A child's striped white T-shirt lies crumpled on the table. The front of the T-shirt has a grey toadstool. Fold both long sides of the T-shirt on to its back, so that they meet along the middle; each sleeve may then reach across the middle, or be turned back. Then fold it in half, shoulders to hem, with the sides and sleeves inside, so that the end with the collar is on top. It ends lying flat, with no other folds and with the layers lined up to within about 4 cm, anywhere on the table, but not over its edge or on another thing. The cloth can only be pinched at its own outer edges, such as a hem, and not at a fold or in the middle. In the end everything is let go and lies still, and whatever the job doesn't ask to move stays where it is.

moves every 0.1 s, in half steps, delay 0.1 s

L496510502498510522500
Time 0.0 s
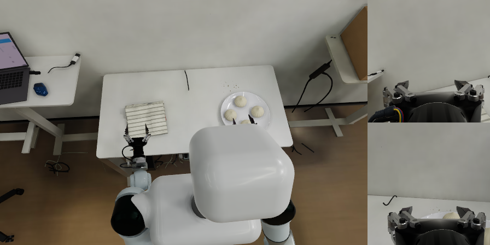C568 R572788378481512597598502519091e585752218 L431769360486503599596526513091e456749199

L492520501497522546500
L484530501496526556500e362486500
L484530503496526554500e357480504
L492532501496528554500
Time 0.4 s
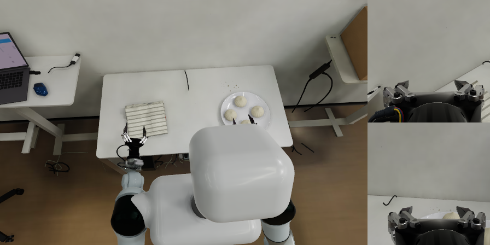C568 R572788378481512597598502519091e585752218 L429772360500502600584554499091e440748199

L490532499496526554500
L484530501496524554500
L484524505498524554500
L484524505494522552500
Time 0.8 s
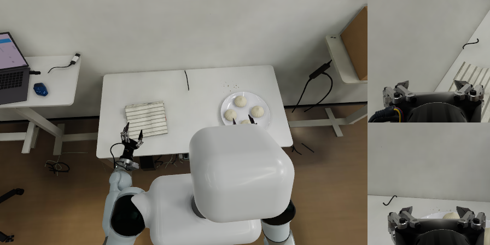C568 R572788378481512597598502519091e585752218 L427778360517508598555582483091e422744201

L482524505491518549500
L484522503481508547500
L486520503473498544500
L492512501467488540500
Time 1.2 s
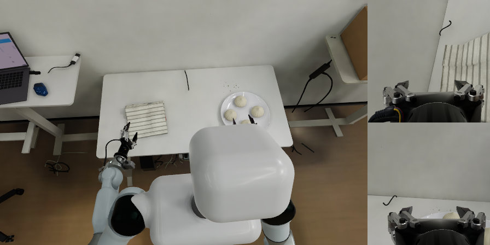C568 R572788378481512597598502519091e585752218 L423784361520527594521593469091e412740204

L494510502463482536500
L502504504464482534500
L499500510463480536500
L499502510463480536500
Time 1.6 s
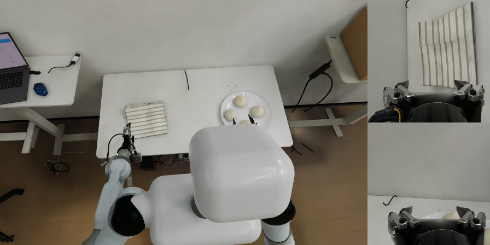C568 R572788378481512597598502519091e585752218 L419790360495556582503583444091e408741210

L503502512464482534500
L501506514466488532500
L501506516468492532500e530556612
L495514512468508526494e531540578
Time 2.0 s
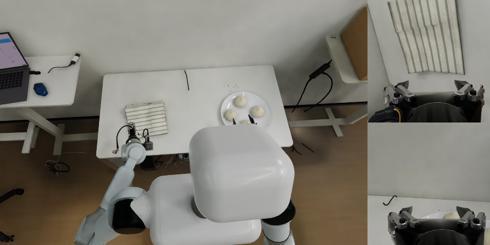C568 R572788378481512597598502519091e585752218 L417792360469572562492563423091e403748230

L503520510471522516494
L485516509475536514488
L490520505475548508491
L482518505475550508486
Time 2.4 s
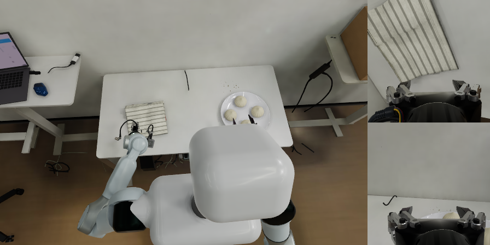C568 R572788378481512597598502519091e585752218 L418797361472581552468543416081e401749241

L480518505475550508490
L481518507476552506486
L480520505476552506490e443442534
L480520505477552508486e451446541
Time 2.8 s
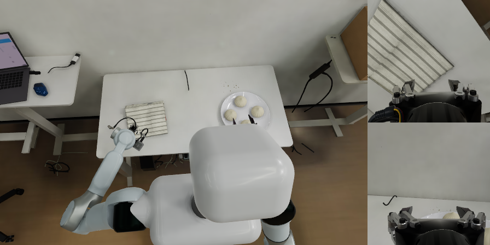C568 R572788378481512597598502519091e585752218 L416801361488589544435527428066e389739245

L482520505475552508491
L484522503476550506487
L481520509476550506491
L484522505476552506486e469446570
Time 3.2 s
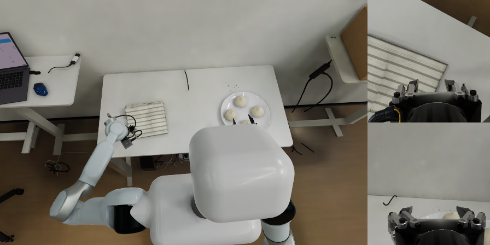C568 R572788378481512597598502519091e585752218 L414806361498595530411512456051e382730254

L483518509476550506490e438366606
L478510504485528507494
L478502502494512506500e477442537
L486500501
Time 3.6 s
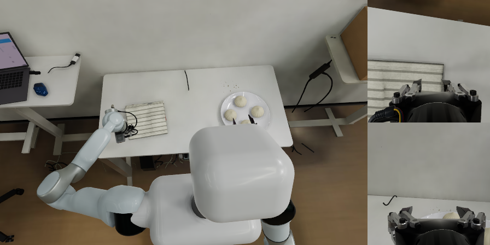C568 R572788378481512597598502519091e585752218 L413810362502598518402506479039e375716267

hold
hold
hold
L496504504
L494510504500502500500
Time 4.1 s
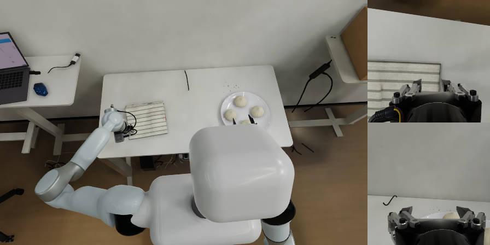C568 R572788378481512597598502519091e585752218 L412810362502598517402505480039e375714269

L494512502e495480514
L494510502e495478516
L490510505500504502500
L492510503
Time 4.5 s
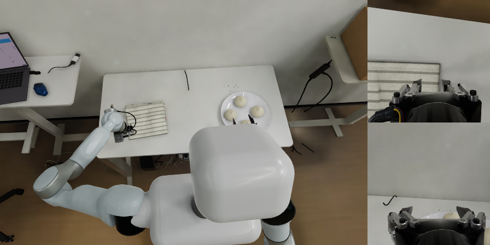C568 R572788378481512597598502519091e585752218 L411812363502598517402505481039e374712270

L494512502
L498514502e497484516
L498514502498504500500e497478518
L492512503
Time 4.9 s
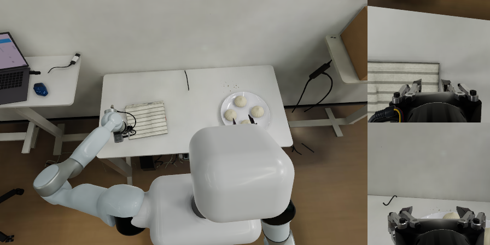C568 R572788378481512597598502519091e585752218 L411814363503598517402506483039e374710272

L488512505
L496512502500502500500
L498512500e497484512
L498516498500504500500e499482516
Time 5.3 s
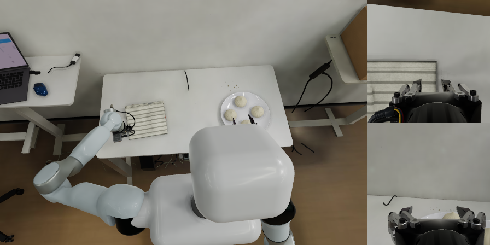C568 R572788378481512597598502519091e585752218 L410816364503598517401506484039e374709274

L494510500
L492510501
L496512502
L500516500e501490516
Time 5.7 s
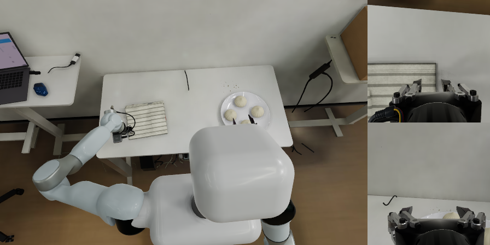C568 R572788378481512597598502519091e585752218 L409818365503598517401506486039e374707276

L502518496e501486518
L498516498
L500514502
L500516502
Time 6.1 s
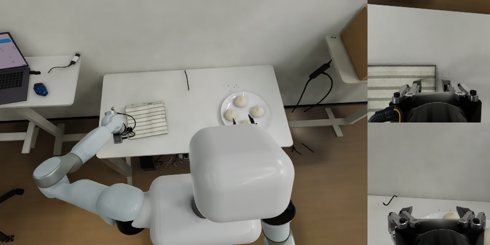C568 R572788378481512597598502519091e585752218 L409822364503598517401506485039e374706278

L502518498
L500500500
L500500500500500500500
L500500498
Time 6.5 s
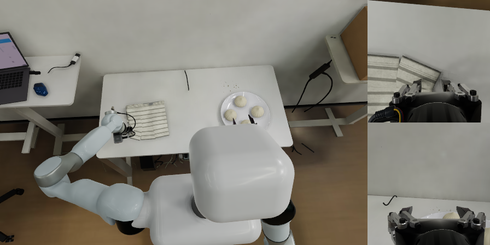C568 R572788378481512597598502519091e585752218 L409822365503598518401506485039e374706278

hold
hold
hold
hold
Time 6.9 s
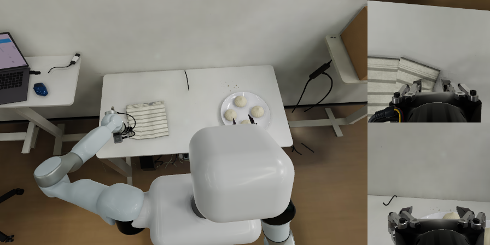C568 R572788378481512597598502519091e585752218 L409822365503598518401506485039e374706278

hold
L500494498500500500487
L500488500500500500486
L500492500500500500476
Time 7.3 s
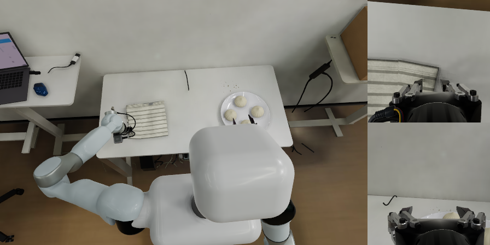C568 R572788378481512597598502519091e585752218 L409821365503598518401506485032e374706278

L500496504500500500483
L500502502500500500478e499484514
L500508502500500500486e501482518
L498504504500500500490
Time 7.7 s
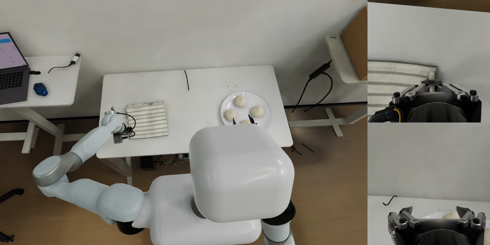C568 R572788378481512597598502519091e585752218 L409822365503598518401506485011e374704279

L500500504500500500490
L502500502500500500490
hold
hold
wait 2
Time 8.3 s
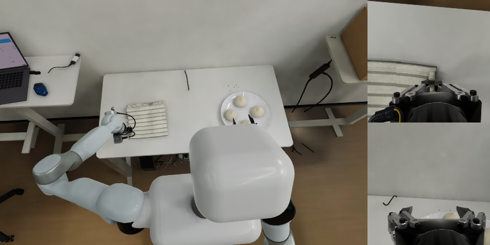C568 R572788378481512597598502519091e585752218 L409822365503598518401506485011e374703280

hold
hold
L522462502488486493490
L544424503475472486490
L558396524477470484490
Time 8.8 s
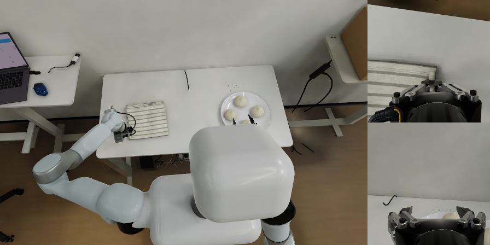C568 R572788378481512597598502519091e585752218 L412818363506599510403508477011e374703281

L554398524477470484490
L550404524481468479490
L548406529486468475490
L544412531490468471490
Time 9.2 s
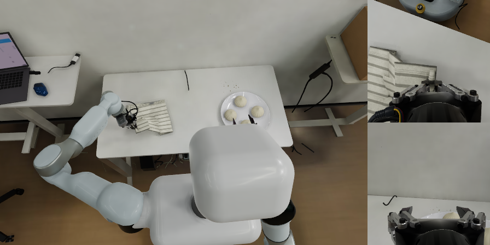C568 R572788378481512597598502519091e585752218 L424799366520598496413516454011e376699288

L546416537494468466490
L542418535497466464490
L536418535497466464490
L540418533497468462490
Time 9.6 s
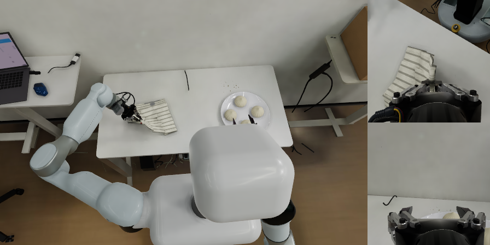C568 R572788378481512597598502519091e585752218 L435782372545589498433533434011e376696288

L542420535497468462490
L542420535497466464490
L544422533496468466490
L546424533496474474490
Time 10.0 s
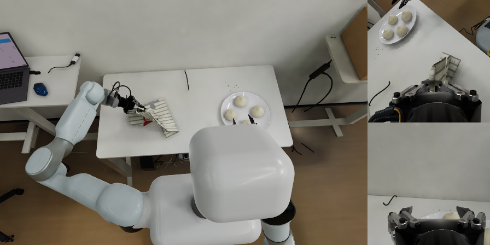C568 R572788378481512597598502519091e585752218 L444765379567573509461545420011e374695285

L549424540493476479490
L555418548493480487490
L558416554492484493490
L560414556492486495490
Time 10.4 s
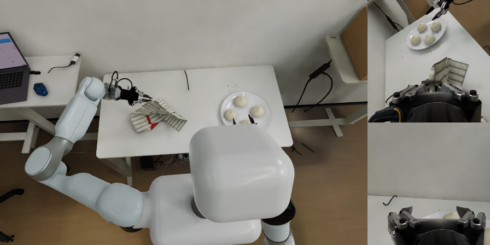C568 R572788378481512597598502519091e585752218 L454750387574566517482543412011e375694287

L556414556492486497490
L552414558492484497490
L554414558492484495490
L554418558492486495490e538488559
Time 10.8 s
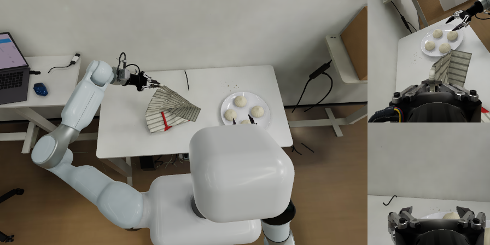C568 R572788378481512597598502519091e585752218 L466735398573565520493537407011e380691298

L556418560492486497490e544484561
L558422566494484498490
L557428568498486498490
L559436570500486498490
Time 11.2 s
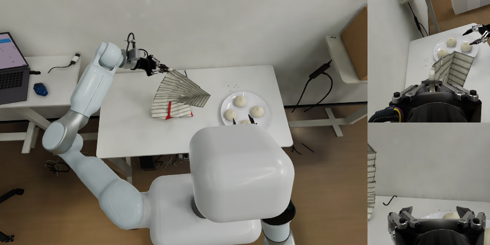C568 R572788378481512597598502519091e585752218 L477720410572566524503531405011e389688310

L563440575502486500490
L563442575504486500490
L563442575502486500490
L559444576502486500490
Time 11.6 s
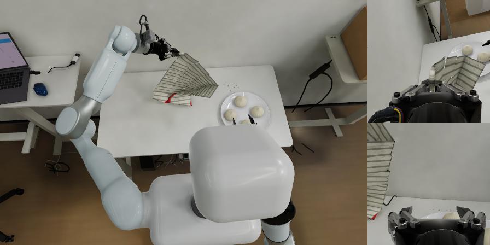C568 R572788378481512597598502519091e585752218 L491709424569565530512531406011e402682321

L561442576502486500490
L559444576502486500490
L559444576502486500490
L531466548502490500490
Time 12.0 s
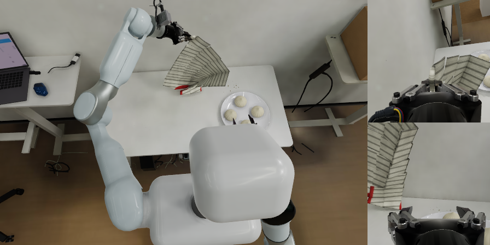C568 R572788378481512597598502519091e585752218 L505698438566565537520532407011e417675331

L503486520
L487500509
L494500504
L496500504
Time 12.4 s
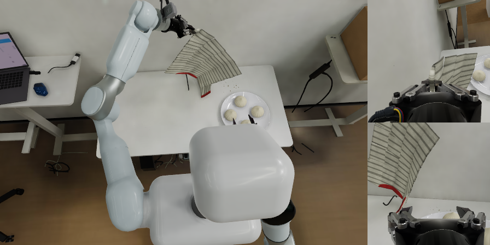C568 R572788378481512597598502519091e585752218 L507695442565565539523532408011e423672333

hold
hold
hold
hold
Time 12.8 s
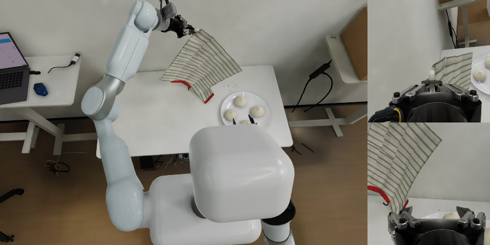C568 R572788378481512597598502519091e585752218 L507695442565565539523532408011e423672333

hold
hold
hold
hold
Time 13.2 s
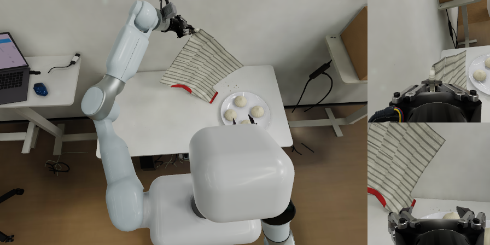C568 R572788378481512597598502519091e585752218 L507695442565565539523532408011e423672333

hold
hold
hold
hold
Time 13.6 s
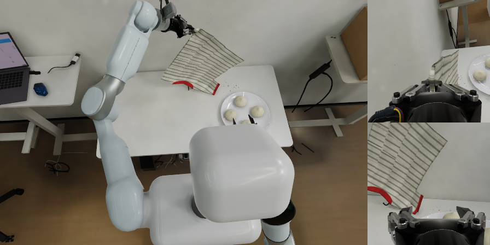C568 R572788378481512597598502519091e585752218 L507695442565565539523532408011e423672333

hold
hold
hold
hold
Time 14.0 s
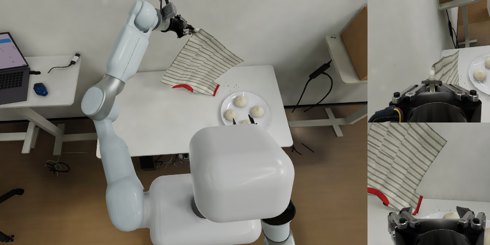C568 R572788378481512597598502519091e585752218 L507695442565565539523532408011e423672333

hold
hold
hold
hold
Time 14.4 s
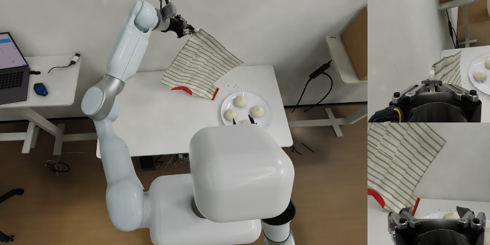C568 R572788378481512597598502519091e585752218 L507695442565565539523532408011e423672333

hold
hold
hold
hold
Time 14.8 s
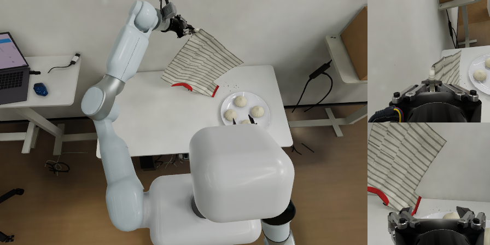C568 R572788378481512597598502519091e585752218 L507695442565565539523532408011e423672333

hold
hold
hold
hold
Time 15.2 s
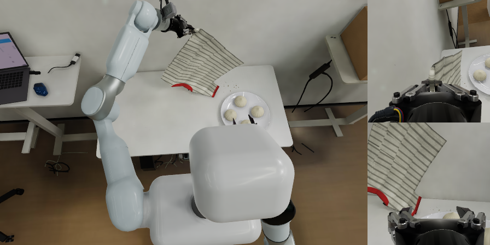C568 R572788378481512597598502519091e585752218 L507695442565565539523532408011e423672333

hold
hold
hold
hold
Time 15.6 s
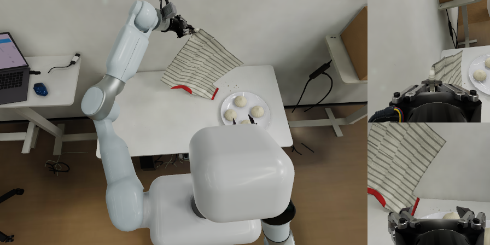C568 R572788378481512597598502519091e585752218 L507695442565565539523532408011e423672333

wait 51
L498478498
L498458494
L498442494502500498491
L503442492
L491456479502502496491
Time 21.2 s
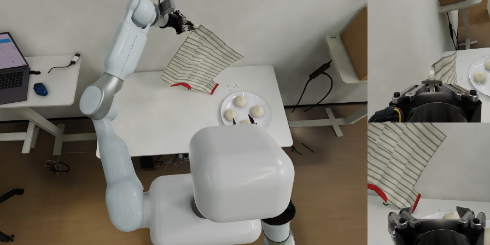C568 R572788378481512597598502519091e585752218 L506688441565565540523533408011e422669332

L484466469502504496491
L465492449504508496491
L461510433504514496491
L453536429502516498491
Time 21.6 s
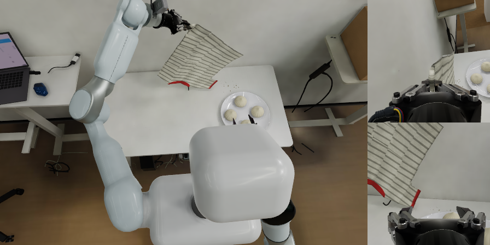C568 R572788378481512597598502519091e585752218 L500683434568562539521534408011e414670329

L457552427502518498491
L459570431502520500491
L454582435500520502491e443536458
L456586437498520504491e451532458
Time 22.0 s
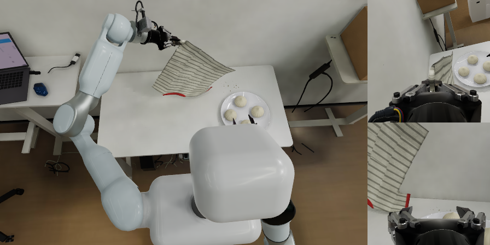C568 R572788378481512597598502519091e585752218 L490694421573560531510536407011e399678320

L452588439498518504491
L452590441500520504491
L450590440500522506491
L448590442501524510491
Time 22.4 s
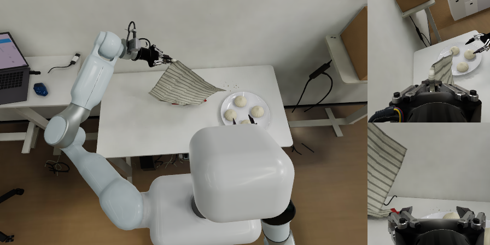C568 R572788378481512597598502519091e585752218 L480711410575562521496537407011e390684312

L448590444503524512491
L448590444501526514491
L448590444501528514491
L447588448503526514491
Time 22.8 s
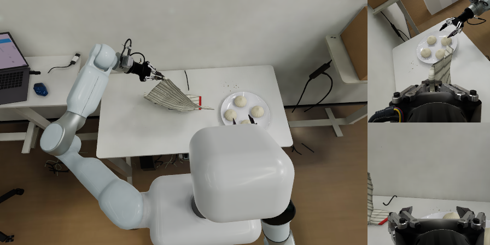C568 R572788378481512597598502519091e585752218 L469728398572569509475538411011e386688306

L443590448503526514491e483500479
L446590446503528516491e485494483
L443590448505526520491
L443586452508526525491
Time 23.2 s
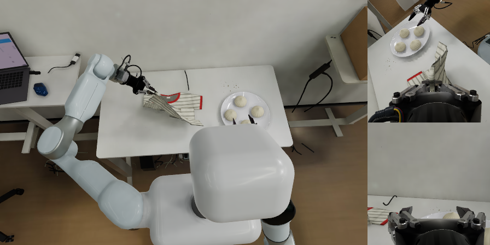C568 R572788378481512597598502519091e585752218 L458746388565576498454537419011e383689303

L448590446508528527491
L452590447510530529491
L449590448512530531491e485490481
L451590449512530531491e485488479
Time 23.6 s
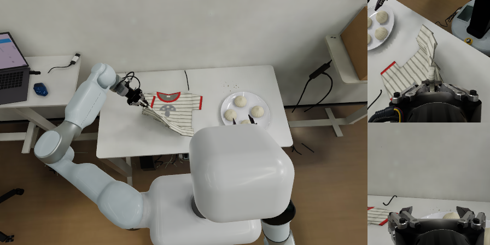C568 R572788378481512597598502519091e585752218 L446764379547588494432531434011e380690299

L449588448512530531491
L453586449512528527491
L454588445510528525491
L456588445511526517491
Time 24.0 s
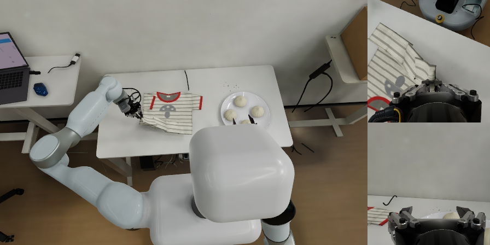C568 R572788378481512597598502519091e585752218 L434782371525597496415520452011e377690293

L458584447513524509491
L454584445514522505491
L458584445512522501491
L458586445512520501491
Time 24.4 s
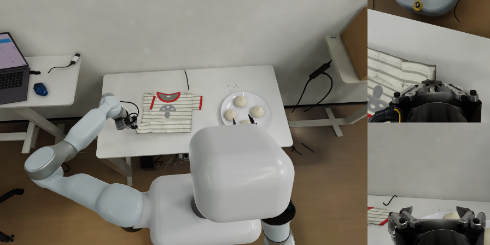C568 R572788378481512597598502519091e585752218 L424798363518598504406519470011e373693283

L454586447512520501491
L456586445512522501491
L454584447512520501491
L470552464506510500491
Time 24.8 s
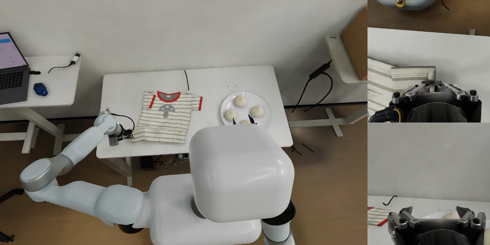C568 R572788378481512597598502519091e585752218 L415814354519597513403520488011e370695273

L487520481e498492498
Le499492508
hold
L504500502
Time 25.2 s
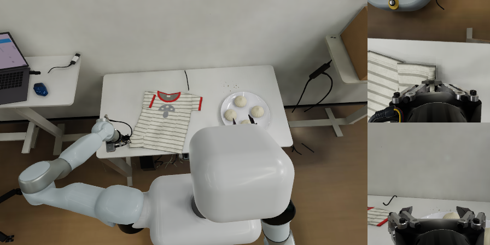C568 R572788378481512597598502519091e585752218 L412819350519597513402520491011e369695271

L506500502
hold
hold
hold
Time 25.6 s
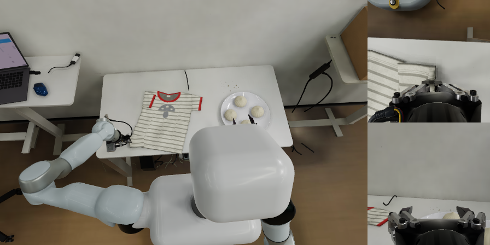C568 R572788378481512597598502519091e585752218 L412819351519597513402520491010e369695271

hold
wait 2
L500500500500500500514
L500500500500500500510
L500500500500500500508
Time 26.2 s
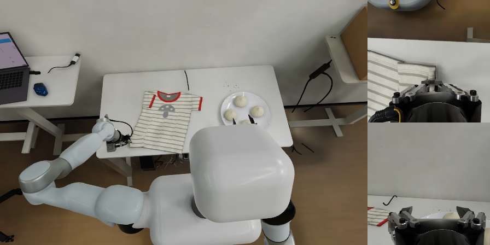C568 R572788378481512597598502519091e585752218 L412819351519597513402520491015e369695271

hold
hold
hold
L498490500500500500519
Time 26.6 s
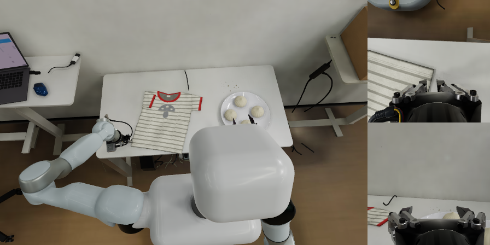C568 R572788378481512597598502519091e585752218 L412819351519597513402520491019e369695271

L496482498500500500519
L496464500498496498513
L500452502496492496500
L521446519495482490500
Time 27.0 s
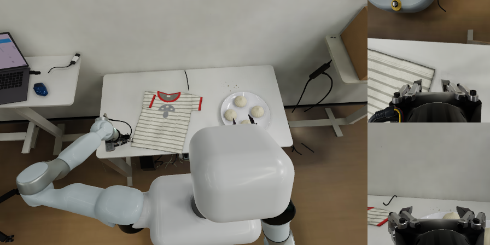C568 R572788378481512597598502519091e585752218 L412814350520597512403521488037e369693270

L540446529491472483500
L561454544488462477500
L570460557486454473500e511498547
L574466559484452473500e515500549
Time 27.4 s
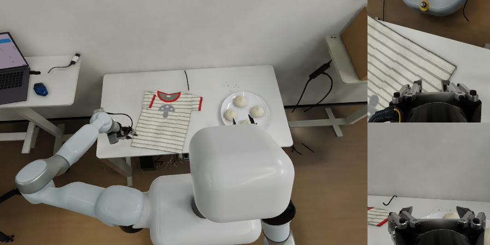C568 R572788378481512597598502519091e585752218 L423804356532594510413533464037e370693273

L568466557484452475500
L572468555482452473500
L574468555482452473500
L570474555484452475500
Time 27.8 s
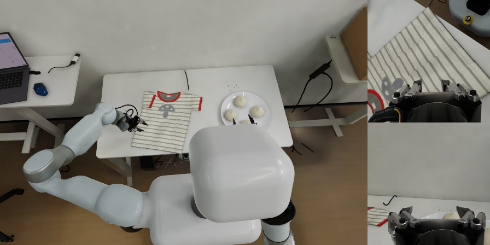C568 R572788378481512597598502519091e585752218 L439797367547588512440541431037e373694282

L571478551482452477500
L567490545479450483500
L567496545477448484500
L569500541477448486500e522538526
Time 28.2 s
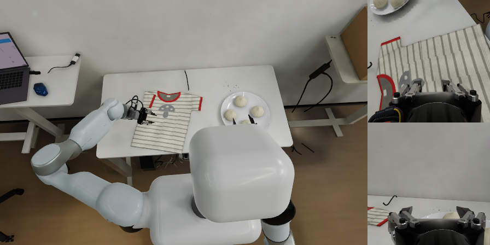C568 R572788378481512597598502519091e585752218 L453793378554582519477536410037e376697288

L567502541477450488500e524542526
L571500539477448484500
L569502541477448486500
L565504539477448486500
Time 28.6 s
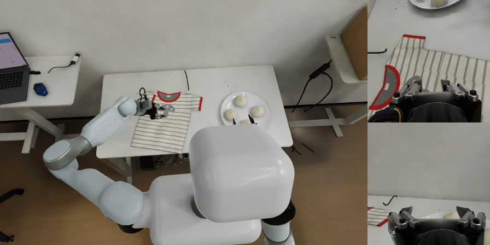C568 R572788378481512597598502519091e585752218 L467793386553581526517519403037e381704294

L567500543477448486500
L565508543479450488500
L571512545481450487500
L575528547485452487500
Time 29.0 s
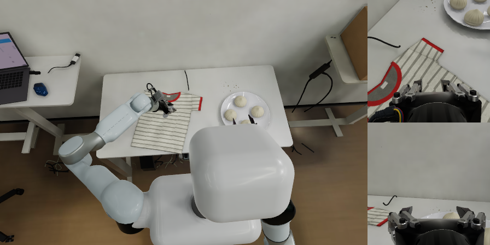C568 R572788378481512597598502519091e585752218 L481794395549581532553501415037e390713302

L575538549489454489500e563528548
L575548551493458491500
L576550557497458492500
L578558554495456490500
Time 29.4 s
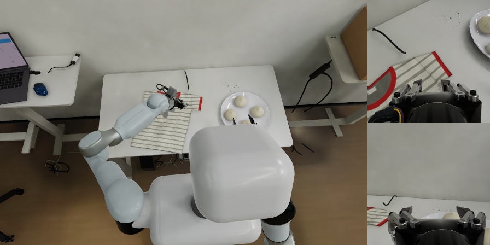C568 R572788378481512597598502519091e585752218 L497800406544579543578491438037e405722310

L579558550495456490500e604548529
L577556551495456490500e610534532
L572558555494456494500
L540538533496474496500
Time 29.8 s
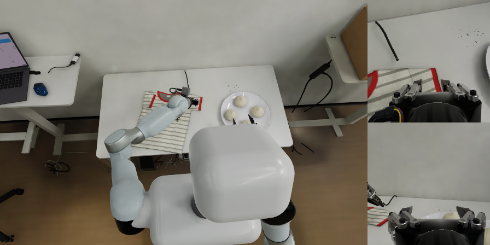C568 R572788378481512597598502519091e585752218 L515810417535577553592483465037e425732315

L508522507496492500500
L478510504
L490504501
L494502502
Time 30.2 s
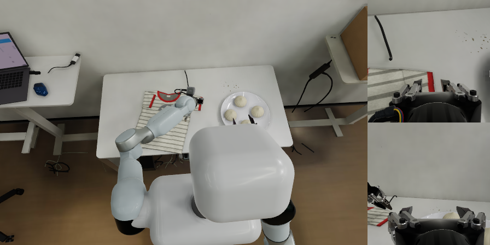C568 R572788378481512597598502519091e585752218 L519813419532578554594481472037e434735316

L494502502
L494502502
L496502502
hold
hold
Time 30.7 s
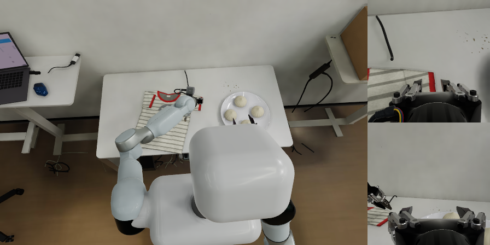C568 R572788378481512597598502519091e585752218 L518814419532578554594481472037e434735316

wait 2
L504504502500498500500
L506506506
L509506509500498498500
L507508511500496498500e509484517
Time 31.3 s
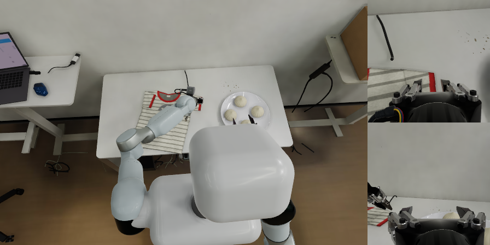C568 R572788378481512597598502519091e585752218 L518814420531578554594481473037e435735317

L507508511e511480519
L505504512502498502500
L507504511
L509504511502498500500
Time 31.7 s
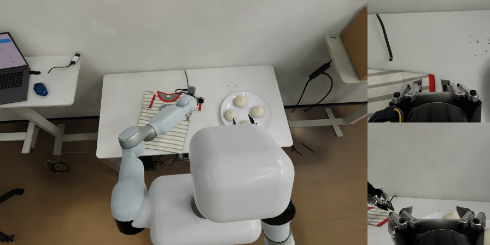C568 R572788378481512597598502519091e585752218 L520816422530578555595481476037e437733319

L507504511502498500500
L509504511500496500500e515484515
L507506513e517482517
L505502514
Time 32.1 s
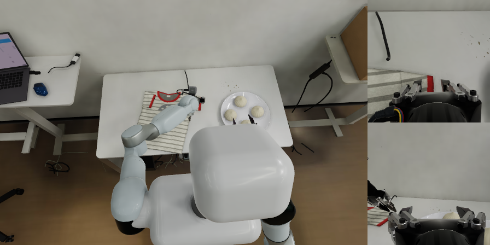C568 R572788378481512597598502519091e585752218 L521818423529578555595480478037e440732320

L503506510502498502500
L507508509
L506506504
L502508502
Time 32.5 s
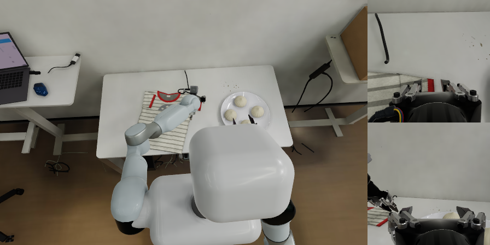C568 R572788378481512597598502519091e585752218 L522819425528578556596481479037e443731322

L502512502
L504516500
L502518498e508494505
L500518498e508494505
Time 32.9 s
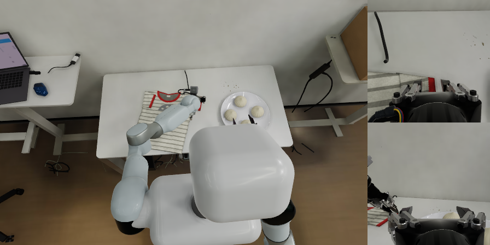C568 R572788378481512597598502519091e585752218 L522821426528578557596481479037e445731322

L500500500500500500500
L500500500
L500500500
hold
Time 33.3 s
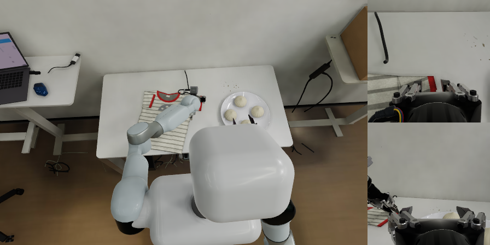C568 R572788378481512597598502519091e585752218 L522821427528577557596481479037e445730322

hold
hold
hold
hold
L500498500502500500488
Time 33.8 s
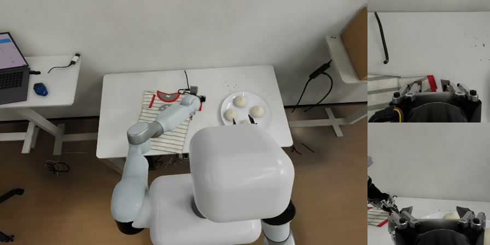C568 R572788378481512597598502519091e585752218 L522821427528578557596481479037e445730322

L500496500502500500488
L500496500500500500477
L500498500500500500483
L500504500500500500478
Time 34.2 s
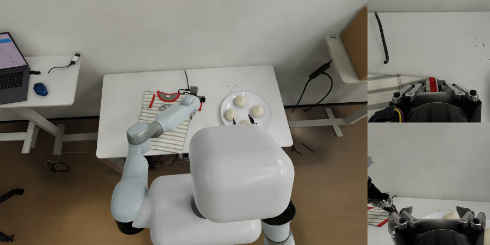C568 R572788378481512597598502519091e585752218 L522821426528578557596481479018e445730322

L500508502500500500486
L502506502502500500490
L502502500502500500490
L502500498500500500490
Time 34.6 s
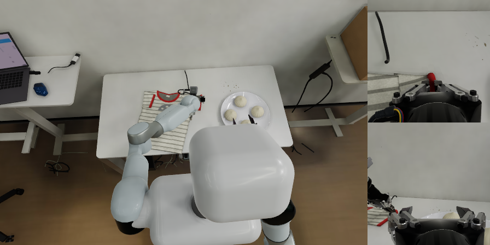C568 R572788378481512597598502519091e585752218 L522822427527578557596481479011e446730322

hold
hold
hold
hold
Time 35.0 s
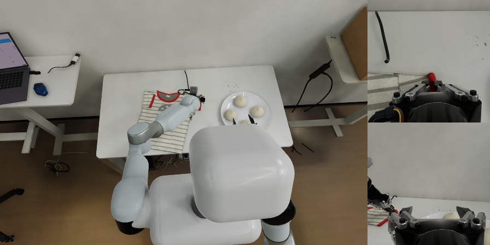C568 R572788378481512597598502519091e585752218 L522822427527578557596482479011e446730322

hold
hold
hold
hold
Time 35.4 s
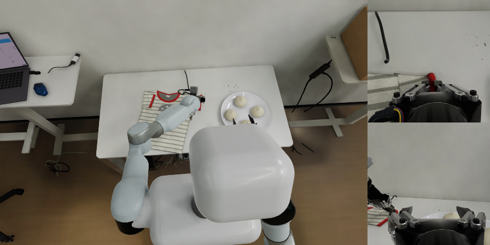C568 R572788378481512597598502519091e585752218 L522822427527578557596482479011e446730322

hold
hold
hold
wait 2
L501458490505504486490
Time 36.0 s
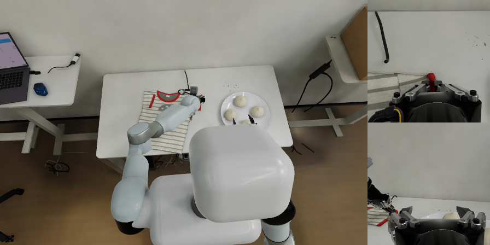C568 R572788378481512597598502519091e585752218 L522822427527578557596481479011e444730322

L501416480508506472490
L496394478510506467490
L508388472510506467491
L510390467510506471491
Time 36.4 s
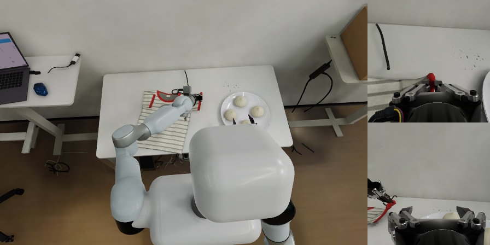C568 R572788378481512597598502519091e585752218 L521806424542568560591466475011e429730318

L506392468512506473491e433512457
L508394465513502481490e447514458
L507398460513500489491
L513392457514500495491
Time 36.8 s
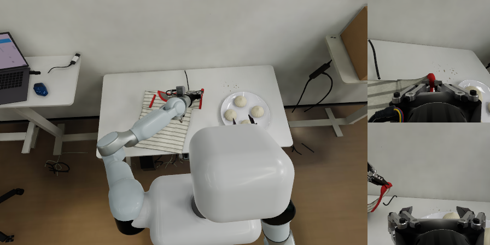C568 R572788378481512597598502519091e585752218 L521786417552556564584455471011e415731311

L507392458514496499491
L511392457514496499491e481506481
L513392457514498499491e487510483
L509396455514500499491
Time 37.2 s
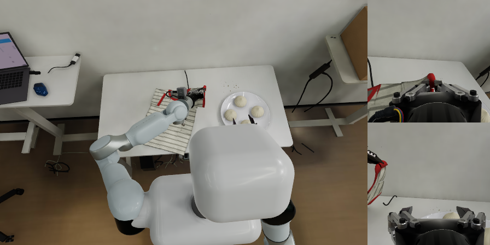C568 R572788378481512597598502519091e585752218 L523765409550550571585458469011e410730308

L509396453514500499491
L509398451514502497491
L511394451517504493491
L507396452517504493491e489504485
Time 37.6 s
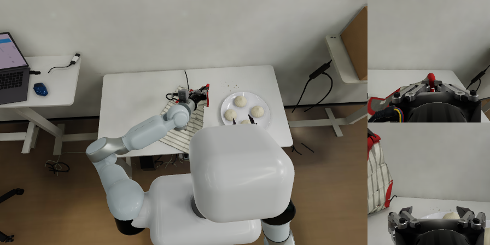C568 R572788378481512597598502519091e585752218 L524746400551542575585460465011e407730306

L508396448516504495491e495508488
L510402447514504495491
L510402447514504495491
L508402444512506495491
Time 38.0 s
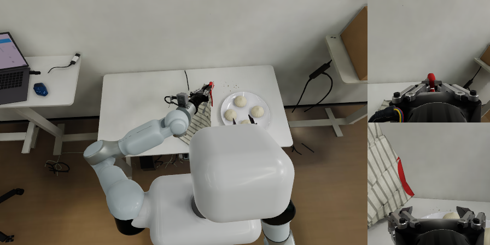C568 R572788378481512597598502519091e585752218 L526727390554533578582460459011e405730304

L510400443512506495491
L508400442512506495491e510500507
L512402437512506495491e517504511
L512404437511506493491
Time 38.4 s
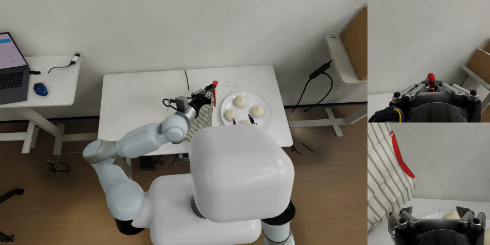C568 R572788378481512597598502519091e585752218 L527708378557525578580461454011e406729306

L515406435510508495491
L512402437510506495491
L512400437510506495491
L509436461508506497491
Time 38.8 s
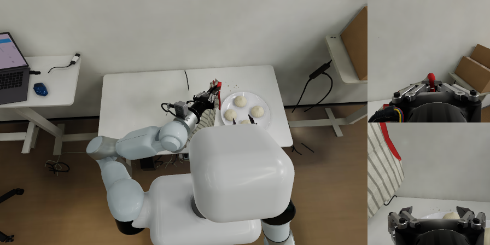C568 R572788378481512597598502519091e585752218 L530691366561519577577461449011e410727310

L503472488506502498491e510500505
Le506506498
hold
hold
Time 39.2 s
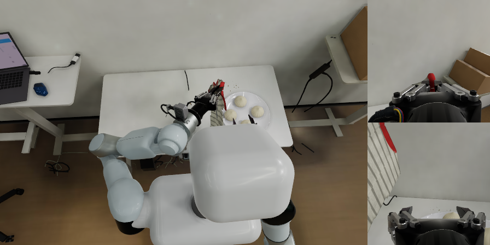C568 R572788378481512597598502519091e585752218 L530686362563516576575462447011e412726313

hold
hold
hold
hold
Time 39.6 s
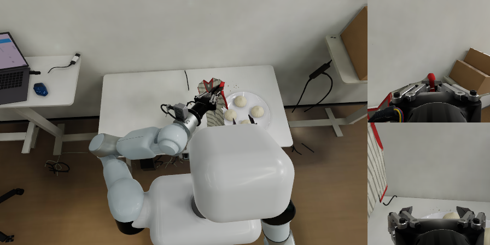C568 R572788378481512597598502519091e585752218 L530685363562516576575462447011e412726313

hold
hold
hold
hold
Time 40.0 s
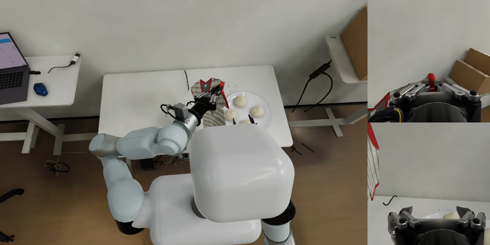C568 R572788378481512597598502519091e585752218 L530685363562516576575462447011e412726313

hold
hold
hold
hold
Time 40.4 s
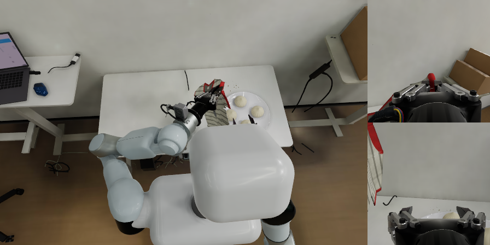C568 R572788378481512597598502519091e585752218 L530685363562516576575462447011e412726313

hold
hold
hold
hold
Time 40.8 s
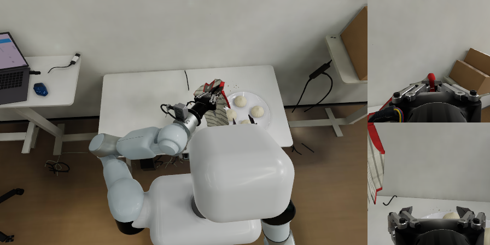C568 R572788378481512597598502519091e585752218 L530685363562516576575462447010e412726313

hold
hold
hold
hold
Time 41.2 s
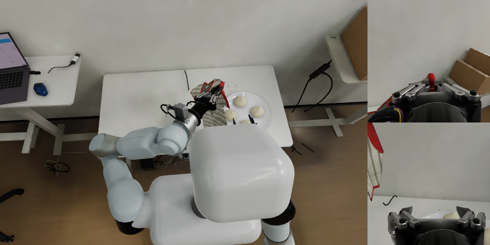C568 R572788378481512597598502519091e585752218 L530685363562516576575462447010e412726313

hold
hold
hold
hold
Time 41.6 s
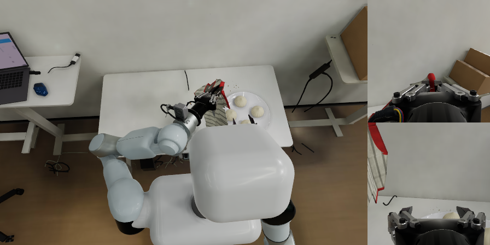C568 R572788378481512597598502519091e585752218 L530685363562516576575462447010e412726313

hold
hold
hold
hold
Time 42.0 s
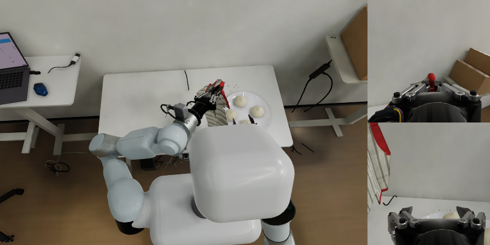C568 R572788378481512597598502519091e585752218 L530685363562516576575462447010e412726313

hold
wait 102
L500478502498496502491
L502458504498494506491
Re526492502 L493448510500492506491
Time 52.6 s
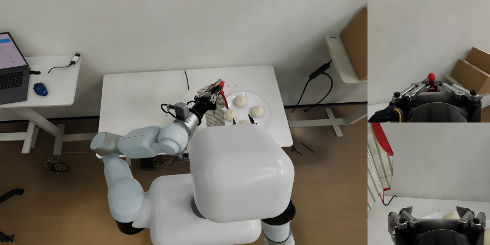C568 R572788378481512597598502519091e585752218 L530684363561519577577462449010e414724316

Re534490502 L479458515497490508491e503426542
L456476523497486510491e470424524
L436488534499482510491
L432510531497482510491
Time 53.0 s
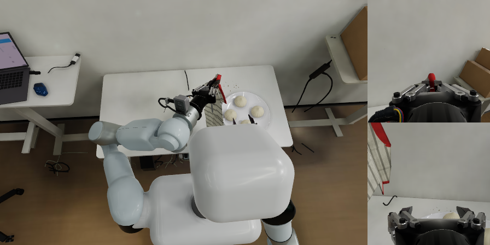C568 R572788378481512597598501519091e589751218 L525678366553524581583465456010e415712323

Re526490504 L432518529495484510491e439456482
Re528490504 L450516521495490508491e439446482
L454522521499488508491
L452540521497486508491
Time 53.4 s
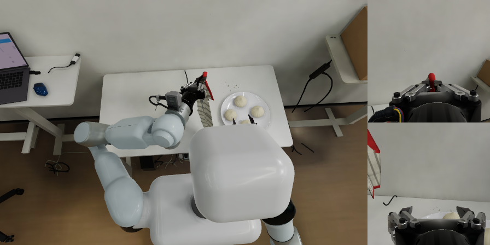C568 R572788378480512597598501519091e591750219 L513681371544529585589469465010e405705319

L453548519495488508491e456478473
L453552517495488508491e452472471
L451552519495486508491
Re514494503 L455556517495486508491
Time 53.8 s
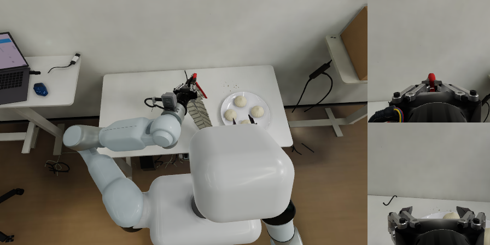C568 R572788378481512597598502519091e592750219 L504690375534533588593473474010e397702315

Re514494503 L453560519495486508491
L451562517493486508491e468488474
L451562517493486508491e468482474
L450556521496488506491
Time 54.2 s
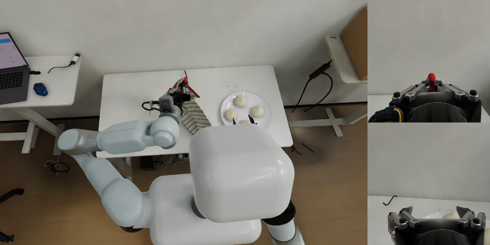C568 R572788378481512597598501519091e593749219 L494701379524537590596477484010e393703310

L453558519496490504491
L449562518494490504491
L451564517494494498491
L449562518495498492491
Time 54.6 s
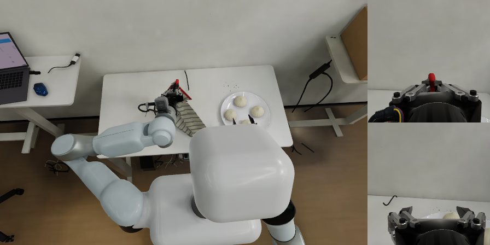C568 R572788378481512597598502519091e593749219 L485712383517540590597479491010e387703303

L447566516493498491491e453498429
L447562518493498491491
L449562516495500490491
L445562518495500488491
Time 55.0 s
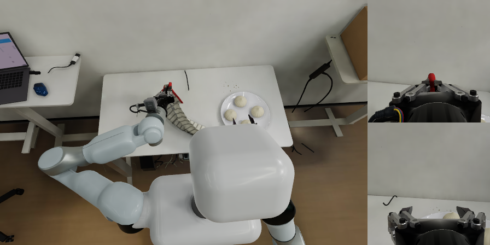C568 R572788378481512597598502519091e594749219 L477723387521541589595471491010e378703289

L445566516493500487491
L443564516493500487491
L445564516493500489491
L443564518493498489491
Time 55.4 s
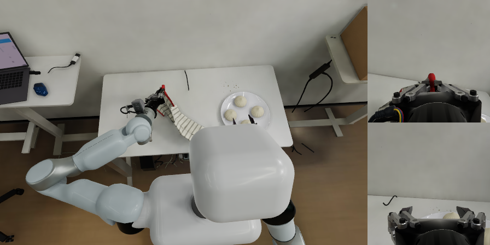C568 R572788378481512597598502519091e594749219 L467734390527542587592462490010e372701276

L445564516493498489491
L443566516493498489491e493504463
L445564516493496491491e496508472
L443564518493494491491
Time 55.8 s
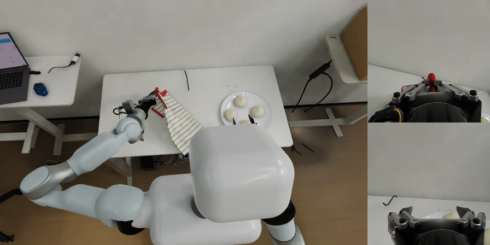C568 R572788378481512597598502519091e594749219 L458745394530543585589454491010e370701269

L447562518493494491491
L443564518490494493491
L445562516490494495491
L443562516490492495491
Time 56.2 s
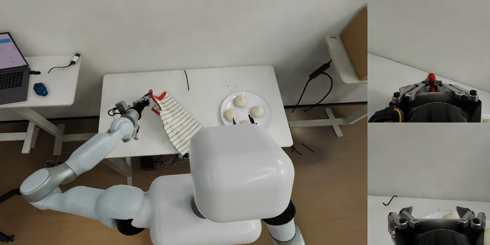C568 R572788378481512597598502519091e594749219 L449756397531545584586449496010e370702267

L445562514490492493491
L449562514490494493491
L449564516490494495491
R485498507490498499490 L449562516492494495491
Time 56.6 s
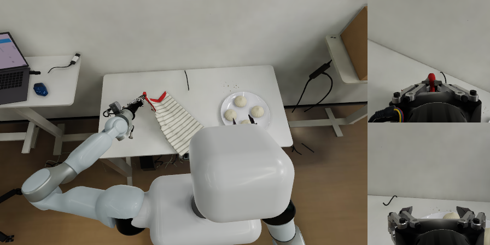C568 R572788378481512597598502519091e594749219 L439767401529548582583445503010e370703267

R471496516478494498490 L447562514492494493491
R462478523480492497493e530498526 L447562514490492493491e508526501
R462472527480492497489 L447562514490492495491e510528503
R458478525476492496491 L449558516492492493491
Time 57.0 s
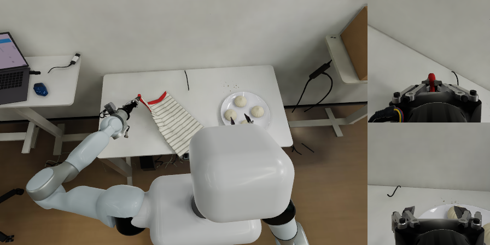C568 R568790380478528594598504522081e597749222 L429779404528552581581442509010e372706268

R464472528482492497493 L449552514494492494491
R462472529482492499489 L451552515494490496491
R460478527476492498490 L449556516492490495491
R464470530482492499493 L457550513494492496491
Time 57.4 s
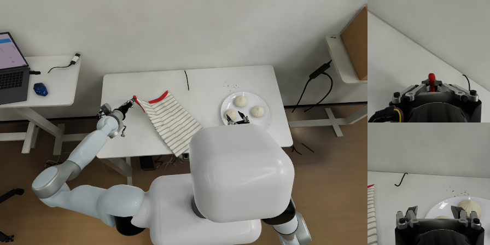C568 R560789383474546585596507526068e601751232 L420788408526553580578439515010e374711270

R464468532484492497489 L451550513494492496491
R462478529478492496491e598458615 L451556513492492493491
R462472531482494499494e632424625 L453550511494492496491
R476482526479490488489e642390648 L453550513494490496491
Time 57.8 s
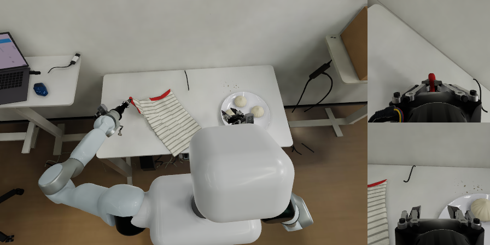C568 R552786387470558576595513528057e608750248 L412798411525555580574436521010e376715273

R480484527479488488490 L455550513494490496491
R486478531483490489493 L457546511494492496491e519530511
R496480528492496493500e538432583 L470528504496496498491e512522505
R494480524494496496491e524446564 L474524504498496498491
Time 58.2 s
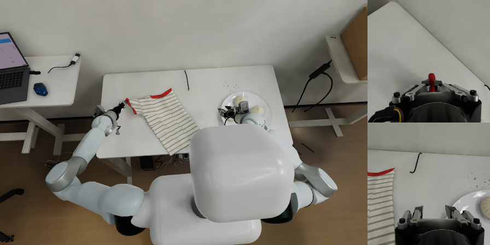C568 R546785390468570564594514531047e626733273 L405806413522557579571435527010e379719276

R493490516490496495491 L476524506498496498491
R491486519492496497493 L477526506496494498491
R489486517494496498500e509460549 L480518505
R493490514494498498500e509460543 L484510505
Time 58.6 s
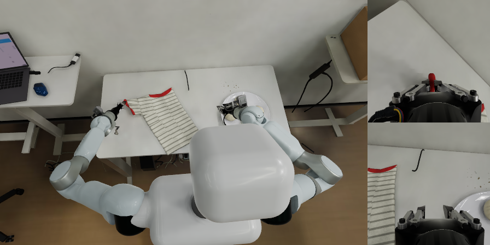C568 R544785392468575558593515532038e629725283 L401811414521558578569434530010e381722278

R495488516496498498500 L484508505498498498491
R497488514496498498500 L486510505
R493492510 L487510507
R491492509496498498500 L488510505500496500491
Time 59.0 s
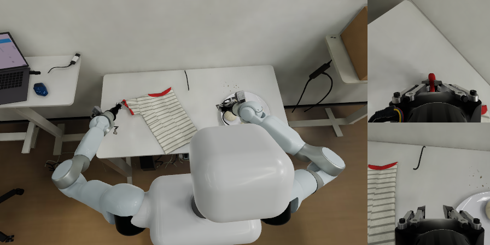C568 R542784394468578554593516533038e630720290 L399813415521559578568434531010e382723279

R494494506e504468528 L490506503
R499490510 L494502502
R503492508 L496502500
R500496504
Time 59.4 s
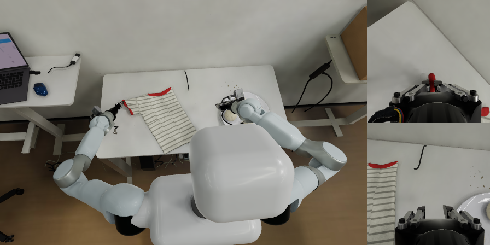C568 R542783394469579552593515533038e630716293 L398814416520559578568434532010e383723280

hold
hold
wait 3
L517462487499508514491
L536422476500516528491
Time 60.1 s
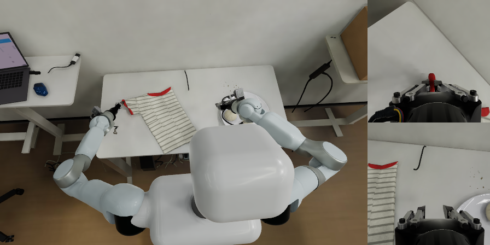C568 R542783395469579553593515533038e630716293 L397813415519560578569436533010e382722279

L554392478504522532491
L564392476502524530491
L562396474502524530491
L560394474504524532491e480464473
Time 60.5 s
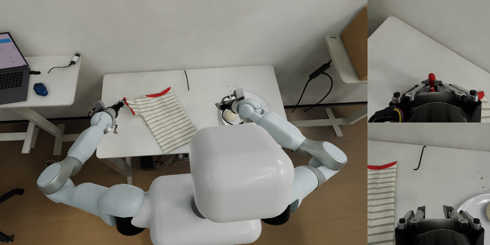C568 R542783395468579553593515533038e630716293 L404795410514564575586454523010e375712273

L562396472506524528491e482470471
L562396472508524523491
L558400468511524519491
L560394470513524513491
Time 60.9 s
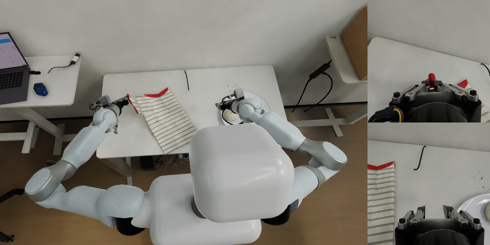C568 R542783395468579553593515533038e630716293 L415776404514564576595471507010e371705267

L561396466515524511491
L560396468515524511491
L562398466515526509491
L560396468517526509491
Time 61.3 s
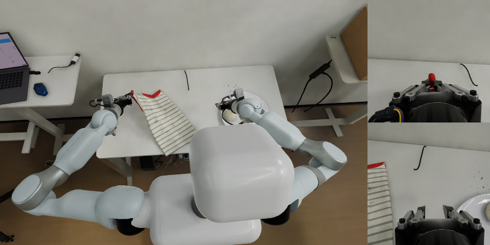C568 R541783395468579553593515533038e630716294 L426756398522558579597479489010e368697261

L557398466517522509491
L561398464519522509491
L563398464522524508491
L561400464522522508491
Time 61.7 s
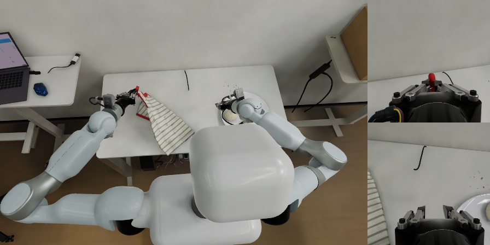C568 R541783395468579553593515533038e630716294 L437736391531549581595488471010e366690254

L559398466522522508491
L561398464522522506491
L559400464518522505491
L561400464516522505491
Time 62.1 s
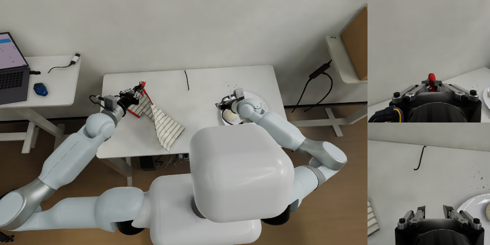C568 R541783395468579553593515533038e630716294 L448717385542539582590497456010e366685249

L559398464514522503491
L559400462512524501491
L559400464510524499491
L559400464508522499491
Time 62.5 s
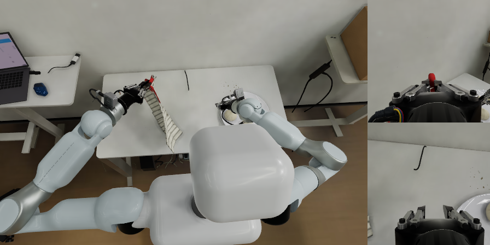C568 R541783395468579553593515533038e630716294 L460698377554533577581501442010e366683248

L561398464508524499491
L561398462510524499491
L531436480506512500491e502522532
L510474495e501516516
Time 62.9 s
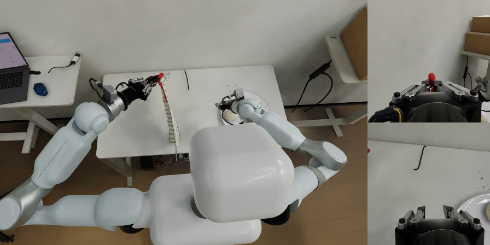C568 R541783395468579553593515533038e630716294 L471680370566529569572504430010e366685253

hold
hold
hold
hold
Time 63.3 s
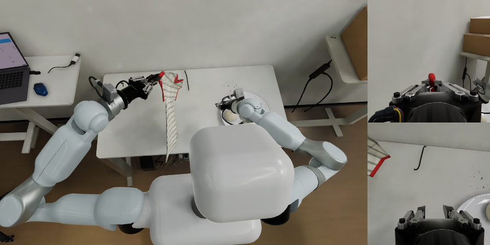C568 R541783395468579553593515533038e630716294 L472678370566529569571504430010e366687255

hold
hold
hold
hold
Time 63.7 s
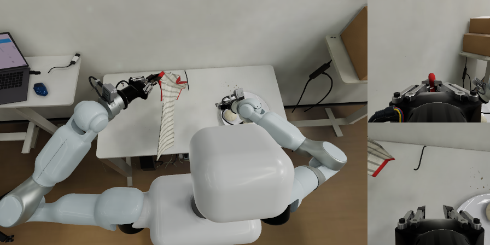C568 R541783395468579553593515533038e630716294 L472678370566529569571504430010e366687255

hold
hold
hold
hold
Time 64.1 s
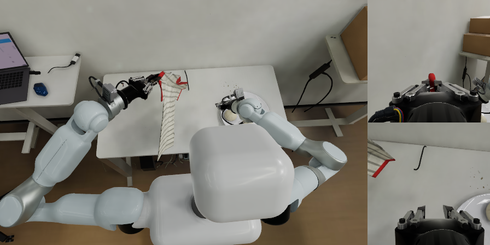C568 R541783395468579553593515533038e630716294 L472678370566529569571504430010e366687255

hold
hold
hold
hold
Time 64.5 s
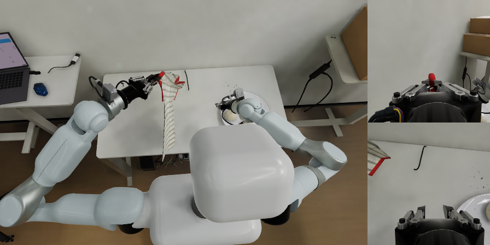C568 R541783395468579553593515533038e630716294 L472678370566529569571504430010e366687255

hold
hold
hold
hold
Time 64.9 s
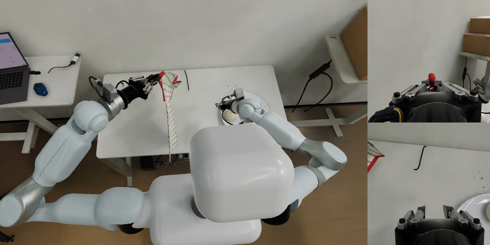C568 R541783395468579553593515533038e630716294 L472678370566529569571504430010e366687255

hold
hold
hold
hold
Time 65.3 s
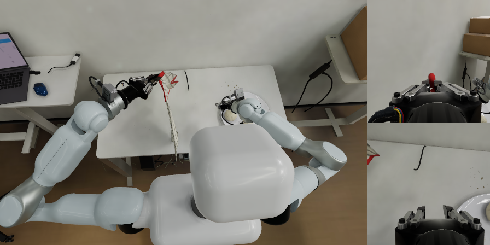C568 R541783395468579553593515533038e630716294 L472678370566529569571504430010e366687255

hold
hold
hold
hold
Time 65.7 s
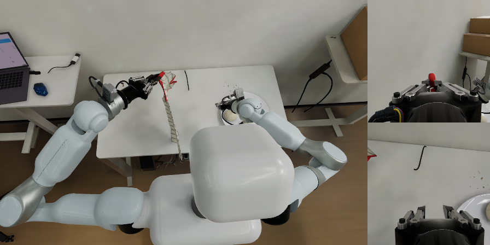C568 R541783395468579553593515533038e630716294 L472678370566529569571504430010e366687255

hold
hold
hold
hold
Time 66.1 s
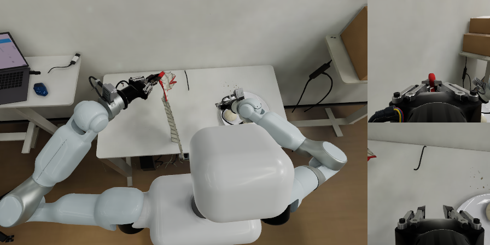C568 R541783395468579553593515533038e630715293 L472678370566529569571504430010e366687255

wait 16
R528496494500504500500 L524500494498500494491
R559492488502510498500 L549500489497500490491
R573490487502512496500 L557502486497502490491
R575492483500512496500e536442470 L557500486497500490491
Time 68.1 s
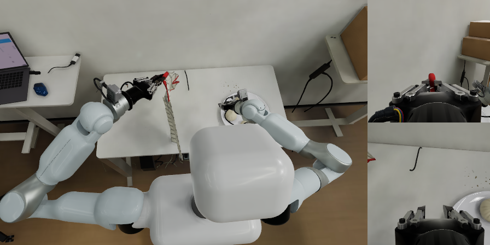C568 R547782394470578554594515530038e633712290 L477678369567527569572500430010e367689259

R579490483500512496500e536436470 L559498486497500490491
R579488487500510494500 L559498484499502490491
R577486489502512494500 L557496486499500490491e509502541
R575488485502512494500 L559498484497500490491e511500547
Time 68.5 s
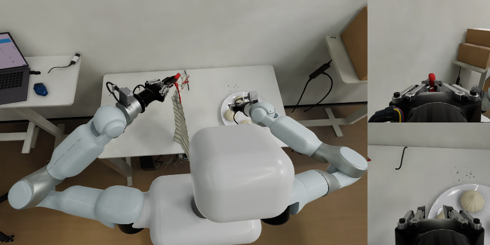C568 R561780391476579557597513522038e639703284 L488678367568524569572492431010e369693268

R573490483500512494500 L555498484497500492491
R575490483500512496500 L557498486497500490491
R577488483500512496500 L561498486497502490491
R575490483500512496500 L557500486497502490491
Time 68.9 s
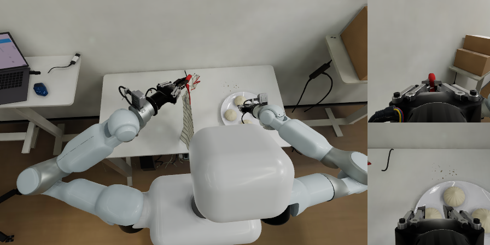C568 R574778388482579559598511515038e643696278 L499678365569521569572485432010e372695279

R545494491500506496500 L559498486499502488491e526510556
R519498493 L569498483499502488491e533514566
L553500488499502492491
L555498486499502490491
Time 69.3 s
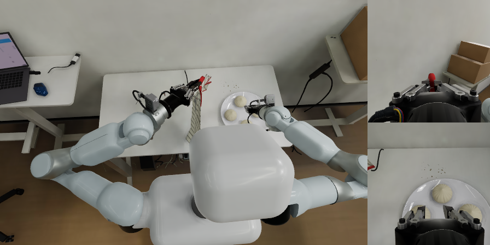C568 R581777387486579560599509511038e644692274 L511678363571516568570478432010e378699291

L561498490499500488491
L555502486499504492491
Re502488502 L549502489499504492491
Re502488504 L549500493499502490491
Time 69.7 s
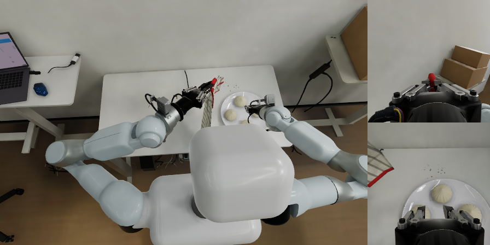C568 R581777387486579560599509511038e644692274 L522677361573512568568473432010e386703302

R500496504 L551504492499502490491
R500498504 L528504496
L524504496498500496491
L524500498498500496491
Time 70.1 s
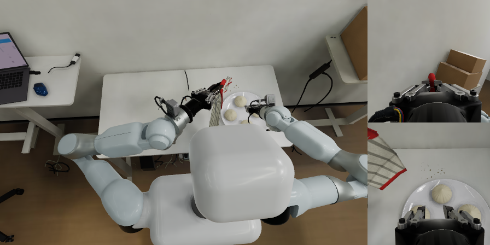C568 R581777387486579560599509511038e645691274 L530677360574508567566470431010e393707308

L526502496498502496491
L518502499498500496491e525522512
L516502501e523522510
L514500499500500496491
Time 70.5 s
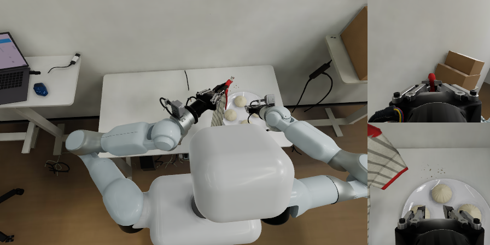C568 R581777387486579560599509511038e645690274 L535677359574507567565467431010e398709312

L512498501
L514504499498500496491
L512502499
L506502500
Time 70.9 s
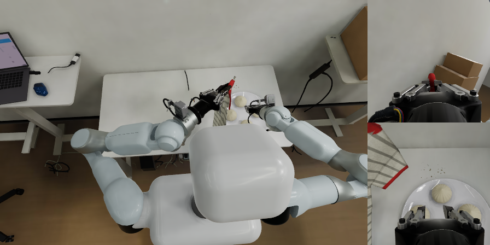C568 R581777387486579560599509511038e645690274 L537677358574505567564466431010e401711314

hold
hold
hold
hold
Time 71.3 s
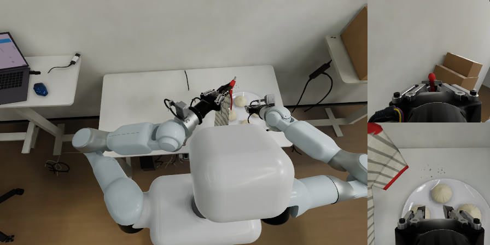C568 R581777387486579560599509511038e645690274 L538677358574505567564466431010e402711314

hold
hold
hold
hold
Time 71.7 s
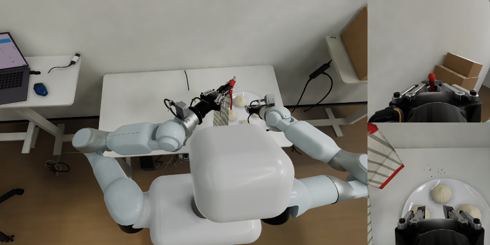C568 R581777387486579560599509511038e645690274 L538677358574505567564466431010e402711314

hold
hold
hold
hold
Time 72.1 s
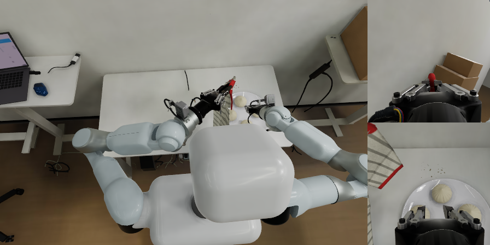C568 R581777387486579560599509511038e645690274 L538677359574505567564465431010e402711314

hold
hold
hold
hold
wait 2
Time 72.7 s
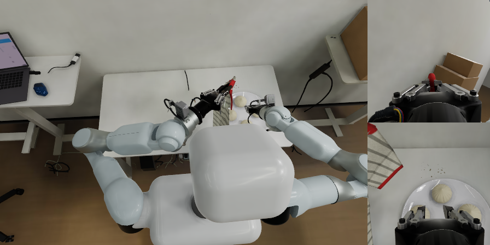C568 R581777387486579560599509511038e645690274 L538677359574505567564465431010e402711314

hold
hold
hold
hold
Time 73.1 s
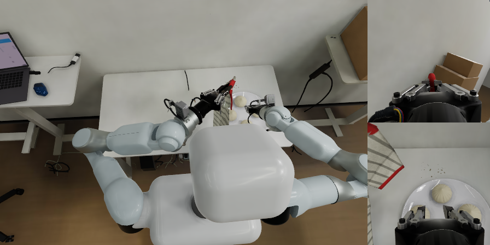C568 R581777387486579560599509511038e645690274 L538677359574505567564465431010e402711314

hold
hold
hold
hold
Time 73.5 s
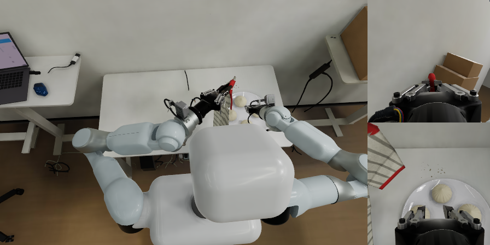C568 R581777387486579560599509511038e645690274 L538677359574505567564465431010e402711314

hold
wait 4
L498484500
L496466502500498502491
L487458507504494506491
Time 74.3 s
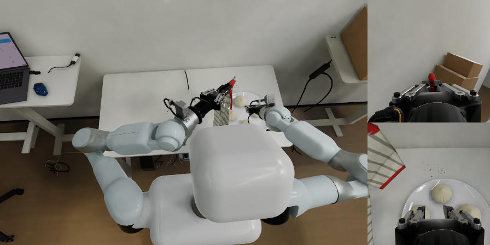C568 R581777387486579560599509511038e645690274 L537675359574506567564465432010e402710315

L481462509504492506491
L463478517503484512491
L448488524505476516491
L442496526507474519491e503468514
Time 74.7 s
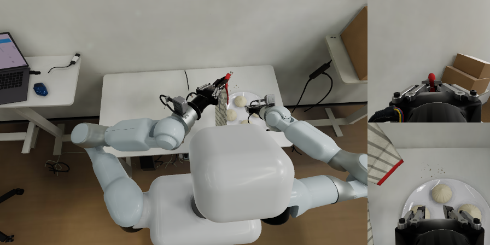C568 R581777387486579560599509511038e645690274 L531670362566510574573470439010e403704319

L442504526505474520491
L465504514501484512491
L469514512501490508491
L457534519499486510491
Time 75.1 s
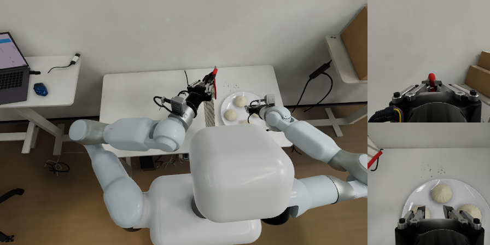C568 R581777387486579560599509511038e645690274 L521671367553514584584480450010e403699320

L454538521497486510491e467486480
L461542517498492506491e462492471
L455546519498492506491
L452558521496490506491
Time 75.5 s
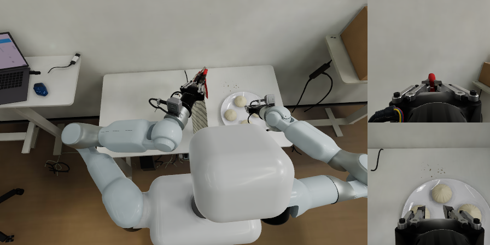C568 R581777387486579560599509511038e645690274 L512678372545517588589484458010e397699316

L473538512496494504491
L471540512496494504491
L461548517496492504491
L452560521494492504491
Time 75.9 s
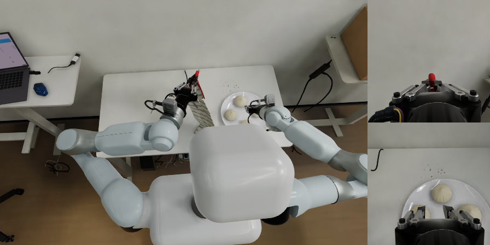C568 R581777387486579560599509511038e645690274 L505686375539520590592485463010e392701310

L471540512496496502491
L469540514496494504491
L461548517496492504491
L450558523496490504491
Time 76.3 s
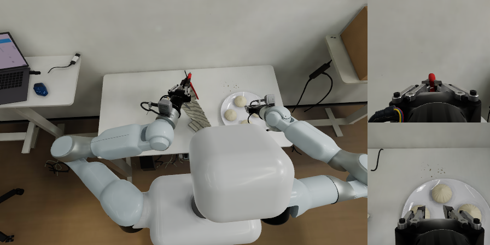C568 R581777387486579560599509511038e645690274 L498694379535523591594486468010e387704303

L469540514496494504491
L471542514494496502491
L463550517494496500491
L448562522492494499491
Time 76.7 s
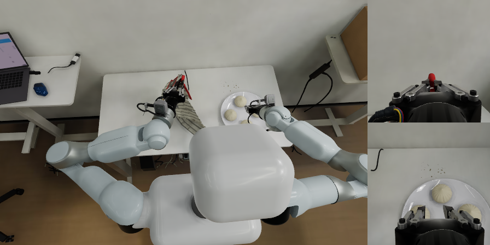C568 R581777387486579560599509511038e645690274 L491703382531525592595486472010e383705297

L467542514494496500491
L467540514492498495491
L465550518491502491491
L448562524488500493491
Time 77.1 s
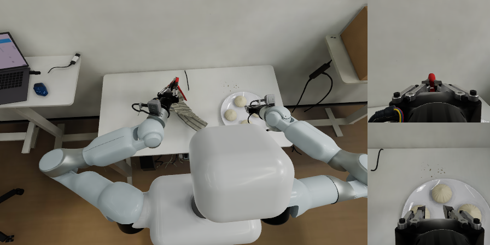C568 R581777387486579560599509511038e645690274 L485711385531529591595482473010e379705289

L465542516492498495491
L465540514492498495491
L465550516491502491491
L446562522489500491491
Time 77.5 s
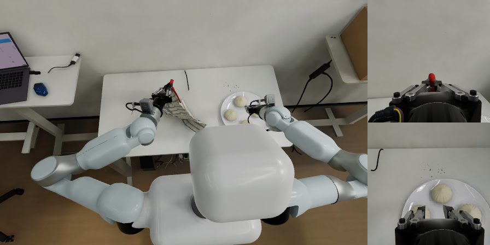C568 R581777387486579560599509511038e645690274 L478720389533532589593476474010e374704281

L463542513492500495491
L465542514492500495491e494504474
L465550518489502491491e494506472
L446564522487498491491
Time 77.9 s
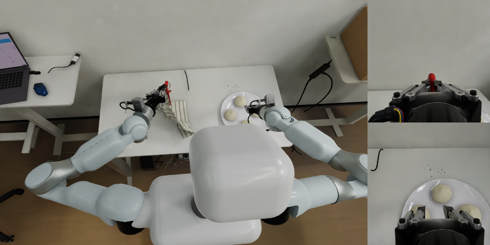C568 R581777387486579560599509511038e645690274 L471729392537535586591469474010e372703274

L463540515492498493491
L465542514492498493491
L463550515491500491491
L448564522488498493491
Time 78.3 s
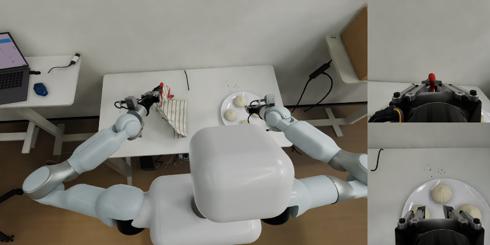C568 R581777387486579560599509511038e645690274 L464737395539538584589462475010e371703270

L463542513492498495491
L465544512490498497491
L461552515488496495491
L450562523488494493491
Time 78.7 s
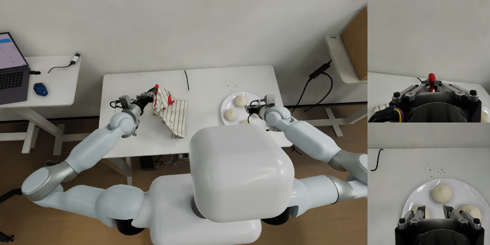C568 R581777387486579560599509511038e645690274 L457746399540541582588457479010e371703269

L471542512492496495491
L469544512492494497491
L465550516490494495491
L453562519488494495491
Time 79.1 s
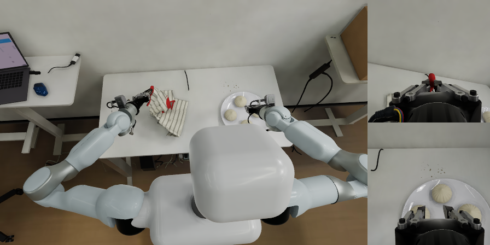C568 R581777387486579560599509511038e645690274 L450755402538544581587453485010e371704269

L469542512492496497491e506518500
L471542512492494497491e508520503
L465550516490494495491
L452560521488492495491
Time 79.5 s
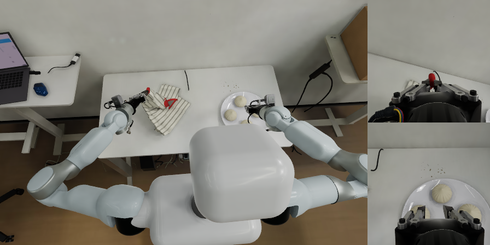C568 R581777387486579560599509511038e645690274 L444764405536548580586450490010e372707270

L467540514492494497491
L471542510492496495491
L465550514490496493491
L453564519486492495491
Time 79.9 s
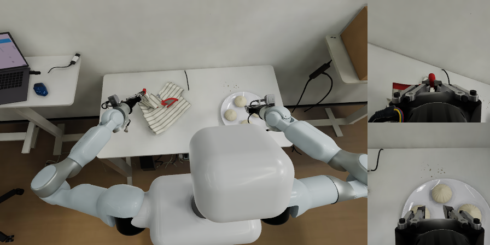C568 R581777387486579560599509511038e645690274 L437772409535551579585447496010e374709272

L469540512492494497491
L471536514494494496491
L463546517492494493491
L455556519490492495491
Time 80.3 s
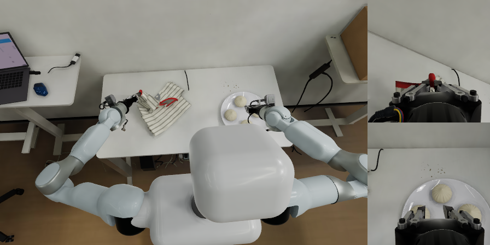C568 R581777387486579560599509511038e645690274 L430781412533554577583444503010e375712274

L451554519492490495491e517530509
L452554521494490494491e519534511
L455550517494490494491
L453552517492490493491
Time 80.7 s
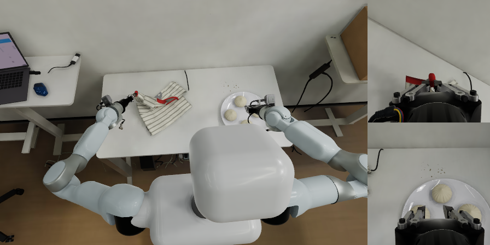C568 R581777387486579560599509511038e645690274 L421791417531556577580442510010e379717277

L452552521494490494491
L455546519494490496491
L455544519494490494491
L456542523496490494491
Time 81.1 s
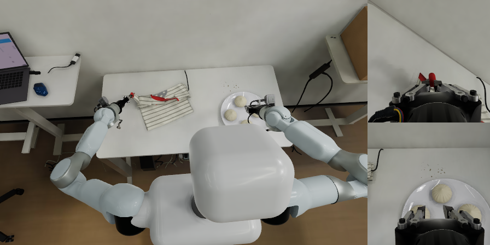C568 R581777387486579560599509511038e645690274 L413801420528558576577439518010e382721281

L456542521496490496491
L473524512496494496491
L477518508
L477518510498496498491
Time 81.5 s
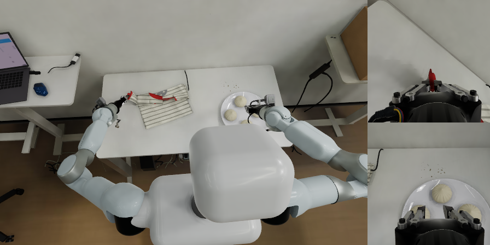C568 R581777387486579560599509511038e645690274 L406807424526559577574437523010e386724285

L477524508496496498491
L482524503496496498491
L480526497494496500491
L484528495494498500491
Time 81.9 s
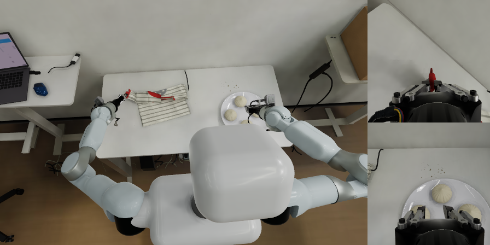C568 R581777387486579560599509511038e645690274 L403808427526557578572435525010e388725288

L488530493
L487534491494498502491
L485536487492498501491
L489536485492500501492
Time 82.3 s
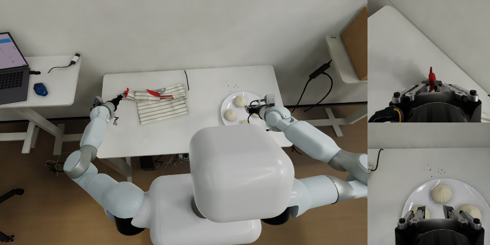C568 R581777387486579560599509511038e645690274 L401809429525557578570433525010e390726290

L491534481492500501492
L496534478492500503492
L498534478492502503492
L498532478492502503492
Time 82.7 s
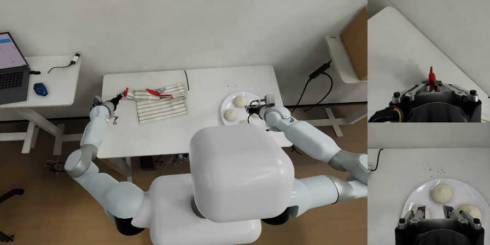C568 R581777387486579560599509511038e645690274 L400809430525557579570433526010e391726291

L498532478492502503492
L498532478492502503492
L498532478492500503492
L498532478492500503492
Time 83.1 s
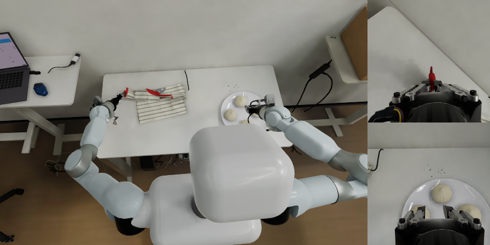C568 R581777387486579560599509511038e645690274 L400809430525557579570433526010e391726291

L498532478492502503492
L496532478492502503492
L494532477494502504492
L496532478494502504492
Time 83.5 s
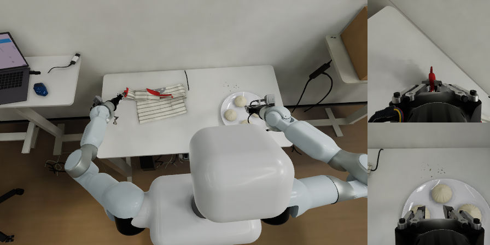C568 R581777387486579560599509511038e645690274 L401809430525557578570433526010e391726291

L496532478492500503492
L496532478492500503492
L496532478492500501492
L494532477492500501492
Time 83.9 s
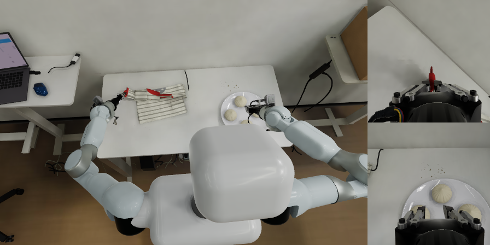C568 R581777387486579560599509511038e645690274 L401809430525557578570433526010e391726291

L494532477492500503492
L496532478494502504492
L495530480494502502492
L495532480492500501492
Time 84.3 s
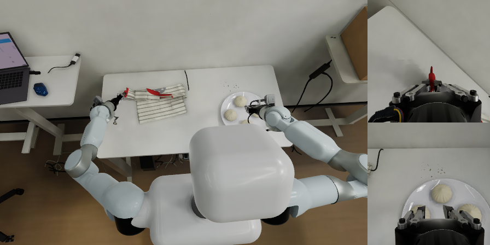C568 R581777387486579560599509511038e645690274 L400810430525557578570433526010e391726291

L497530480492500503492
L499530480492502503492
L497530480494502504492
L497530480494502504492
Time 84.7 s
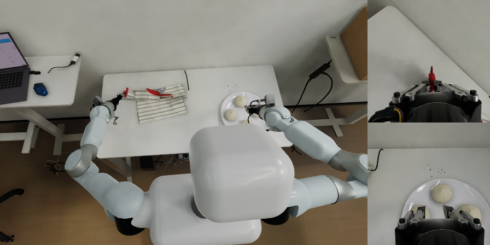C568 R581777387486579560599509511038e645690274 L400810430525557578570433526010e391726291

L497530480492500503492
L497530480492500501492
L497530480494502502492
L497530480494502502492
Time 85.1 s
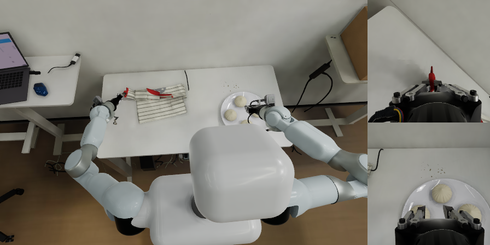C568 R581777387486579560599509511038e645690274 L400810430525557578570433526010e391726291

L497530480492500503492
L499528480492500503492
L499528480494502504492
L495528480494502502492
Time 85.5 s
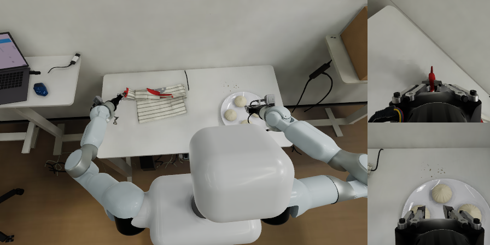C568 R581777387486579560599509511038e645690274 L401810430525557578570433526010e391726291

L493530479494500502492
L495528480494500504492
L497528480494500504492
L497528480492502501492
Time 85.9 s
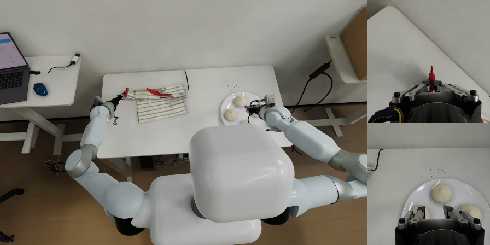C568 R581777387486579560599509511038e645690274 L401810430525557578570433526010e391726291

L495528480492500501492
L493528481494500504492
L495528482494500504492
L497528480494502502492
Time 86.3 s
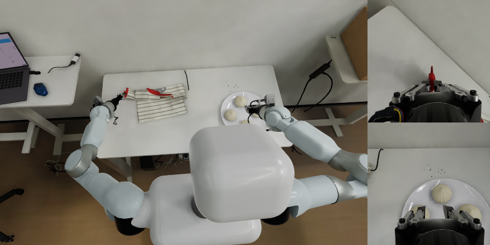C568 R581777387486579560599509511038e645690274 L400810429525557578570433526010e391726291

L497528480494502502492
L497528480494500504492
L497528480494500504492
L499528480492502501492
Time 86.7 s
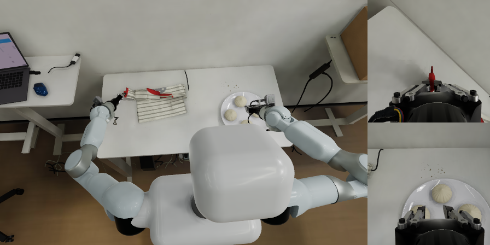C568 R581777387486579560599509511038e645690274 L400810429525557578570433526010e391726291

L495528480492502501492
L495526482494500502492
L497526482494500504492
L497526482494500502492
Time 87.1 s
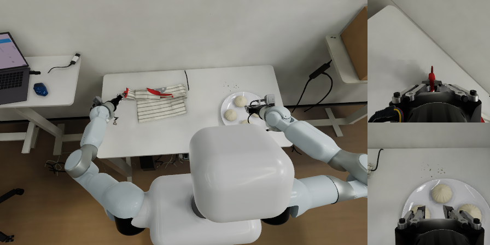C568 R581777387486579560599509511038e645690274 L400810429525557578570433526009e391726291

L497526482494502502492
L495526482494502502492
L497526482494500504492
L499526482494500504492
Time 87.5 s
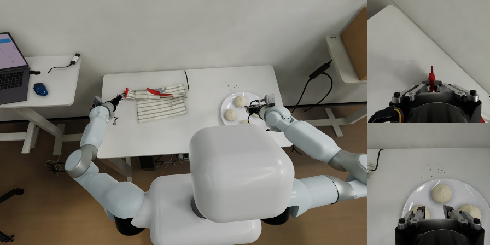C568 R581777387486579560599509511038e645690274 L400810429525557578570433526009e391726291

L499526482494502502492
L495526482494502502492
L495526482494500502492
L499526482494500504492
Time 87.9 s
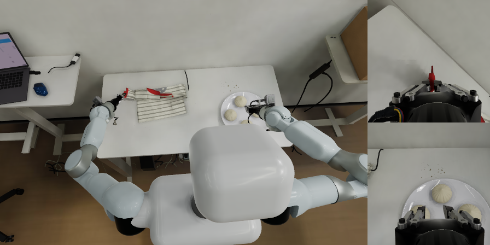C568 R581777387486579560599509511038e645690274 L400810429525557578570433526009e391726291

L499526482494500504492
L497526482494502502492
L495526482494502502492
L495526482494500502492
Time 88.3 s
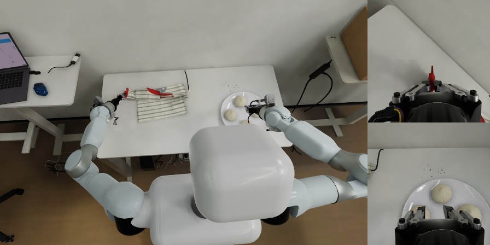C568 R581777387486579560599509511038e645690274 L400810429525557578570433526009e391726291

L499524484494500504492
L499524484494502504492
L497524482494502502492
L497524482494500502492
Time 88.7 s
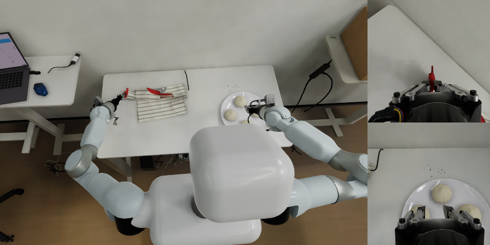C568 R581777387486579560599509511038e645690274 L400810429525557578570434526009e391726291

L497524484494500502492
L497524484494502502492
L495524484494502502492
L497524484494500504492
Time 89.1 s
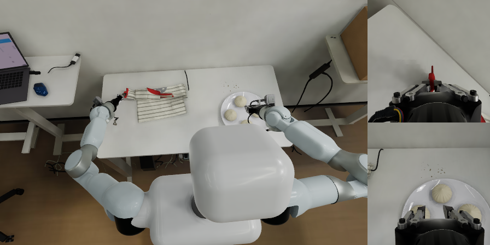C568 R581777387486579560599509511038e645690274 L400811429525557578570433526009e391726291

L499524484494500504492
L499524484494502502492
L497524482494502502492
L497524484494500502492
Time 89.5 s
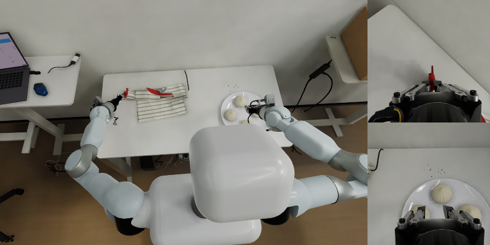C568 R581777387486579560599509511038e645690274 L400811429525557578570433526009e391726291

L499522484494500504492
L499522484494500504492
L497522484494502502492
L495524484
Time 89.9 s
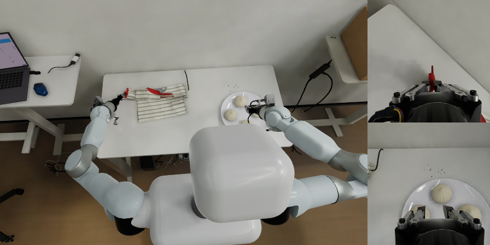C568 R581777387486579560599509511038e645690274 L401811429525558578570434527009e391726291

L493524483
L499522484
L499522484
L499522484
L499522484
L499522484
R473510508500498502500 L499510486
R447520516 L499498486
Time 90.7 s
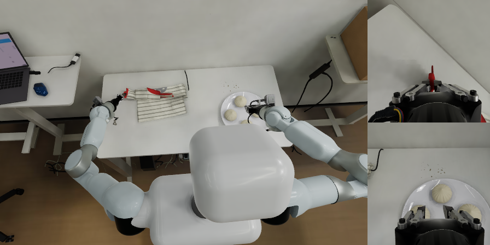C568 R581777387486579560599509511038e644691275 L400811429525558578570434527009e391726291

R428526521500496502500 L497488490
R422526523500494502500 L498480494
R424526523500494502500 L500472500
R426526523500494502500 L500466504
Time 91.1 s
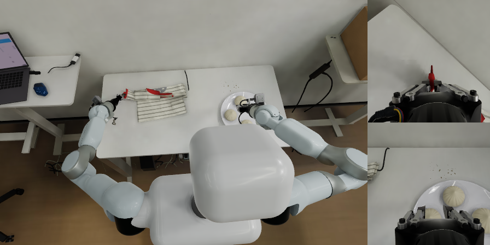C568 R569782391485579559599509513038e640700283 L400809427525560576571435528009e389725289

R426526523498494502500 L500476504
R426526523498494502500 L500488502
R424524523500494502500e466528552 L500496500
R426524521500494502500e464522554
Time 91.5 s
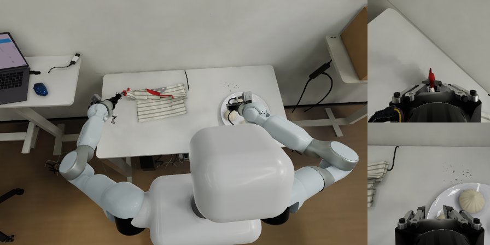C568 R556787396482579558598510517038e634708292 L400806427525560576571435528009e387724288

R426522523500494502500
R430522525
R428524523500494502500
R424526523500494502500
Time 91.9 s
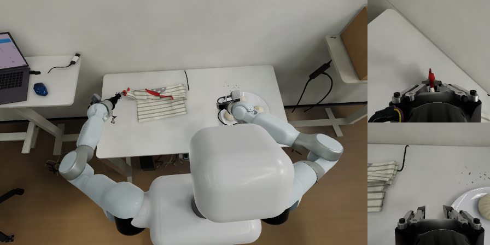C568 R543792400480579557597511520038e627713301 L400805427525560576571435528009e387723288

R426524523500494502500
R426524521e450510551
R426524521498494502500e450506553
R428522523498494500500
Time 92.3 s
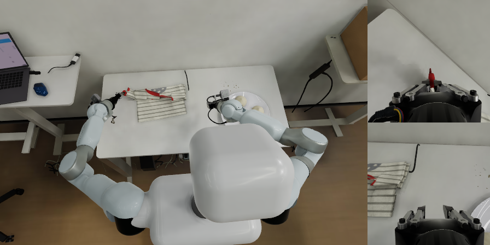C568 R530798404477580556597512522038e618718310 L400805427525560576571435528009e387723288

R428520525500494500500 Le496490504
R426524523 Le494488504
R426524521500494502500
R424524521500494502500e441504540
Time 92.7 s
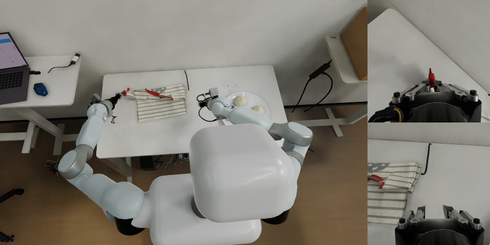C568 R517802409475580555596512526038e607721317 L400805427525560576571435528009e387722289

R428524521e439502540
R432520521500494500500
R451512513
R463510511
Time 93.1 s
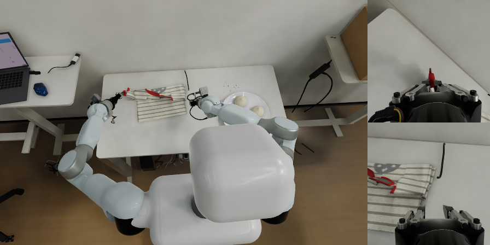C568 R505807413473580554595513528038e597722324 L400805427525560576571435528009e387722289

R467512512500498500500
R465510510e471492520
R471508508500498502500e477488518
R477504508
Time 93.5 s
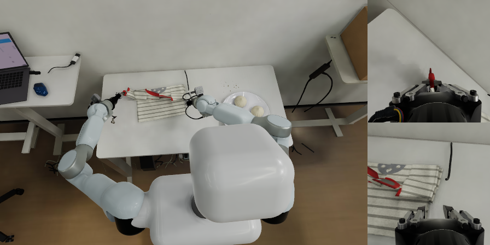C568 R498809415472580553595513529038e591722326 L400805427525560576571435528009e387722289

R483504507
R484504505500498500500
R484504505
R486504505
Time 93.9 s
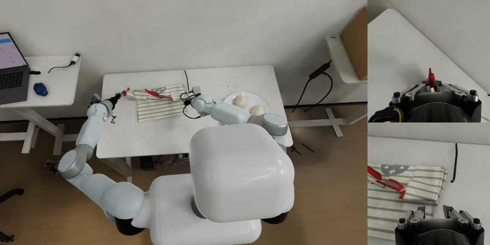C568 R495810416471580553594514530038e588722328 L400805427525560576571435528009e387722289

R486504503e485488513
R490502501e491488511
R498498504
hold
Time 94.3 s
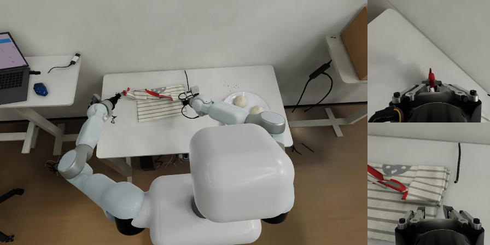C568 R493811416471580553594514530038e586720330 L400805427525560576571435528009e387722289

hold
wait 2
R498506502
R496512502500504500500
R496512500
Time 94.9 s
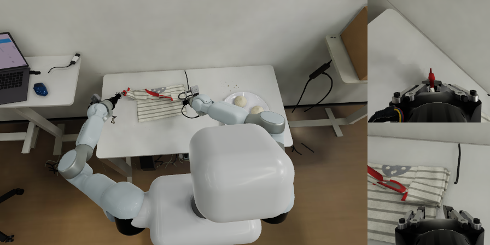C568 R493811417472580554594514530038e585721330 L400805427525560576571435528009e387722289

R494516498498506500500
R496516502498508500500
R494514500500506500500
R492514497500506500500
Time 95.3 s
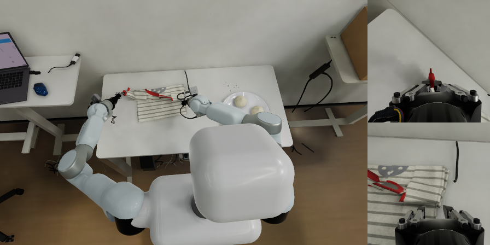C568 R492814417474580554596513526038e582722330 L400805427525560576571435528009e387722289

R496516498500506500500
R494514498498506500500
R496514500498506500500
R494514502500506500500
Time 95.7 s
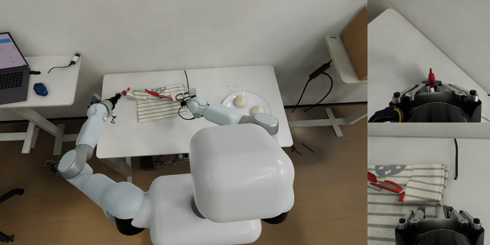C568 R492816418476580555597513522038e580724329 L400805427525560576571435528009e387722289

R496514498
R496516496500504500500
R498516500500506500500
R498514498
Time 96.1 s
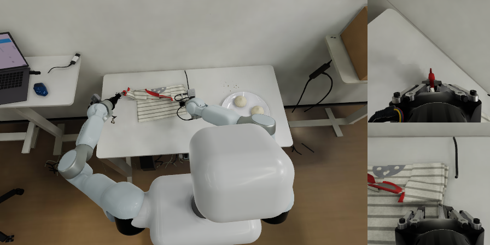C568 R491819418478580556597513519038e578725329 L400805427525560576571435528009e387722289

R496512498
R500514498
R500516498
R500518498
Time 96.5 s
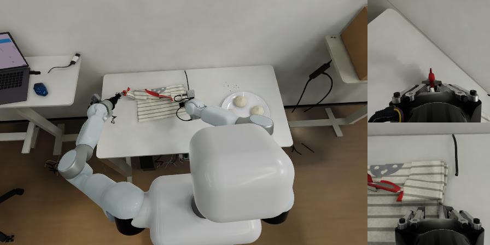C568 R491821418479580557597513518038e576727329 L400805427525560576571435528009e387722289

R500518498
R500518496
R500518496
R500500500
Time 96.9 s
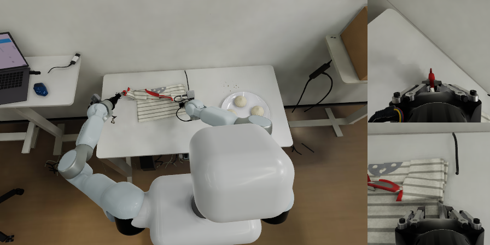C568 R490823419478579557597514518038e575727328 L400805427525560576571435528009e387722289

R500500500500500500500
hold
hold
R500504498
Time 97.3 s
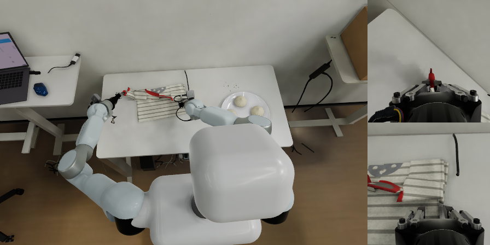C568 R490823419478579557597514518038e574727328 L400805427525560576571435528009e387722289

R500502498
hold
R500494498500500500487
R500486498500500500487
R502490500500500500476
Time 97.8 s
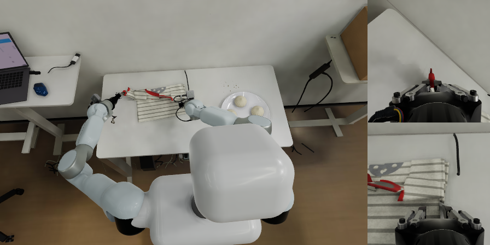C568 R490822418478579557597514518031e575727328 L400805427525560576571435528009e387722289

R506494504500500500483
R506502504500500500478
R504508502500500500484
R506508502500502500486
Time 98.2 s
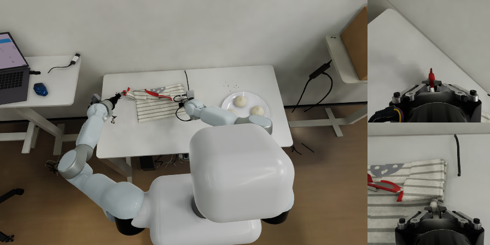C568 R490821419478579557597514518014e575727329 L400805427525560576571435528009e387722289

R504508498500502498486
R502506496498500498486
R502506496
R504506498
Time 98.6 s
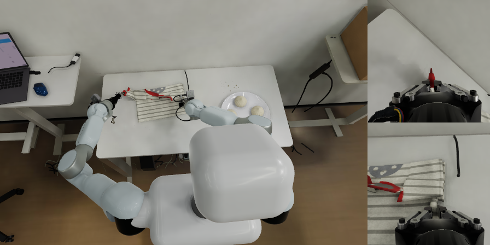C568 R490822419478579558597514518014e575727328 L400805427525560576571435528009e387722289

R504506498
R502504498
R502504496
R502504498
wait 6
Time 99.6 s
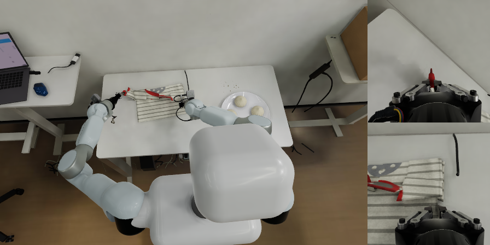C568 R490822419478579557597514518014e575727328 L400805427525560576571435528009e387722289

hold
R500498500500500500514
R500498500500500500512
R500488502502500500510
R500478502
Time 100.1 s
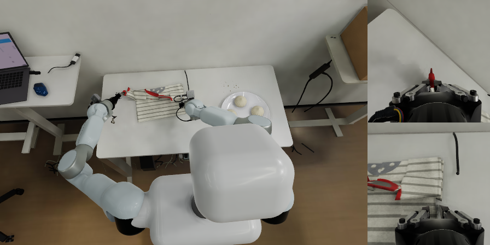C568 R490823419479579557597513518023e575727328 L400805427525560576571435528009e387722289

R498482504502500502486
R497486508502500502486
R499494508502502502479
R499500508502502502486
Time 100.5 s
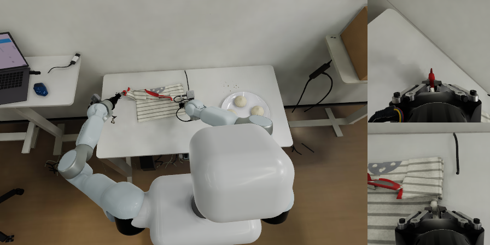C568 R490822418479579557597513518013e575727328 L400805427525560576571435528009e387722289

R497498508500500502487
R496494506500500500488
R496494506502500500488
R496494506
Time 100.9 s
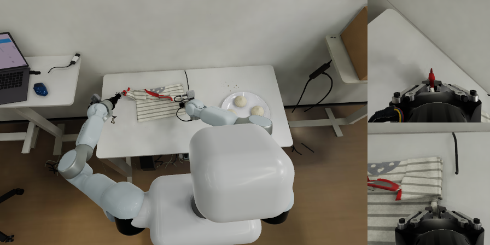C568 R491823418479580557598513518013e575727328 L400805427525560576571435528009e387722289

R496494504
R496494504
R496494504
R496494502
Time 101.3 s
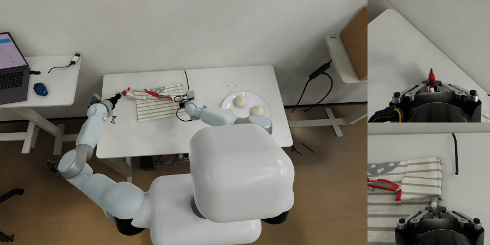C568 R491823419479579557598513518013e575727328 L400805427525560576571435528009e387722289

R496494502
R498496502
R500496502
hold
hold
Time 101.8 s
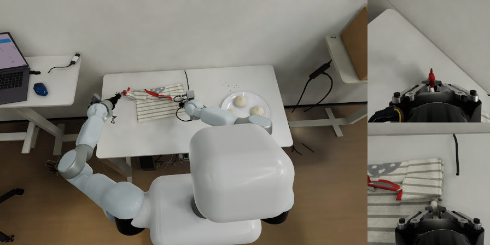C568 R490822419478579557597514518013e575727328 L400805427525560576571435528009e387722289

hold
hold
R502500502500500500514
R502500502500500500513
R502492500500500500511
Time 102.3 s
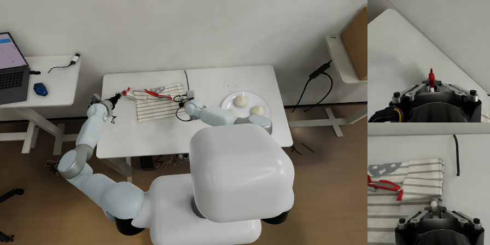C568 R490822419478579558597514518018e575727328 L400805427525560576571435528009e387722289

R502484500
R502488500498500500486
R502496500500500500486
R502506500500500500479
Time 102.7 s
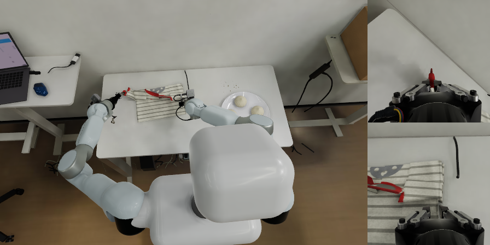C568 R490819419478579557597514518017e576726329 L400805427525560576571435528009e387722289

R502514498500500500486
R502514498498500500489
R498510496498500500489
R494504496500500500489
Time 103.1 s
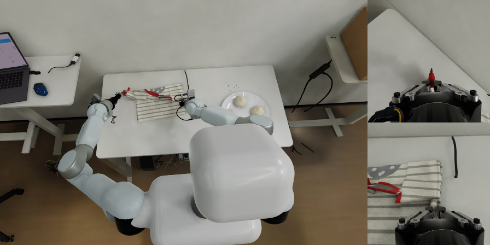C568 R491821419478579558597514518012e576727329 L400805427525560576571435528009e387722289

R494502496
R496504496
R496504496
R496504496
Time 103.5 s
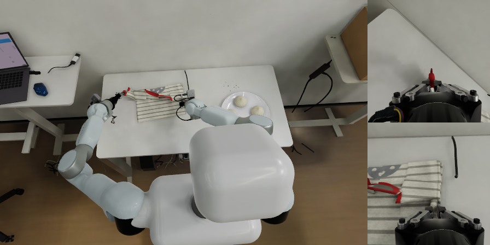C568 R490821419479579558597514518012e576727329 L400805427525560576571435528009e387722289

R498502498
hold
hold
hold
R514496477 L518476503504502504492
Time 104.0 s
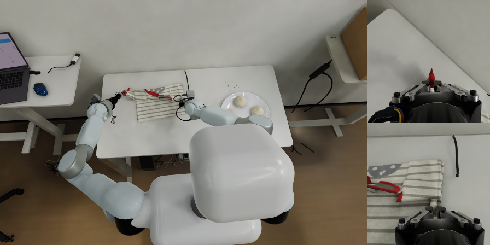C568 R490821419478579558597514518012e576727328 L400805427525560576571435528009e386722289

R527490456500502500490 L534452508505502508492
R540490445498504500490 L547442509506504506492
R546492445498506500490 L551440512506506506492
R546492445500506500490 L545444511506506506492
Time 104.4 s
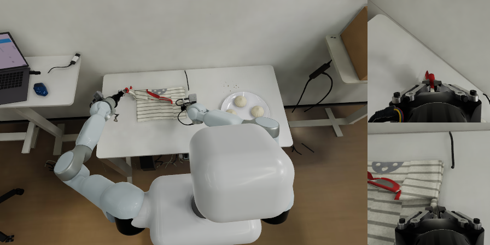C568 R494819411479579558598514516011e583727326 L405797428523559577574438526009e384720287

R544496441500506500490 L547446511506508506492
R546498439500506500490e555516462 L543456509506508506492
R548502437498506500490e555516458 L541460511504508504492
R548504437498508500490 L540476505502508504492
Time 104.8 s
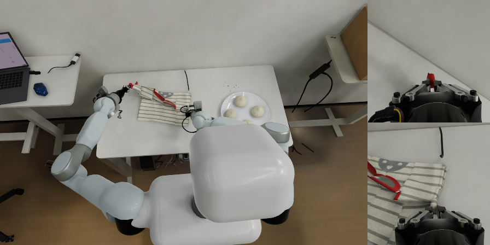C568 R501818399481579559598514513012e594729320 L414788430524558578578441520009e383718287

R548504439500506498490 L540482501502508502492e506510500
R546504437500504498490 L543508491500506498492e508518497
R551506435498506496490 L543526483498506494492
R548506441498506496490 L538548475494506494492
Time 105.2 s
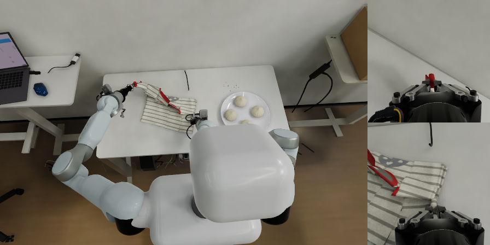C568 R509818387484579560599513509012e602730314 L421786430527557577579441516009e384719287

R542506445498504496490 L532558472494506494492
R537506454498504494490e526508468 L522566471494504494492
R533506462498504494490e520510471 L512570473494502494492
R522506471 L504564476494502496492
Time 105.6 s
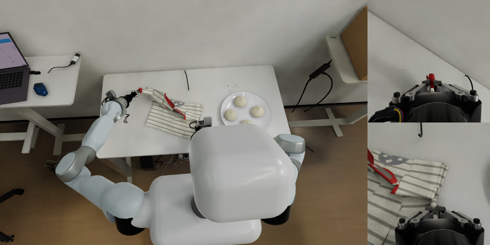C568 R516819378489579560599509506011e607731309 L426797425533558575576437515009e385722286

R517506479 L499556480
R515504487498502498490 L497546484496500498492
R513504491 L501530490e510518497
R509502493 L501524492e510516497
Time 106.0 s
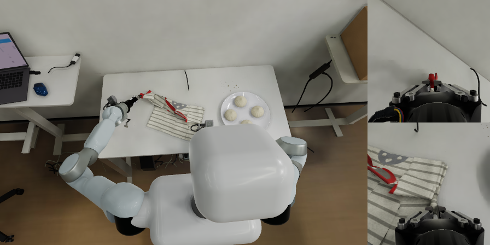C568 R519820374490580559600508505011e609731306 L426806422535559573575436516009e387725286

R509502493 L500522494498500498492
R511502493 L501524492
R511502493500502498490 L501522492
R509502493 L503520492
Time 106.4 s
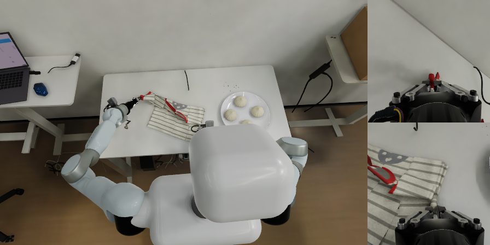C568 R520820373491580559600508505011e610731306 L426809421535559573575436516009e388727285

R507502492 L502520494498502498492
R506500494 L500518494
R508500495 L498518494
R506500496 L502510496
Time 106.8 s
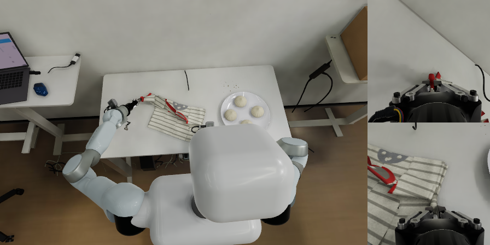C568 R520820372491580559600508504011e610731306 L426812420536559572574435516009e389728286

R506502498 L504508496
R504500498 L504504498
R504500498 L504504498
R504500500 L504504498
hold
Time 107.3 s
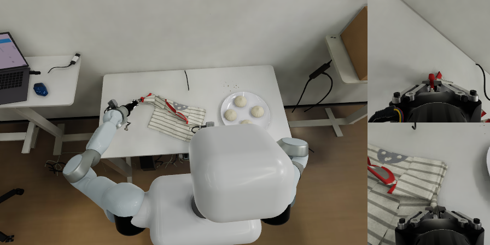C568 R520820372491580559600508504011e610731305 L426813419536559572574435516009e389728286

hold
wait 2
R500500500500500498514 L514512495
R500500500500500498508 L529522492
R498494496500500500525 L533522488498502500514
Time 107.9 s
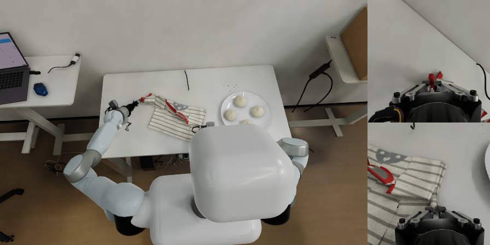C568 R521820372492580559600507504016e610731305 L428815419536559572574435517009e389729286

R499486492500500500519 L523514492498500500510
R503470484500498500513 L506502494500500500527
R509456483 L505496492500500498520
R522442498500494502500 L493484483500500498518
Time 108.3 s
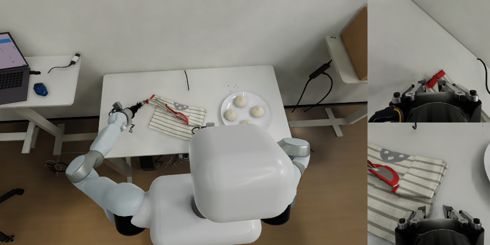C568 R521817369492581558600507505037e612730305 L431817417536560571574435517028e390730285

R531434512500490504500 L484478475500500500508
R531450520 L487482483
R534456528502496500500 L495482484500502502500
R534452530498490502500 L495480482498502504500
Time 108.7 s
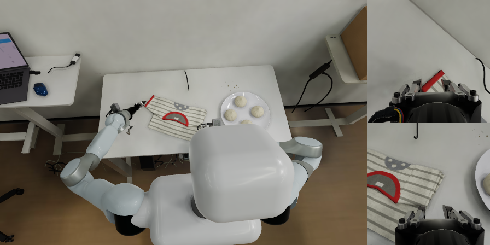C568 R525807370487581557599509510037e620723303 L429814414536560571575436517041e387728281

R545440545500490504500e546454479 L488478477498502506500
R549438550502490502500e544454475 L499482486497504510500
R549442546502490502500 L505488492495506514500
R547442547502488504500 L508488499493508516500
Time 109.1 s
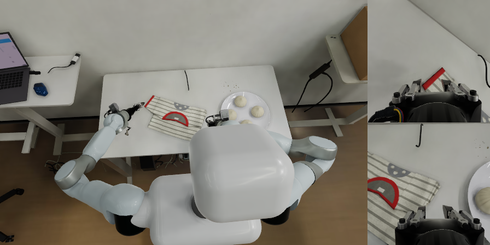C568 R531798376479582554597512519037e627715300 L428812410533564569579441517041e384725279

R534462534 L502486502497506510500
R540462535502498500500 L504490506497506512500
R530462528498492502500 L504498504495506516500
R539454541502494502500 L513490509495506516500
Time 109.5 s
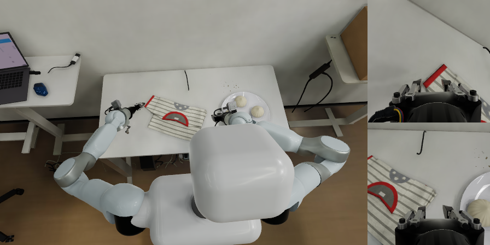C568 R537790381474582551595514526037e632708297 L428811409529570565585450516041e384723281

R534462536502496500500 L512492507495506512500
R524474524502496500500e510468501 L510492507497506508500
R513486515e506472506 L508496507495508518500
R511494509 L512496507490512529500
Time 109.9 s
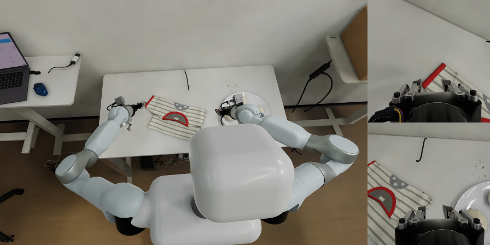C568 R541784386470581550594516530037e634702296 L429811410524576561590460514041e385722285

R506496504 L523490514488514531500
L521488515488514531500
L511490513495508518500
Re499484510 L509492511495508518500
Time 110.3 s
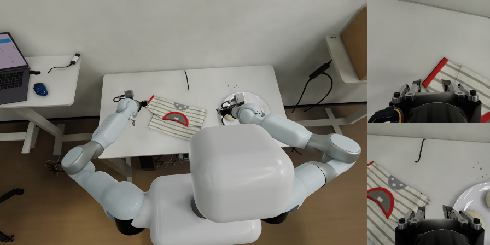C568 R542784386471581551594515530037e635700297 L432811411512584552598480509041e389721294

Re499482510 L504498506490510525500e517470549
R502496504 L517492511495508518500e513464547
L505490512494508522500
L501498508490510527500
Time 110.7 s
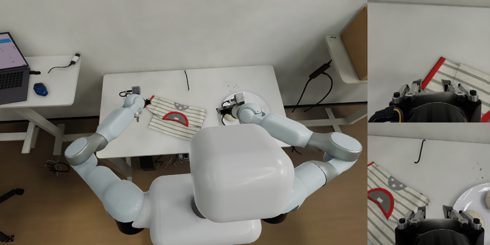C568 R542783387471581551594515530037e635698298 L434811412502588548600495504041e392718301

L515494511493510520500
Re499486510 L503494508497504508500e508476525
Re499486508 L492496503e497476512
L492494503
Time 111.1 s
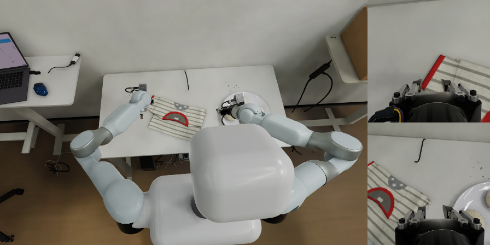C568 R542784387471581551594515530037e635697298 L436811413495590544600506499041e396715307

L496496502
L498496502
hold
hold
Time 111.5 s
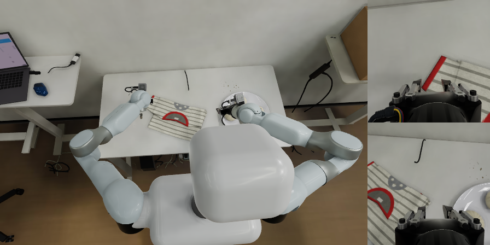C568 R542783387471581551594515530037e635697298 L435810413495590544600506499041e396714308

hold
hold
hold
R485516483500510500500 L506502470502508496500
R470530466498518498500 L512504441505516492500
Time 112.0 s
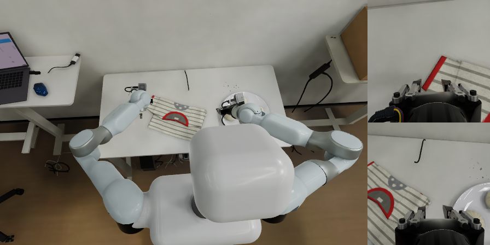C568 R543783387472581552595515528037e634697299 L435810413496589545600506498041e395714306

R448544444496516500500 L512510421507522492500
R457528461498506502500 L518508447502514494500e466474472
R459530459496508502500 L518508447502514494500e470470476
R463532461498516500500 L520498445507520492500
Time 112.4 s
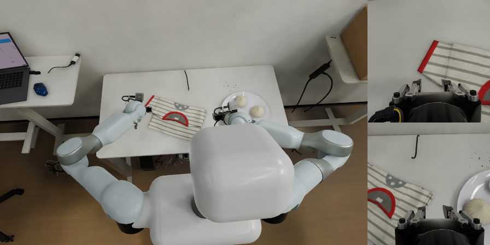C568 R538789381479581555598514516037e631702302 L437811401505588547599501487041e386710297

R444542444496516500500 L511506425507522492500
R457528459498508500500 L514506449502514494500
R455528461498506502500 L516508445502512494500
R461532461498516500500 L518502439507518492500
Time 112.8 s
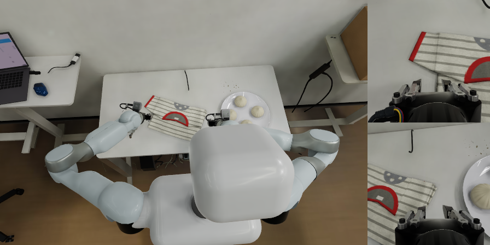C568 R532795375486581556599514505037e625710306 L439811391515585550597497476041e379706289

R448542446496516500500 L514512417505522492500
R455528461498508502500 L514508447502512494500
R459530461498510502500e461548507 L508506478
R463534461498516500500 L506500498
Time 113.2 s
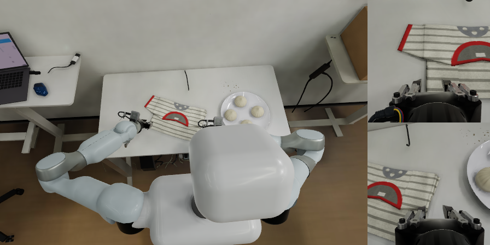C568 R526801368492582557599514494037e618718309 L441812380524583550594494466041e375704282

R449540450496514502500 L504502498
R460526465498508502500 L504502498
R468520472498508500500 Le501492508
R476518476500510500500 Le501490510
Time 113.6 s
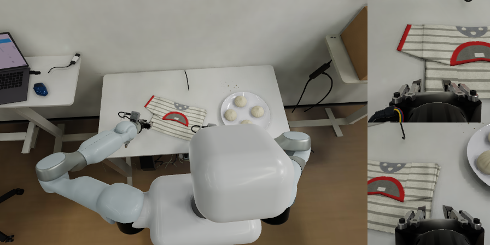C568 R520806362498582557598513483037e610726311 L441812380524583550594494466041e375704282

R470520474498506500500
R476518474498506500500
R479512483
R483512483498504500500e479504515
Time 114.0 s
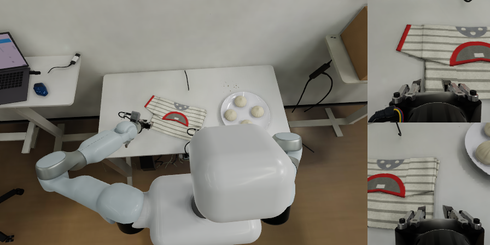C568 R517809359502582557597513478037e604730312 L441812380524583551594494466041e375703283

R487510487e479500517
R485506491500502500500
R487506491500504500500
R487508489
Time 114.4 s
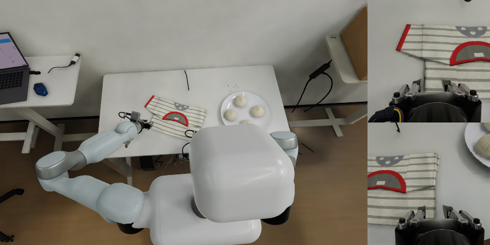C568 R515811357504582557596513474037e601731313 L441812380524583551594494466041e375703283

R489504491
R494502494e493494510
R498500498e497494510
R496498502
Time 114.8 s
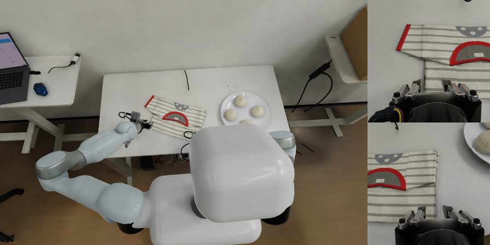C568 R514812355505583556596513473037e600732314 L441812380524583551594494466041e375702283

R494498500
R494498498
R496498498
hold
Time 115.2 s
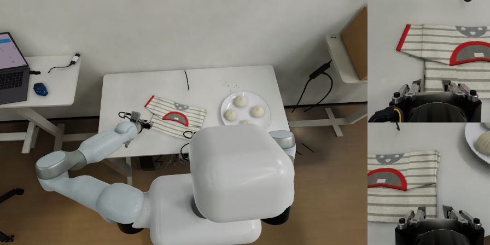C568 R514812355504582556596513474037e599731315 L441812380524583551594494466041e375703283

hold
L500504504
L501508508
L499510508
L497512508
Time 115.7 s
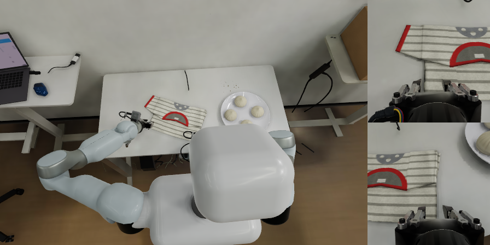C568 R513812355504583556596513474037e599731315 L442813381524583551594494466041e376703284

L497514508
L500514506
L500514504
L500516506
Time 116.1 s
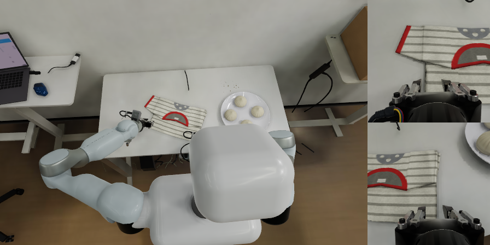C568 R513812355504583556596513474037e599731315 L442814383524583551594494466041e377704286

L498514504
L498514504
L498516506
L500514504
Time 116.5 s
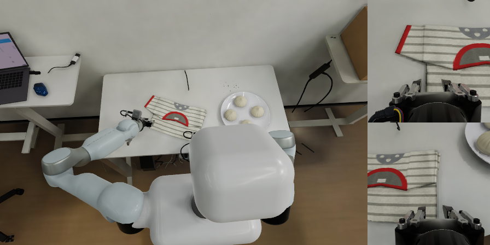C568 R513812355504583556596513474037e599731315 L442816385524583551594494466041e378705287

L498516504
L498518502
L498514500
L496514498
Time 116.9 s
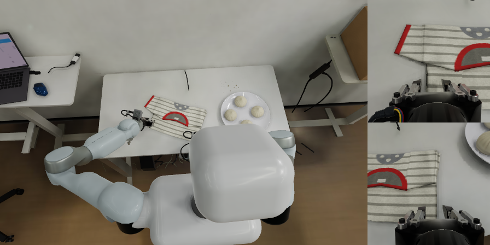C568 R513812355504583556596513474037e599731315 L442818386524583551594494466041e379706289

L498516498
L498520496
L498520496
L496520496
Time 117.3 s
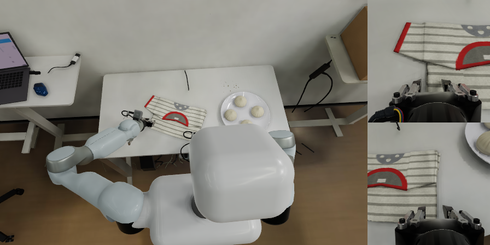C568 R513812355504583556596513474037e599731315 L442821386524583551594494466041e379707289

L496520496
L500500500500500500500
L500500500
hold
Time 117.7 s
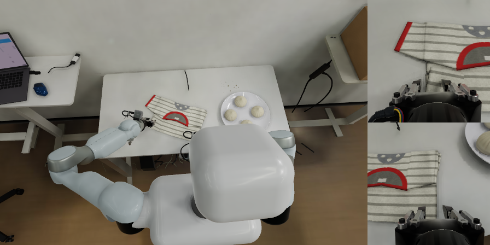C568 R513812355504583556596513474037e599731315 L443821387525582552594493466041e380708290

hold
hold
hold
L498492498500500500485
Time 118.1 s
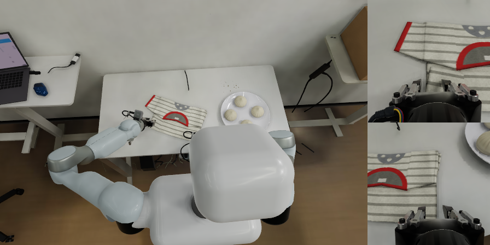C568 R513812355504583556596513474037e599731315 L443821387525582551594493466041e380708290

L498482498500500500485
L498484500500500500474
L498492504502500500482
L498504502502500500478
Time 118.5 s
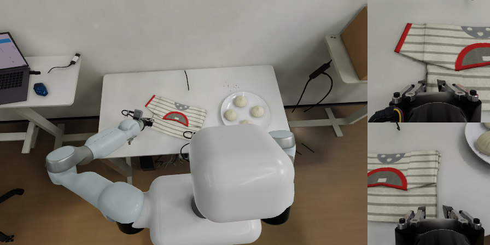C568 R513812355504583556596513474037e599731315 L443819387525582551594493465018e379707289

L498508502500500500486
L500510498500500500491
L500506498500500500491
L500504496500500500491
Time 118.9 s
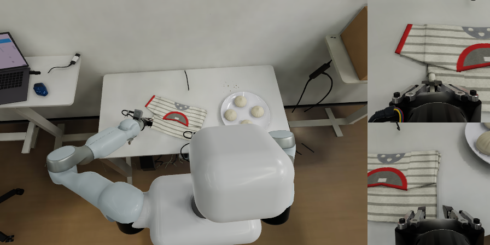C568 R513812355504583556596513474037e599731315 L443820387525582552594493466010e380708289

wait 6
R500506504
R501510508
R501512508
R501512508
R501514508500502500500
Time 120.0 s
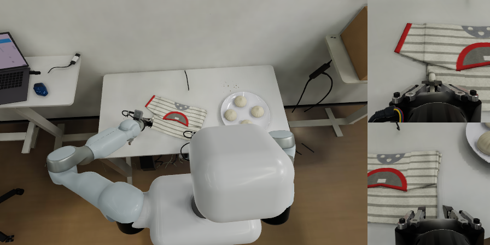C568 R513813356504582557596513474037e599731315 L443820387525582552594493466010e380708289

R501512508e495488514
R501512508e495486516
R501510514
R501510512
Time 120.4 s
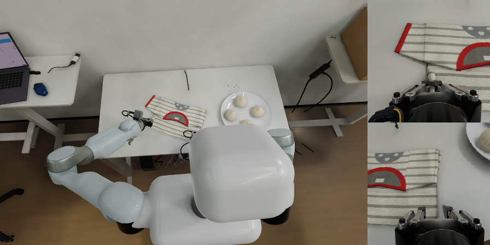C568 R513815358504582556595513473037e598730316 L443820387525582552594493466010e380708289

R501512510
R501512510
R503512508e495490512
R502514506e493490514
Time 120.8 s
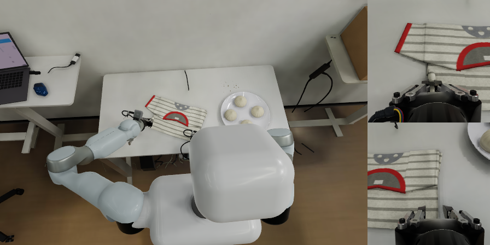C568 R514817359505582556595513473037e598730317 L443820387525582552594493466010e380708289

R501512510
R502508506
R502510502
R500514502
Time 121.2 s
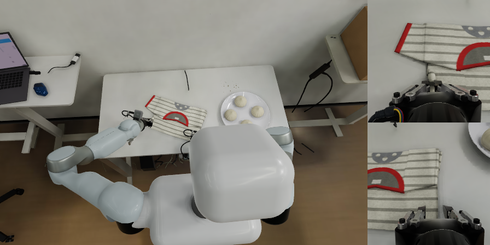C568 R514819360505582557595513473037e597729318 L443820387525582552594493466010e380708289

R500518500
R500518500e491498507
R502518500e493496508
R502514504
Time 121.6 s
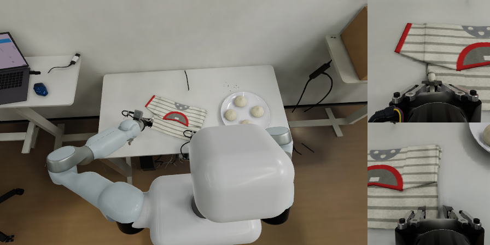C568 R513822360505582557595513473037e596730318 L443820387525582552594493466010e380708289

R500500500
R500500500
R500500500
hold
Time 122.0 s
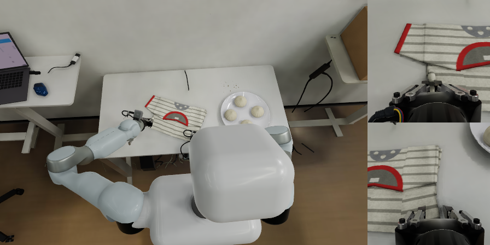C568 R513822361505582557595513473037e596729319 L443820387525582552594493466010e380708289

hold
hold
R502490500502500500488
R502478500502500500488
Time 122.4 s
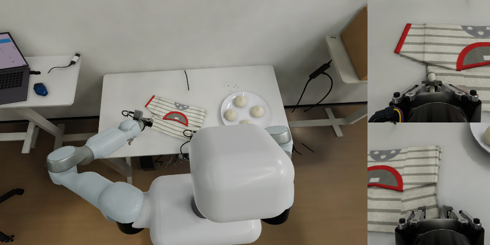C568 R513822361505582557595513473035e595729319 L443820387525582552594493466010e380708289

R502484500500500500477
R504494504500500500483
R506504502500502500478
R504510502500502500486
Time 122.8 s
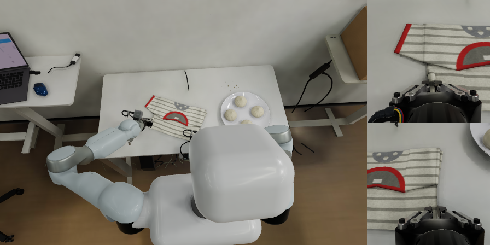C568 R513820361504582557595513473013e596728320 L443820387525582552594493466010e380708289

R504508502500500500489
R502504500500500500489
R502502500500500500489
hold
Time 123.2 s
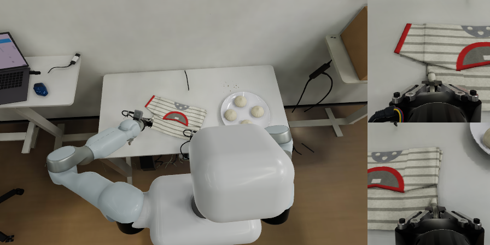C568 R513821361504582557595513473011e596728319 L443820387525582552594493466010e380707289

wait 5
R508462507496500502490 L501464508494500502491
R509426513490500503490 L503430514488502503491
R510398531492500505490 L509398537492502503491
R511396537494500504490 L509400541494500504491
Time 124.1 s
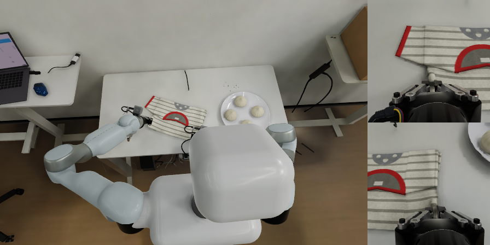C568 R514813361503585552595513473011e599724320 L443813387523586546594493466010e379704291

R517402543494500504490 L515406543496500502491
R516404551496498504490 L521408550498502502491
R522414558498500502490 L522416556e515456541
R522424560498502502490e521438515 L522424560e519454545
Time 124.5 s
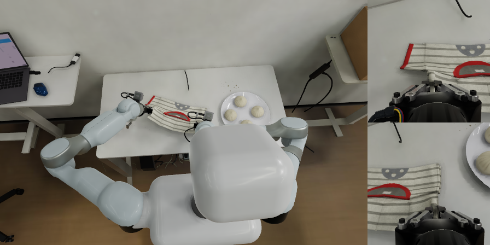C568 R517796368501589547596513474011e605714323 L446796394522588542594493465010e380699295

R522442562e517440515 L516444561
R525450570 L518458559502498502491
R526470562 L518472557
R522480558 L520478558e533468548
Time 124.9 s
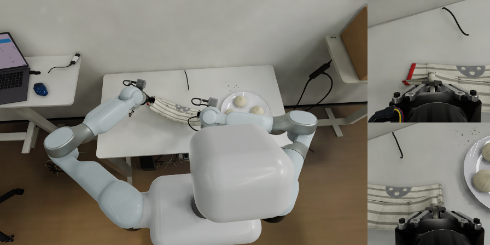C568 R521786379500589545595513473011e608705325 L450787405521588542594494466010e385693304

R513488537 L509488537e524460536
R512494533e501474508 L504494532
R510498531e501472508 L506500532
R516496535 L514498533
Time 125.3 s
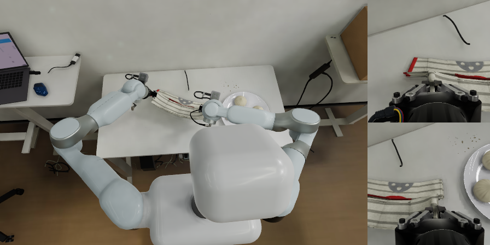C568 R524785386500589545595514473011e609702326 L452785413521588543594494466010e390688311

R509496521 L507498521e520466523
R507500517 L503498516e520458523
R505500516 L501496518
R507500517 L503496520
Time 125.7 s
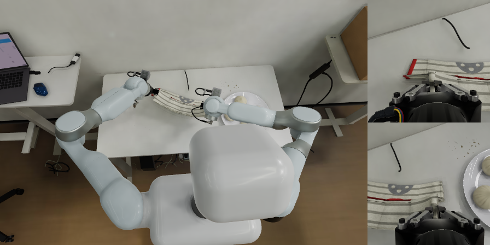C568 R525785390501589546595513473011e609700326 L454786416521588542594494466010e394684315

R505498514e500482506 L507498517
R505500516e500480506 L507500517e525468522
R507496521 L507502515e528462526
R503498514 L499496516
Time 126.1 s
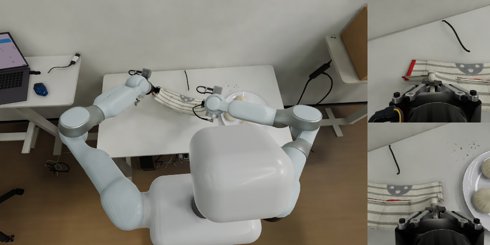C568 R527786393501589546595513472011e609698327 L455786419522588542594493466010e397682318

R498498506 L497494510
R496498500 L502496504
R496498500 L504494504
R496496500 L504494504
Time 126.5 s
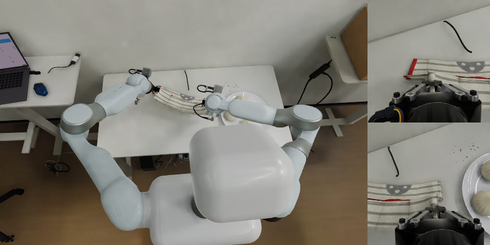C568 R528786394501589546595513472011e609698327 L455786420521588543594494466010e399679320

R496498500 L504494502
L502496502
hold
hold
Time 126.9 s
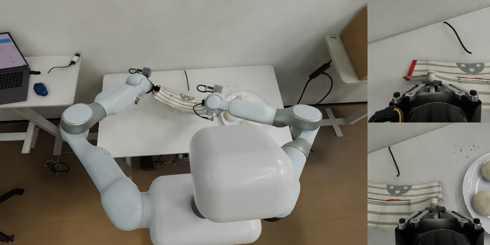C568 R527785394501589546595513472011e609698327 L455786421521588543594494466010e399679320

hold
hold
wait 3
R500466502502498500490 L496464498500500496491
R498432506506496498490 L494428494503498492491
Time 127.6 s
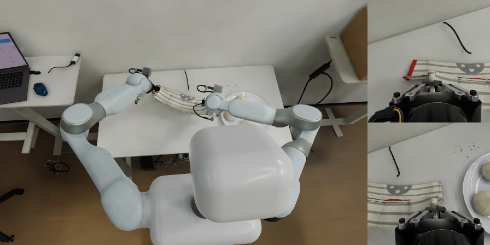C568 R527785394501589546595513473011e609697327 L455785420521588542594494466010e398678319

R501408512512496499490 L490404499507494490491
R503408512512498499490 L492408495505494490491e472446470
R505444508506500498490 L498446496502498494491e489460483
R504478506 L496478500
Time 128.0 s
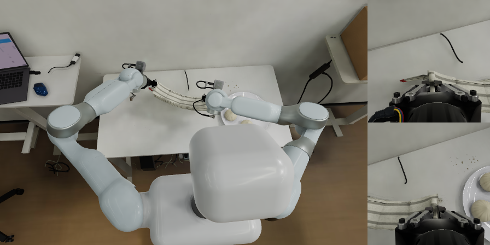C568 R526770395500586551596514477011e611692327 L454769420525585545594488469010e393671314

R506498502 L498504496
R506500502 L496502498
R506500502
R506500502
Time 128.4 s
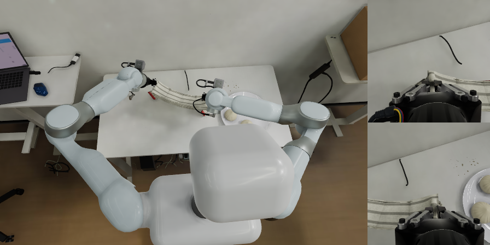C568 R526768395500586551596514477011e611691327 L454768420526585545594488469010e393669314

R504500502
hold
hold
hold
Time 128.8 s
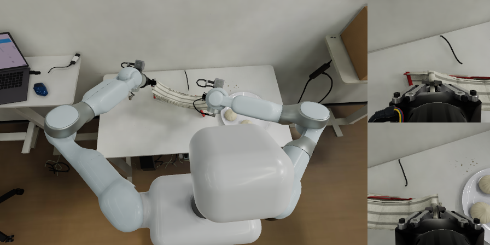C568 R527768396501586551596514476011e611691327 L453768419525585546594488469010e393670314

hold
hold
hold
hold
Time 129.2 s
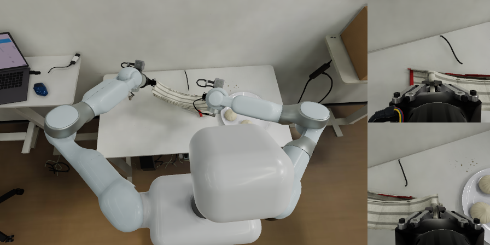C568 R527768396501586551596514476011e611691327 L453768419525585546594489469010e393670314

hold
hold
hold
hold
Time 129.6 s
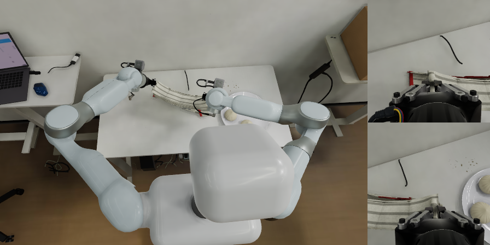C568 R527768396501586551596514476011e611691327 L453768419525585546594489469010e393670314

hold
hold
hold
hold
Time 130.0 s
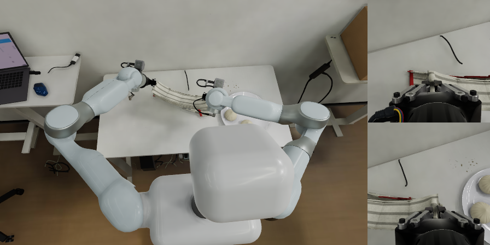C568 R527768396501586551596514476011e611691327 L453768419525585546594489469010e392670313

hold
R495502480 L497520480
R489506459500500504490 L493538459502500500491
R482510445 L488554443502498502491
R486512445498498504490 L492554439e479504479
R484510443e506490496 L496548438e483498481
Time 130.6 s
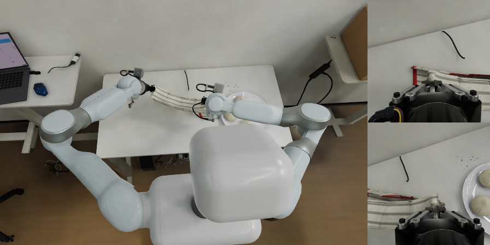C568 R524769389499586551596516476011e612692326 L451774413524584548595490470010e388671309

R486508441498498502490e504486498 L490542439
R482506439 L486536439496502502491
R482506437498498502490 L490536435
R481510434 L491538433494500502491
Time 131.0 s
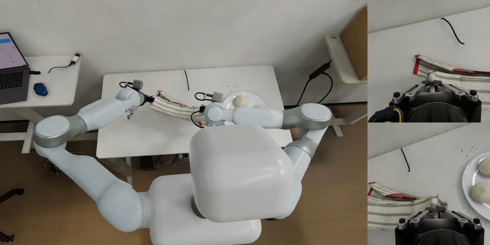C568 R522770378498586551595517476011e612691326 L449781401524585547595490469010e384672305

R479512434e489488511 L491540431494500504491
R478514440496496500490e483482515 L490536441494502504491
R479510452 L493534449494502504491
R483508463 L493528459
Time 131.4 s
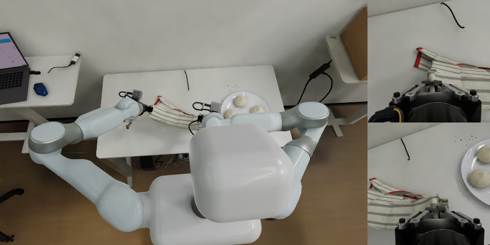C568 R519772367497587549595517475011e610690327 L447788390523587544595491469010e381673300

R488506473 L498518474
R488508477e487472513 L496516478
R490506477e485464515 L495516480498500502491
R489500481 L494518476
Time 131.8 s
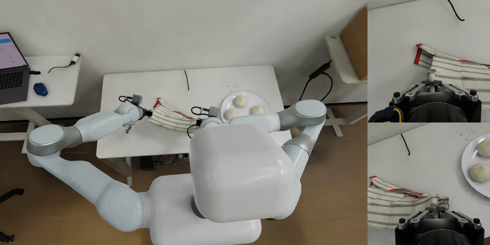C568 R518774362497587548595517475011e608688329 L446791385522587543595491469010e380674298

R489502483500496502490 L497514482498500504491
R491504483 L497514484
R493506483e485474511 L499512484
R495506484e481468513 L497514482
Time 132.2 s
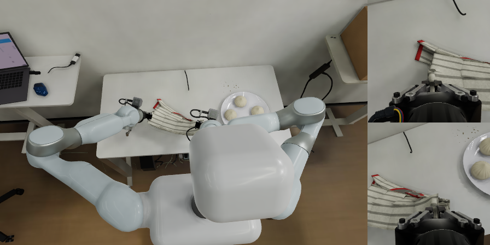C568 R516774359496587548595517476011e607685330 L445793382521588543595493469010e379674298

R493500489 L497512484496500502491
R493500491 L499510488e504496504
R494500494 L500506496
R496500496
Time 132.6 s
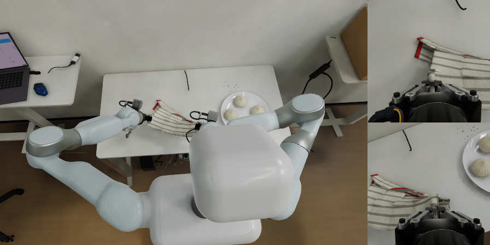C568 R516775358496587548596517476011e605682332 L445794380520589541595493469010e379674297

R496500496
R496500496
R496500496
R496500496
R498500498
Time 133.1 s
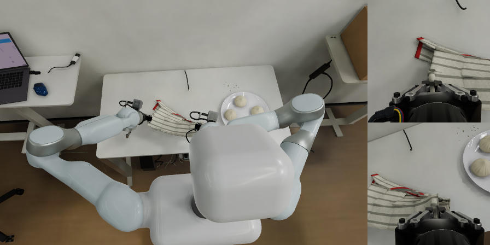C568 R516774357496587548596517477011e605682332 L445795380520589541595493469010e379674298

hold
hold
hold
R507520492496492498490 L498500470500492506491
R511542485494482498490 L494502439497482510491
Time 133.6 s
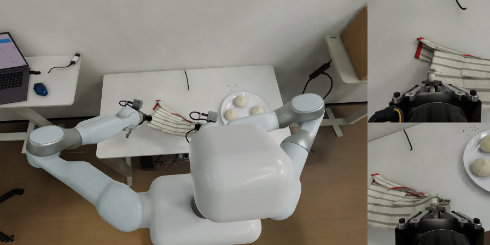C568 R515775357495588548596517478011e605682332 L444795379518589542595494470010e379674298

R517538487494488498490 L504504440496488506491
R521538485494488496490 L504502442495488508491
R517542485494482498490 L497502434495482510491
R519538487494488498490 L506504440494488506491e493516489
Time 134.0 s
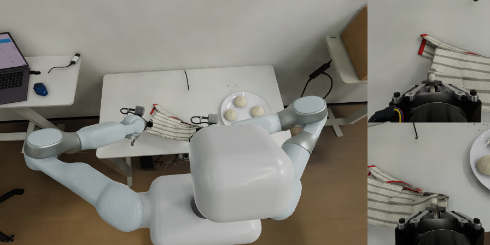C568 R516782353490589544598515491011e608683330 L443794369507591542598500482010e378675296

R521534489494490498490 L506506438494488504491e491522487
R515536487494484498490 L505504432494482504491
R519530489494488498490 L508504440494488502491
R519530489494488500490 L510502443494488502491
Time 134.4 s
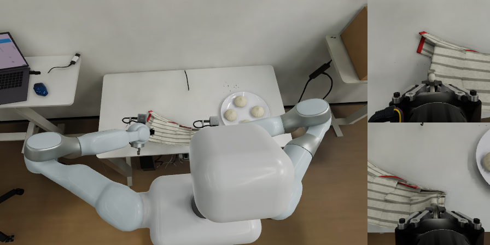C568 R518789350487591539599513502011e612684327 L443795357500592538600503493010e377677294

R517534489494484500490 L507502432494482502491
R517526493496492498490 L512504447496490500491e493518489
R514528503498494498490 L508510466498492496491e493520487
R509534509498492500490 L502516476500490494491
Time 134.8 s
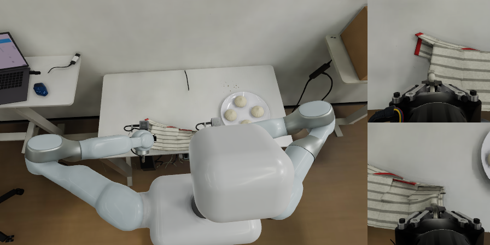C568 R520794348484592535598513511011e614685325 L445795347496593536600504502010e376679293

R510542523502496500490 L500526496503494492491
R507542537506500500490 L501534518505498492491
R505544540506502500490 L494540534507498492491
R501544540508502501490e492534501 L493542538509498493491
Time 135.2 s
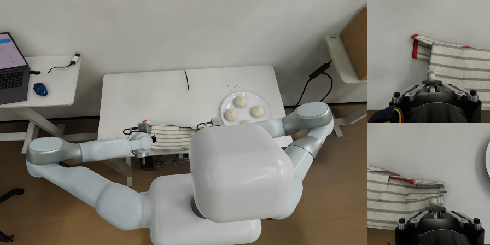C568 R521801354482591537598514515011e613687325 L445800349500592539600497506010e376682292

R501544538510502501490e490538501 L492544535508498497491
R498546534508502501490 L494544532508500499491
R500546532508502501490 L496544530510500499491e509536511
R500544530508502501490 L494544526510498501491e509538509
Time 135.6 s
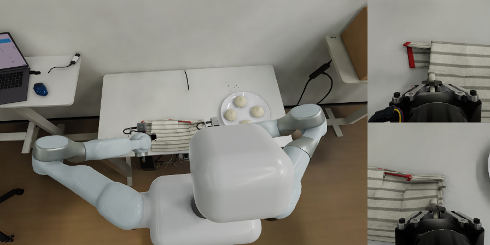C568 R521808362481588544598513515011e611693326 L445808357503589545600494506010e378686295

R501530514 L497530512
R499526510504502500490 L499524510504500500491
R499526514506502502490 L499524514506500500491
R503530510504500500490e496528496 L499528510
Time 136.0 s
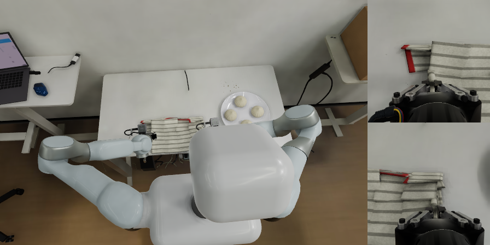C568 R520814366481586548598514514011e609697327 L444814361502587550600494506010e379691296

R504520504 L498520504502500500491
R502516504502502500490 L498516504
R502516506 L498516502504500500491
R500518506504502500490 L500516502
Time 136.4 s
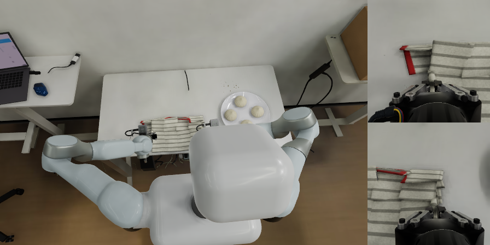C568 R520817368481585550598513514011e608700327 L444817363502585552600493506010e381694298

R500518506 L500518498
R502520502502500500490 L500518502502500500491
R502516504 L498516504
R504512500 L498510498
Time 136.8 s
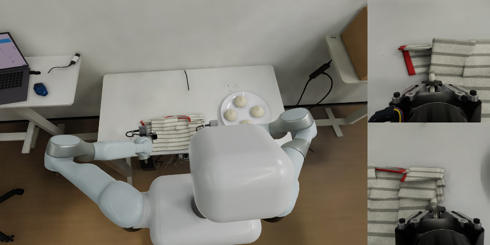C568 R520820369480583552598514515011e607702327 L444820364502584554600493506010e382695299

R504510496 L500504498
R504508496 L500502496
R504506496 L500502496
R504506496 L500502496
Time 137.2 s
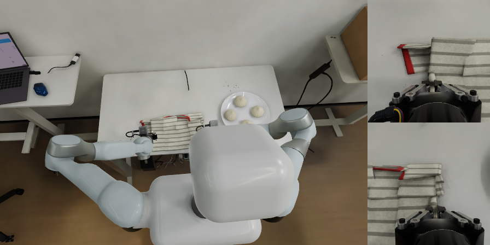C568 R520820369481583552598514515011e607703327 L444820364502584554600493506010e382696299

R502504498 L500502496
R502504498
hold
hold
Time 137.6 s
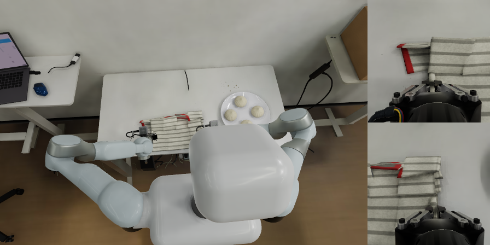C568 R520821369481583552598514514011e607703327 L444821364502584554600493506010e382696299

hold
hold
hold
hold
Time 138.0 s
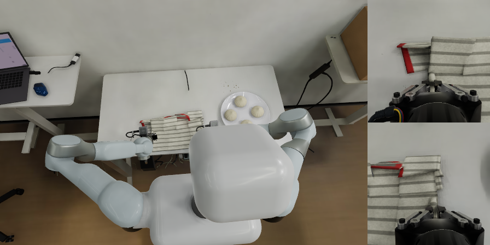C568 R520821369481583552598514514011e607703327 L444821364502584554600493506010e382696299

R500500502502500500514 L500500500502500500514
R500500502502500500509 L500500500502500500511
R500500500500500500507 L500502498500500500508
hold
hold
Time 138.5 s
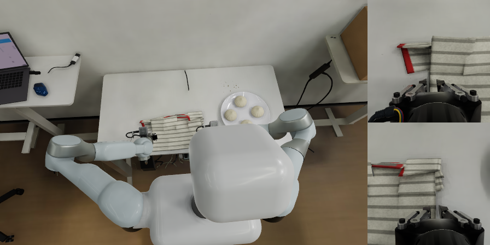C568 R520821369481583552598514514019e607703327 L444821364502584554600493506020e382696299

hold
hold
R502492498502500500518 L500494496500500500519
R505484492500500500518 L501488492500500500519
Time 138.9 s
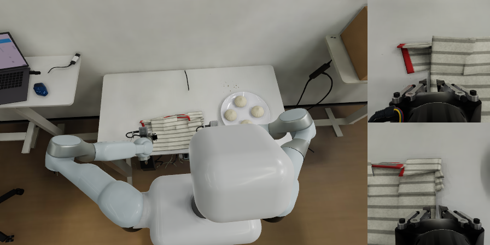C568 R520821369481583552598514514022e607703327 L444821364502584554600493506022e381696298

R509470481498502500513 L497472488498498500514
R514460477498504500500 L493460487
R507454484494516504500 L479462509492490495500
R502452494488526505500 L464468526486482493500
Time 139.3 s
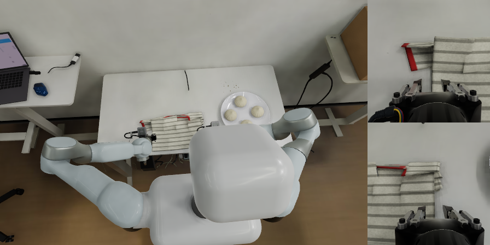C568 R522815365482584552598514511037e609700326 L442816360501586551599493509038e379693296

R489454515483538509500 L445474566482474493500
R484458529479548511500e490516503 L430484583477468490500
R477462537477552510500e477526506 L453486571490480495500e504502506
R476468534475554512500 L479488541502494500500e498508496
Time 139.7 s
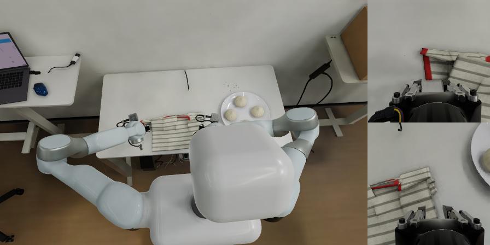C568 R521807368492590543596518479037e609700326 L433813370499593538596490527038e379690296

R473476536477554514500
R475480538481554517500
R477494537483554519500e479556490
R479504537485556521500e481574481
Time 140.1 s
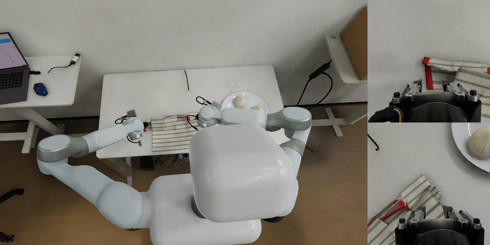C568 R517802376497595531578521441037e604705328 L432813372498593538595490528038e379691295

R480516529484556525500
R478520527484556525500
R480518533486556525500e476576470
R480516535488554525500e468586464
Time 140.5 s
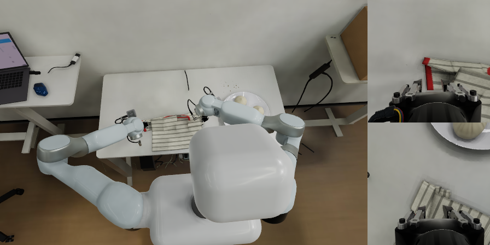C568 R514803384492597524544525414037e600717324 L431813372498592538595490528038e379691295

R485518509491532515500
R490514493494510506500
R494504494
hold
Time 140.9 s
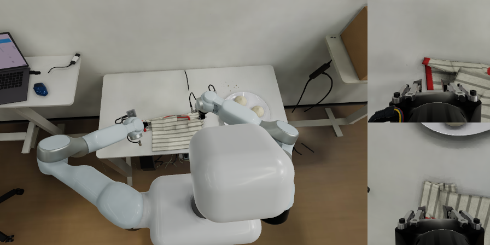C568 R512805387488597521524523406037e597726320 L431813372498592538595490528038e379691295

hold
hold
hold
hold
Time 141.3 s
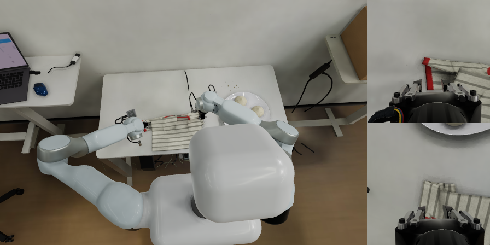C568 R512805387488597521524523406037e597726320 L431813372498592538595490528038e379691295

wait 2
L498504502
L498510506500496500500
L500510506
L504510506
L501510508500498500500
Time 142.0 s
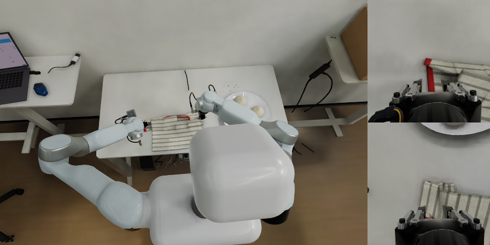C568 R512805386488597520524523406037e597726320 L430814373497592538595490530038e379691296

L503508508
L501510508500496498500
L499512508
L502510506
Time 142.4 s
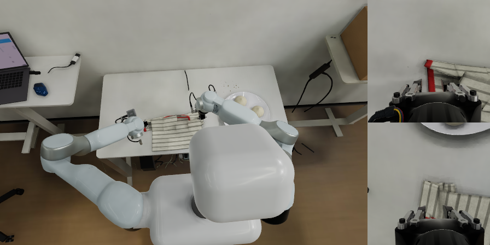C568 R512805386488597520524523406037e597726320 L430816374497593538594490532038e380692297

L503508508500498500500
L503510508
L503510508500498500500
L502510506500496498500
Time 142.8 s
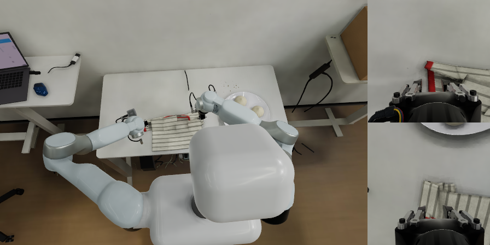C568 R512805386488597520524523406037e597726320 L429818376496593538594491533038e381694299

L503512508
L502510506
L504510504
L504512504500498500500
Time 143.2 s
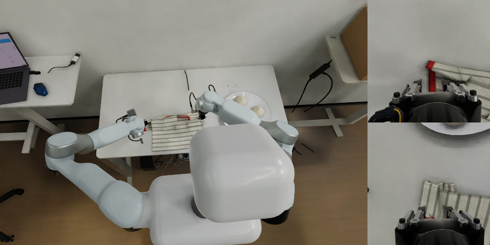C568 R512805386488597520524523406037e597726320 L429820377496593538593490534038e382695300

L504514502
L504514502
L504514502
L500500500
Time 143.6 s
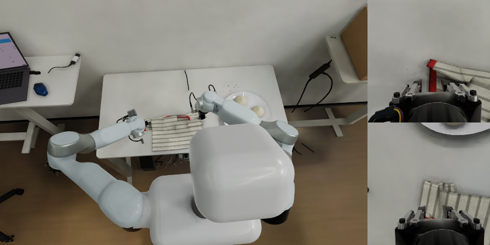C568 R512805386488597520524523406037e597726320 L429822377495593538593491535038e383696301

L500500500
L500498498
hold
hold
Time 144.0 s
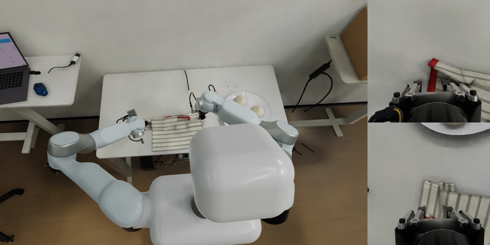C568 R512805386488597520524523406037e597726320 L429822377495593538593490535038e383696301

hold
hold
hold
L500492500500500500487
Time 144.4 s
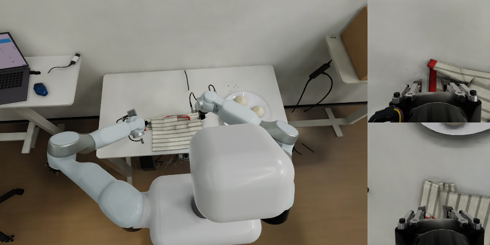C568 R512805386488597520524523406037e597726320 L429822377495593538593490535038e383696301

L500486500500500500487
L502488502500500500476
L504496502500500500483
L504504502500500500478
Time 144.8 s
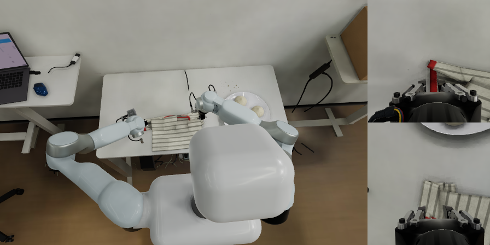C568 R512805386488597520524523406037e597726320 L429821377495593537593491535018e382695300

L504510504500500500486
L502508502500500500491
L502504500502500500491
L504502500502500498491
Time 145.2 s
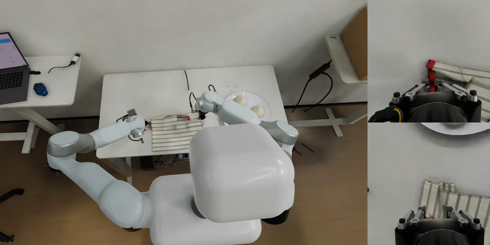C568 R512805386488597520524523406037e597726320 L429821377495593537593491535010e383695301

L504502498
hold
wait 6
R496514502496502500500
R494528506490504501500
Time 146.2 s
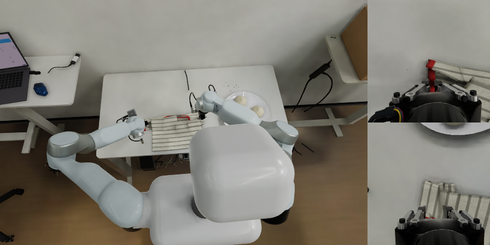C568 R512806387488597520524523406037e596727320 L429822377496592538593490535010e383696300

R494520504492504501500e473532490
R494516504494504502492e471538484
R486522497492504503492
R488524497492504501494
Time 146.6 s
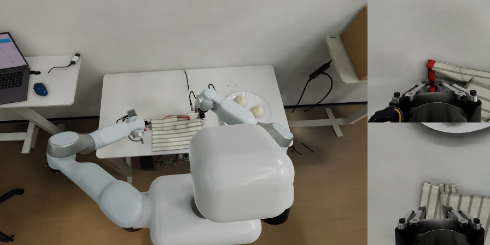C568 R512810388488598515521518404033e592731319 L429822377496592538593490535010e383696300

R492514499
R494510500498500502493e483522489
R496510500498500500493e485524487
R494512496498502502485
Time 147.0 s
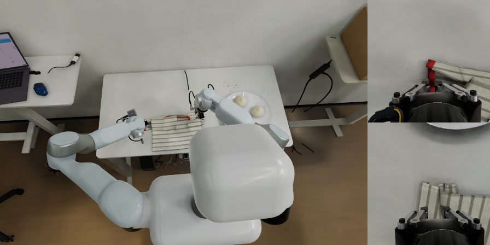C568 R511813388488598513520515403026e589734318 L429822377496592538593490535010e383696300

R494508498500500502488
R498510500500500500479
R500512502500500500484
R498508502502500500489
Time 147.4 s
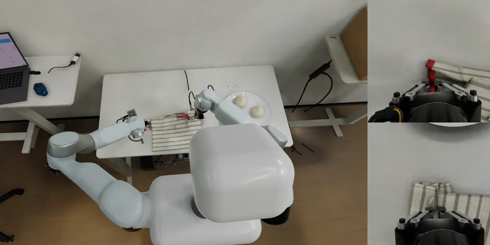C568 R511815388487598512520514403012e588736317 L429822377496592538593490535010e383696300

R498504500500500500489
R498500500500500500489
hold
hold
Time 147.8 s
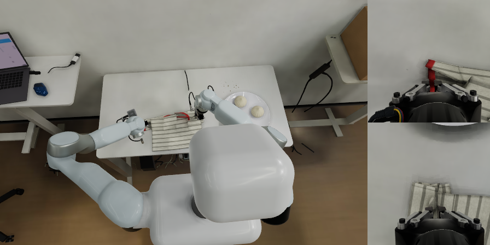C568 R511816387487598512520514403012e588736317 L429822377496592538593490535010e382696300

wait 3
R496474504506502506490 L500490502514502495491
R496450506511506513490 L502480504529504490491
R504440506513508513490 L501480490531506488491
R510446503511506511490 L507478486531508486491
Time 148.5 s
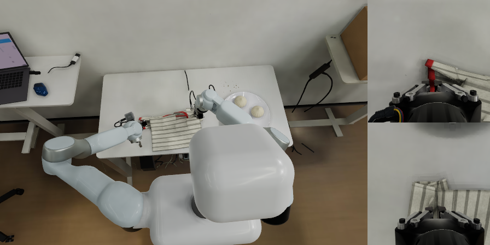C568 R509809388482597517516520403012e591736315 L429818379501586551593481531010e379695294

R506452498511504511490e522520465 L505476488529510484491
R508456497509506511490e517524463 L501476486527514484491
R503464486505506508490 L499474490527516484491
R507466486506504506490 L497474488525516484491
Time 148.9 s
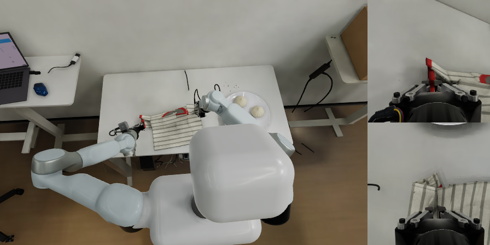C568 R509799388476594525511528405012e596739310 L431812379516571569592464516010e373695283

R507464488508502507490 L495474490525516484491e485506451
R509464491508504507490 L490474493525516484491e489510457
R507462490508502507490e514512475 L490472493527514484491
R507460490508502507490e512512475 L490470495529514486491
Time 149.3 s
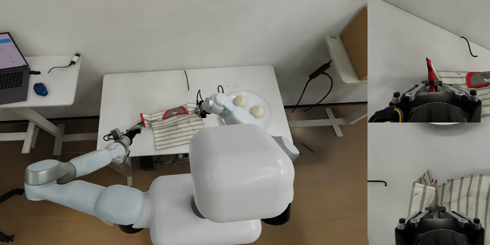C568 R509791386472591530508533406012e599739306 L431805377534553578587451495010e370696274

R505458486506500506490 L492468493529514488491
R507456486506500504490 L490462493529514488491
R509452489508500505490 L490460493529514488491
R507450488508498505490 L488460495531512490491
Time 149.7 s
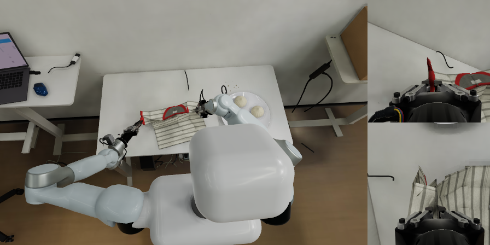C568 R509782383468588534506538408012e602740303 L432796376548530582579445474010e370698271

R507452488508498505490 L492460495531512490491
R507452488508498505490e511500489 L496460496531514488491e509540491
R507452488506498504490e509500489 L494460498531514488491e511546489
R505450488506498504490 L490460497531512488491
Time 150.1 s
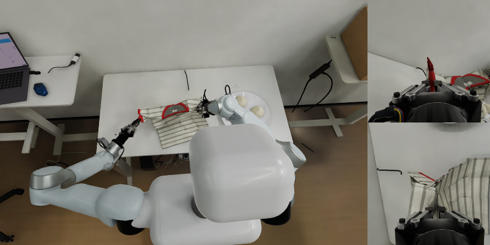C568 R509773381464585538506542410012e605739301 L432786374559506581570447452010e371703270

R506470494 L492480499518506495491
R506490498 L492500503
R506500500
R504500500
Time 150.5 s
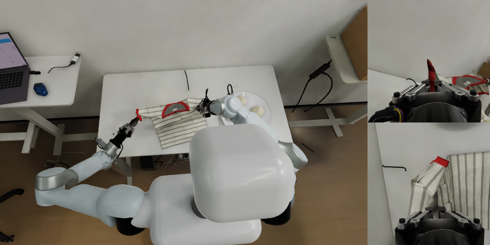C568 R510767380462584539506544411012e606739300 L431782374562495578566450444010e373708270

R504500500
hold
hold
hold
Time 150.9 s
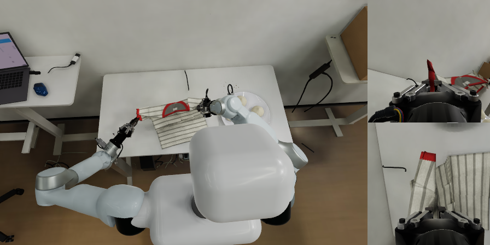C568 R510767380462584539506545411012e606739300 L431782374562495578566451444010e373708270

hold
hold
hold
hold
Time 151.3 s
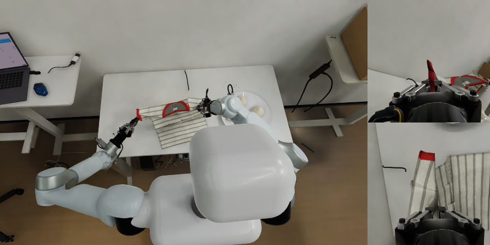C568 R510767380462584539506545411012e606739300 L431782374562495578566451444010e373708270

hold
hold
hold
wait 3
R509514521503490490490 L509494515486492497491
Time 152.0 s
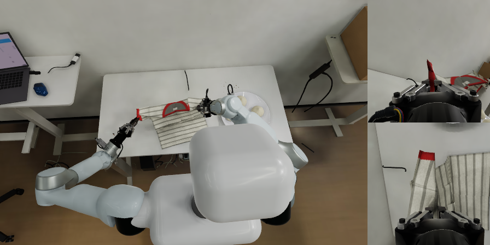C568 R510767380462584539506544411012e606739301 L431782374562495578566451444010e372707270

R517528543503480482490 L516488529472484494491
R524534560504482478490 L524476534470484492491
R520532562505482480490 L524478536472484494491
R504534560503484486490 L515492537474480498491e493486485
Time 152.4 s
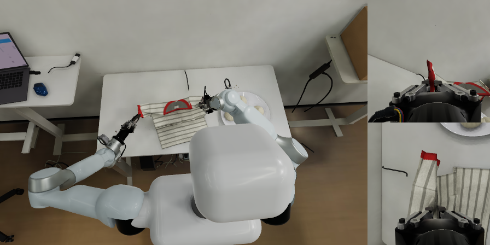C568 R514773387468587537523545414012e605736305 L432782380553509585570440463010e370702268

R500538564503490490490e481480539 L511504539476478502491e499496492
R490540563502494496490e476484534 L503520538477478506491
R488542563 L501528538479478509491
R489528541500498500490 L504512528488488505491
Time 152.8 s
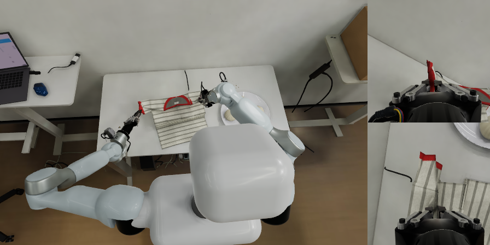C568 R514781399470588536532545416012e602733312 L432786388537527589577438487010e370701268

R485532537 L506516528486488505491
R485540547500498500490 L489534537479480509491
R488534533 L506516528488488505491
R486534533 L502518528487488507491
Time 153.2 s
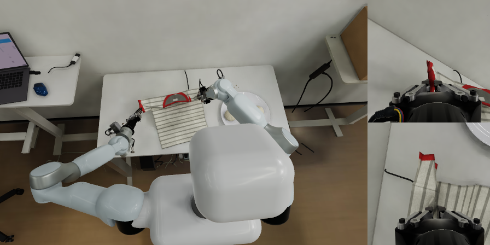C568 R512788407470589535533544416012e596733315 L431792394525540588581441504010e372702274

R483542545502498500490 L492538534477484508491
R488536533 L502522528486490505491
R486536531 L494520530485488507491e516518527
R485544541502498500490 L488540531475484510491e523524540
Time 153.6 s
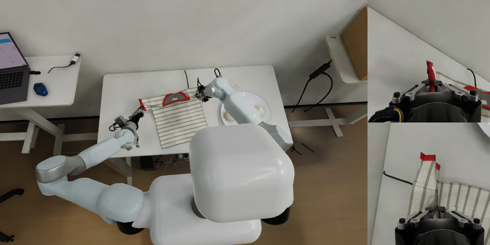C568 R511795414470588536533545417012e591734317 L430798399514552585583447518010e375705281

R487554541 L497542538471486510491
R485552537 L491540537469490512491
R484548535 L489534539469492512491
R484548531502498500490 L487532537469492510491
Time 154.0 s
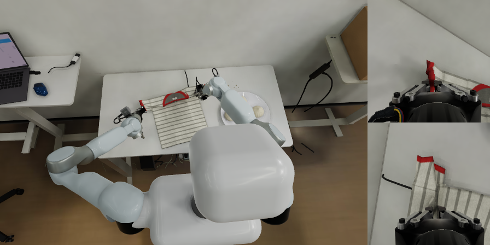C568 R509805422470588536533545417012e584734320 L430808404503570571584460536010e381708291

R486546527 L488532535469494510491
R488546525504500502490 L486532533469496512491
R488544523 L488530531471496510491
R489544515504500502490 L486528527473498510491e555516552
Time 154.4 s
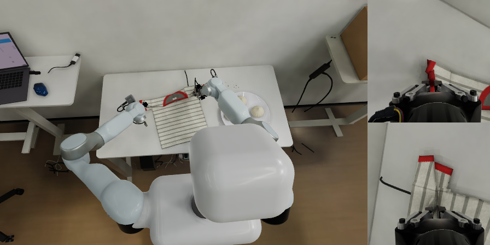C568 R508814428469587538533548419012e577735322 L429816409495585552585476547010e390710303

R492534501500502502490 L485522519477500508491e545514539
R495528488496504502490 L489518515483502507491
R500518474494508500490 L491512507490508505491
R503512462490510497490 L498502506494512504491
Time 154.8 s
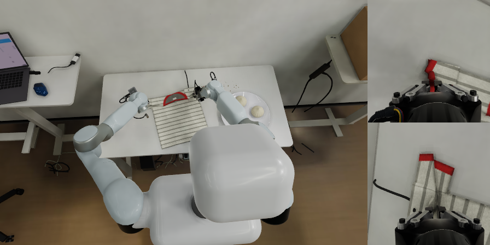C568 R508820428469587538531547417012e575736322 L428821412492592539587488547010e398712311

R501506458490510497490 L496498502496512502491
R504502464492510497490 L500496502500512502491
R504502468494508500490 L500498502500510502491
R503502482
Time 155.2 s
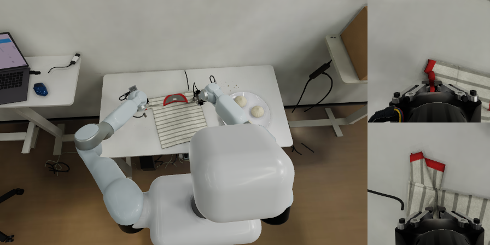C568 R508821421473590535525542413012e577738319 L428821412494593537591490540010e399711313

R503504486498504500490 L498496504500504500491
R503502484498506498490 L500496504500506500491
R501502482498504498490 L498498502
R501502484498504498490 L498498502502504500491
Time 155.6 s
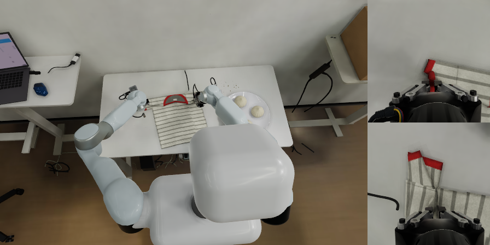C568 R509821418475590535521540411012e578740317 L428821412495593537592490537010e399710313

R505504484496506498490 L498498502502506500491
R503502482e510498499 L498498500500506500491
R501502490e510496501
hold
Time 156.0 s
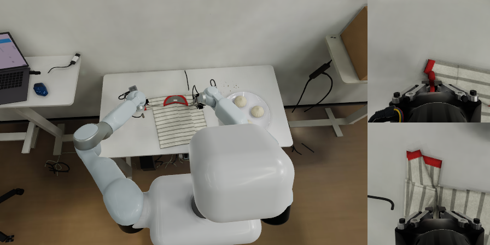C568 R509822415477591534519538410012e579740316 L428821412496593538593490535010e399710312

hold
hold
hold
hold
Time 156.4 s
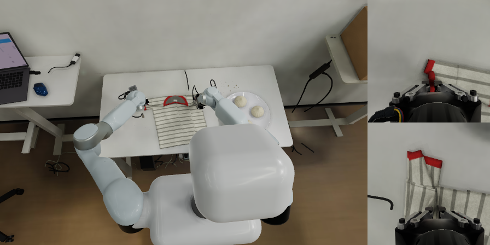C568 R509822415477591534519538410012e580740316 L428821413496593538594490534010e398710312

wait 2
R499500482 L499500490
R498500466 L497500480
R495502456 L498502478500500500504
R497504458 L502504478
R498504474498500500514 L501504482500500500514
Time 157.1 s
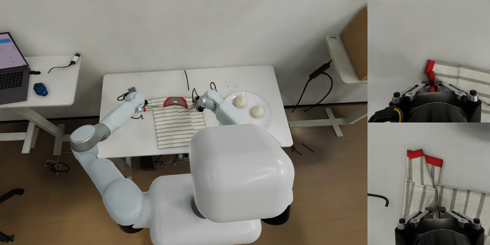C568 R509821409477591534519539410012e583741314 L427821410496592538594490534010e396709310

R499504484498500500511 L501504488500500500513
R498496494500500500525 L501498490498500502526
R498492494500500500518 L501490490498500502518
R498482496498500500512 L507468484500498498512
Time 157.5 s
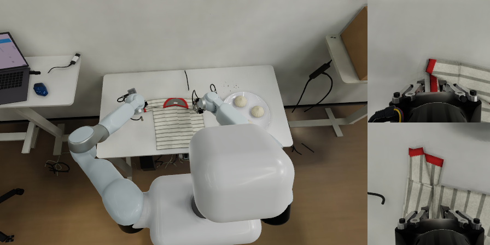C568 R509821407477591534518538410030e584742312 L427820408496593538594491534031e394709309

R498472496 L507450480
R496470504496496500500 L519454487496488496500
R496474506494492500500 L528464494494478494500
R499482508490492497500 L538476503493472491500
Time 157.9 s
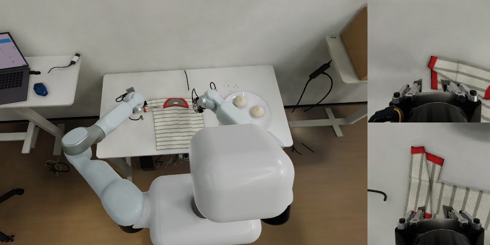C568 R509817406477592531520536409037e585740314 L428813404494593535591490541038e392706307

R498488506488490497500 L538484503491468491500
R493488508488490497500 L538486507491466491500
R493488508486490497500 L536486506491464491500
R491488507488490497500 L534488506493464491500e535530516
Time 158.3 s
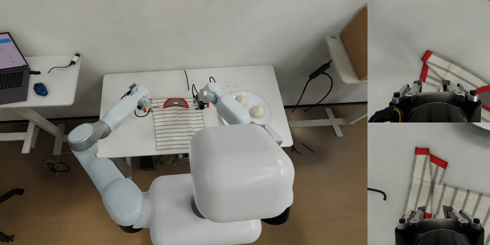C568 R510815407478595521527527408037e582736319 L435809404493596527578489561038e397708312

R493488508488492497500 L534490506493464489500e535534514
R492492503492494499500 L534504500491464487500
R492494505496496500500 L530510500491464487500
R494498500 L528514500493464487500
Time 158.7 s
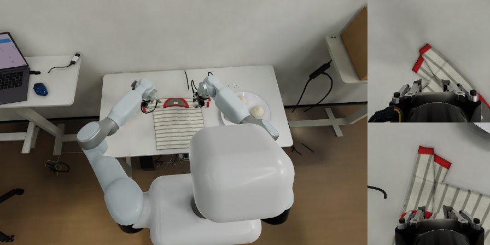C568 R509814408478597513532520407037e578732324 L441808406493598520559488580038e404713315

R494498498 L526516500493464487500e534542502
R494498498 L526516498493468487500e532546498
R494500498 L526518496495472488500
R494500498 L518514497495476490500
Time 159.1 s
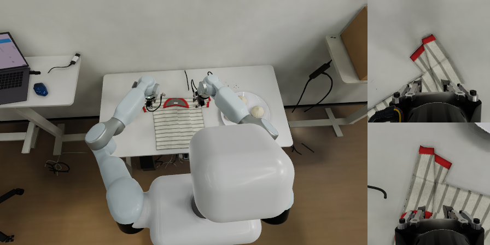C568 R509814408478597513533519407037e577732325 L446809407497599515537487592038e410718316

L512510495496486494500
L512508497496488496500
L514510495496484494500e520526495
L520510497497480492500e524530496
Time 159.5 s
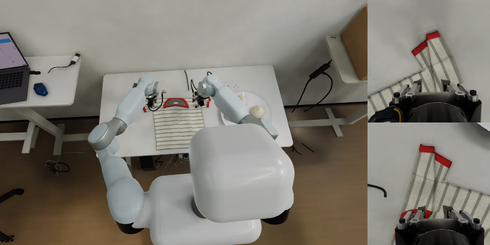C568 R509814408478597512533519408037e577732325 L448811407499599513526487596038e412720317

L519514493495482492500
L512508495496490496500
L506504496
L506504494
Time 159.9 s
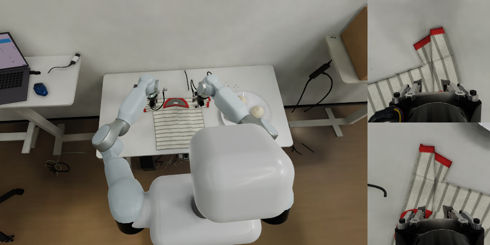C568 R509814408478597512533519408037e577732325 L450812407502599512516488598038e415724317

L506504494
L506504494
L506504496
L504504496
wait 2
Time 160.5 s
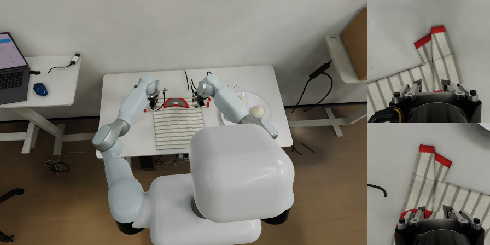C568 R509814408478597512533519408037e577732325 L451812407502599512516488598038e416724317

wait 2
R496512504500504500500 L506512506500496500500
R491522507500508500500 L511522511500494500500
R492518505500508502500 L511520509
R492516503500506502495 L505518508500496500495
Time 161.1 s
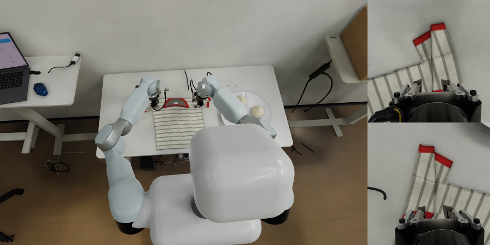C568 R508816409478597513530519407037e575732325 L452815408502599511514488598038e418725317

R496516506500506500495 L503518510500494500495
R494516504500506500500 L507516509e526514502
R492514503500506502500 L506514506500496500500e522514502
R496510502 L508510503
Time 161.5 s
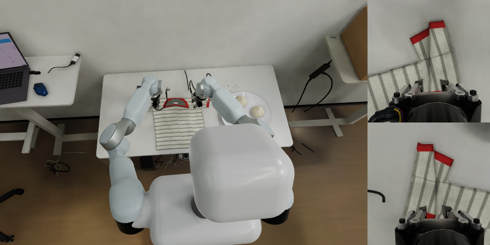C568 R507819410479597514526519405033e573733325 L453818409502599511511488599034e422726318

R498508502500502500492 L502508502500498500492
R498506502502502500492 L500506502502498500492
R498506502502500500480 L500506502502500500480
R500504500500500500484 L500504502500500502484
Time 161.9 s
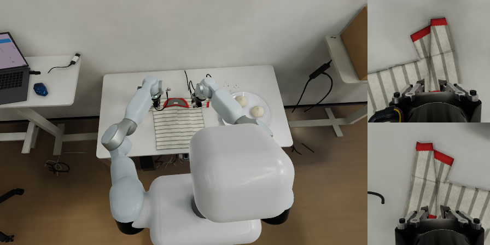C568 R507820410479597515525520405024e572733324 L454819409502599511509488599025e423727318

R502508500500500500478 L498506502500500502478
R500510500500500500486 L500508504500500500486
R500508500500500500489 L498506504502500500491
R500504500500500500489 L500502502502500500491
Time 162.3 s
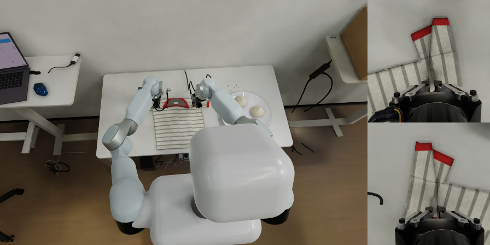C568 R507821410479597514525520405011e572734324 L454821409502599511509489599010e424727319

R500502500500500500489 L500500502500502500491
hold
hold
hold
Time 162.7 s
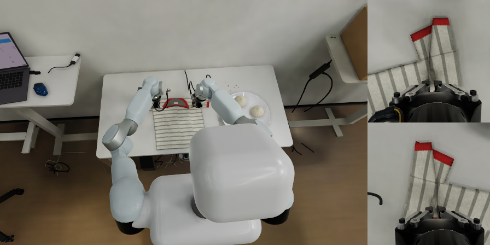C568 R507822410479597514525520405011e572734324 L454821409502599511509489599010e424727318

hold
R500476506501502508490 L501474508500498494491
R499450514503504516490 L501452514499496486491
R504438530505506518490 L496440530503494482491
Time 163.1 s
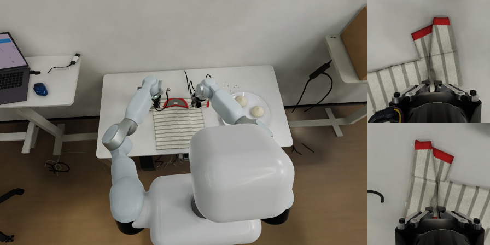C568 R505819410475596515524521405011e573734324 L455818410505599510508489599010e424727319

R507442539505508516490 L493446538505492484491
R505450548509512513490e498506496 L493458542507488488491
R502454558511514513490e490510493 L493464550509484491491e514502505
R490472551513514513490 L494476552511482493491e522506506
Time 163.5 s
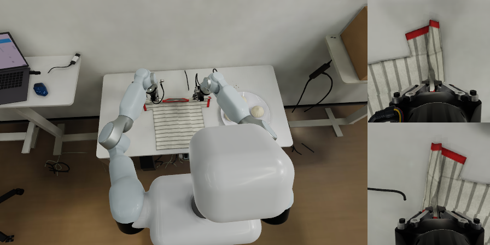C568 R507809419467592521515528405011e576734323 L453808417514598515501485599010e422724320

R491486547515512509490 L503490542509484493491
R496494536512510507490 L498500532506488498491
R497496518506506504490 L497498518504492500491
R499500516506506502490 L497498518506494500491
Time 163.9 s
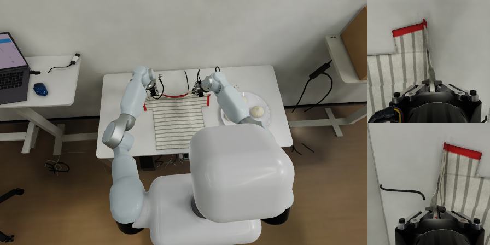C568 R506806427463587532506537407011e574735322 L454806425515596522490479597010e426724321

R497500520508504503490 L497502520506494500491
R497500520508504503490 L497506516506494500491
R499502518506504502490 L499506514504494500491
R499502514506504502490 L497506512504494502491
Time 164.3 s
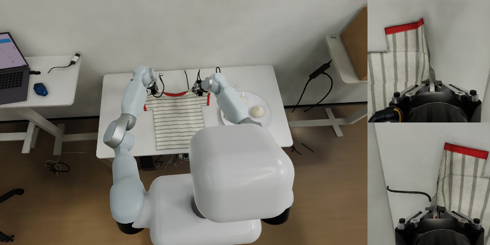C568 R505806431463585537503541409011e574736322 L453806429514595527486475596010e427724322

R499500514506504502490 L497506512504494502491
R499500514506504500490 L497504512504496500491
R497500514 L499506508
R498500506 L498506504
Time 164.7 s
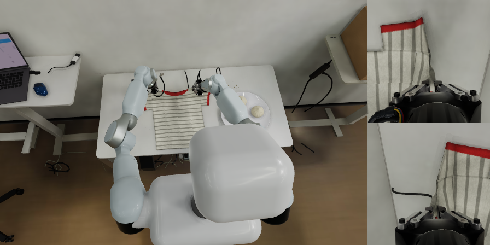C568 R505807434464583542500545411011e573737321 L453806432512595530483472595010e428724322

R498496504 Le506508496
R500494504 Le504508496
R500494504 L504502498
R500494502 L500504496
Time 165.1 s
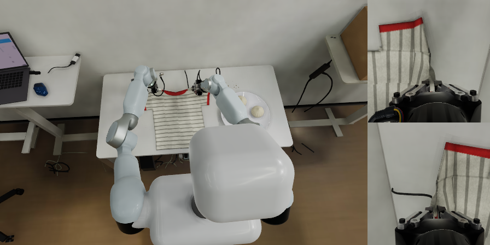C568 R505807434464583542500545411011e572737321 L453806433512595530483472594010e429725322

R500494502 L500504496
R500496502 L500504498
hold
hold
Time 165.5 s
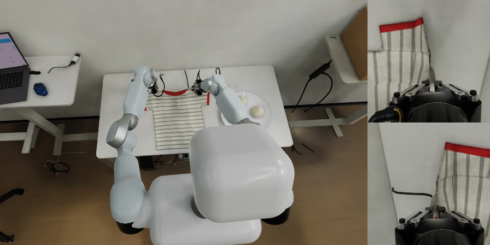C568 R505807434464583542500545411011e572737321 L453807432512595530483472595010e429725322

hold
hold
R501502510506500500514 L499502508504498502514
R501506518508500501509 L499506516508498503510
R503500512508494501521 L499498514510504501522
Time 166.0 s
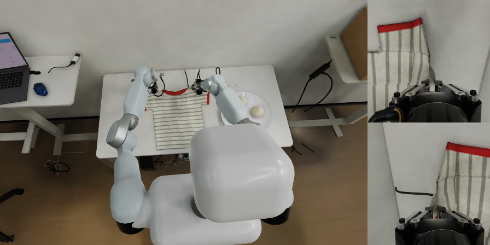C568 R505806436464582544500548412016e573737321 L452807433511594532483470594015e429725322

R503490508508488501515 L497488510508510501516
R512472499508480497514 L488470501508520505515
R523462492509474493507 L484458493508528507507
R527472482505474480500 L485468481505530510500
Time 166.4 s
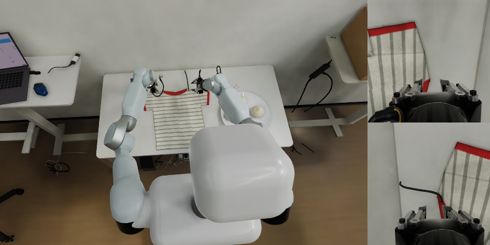C568 R505803436459580544510552415035e575736321 L452803434513592536493465593036e426726320

R530490476502478470500 L488486473503532516500
R518498469500478468500 L494500466501532518500
R516498469498480466500 L492502465501532520500
R520500469498480466500 L491502463501532520500
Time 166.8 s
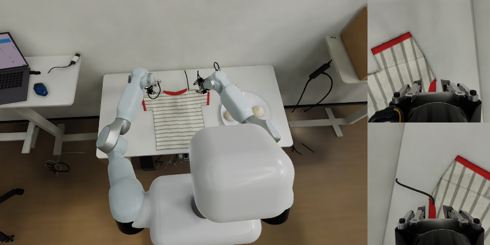C568 R510801431469587539534548419037e579732323 L450801429511593535518464591038e418726317

R516498471500478466500 L493502463501532520500
R518500469500478466500 L493504463501532520500
R516502469498478466500 L495504464501532520500
R516504469500476470500 L493504463503532520500
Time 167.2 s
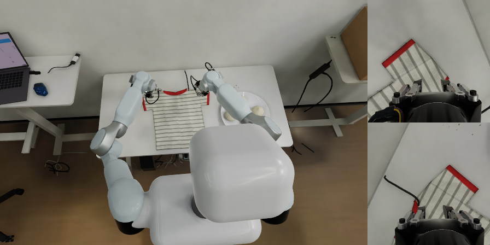C568 R514802424486593535556536426037e580729326 L448801422505594533544468584038e413726313

R510504471502474472500 L493506463503534518500
R508514466504470478500 L495512464501534516500
R508520468505466482500 L497516464503534516500
R514526467505464486500e537494493 L499520464503534514500
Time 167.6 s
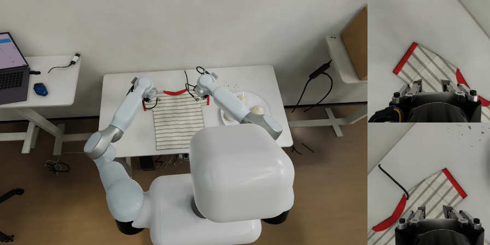C568 R515803419495593535575526440037e582727327 L446802415501594534566474570038e407726309

R514528465503464486500e539494491 L501524462503534514500
R518528467505464486500 L499524464503534514500
R512526469505464486500 L501524462503536512500
R514530465505464486500 L497524464503536512500e472502470
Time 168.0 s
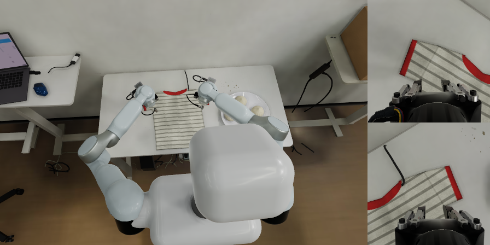C568 R517807413494592538591521463037e588726325 L446807408501593536584480551038e401725305

R512528467505464488500 L497524462503534514500e474498472
R512520477501480492500 L502516474501520508500
R512518479501482492500 L502514478502518506500
R506516478503478492500 L499512480503522508500
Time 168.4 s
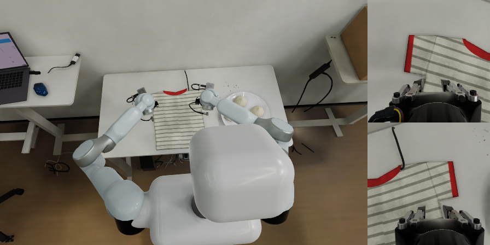C568 R518811408493592539597515483037e593726323 L446810402501592538593486533038e397725300

R508518478503478492500 L496516474501520508500
R507512486502488494500 L501510482500512504500e484480501
R507510488502490496500 L499508488500510504500e486476505
R505512486500488496500 L496502494502512504500
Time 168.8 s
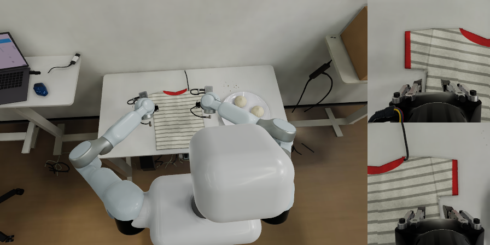C568 R518813405492591540599511496037e596725322 L446813398502592539597489521038e394723299

R507514482500486494500e514480507 L497504490502514506500
R505512484500486494500e513476509 L497506488502514506500
R507508488502486494500 L499506488502514504500
R508506495502490496500 L497504490502508502500e488474505
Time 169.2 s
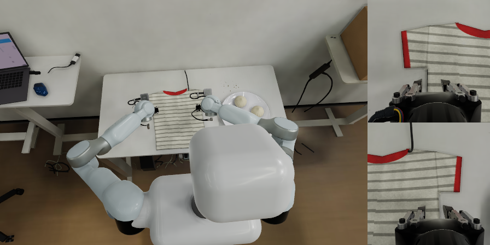C568 R519815402491591540600508505037e597722323 L445814397502592540599493511038e392721299

R504506494 L496502494e491476507
R504502498e502490506 L498496502
Re502490506 L500496504
hold
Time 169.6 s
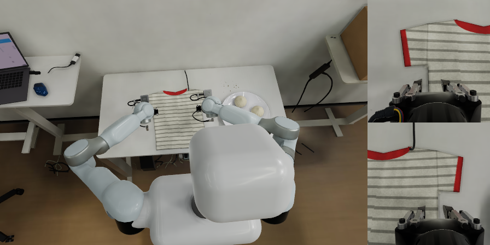C568 R519815402490591540599507508037e598721323 L445815395502591540599494509038e391718299

hold
hold
hold
hold
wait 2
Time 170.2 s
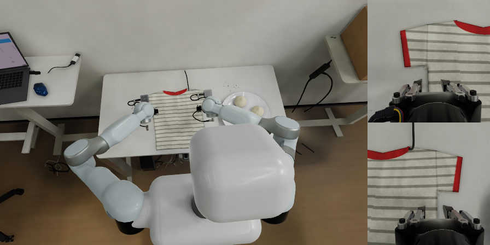C568 R520816402491591540599506509037e598720324 L445815396502591540599493509038e391718299

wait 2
R499510508 L500512506
R499520512 L501520512
R499518510 L501518508
R496518506 L502516506
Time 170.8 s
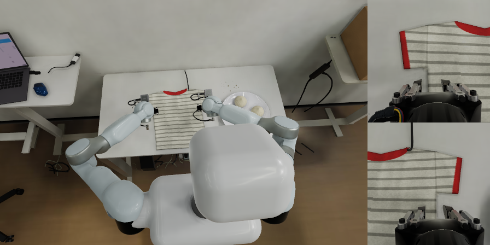C568 R520817403491591541599507508037e598720324 L445816397503591541599493509038e392718300

R493516508e487490513 L502518504e507490517
R496518506e487486515 L502520504e509488519
R497510510 L499512508
R497506508500500500487 L500508506500500502488
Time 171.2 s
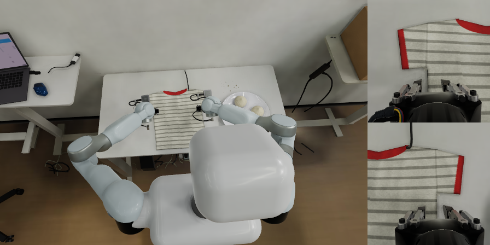C568 R520821404490591540599507508037e596719326 L445820398502591540599493509038e393717302

R498506502500500500487 L502506502500500502488
R496504500500500500476 L500504500500500500477
R496504500500500500483 L500504500500500500483e499486508
R496510500500500500479e493490510 L500508500500500500478e501486510
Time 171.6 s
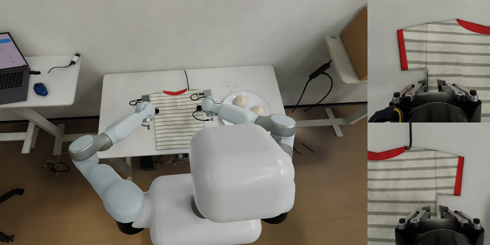C568 R520821405490591540599507508017e595719326 L446821399502591540599493510019e394717303

R498514500500500498486e491490509 L498510500500502502486
R500508500500498498489 L500508500500502502491
R496502502500498500489 L502502500500500500491
R498502500500500500489 L502500500500500500491
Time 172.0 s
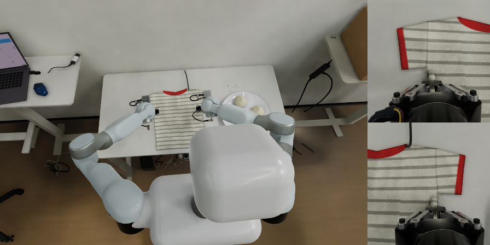C568 R519823405490591540599507508011e594718327 L445822399502592540599494509010e394716305

hold
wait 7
R499500492 L499500490
R495498484 L495500482
R494498477 L492500477
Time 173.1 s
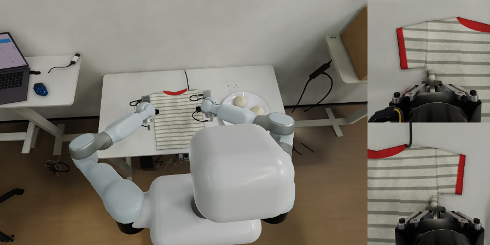C568 R519823404491591541599506508011e594718327 L445822398502591540599494509010e394716304

R496498478 L492502477
R499500486 L503474486504496500491
R500500494 L515446493506492502491
L524438500508494501491
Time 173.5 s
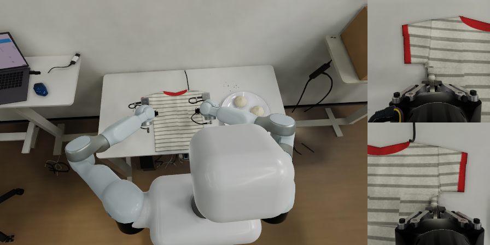C568 R518823401491591540599507508011e595719326 L444819395500591542599495512010e391715302

L538436507506496502491
Re500488506 L542440505502498506491
Re499488508 L549444509502500504491
L555458510502500506491
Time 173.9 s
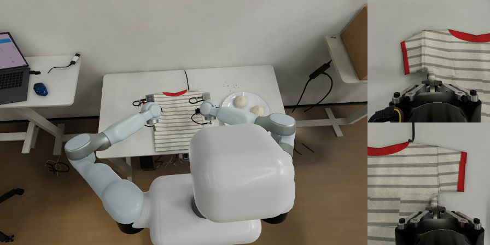C568 R518823401491591540599507508011e595718327 L451807395495590544599498514010e393713305

L562468508499500510491
L564474506499502508491
L557492510499500510491
L560510508499498512491
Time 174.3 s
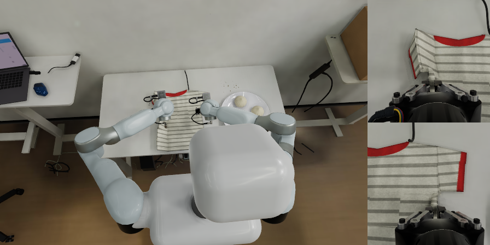C568 R518823401491591540599507508011e595717327 L462802397489589544599505514010e401714312

L564514506499500510491
L550528505497500512491
L544542505497500516491
L532536500497500510491
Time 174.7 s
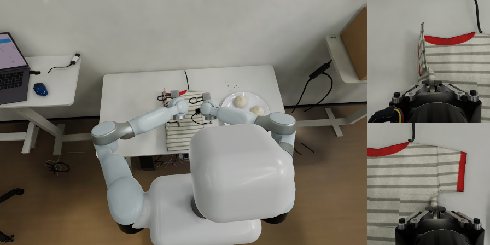C568 R518823401491591540599507508011e595717327 L474805398482588543598514514010e414717320

L514524499498500506514
L502516504500498504511
L508502501500500502527
Re498490506 L502490498500500502520
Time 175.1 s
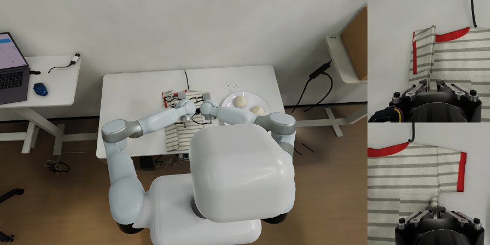C568 R518823401491591540599507508011e595717327 L478809399478588542597518514022e421719322

Re498490506 L494462500500498498513e487470511
L490436503500496496500e475456510
L459438515501488490500
L443460516499482482500
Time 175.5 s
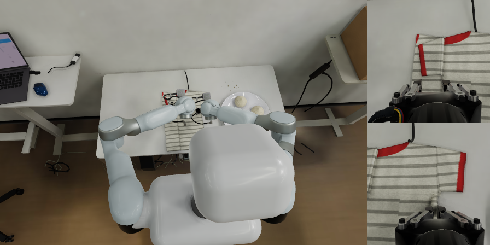C568 R518823401491591540599507508011e595716328 L477802398479589541597516516038e418715323

L451480515501486488500
R492472499504500500490 L455488513501486486500
R484440499506500500490 L449492512499482480500e453482479
R484438501506500500490 L433494513499480484500e455480479
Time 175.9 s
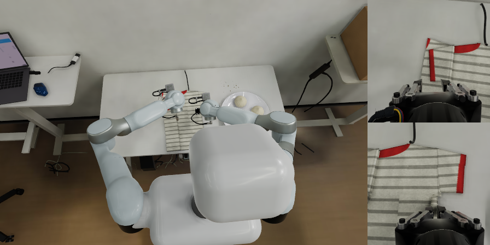C568 R517820400491591541599506508011e596715328 L467798401485591538596505527038e410712320

R480440505506500498490 L439490518499480486500
R474440500504500496490 L437492516499478480500
R468444502 L435492517501480484500
R454452501504500498490e475502510 L435496514499480484500
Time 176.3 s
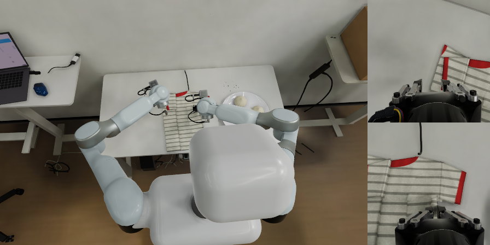C568 R513808400493589544600504508011e595712330 L455796404490593536591494540038e401709314

R446458498502500496490e461508515 L439496512497480480500
R440466492500498498490 L435494514499480484500
R436478492500498496490 L437496514499480484500
R432486495502498494490 L437496514499480480500
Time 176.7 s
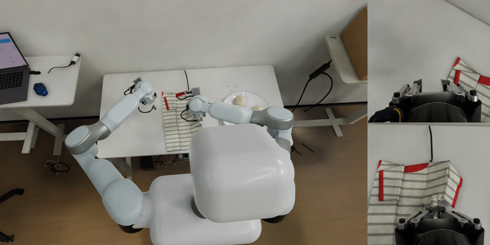C568 R505801399495589545600501508011e589712332 L444795407497594535584483552038e394709309

R434492495502498496490 L433496513499480484500e478510472
R434510493500498494490 L464500505499490492500e491512485
R436526496501500490490 L494504500
R444524492501500492490
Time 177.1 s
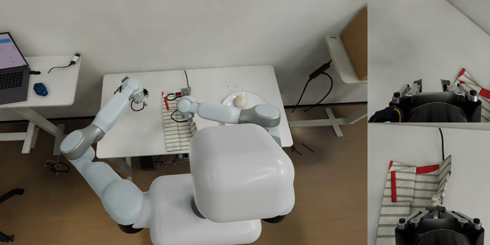C568 R494801399500589546600496508011e577714335 L435794409502594534577477559038e391709305

R455530491500498494505
R466538496501500492500
R474532494500500494514
R480516493500500498513
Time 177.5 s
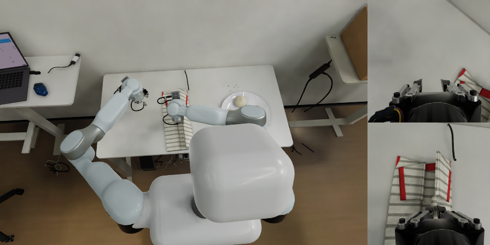C568 R486807398504588546599491508012e566716336 L435794409503594534577476559038e391709305

R492494499500500500524
R498480502500500500517
R500466502500500500510
R502466504
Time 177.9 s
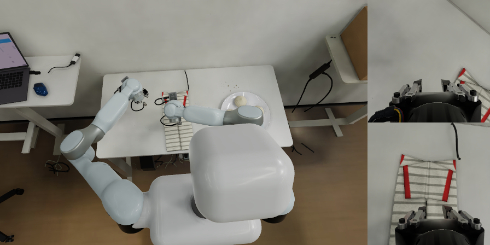C568 R483806397504589546599491509036e564716336 L435794409503594534577476559038e391710305

R506470506
R506476504
R506480504
R504484502
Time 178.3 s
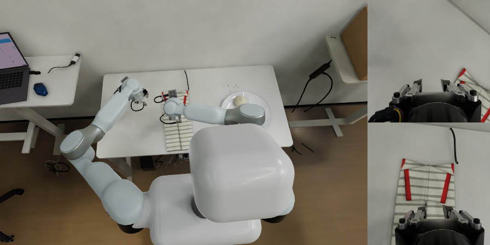C568 R483801397504589546599491509037e565714337 L435794409503594534577476559038e391710305

R504484502
R504484502e503476510
R506484504e503472510
R505488508
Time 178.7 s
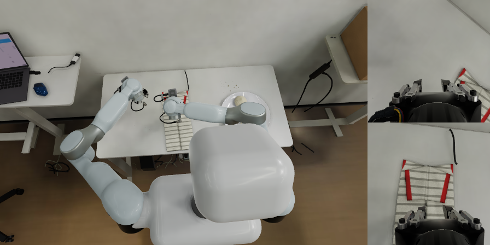C568 R483798397504589546599491509037e565712338 L435794409503594534577476559038e391710305

R506496506
R504500502
R504500502
R504500502
R504500502
hold
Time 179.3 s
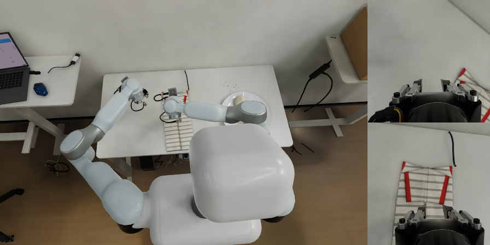C568 R484797398504589546599491509037e566710339 L435794409503594534577476559038e391710305

hold
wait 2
R530494498500502504500
R558488496499502508500
R570488501499502508500
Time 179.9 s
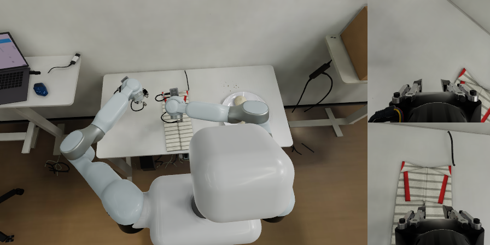C568 R486797397502589546599493509037e569710338 L435794409503594534577476559038e392710305

R574488503499504508500 L515508511500490494500
R574486501499504508500 L528518524503482488500
R570486501498504506500 L534520526503484488500
R572486501497502508500 L530520524501482488500
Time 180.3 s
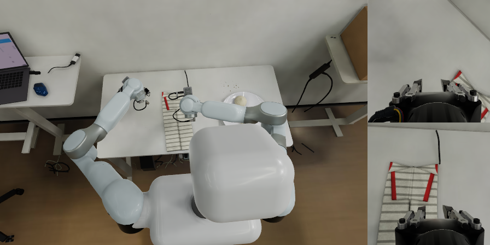C568 R499794396498589545600499507037e585708335 L438796412505593535571472565038e394712307

R574484501499502510500 L532520530503478484500
R574486501500504506500 L530518526503482486500
R574486501500504506500 L528520524501482488500e532536508
R572484499499502510500 L534520530501480486500e537540509
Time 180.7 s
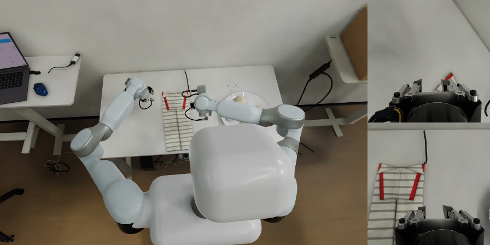C568 R512792396493589544600505506037e600705330 L443800417509592538558464573038e399716309

R572486501499504508500 L532522524501482486500
R576488501500504506500 L526520524501482486500
R574486497499502508500 L530520528503478486500
R572488499500504506500e559492452 L532518524503482488500
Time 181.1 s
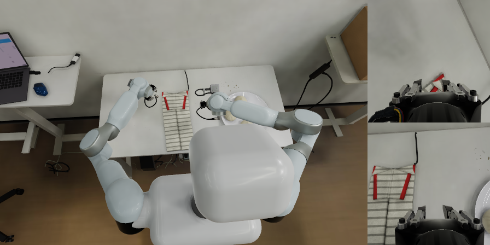C568 R524789395487589544599511506037e612703323 L449803423513590541544458579038e405722311

R546494501e532498472 L534522524501482486500
R514500499 L528520528501480486500e544534505
L528520524501482488500e544534503
L519514509501490492500
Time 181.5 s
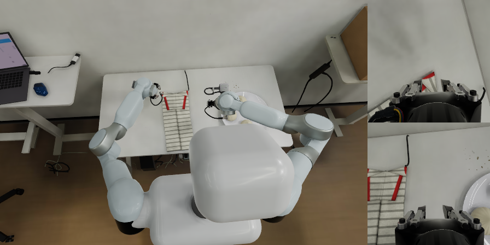C568 R532787396487589544599513504037e618701318 L456807428515588544529453584038e412726313

L513508511500492494500
L513508513500490494500
L517508513500492494500
L513508509500494494500
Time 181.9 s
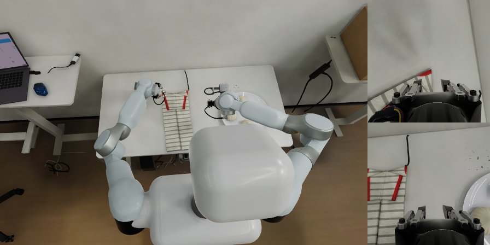C568 R532787395486589544599513504037e618701318 L459809431517588545521452585038e417729313

L511506509500492494500e520516497
Re500488504 L513508509500492494500e522518498
Re500486504 L518508507500494494500
L510506507
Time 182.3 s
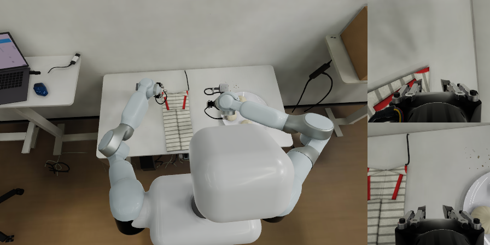C568 R531788395486589543599513504037e618701318 L461810433518587547515451586038e420731314

L506502504
L504500502
hold
L502496502
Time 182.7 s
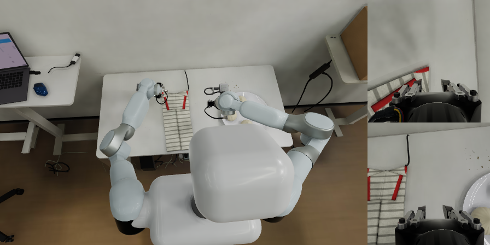C568 R531788395486589544599513504037e618700319 L461811433518586547514451586038e421732314

L502496502
L502498502
hold
hold
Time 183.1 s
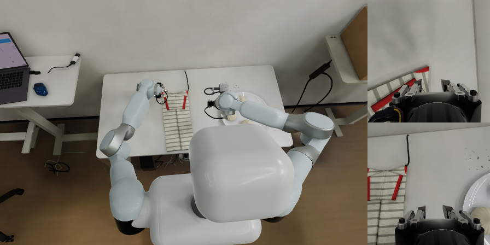C568 R531788395486589544599513504037e618700319 L462811433518586547514451586038e421732314

hold
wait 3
L501510508
L505522516
L505528516
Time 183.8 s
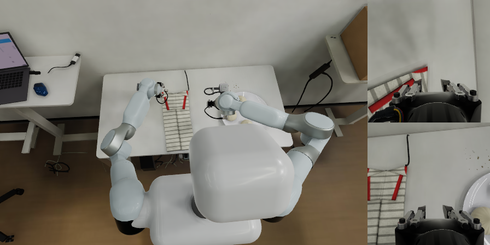C568 R531788395486589544599513504037e618700319 L462812435518586547514450585038e423731315

L501526512
L497518508
L498516504
L500516502
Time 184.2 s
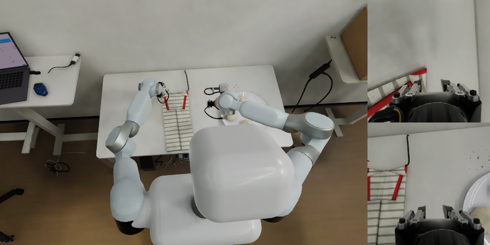C568 R531788395486589544599513504037e618700319 L463816437518586547514450586038e427731317

L500516500
L500514500500498500480
L498514500500498500480
L500514498500500500468
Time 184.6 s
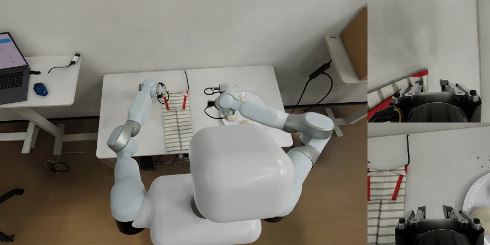C568 R531788395486589544599513504037e618700319 L463818438518586548513450585027e429731318

L500514496498502500478
L500512494498500500490
L500506496500500500491
L500502498500500500491
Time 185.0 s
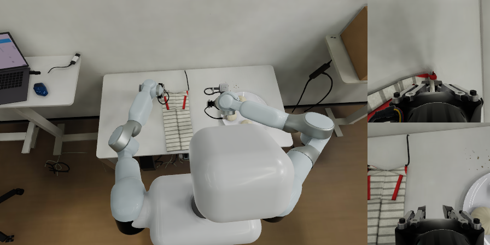C568 R531788395486589544599513504037e618700319 L463820438518586548513450586011e430731318

L498504496
L498506496
L498506496
L498506496
L500504496
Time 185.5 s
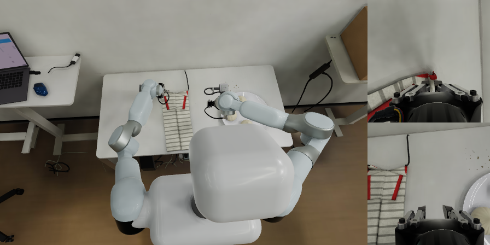C568 R531788395486589544599513504037e618700319 L463820438518586548513450586011e430731318

hold
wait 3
L499464486506492500491
L500428472510484501491
L514408465516486499491
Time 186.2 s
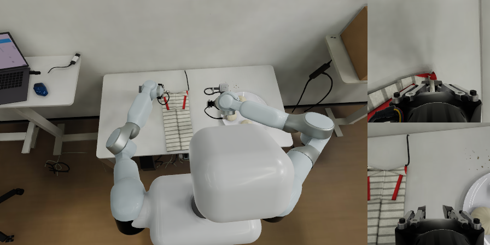C568 R531788395486589544599513504037e618700319 L461817435514586549509449586011e425733315

L526402466518490499491
L521412453516494499491
L518416449514496497491e460524445
L514422439512498499491e462524441
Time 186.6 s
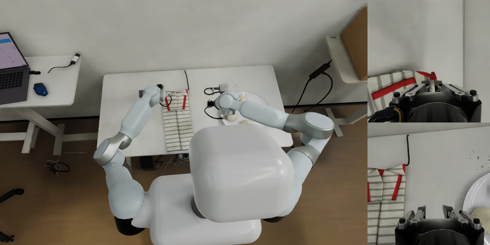C568 R531788395486589544599513504037e618700319 L462800427509580559502441581011e413737304

L517426435514500497491
L513432433512502499491
L513440429510502499491
L515450431508502499491e482522445
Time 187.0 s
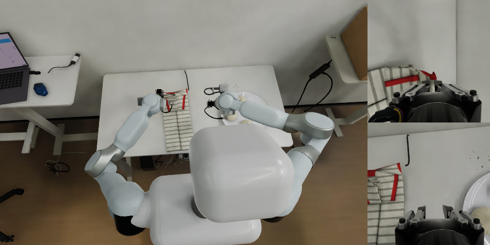C568 R531788395486589544599513504037e618700319 L464787413509576564501435576011e405740292

L511462431506502498491e492528441
L511476451
L507478452
L504476442
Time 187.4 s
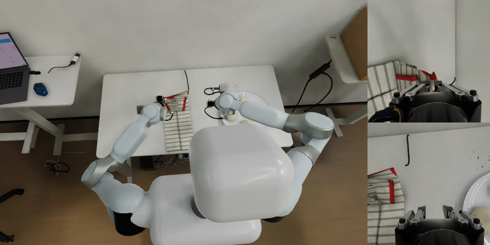C568 R531788395486589544599513504037e618700319 L465781400510574566501433574011e402743283

L505482452e509526455
L507488452e520538445
L512494437502502496491
L507494454
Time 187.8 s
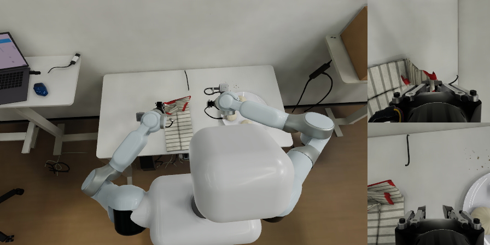C568 R531788395486589544599513504037e618700319 L466779389510574567502433574011e402747274

L503498454e514524449
L504502444e525532434
L511506453
L507508456
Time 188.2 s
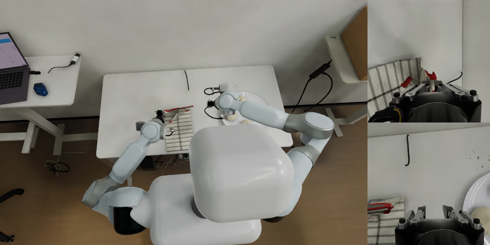C568 R531788395486589544599513504037e618700319 L467780379510573567502432574011e404751263

L504512446e523522431
L505512458e536528440
L509520459
L503524452
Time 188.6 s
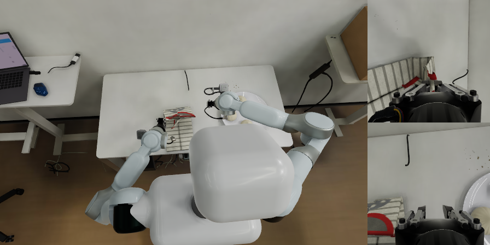C568 R531788395486589544599513504037e618700319 L468783370511573567502432574011e407754251

L503522460e530514442
L505526462e543518435
L505534454500496498491
L505528462
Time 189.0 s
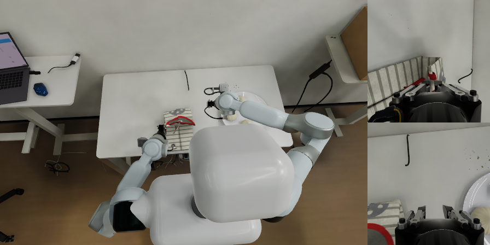C568 R531788395486589544599513504037e618700319 L468788362510573568502432573011e412756240

L506528464
L505536462e533498430
L502534466e538502439
L502538466
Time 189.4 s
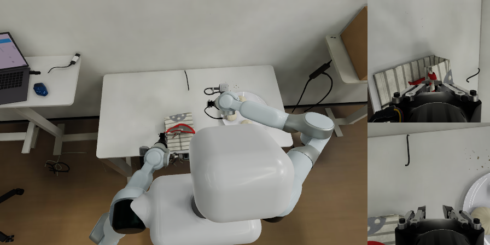C568 R531788395486589544599513504037e618700319 L470795354510573567502432573011e414755228

L498542466
L503558454
L503558458502500500491e522484441
L502548466502500500507e524488450
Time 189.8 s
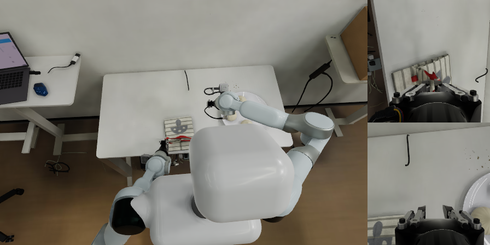C568 R531788395486589544599513504037e618700319 L470804347510572568501431573011e417752219

L500544470
L497520484500500502516
L497504488500500500516
L493476481502500500522
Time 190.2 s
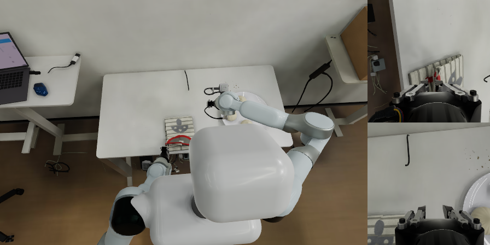C568 R531788395486589544599513504037e618700319 L471810341510573568502432573018e419750211

L488458471502500500513
L470438464502498500510e483462455
L454426463502498500505e476450448
L434424471
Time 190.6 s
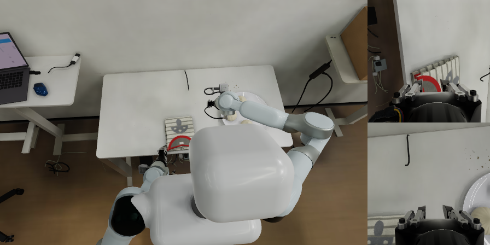C568 R531788395486589544599513504037e618700319 L467802335510572568501431573037e416744205

L421426480
L444454492
L478480500
L498496502
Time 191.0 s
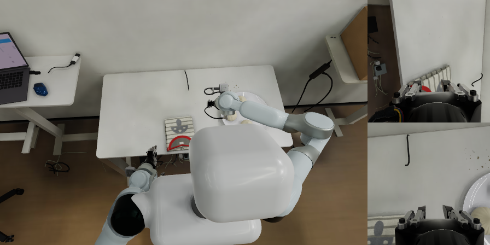C568 R531788395486589544599513504037e618700319 L456791331510572568501431572038e409734199

L500496504
L500496504
L500496504
L500498504
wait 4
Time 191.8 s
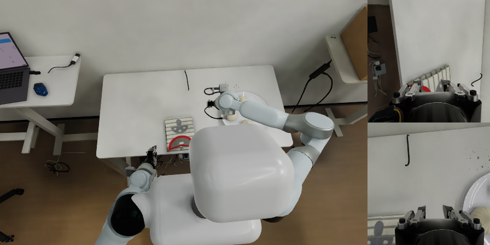C568 R531788395486589544599513504037e618700319 L456791331510572569501431572038e409734199

hold
hold
hold
hold
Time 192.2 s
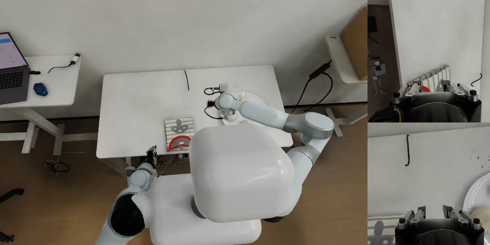C568 R531788395486589544599513504037e618700319 L455791331510572569501431572038e409734199

hold
hold
hold
hold
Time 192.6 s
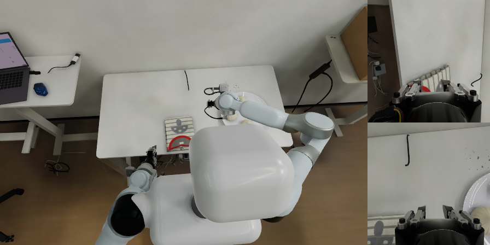C568 R531788395486589544599513504037e618700319 L455791331510572569501431572038e409734199

hold
hold
hold
hold
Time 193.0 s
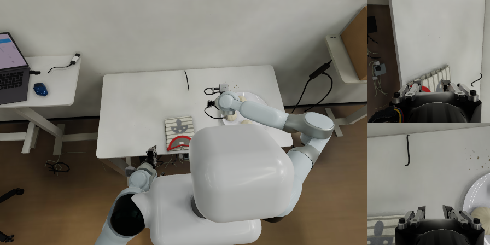C568 R531788395486589544599513504037e618700319 L455791331510572569501431572038e409734199

done
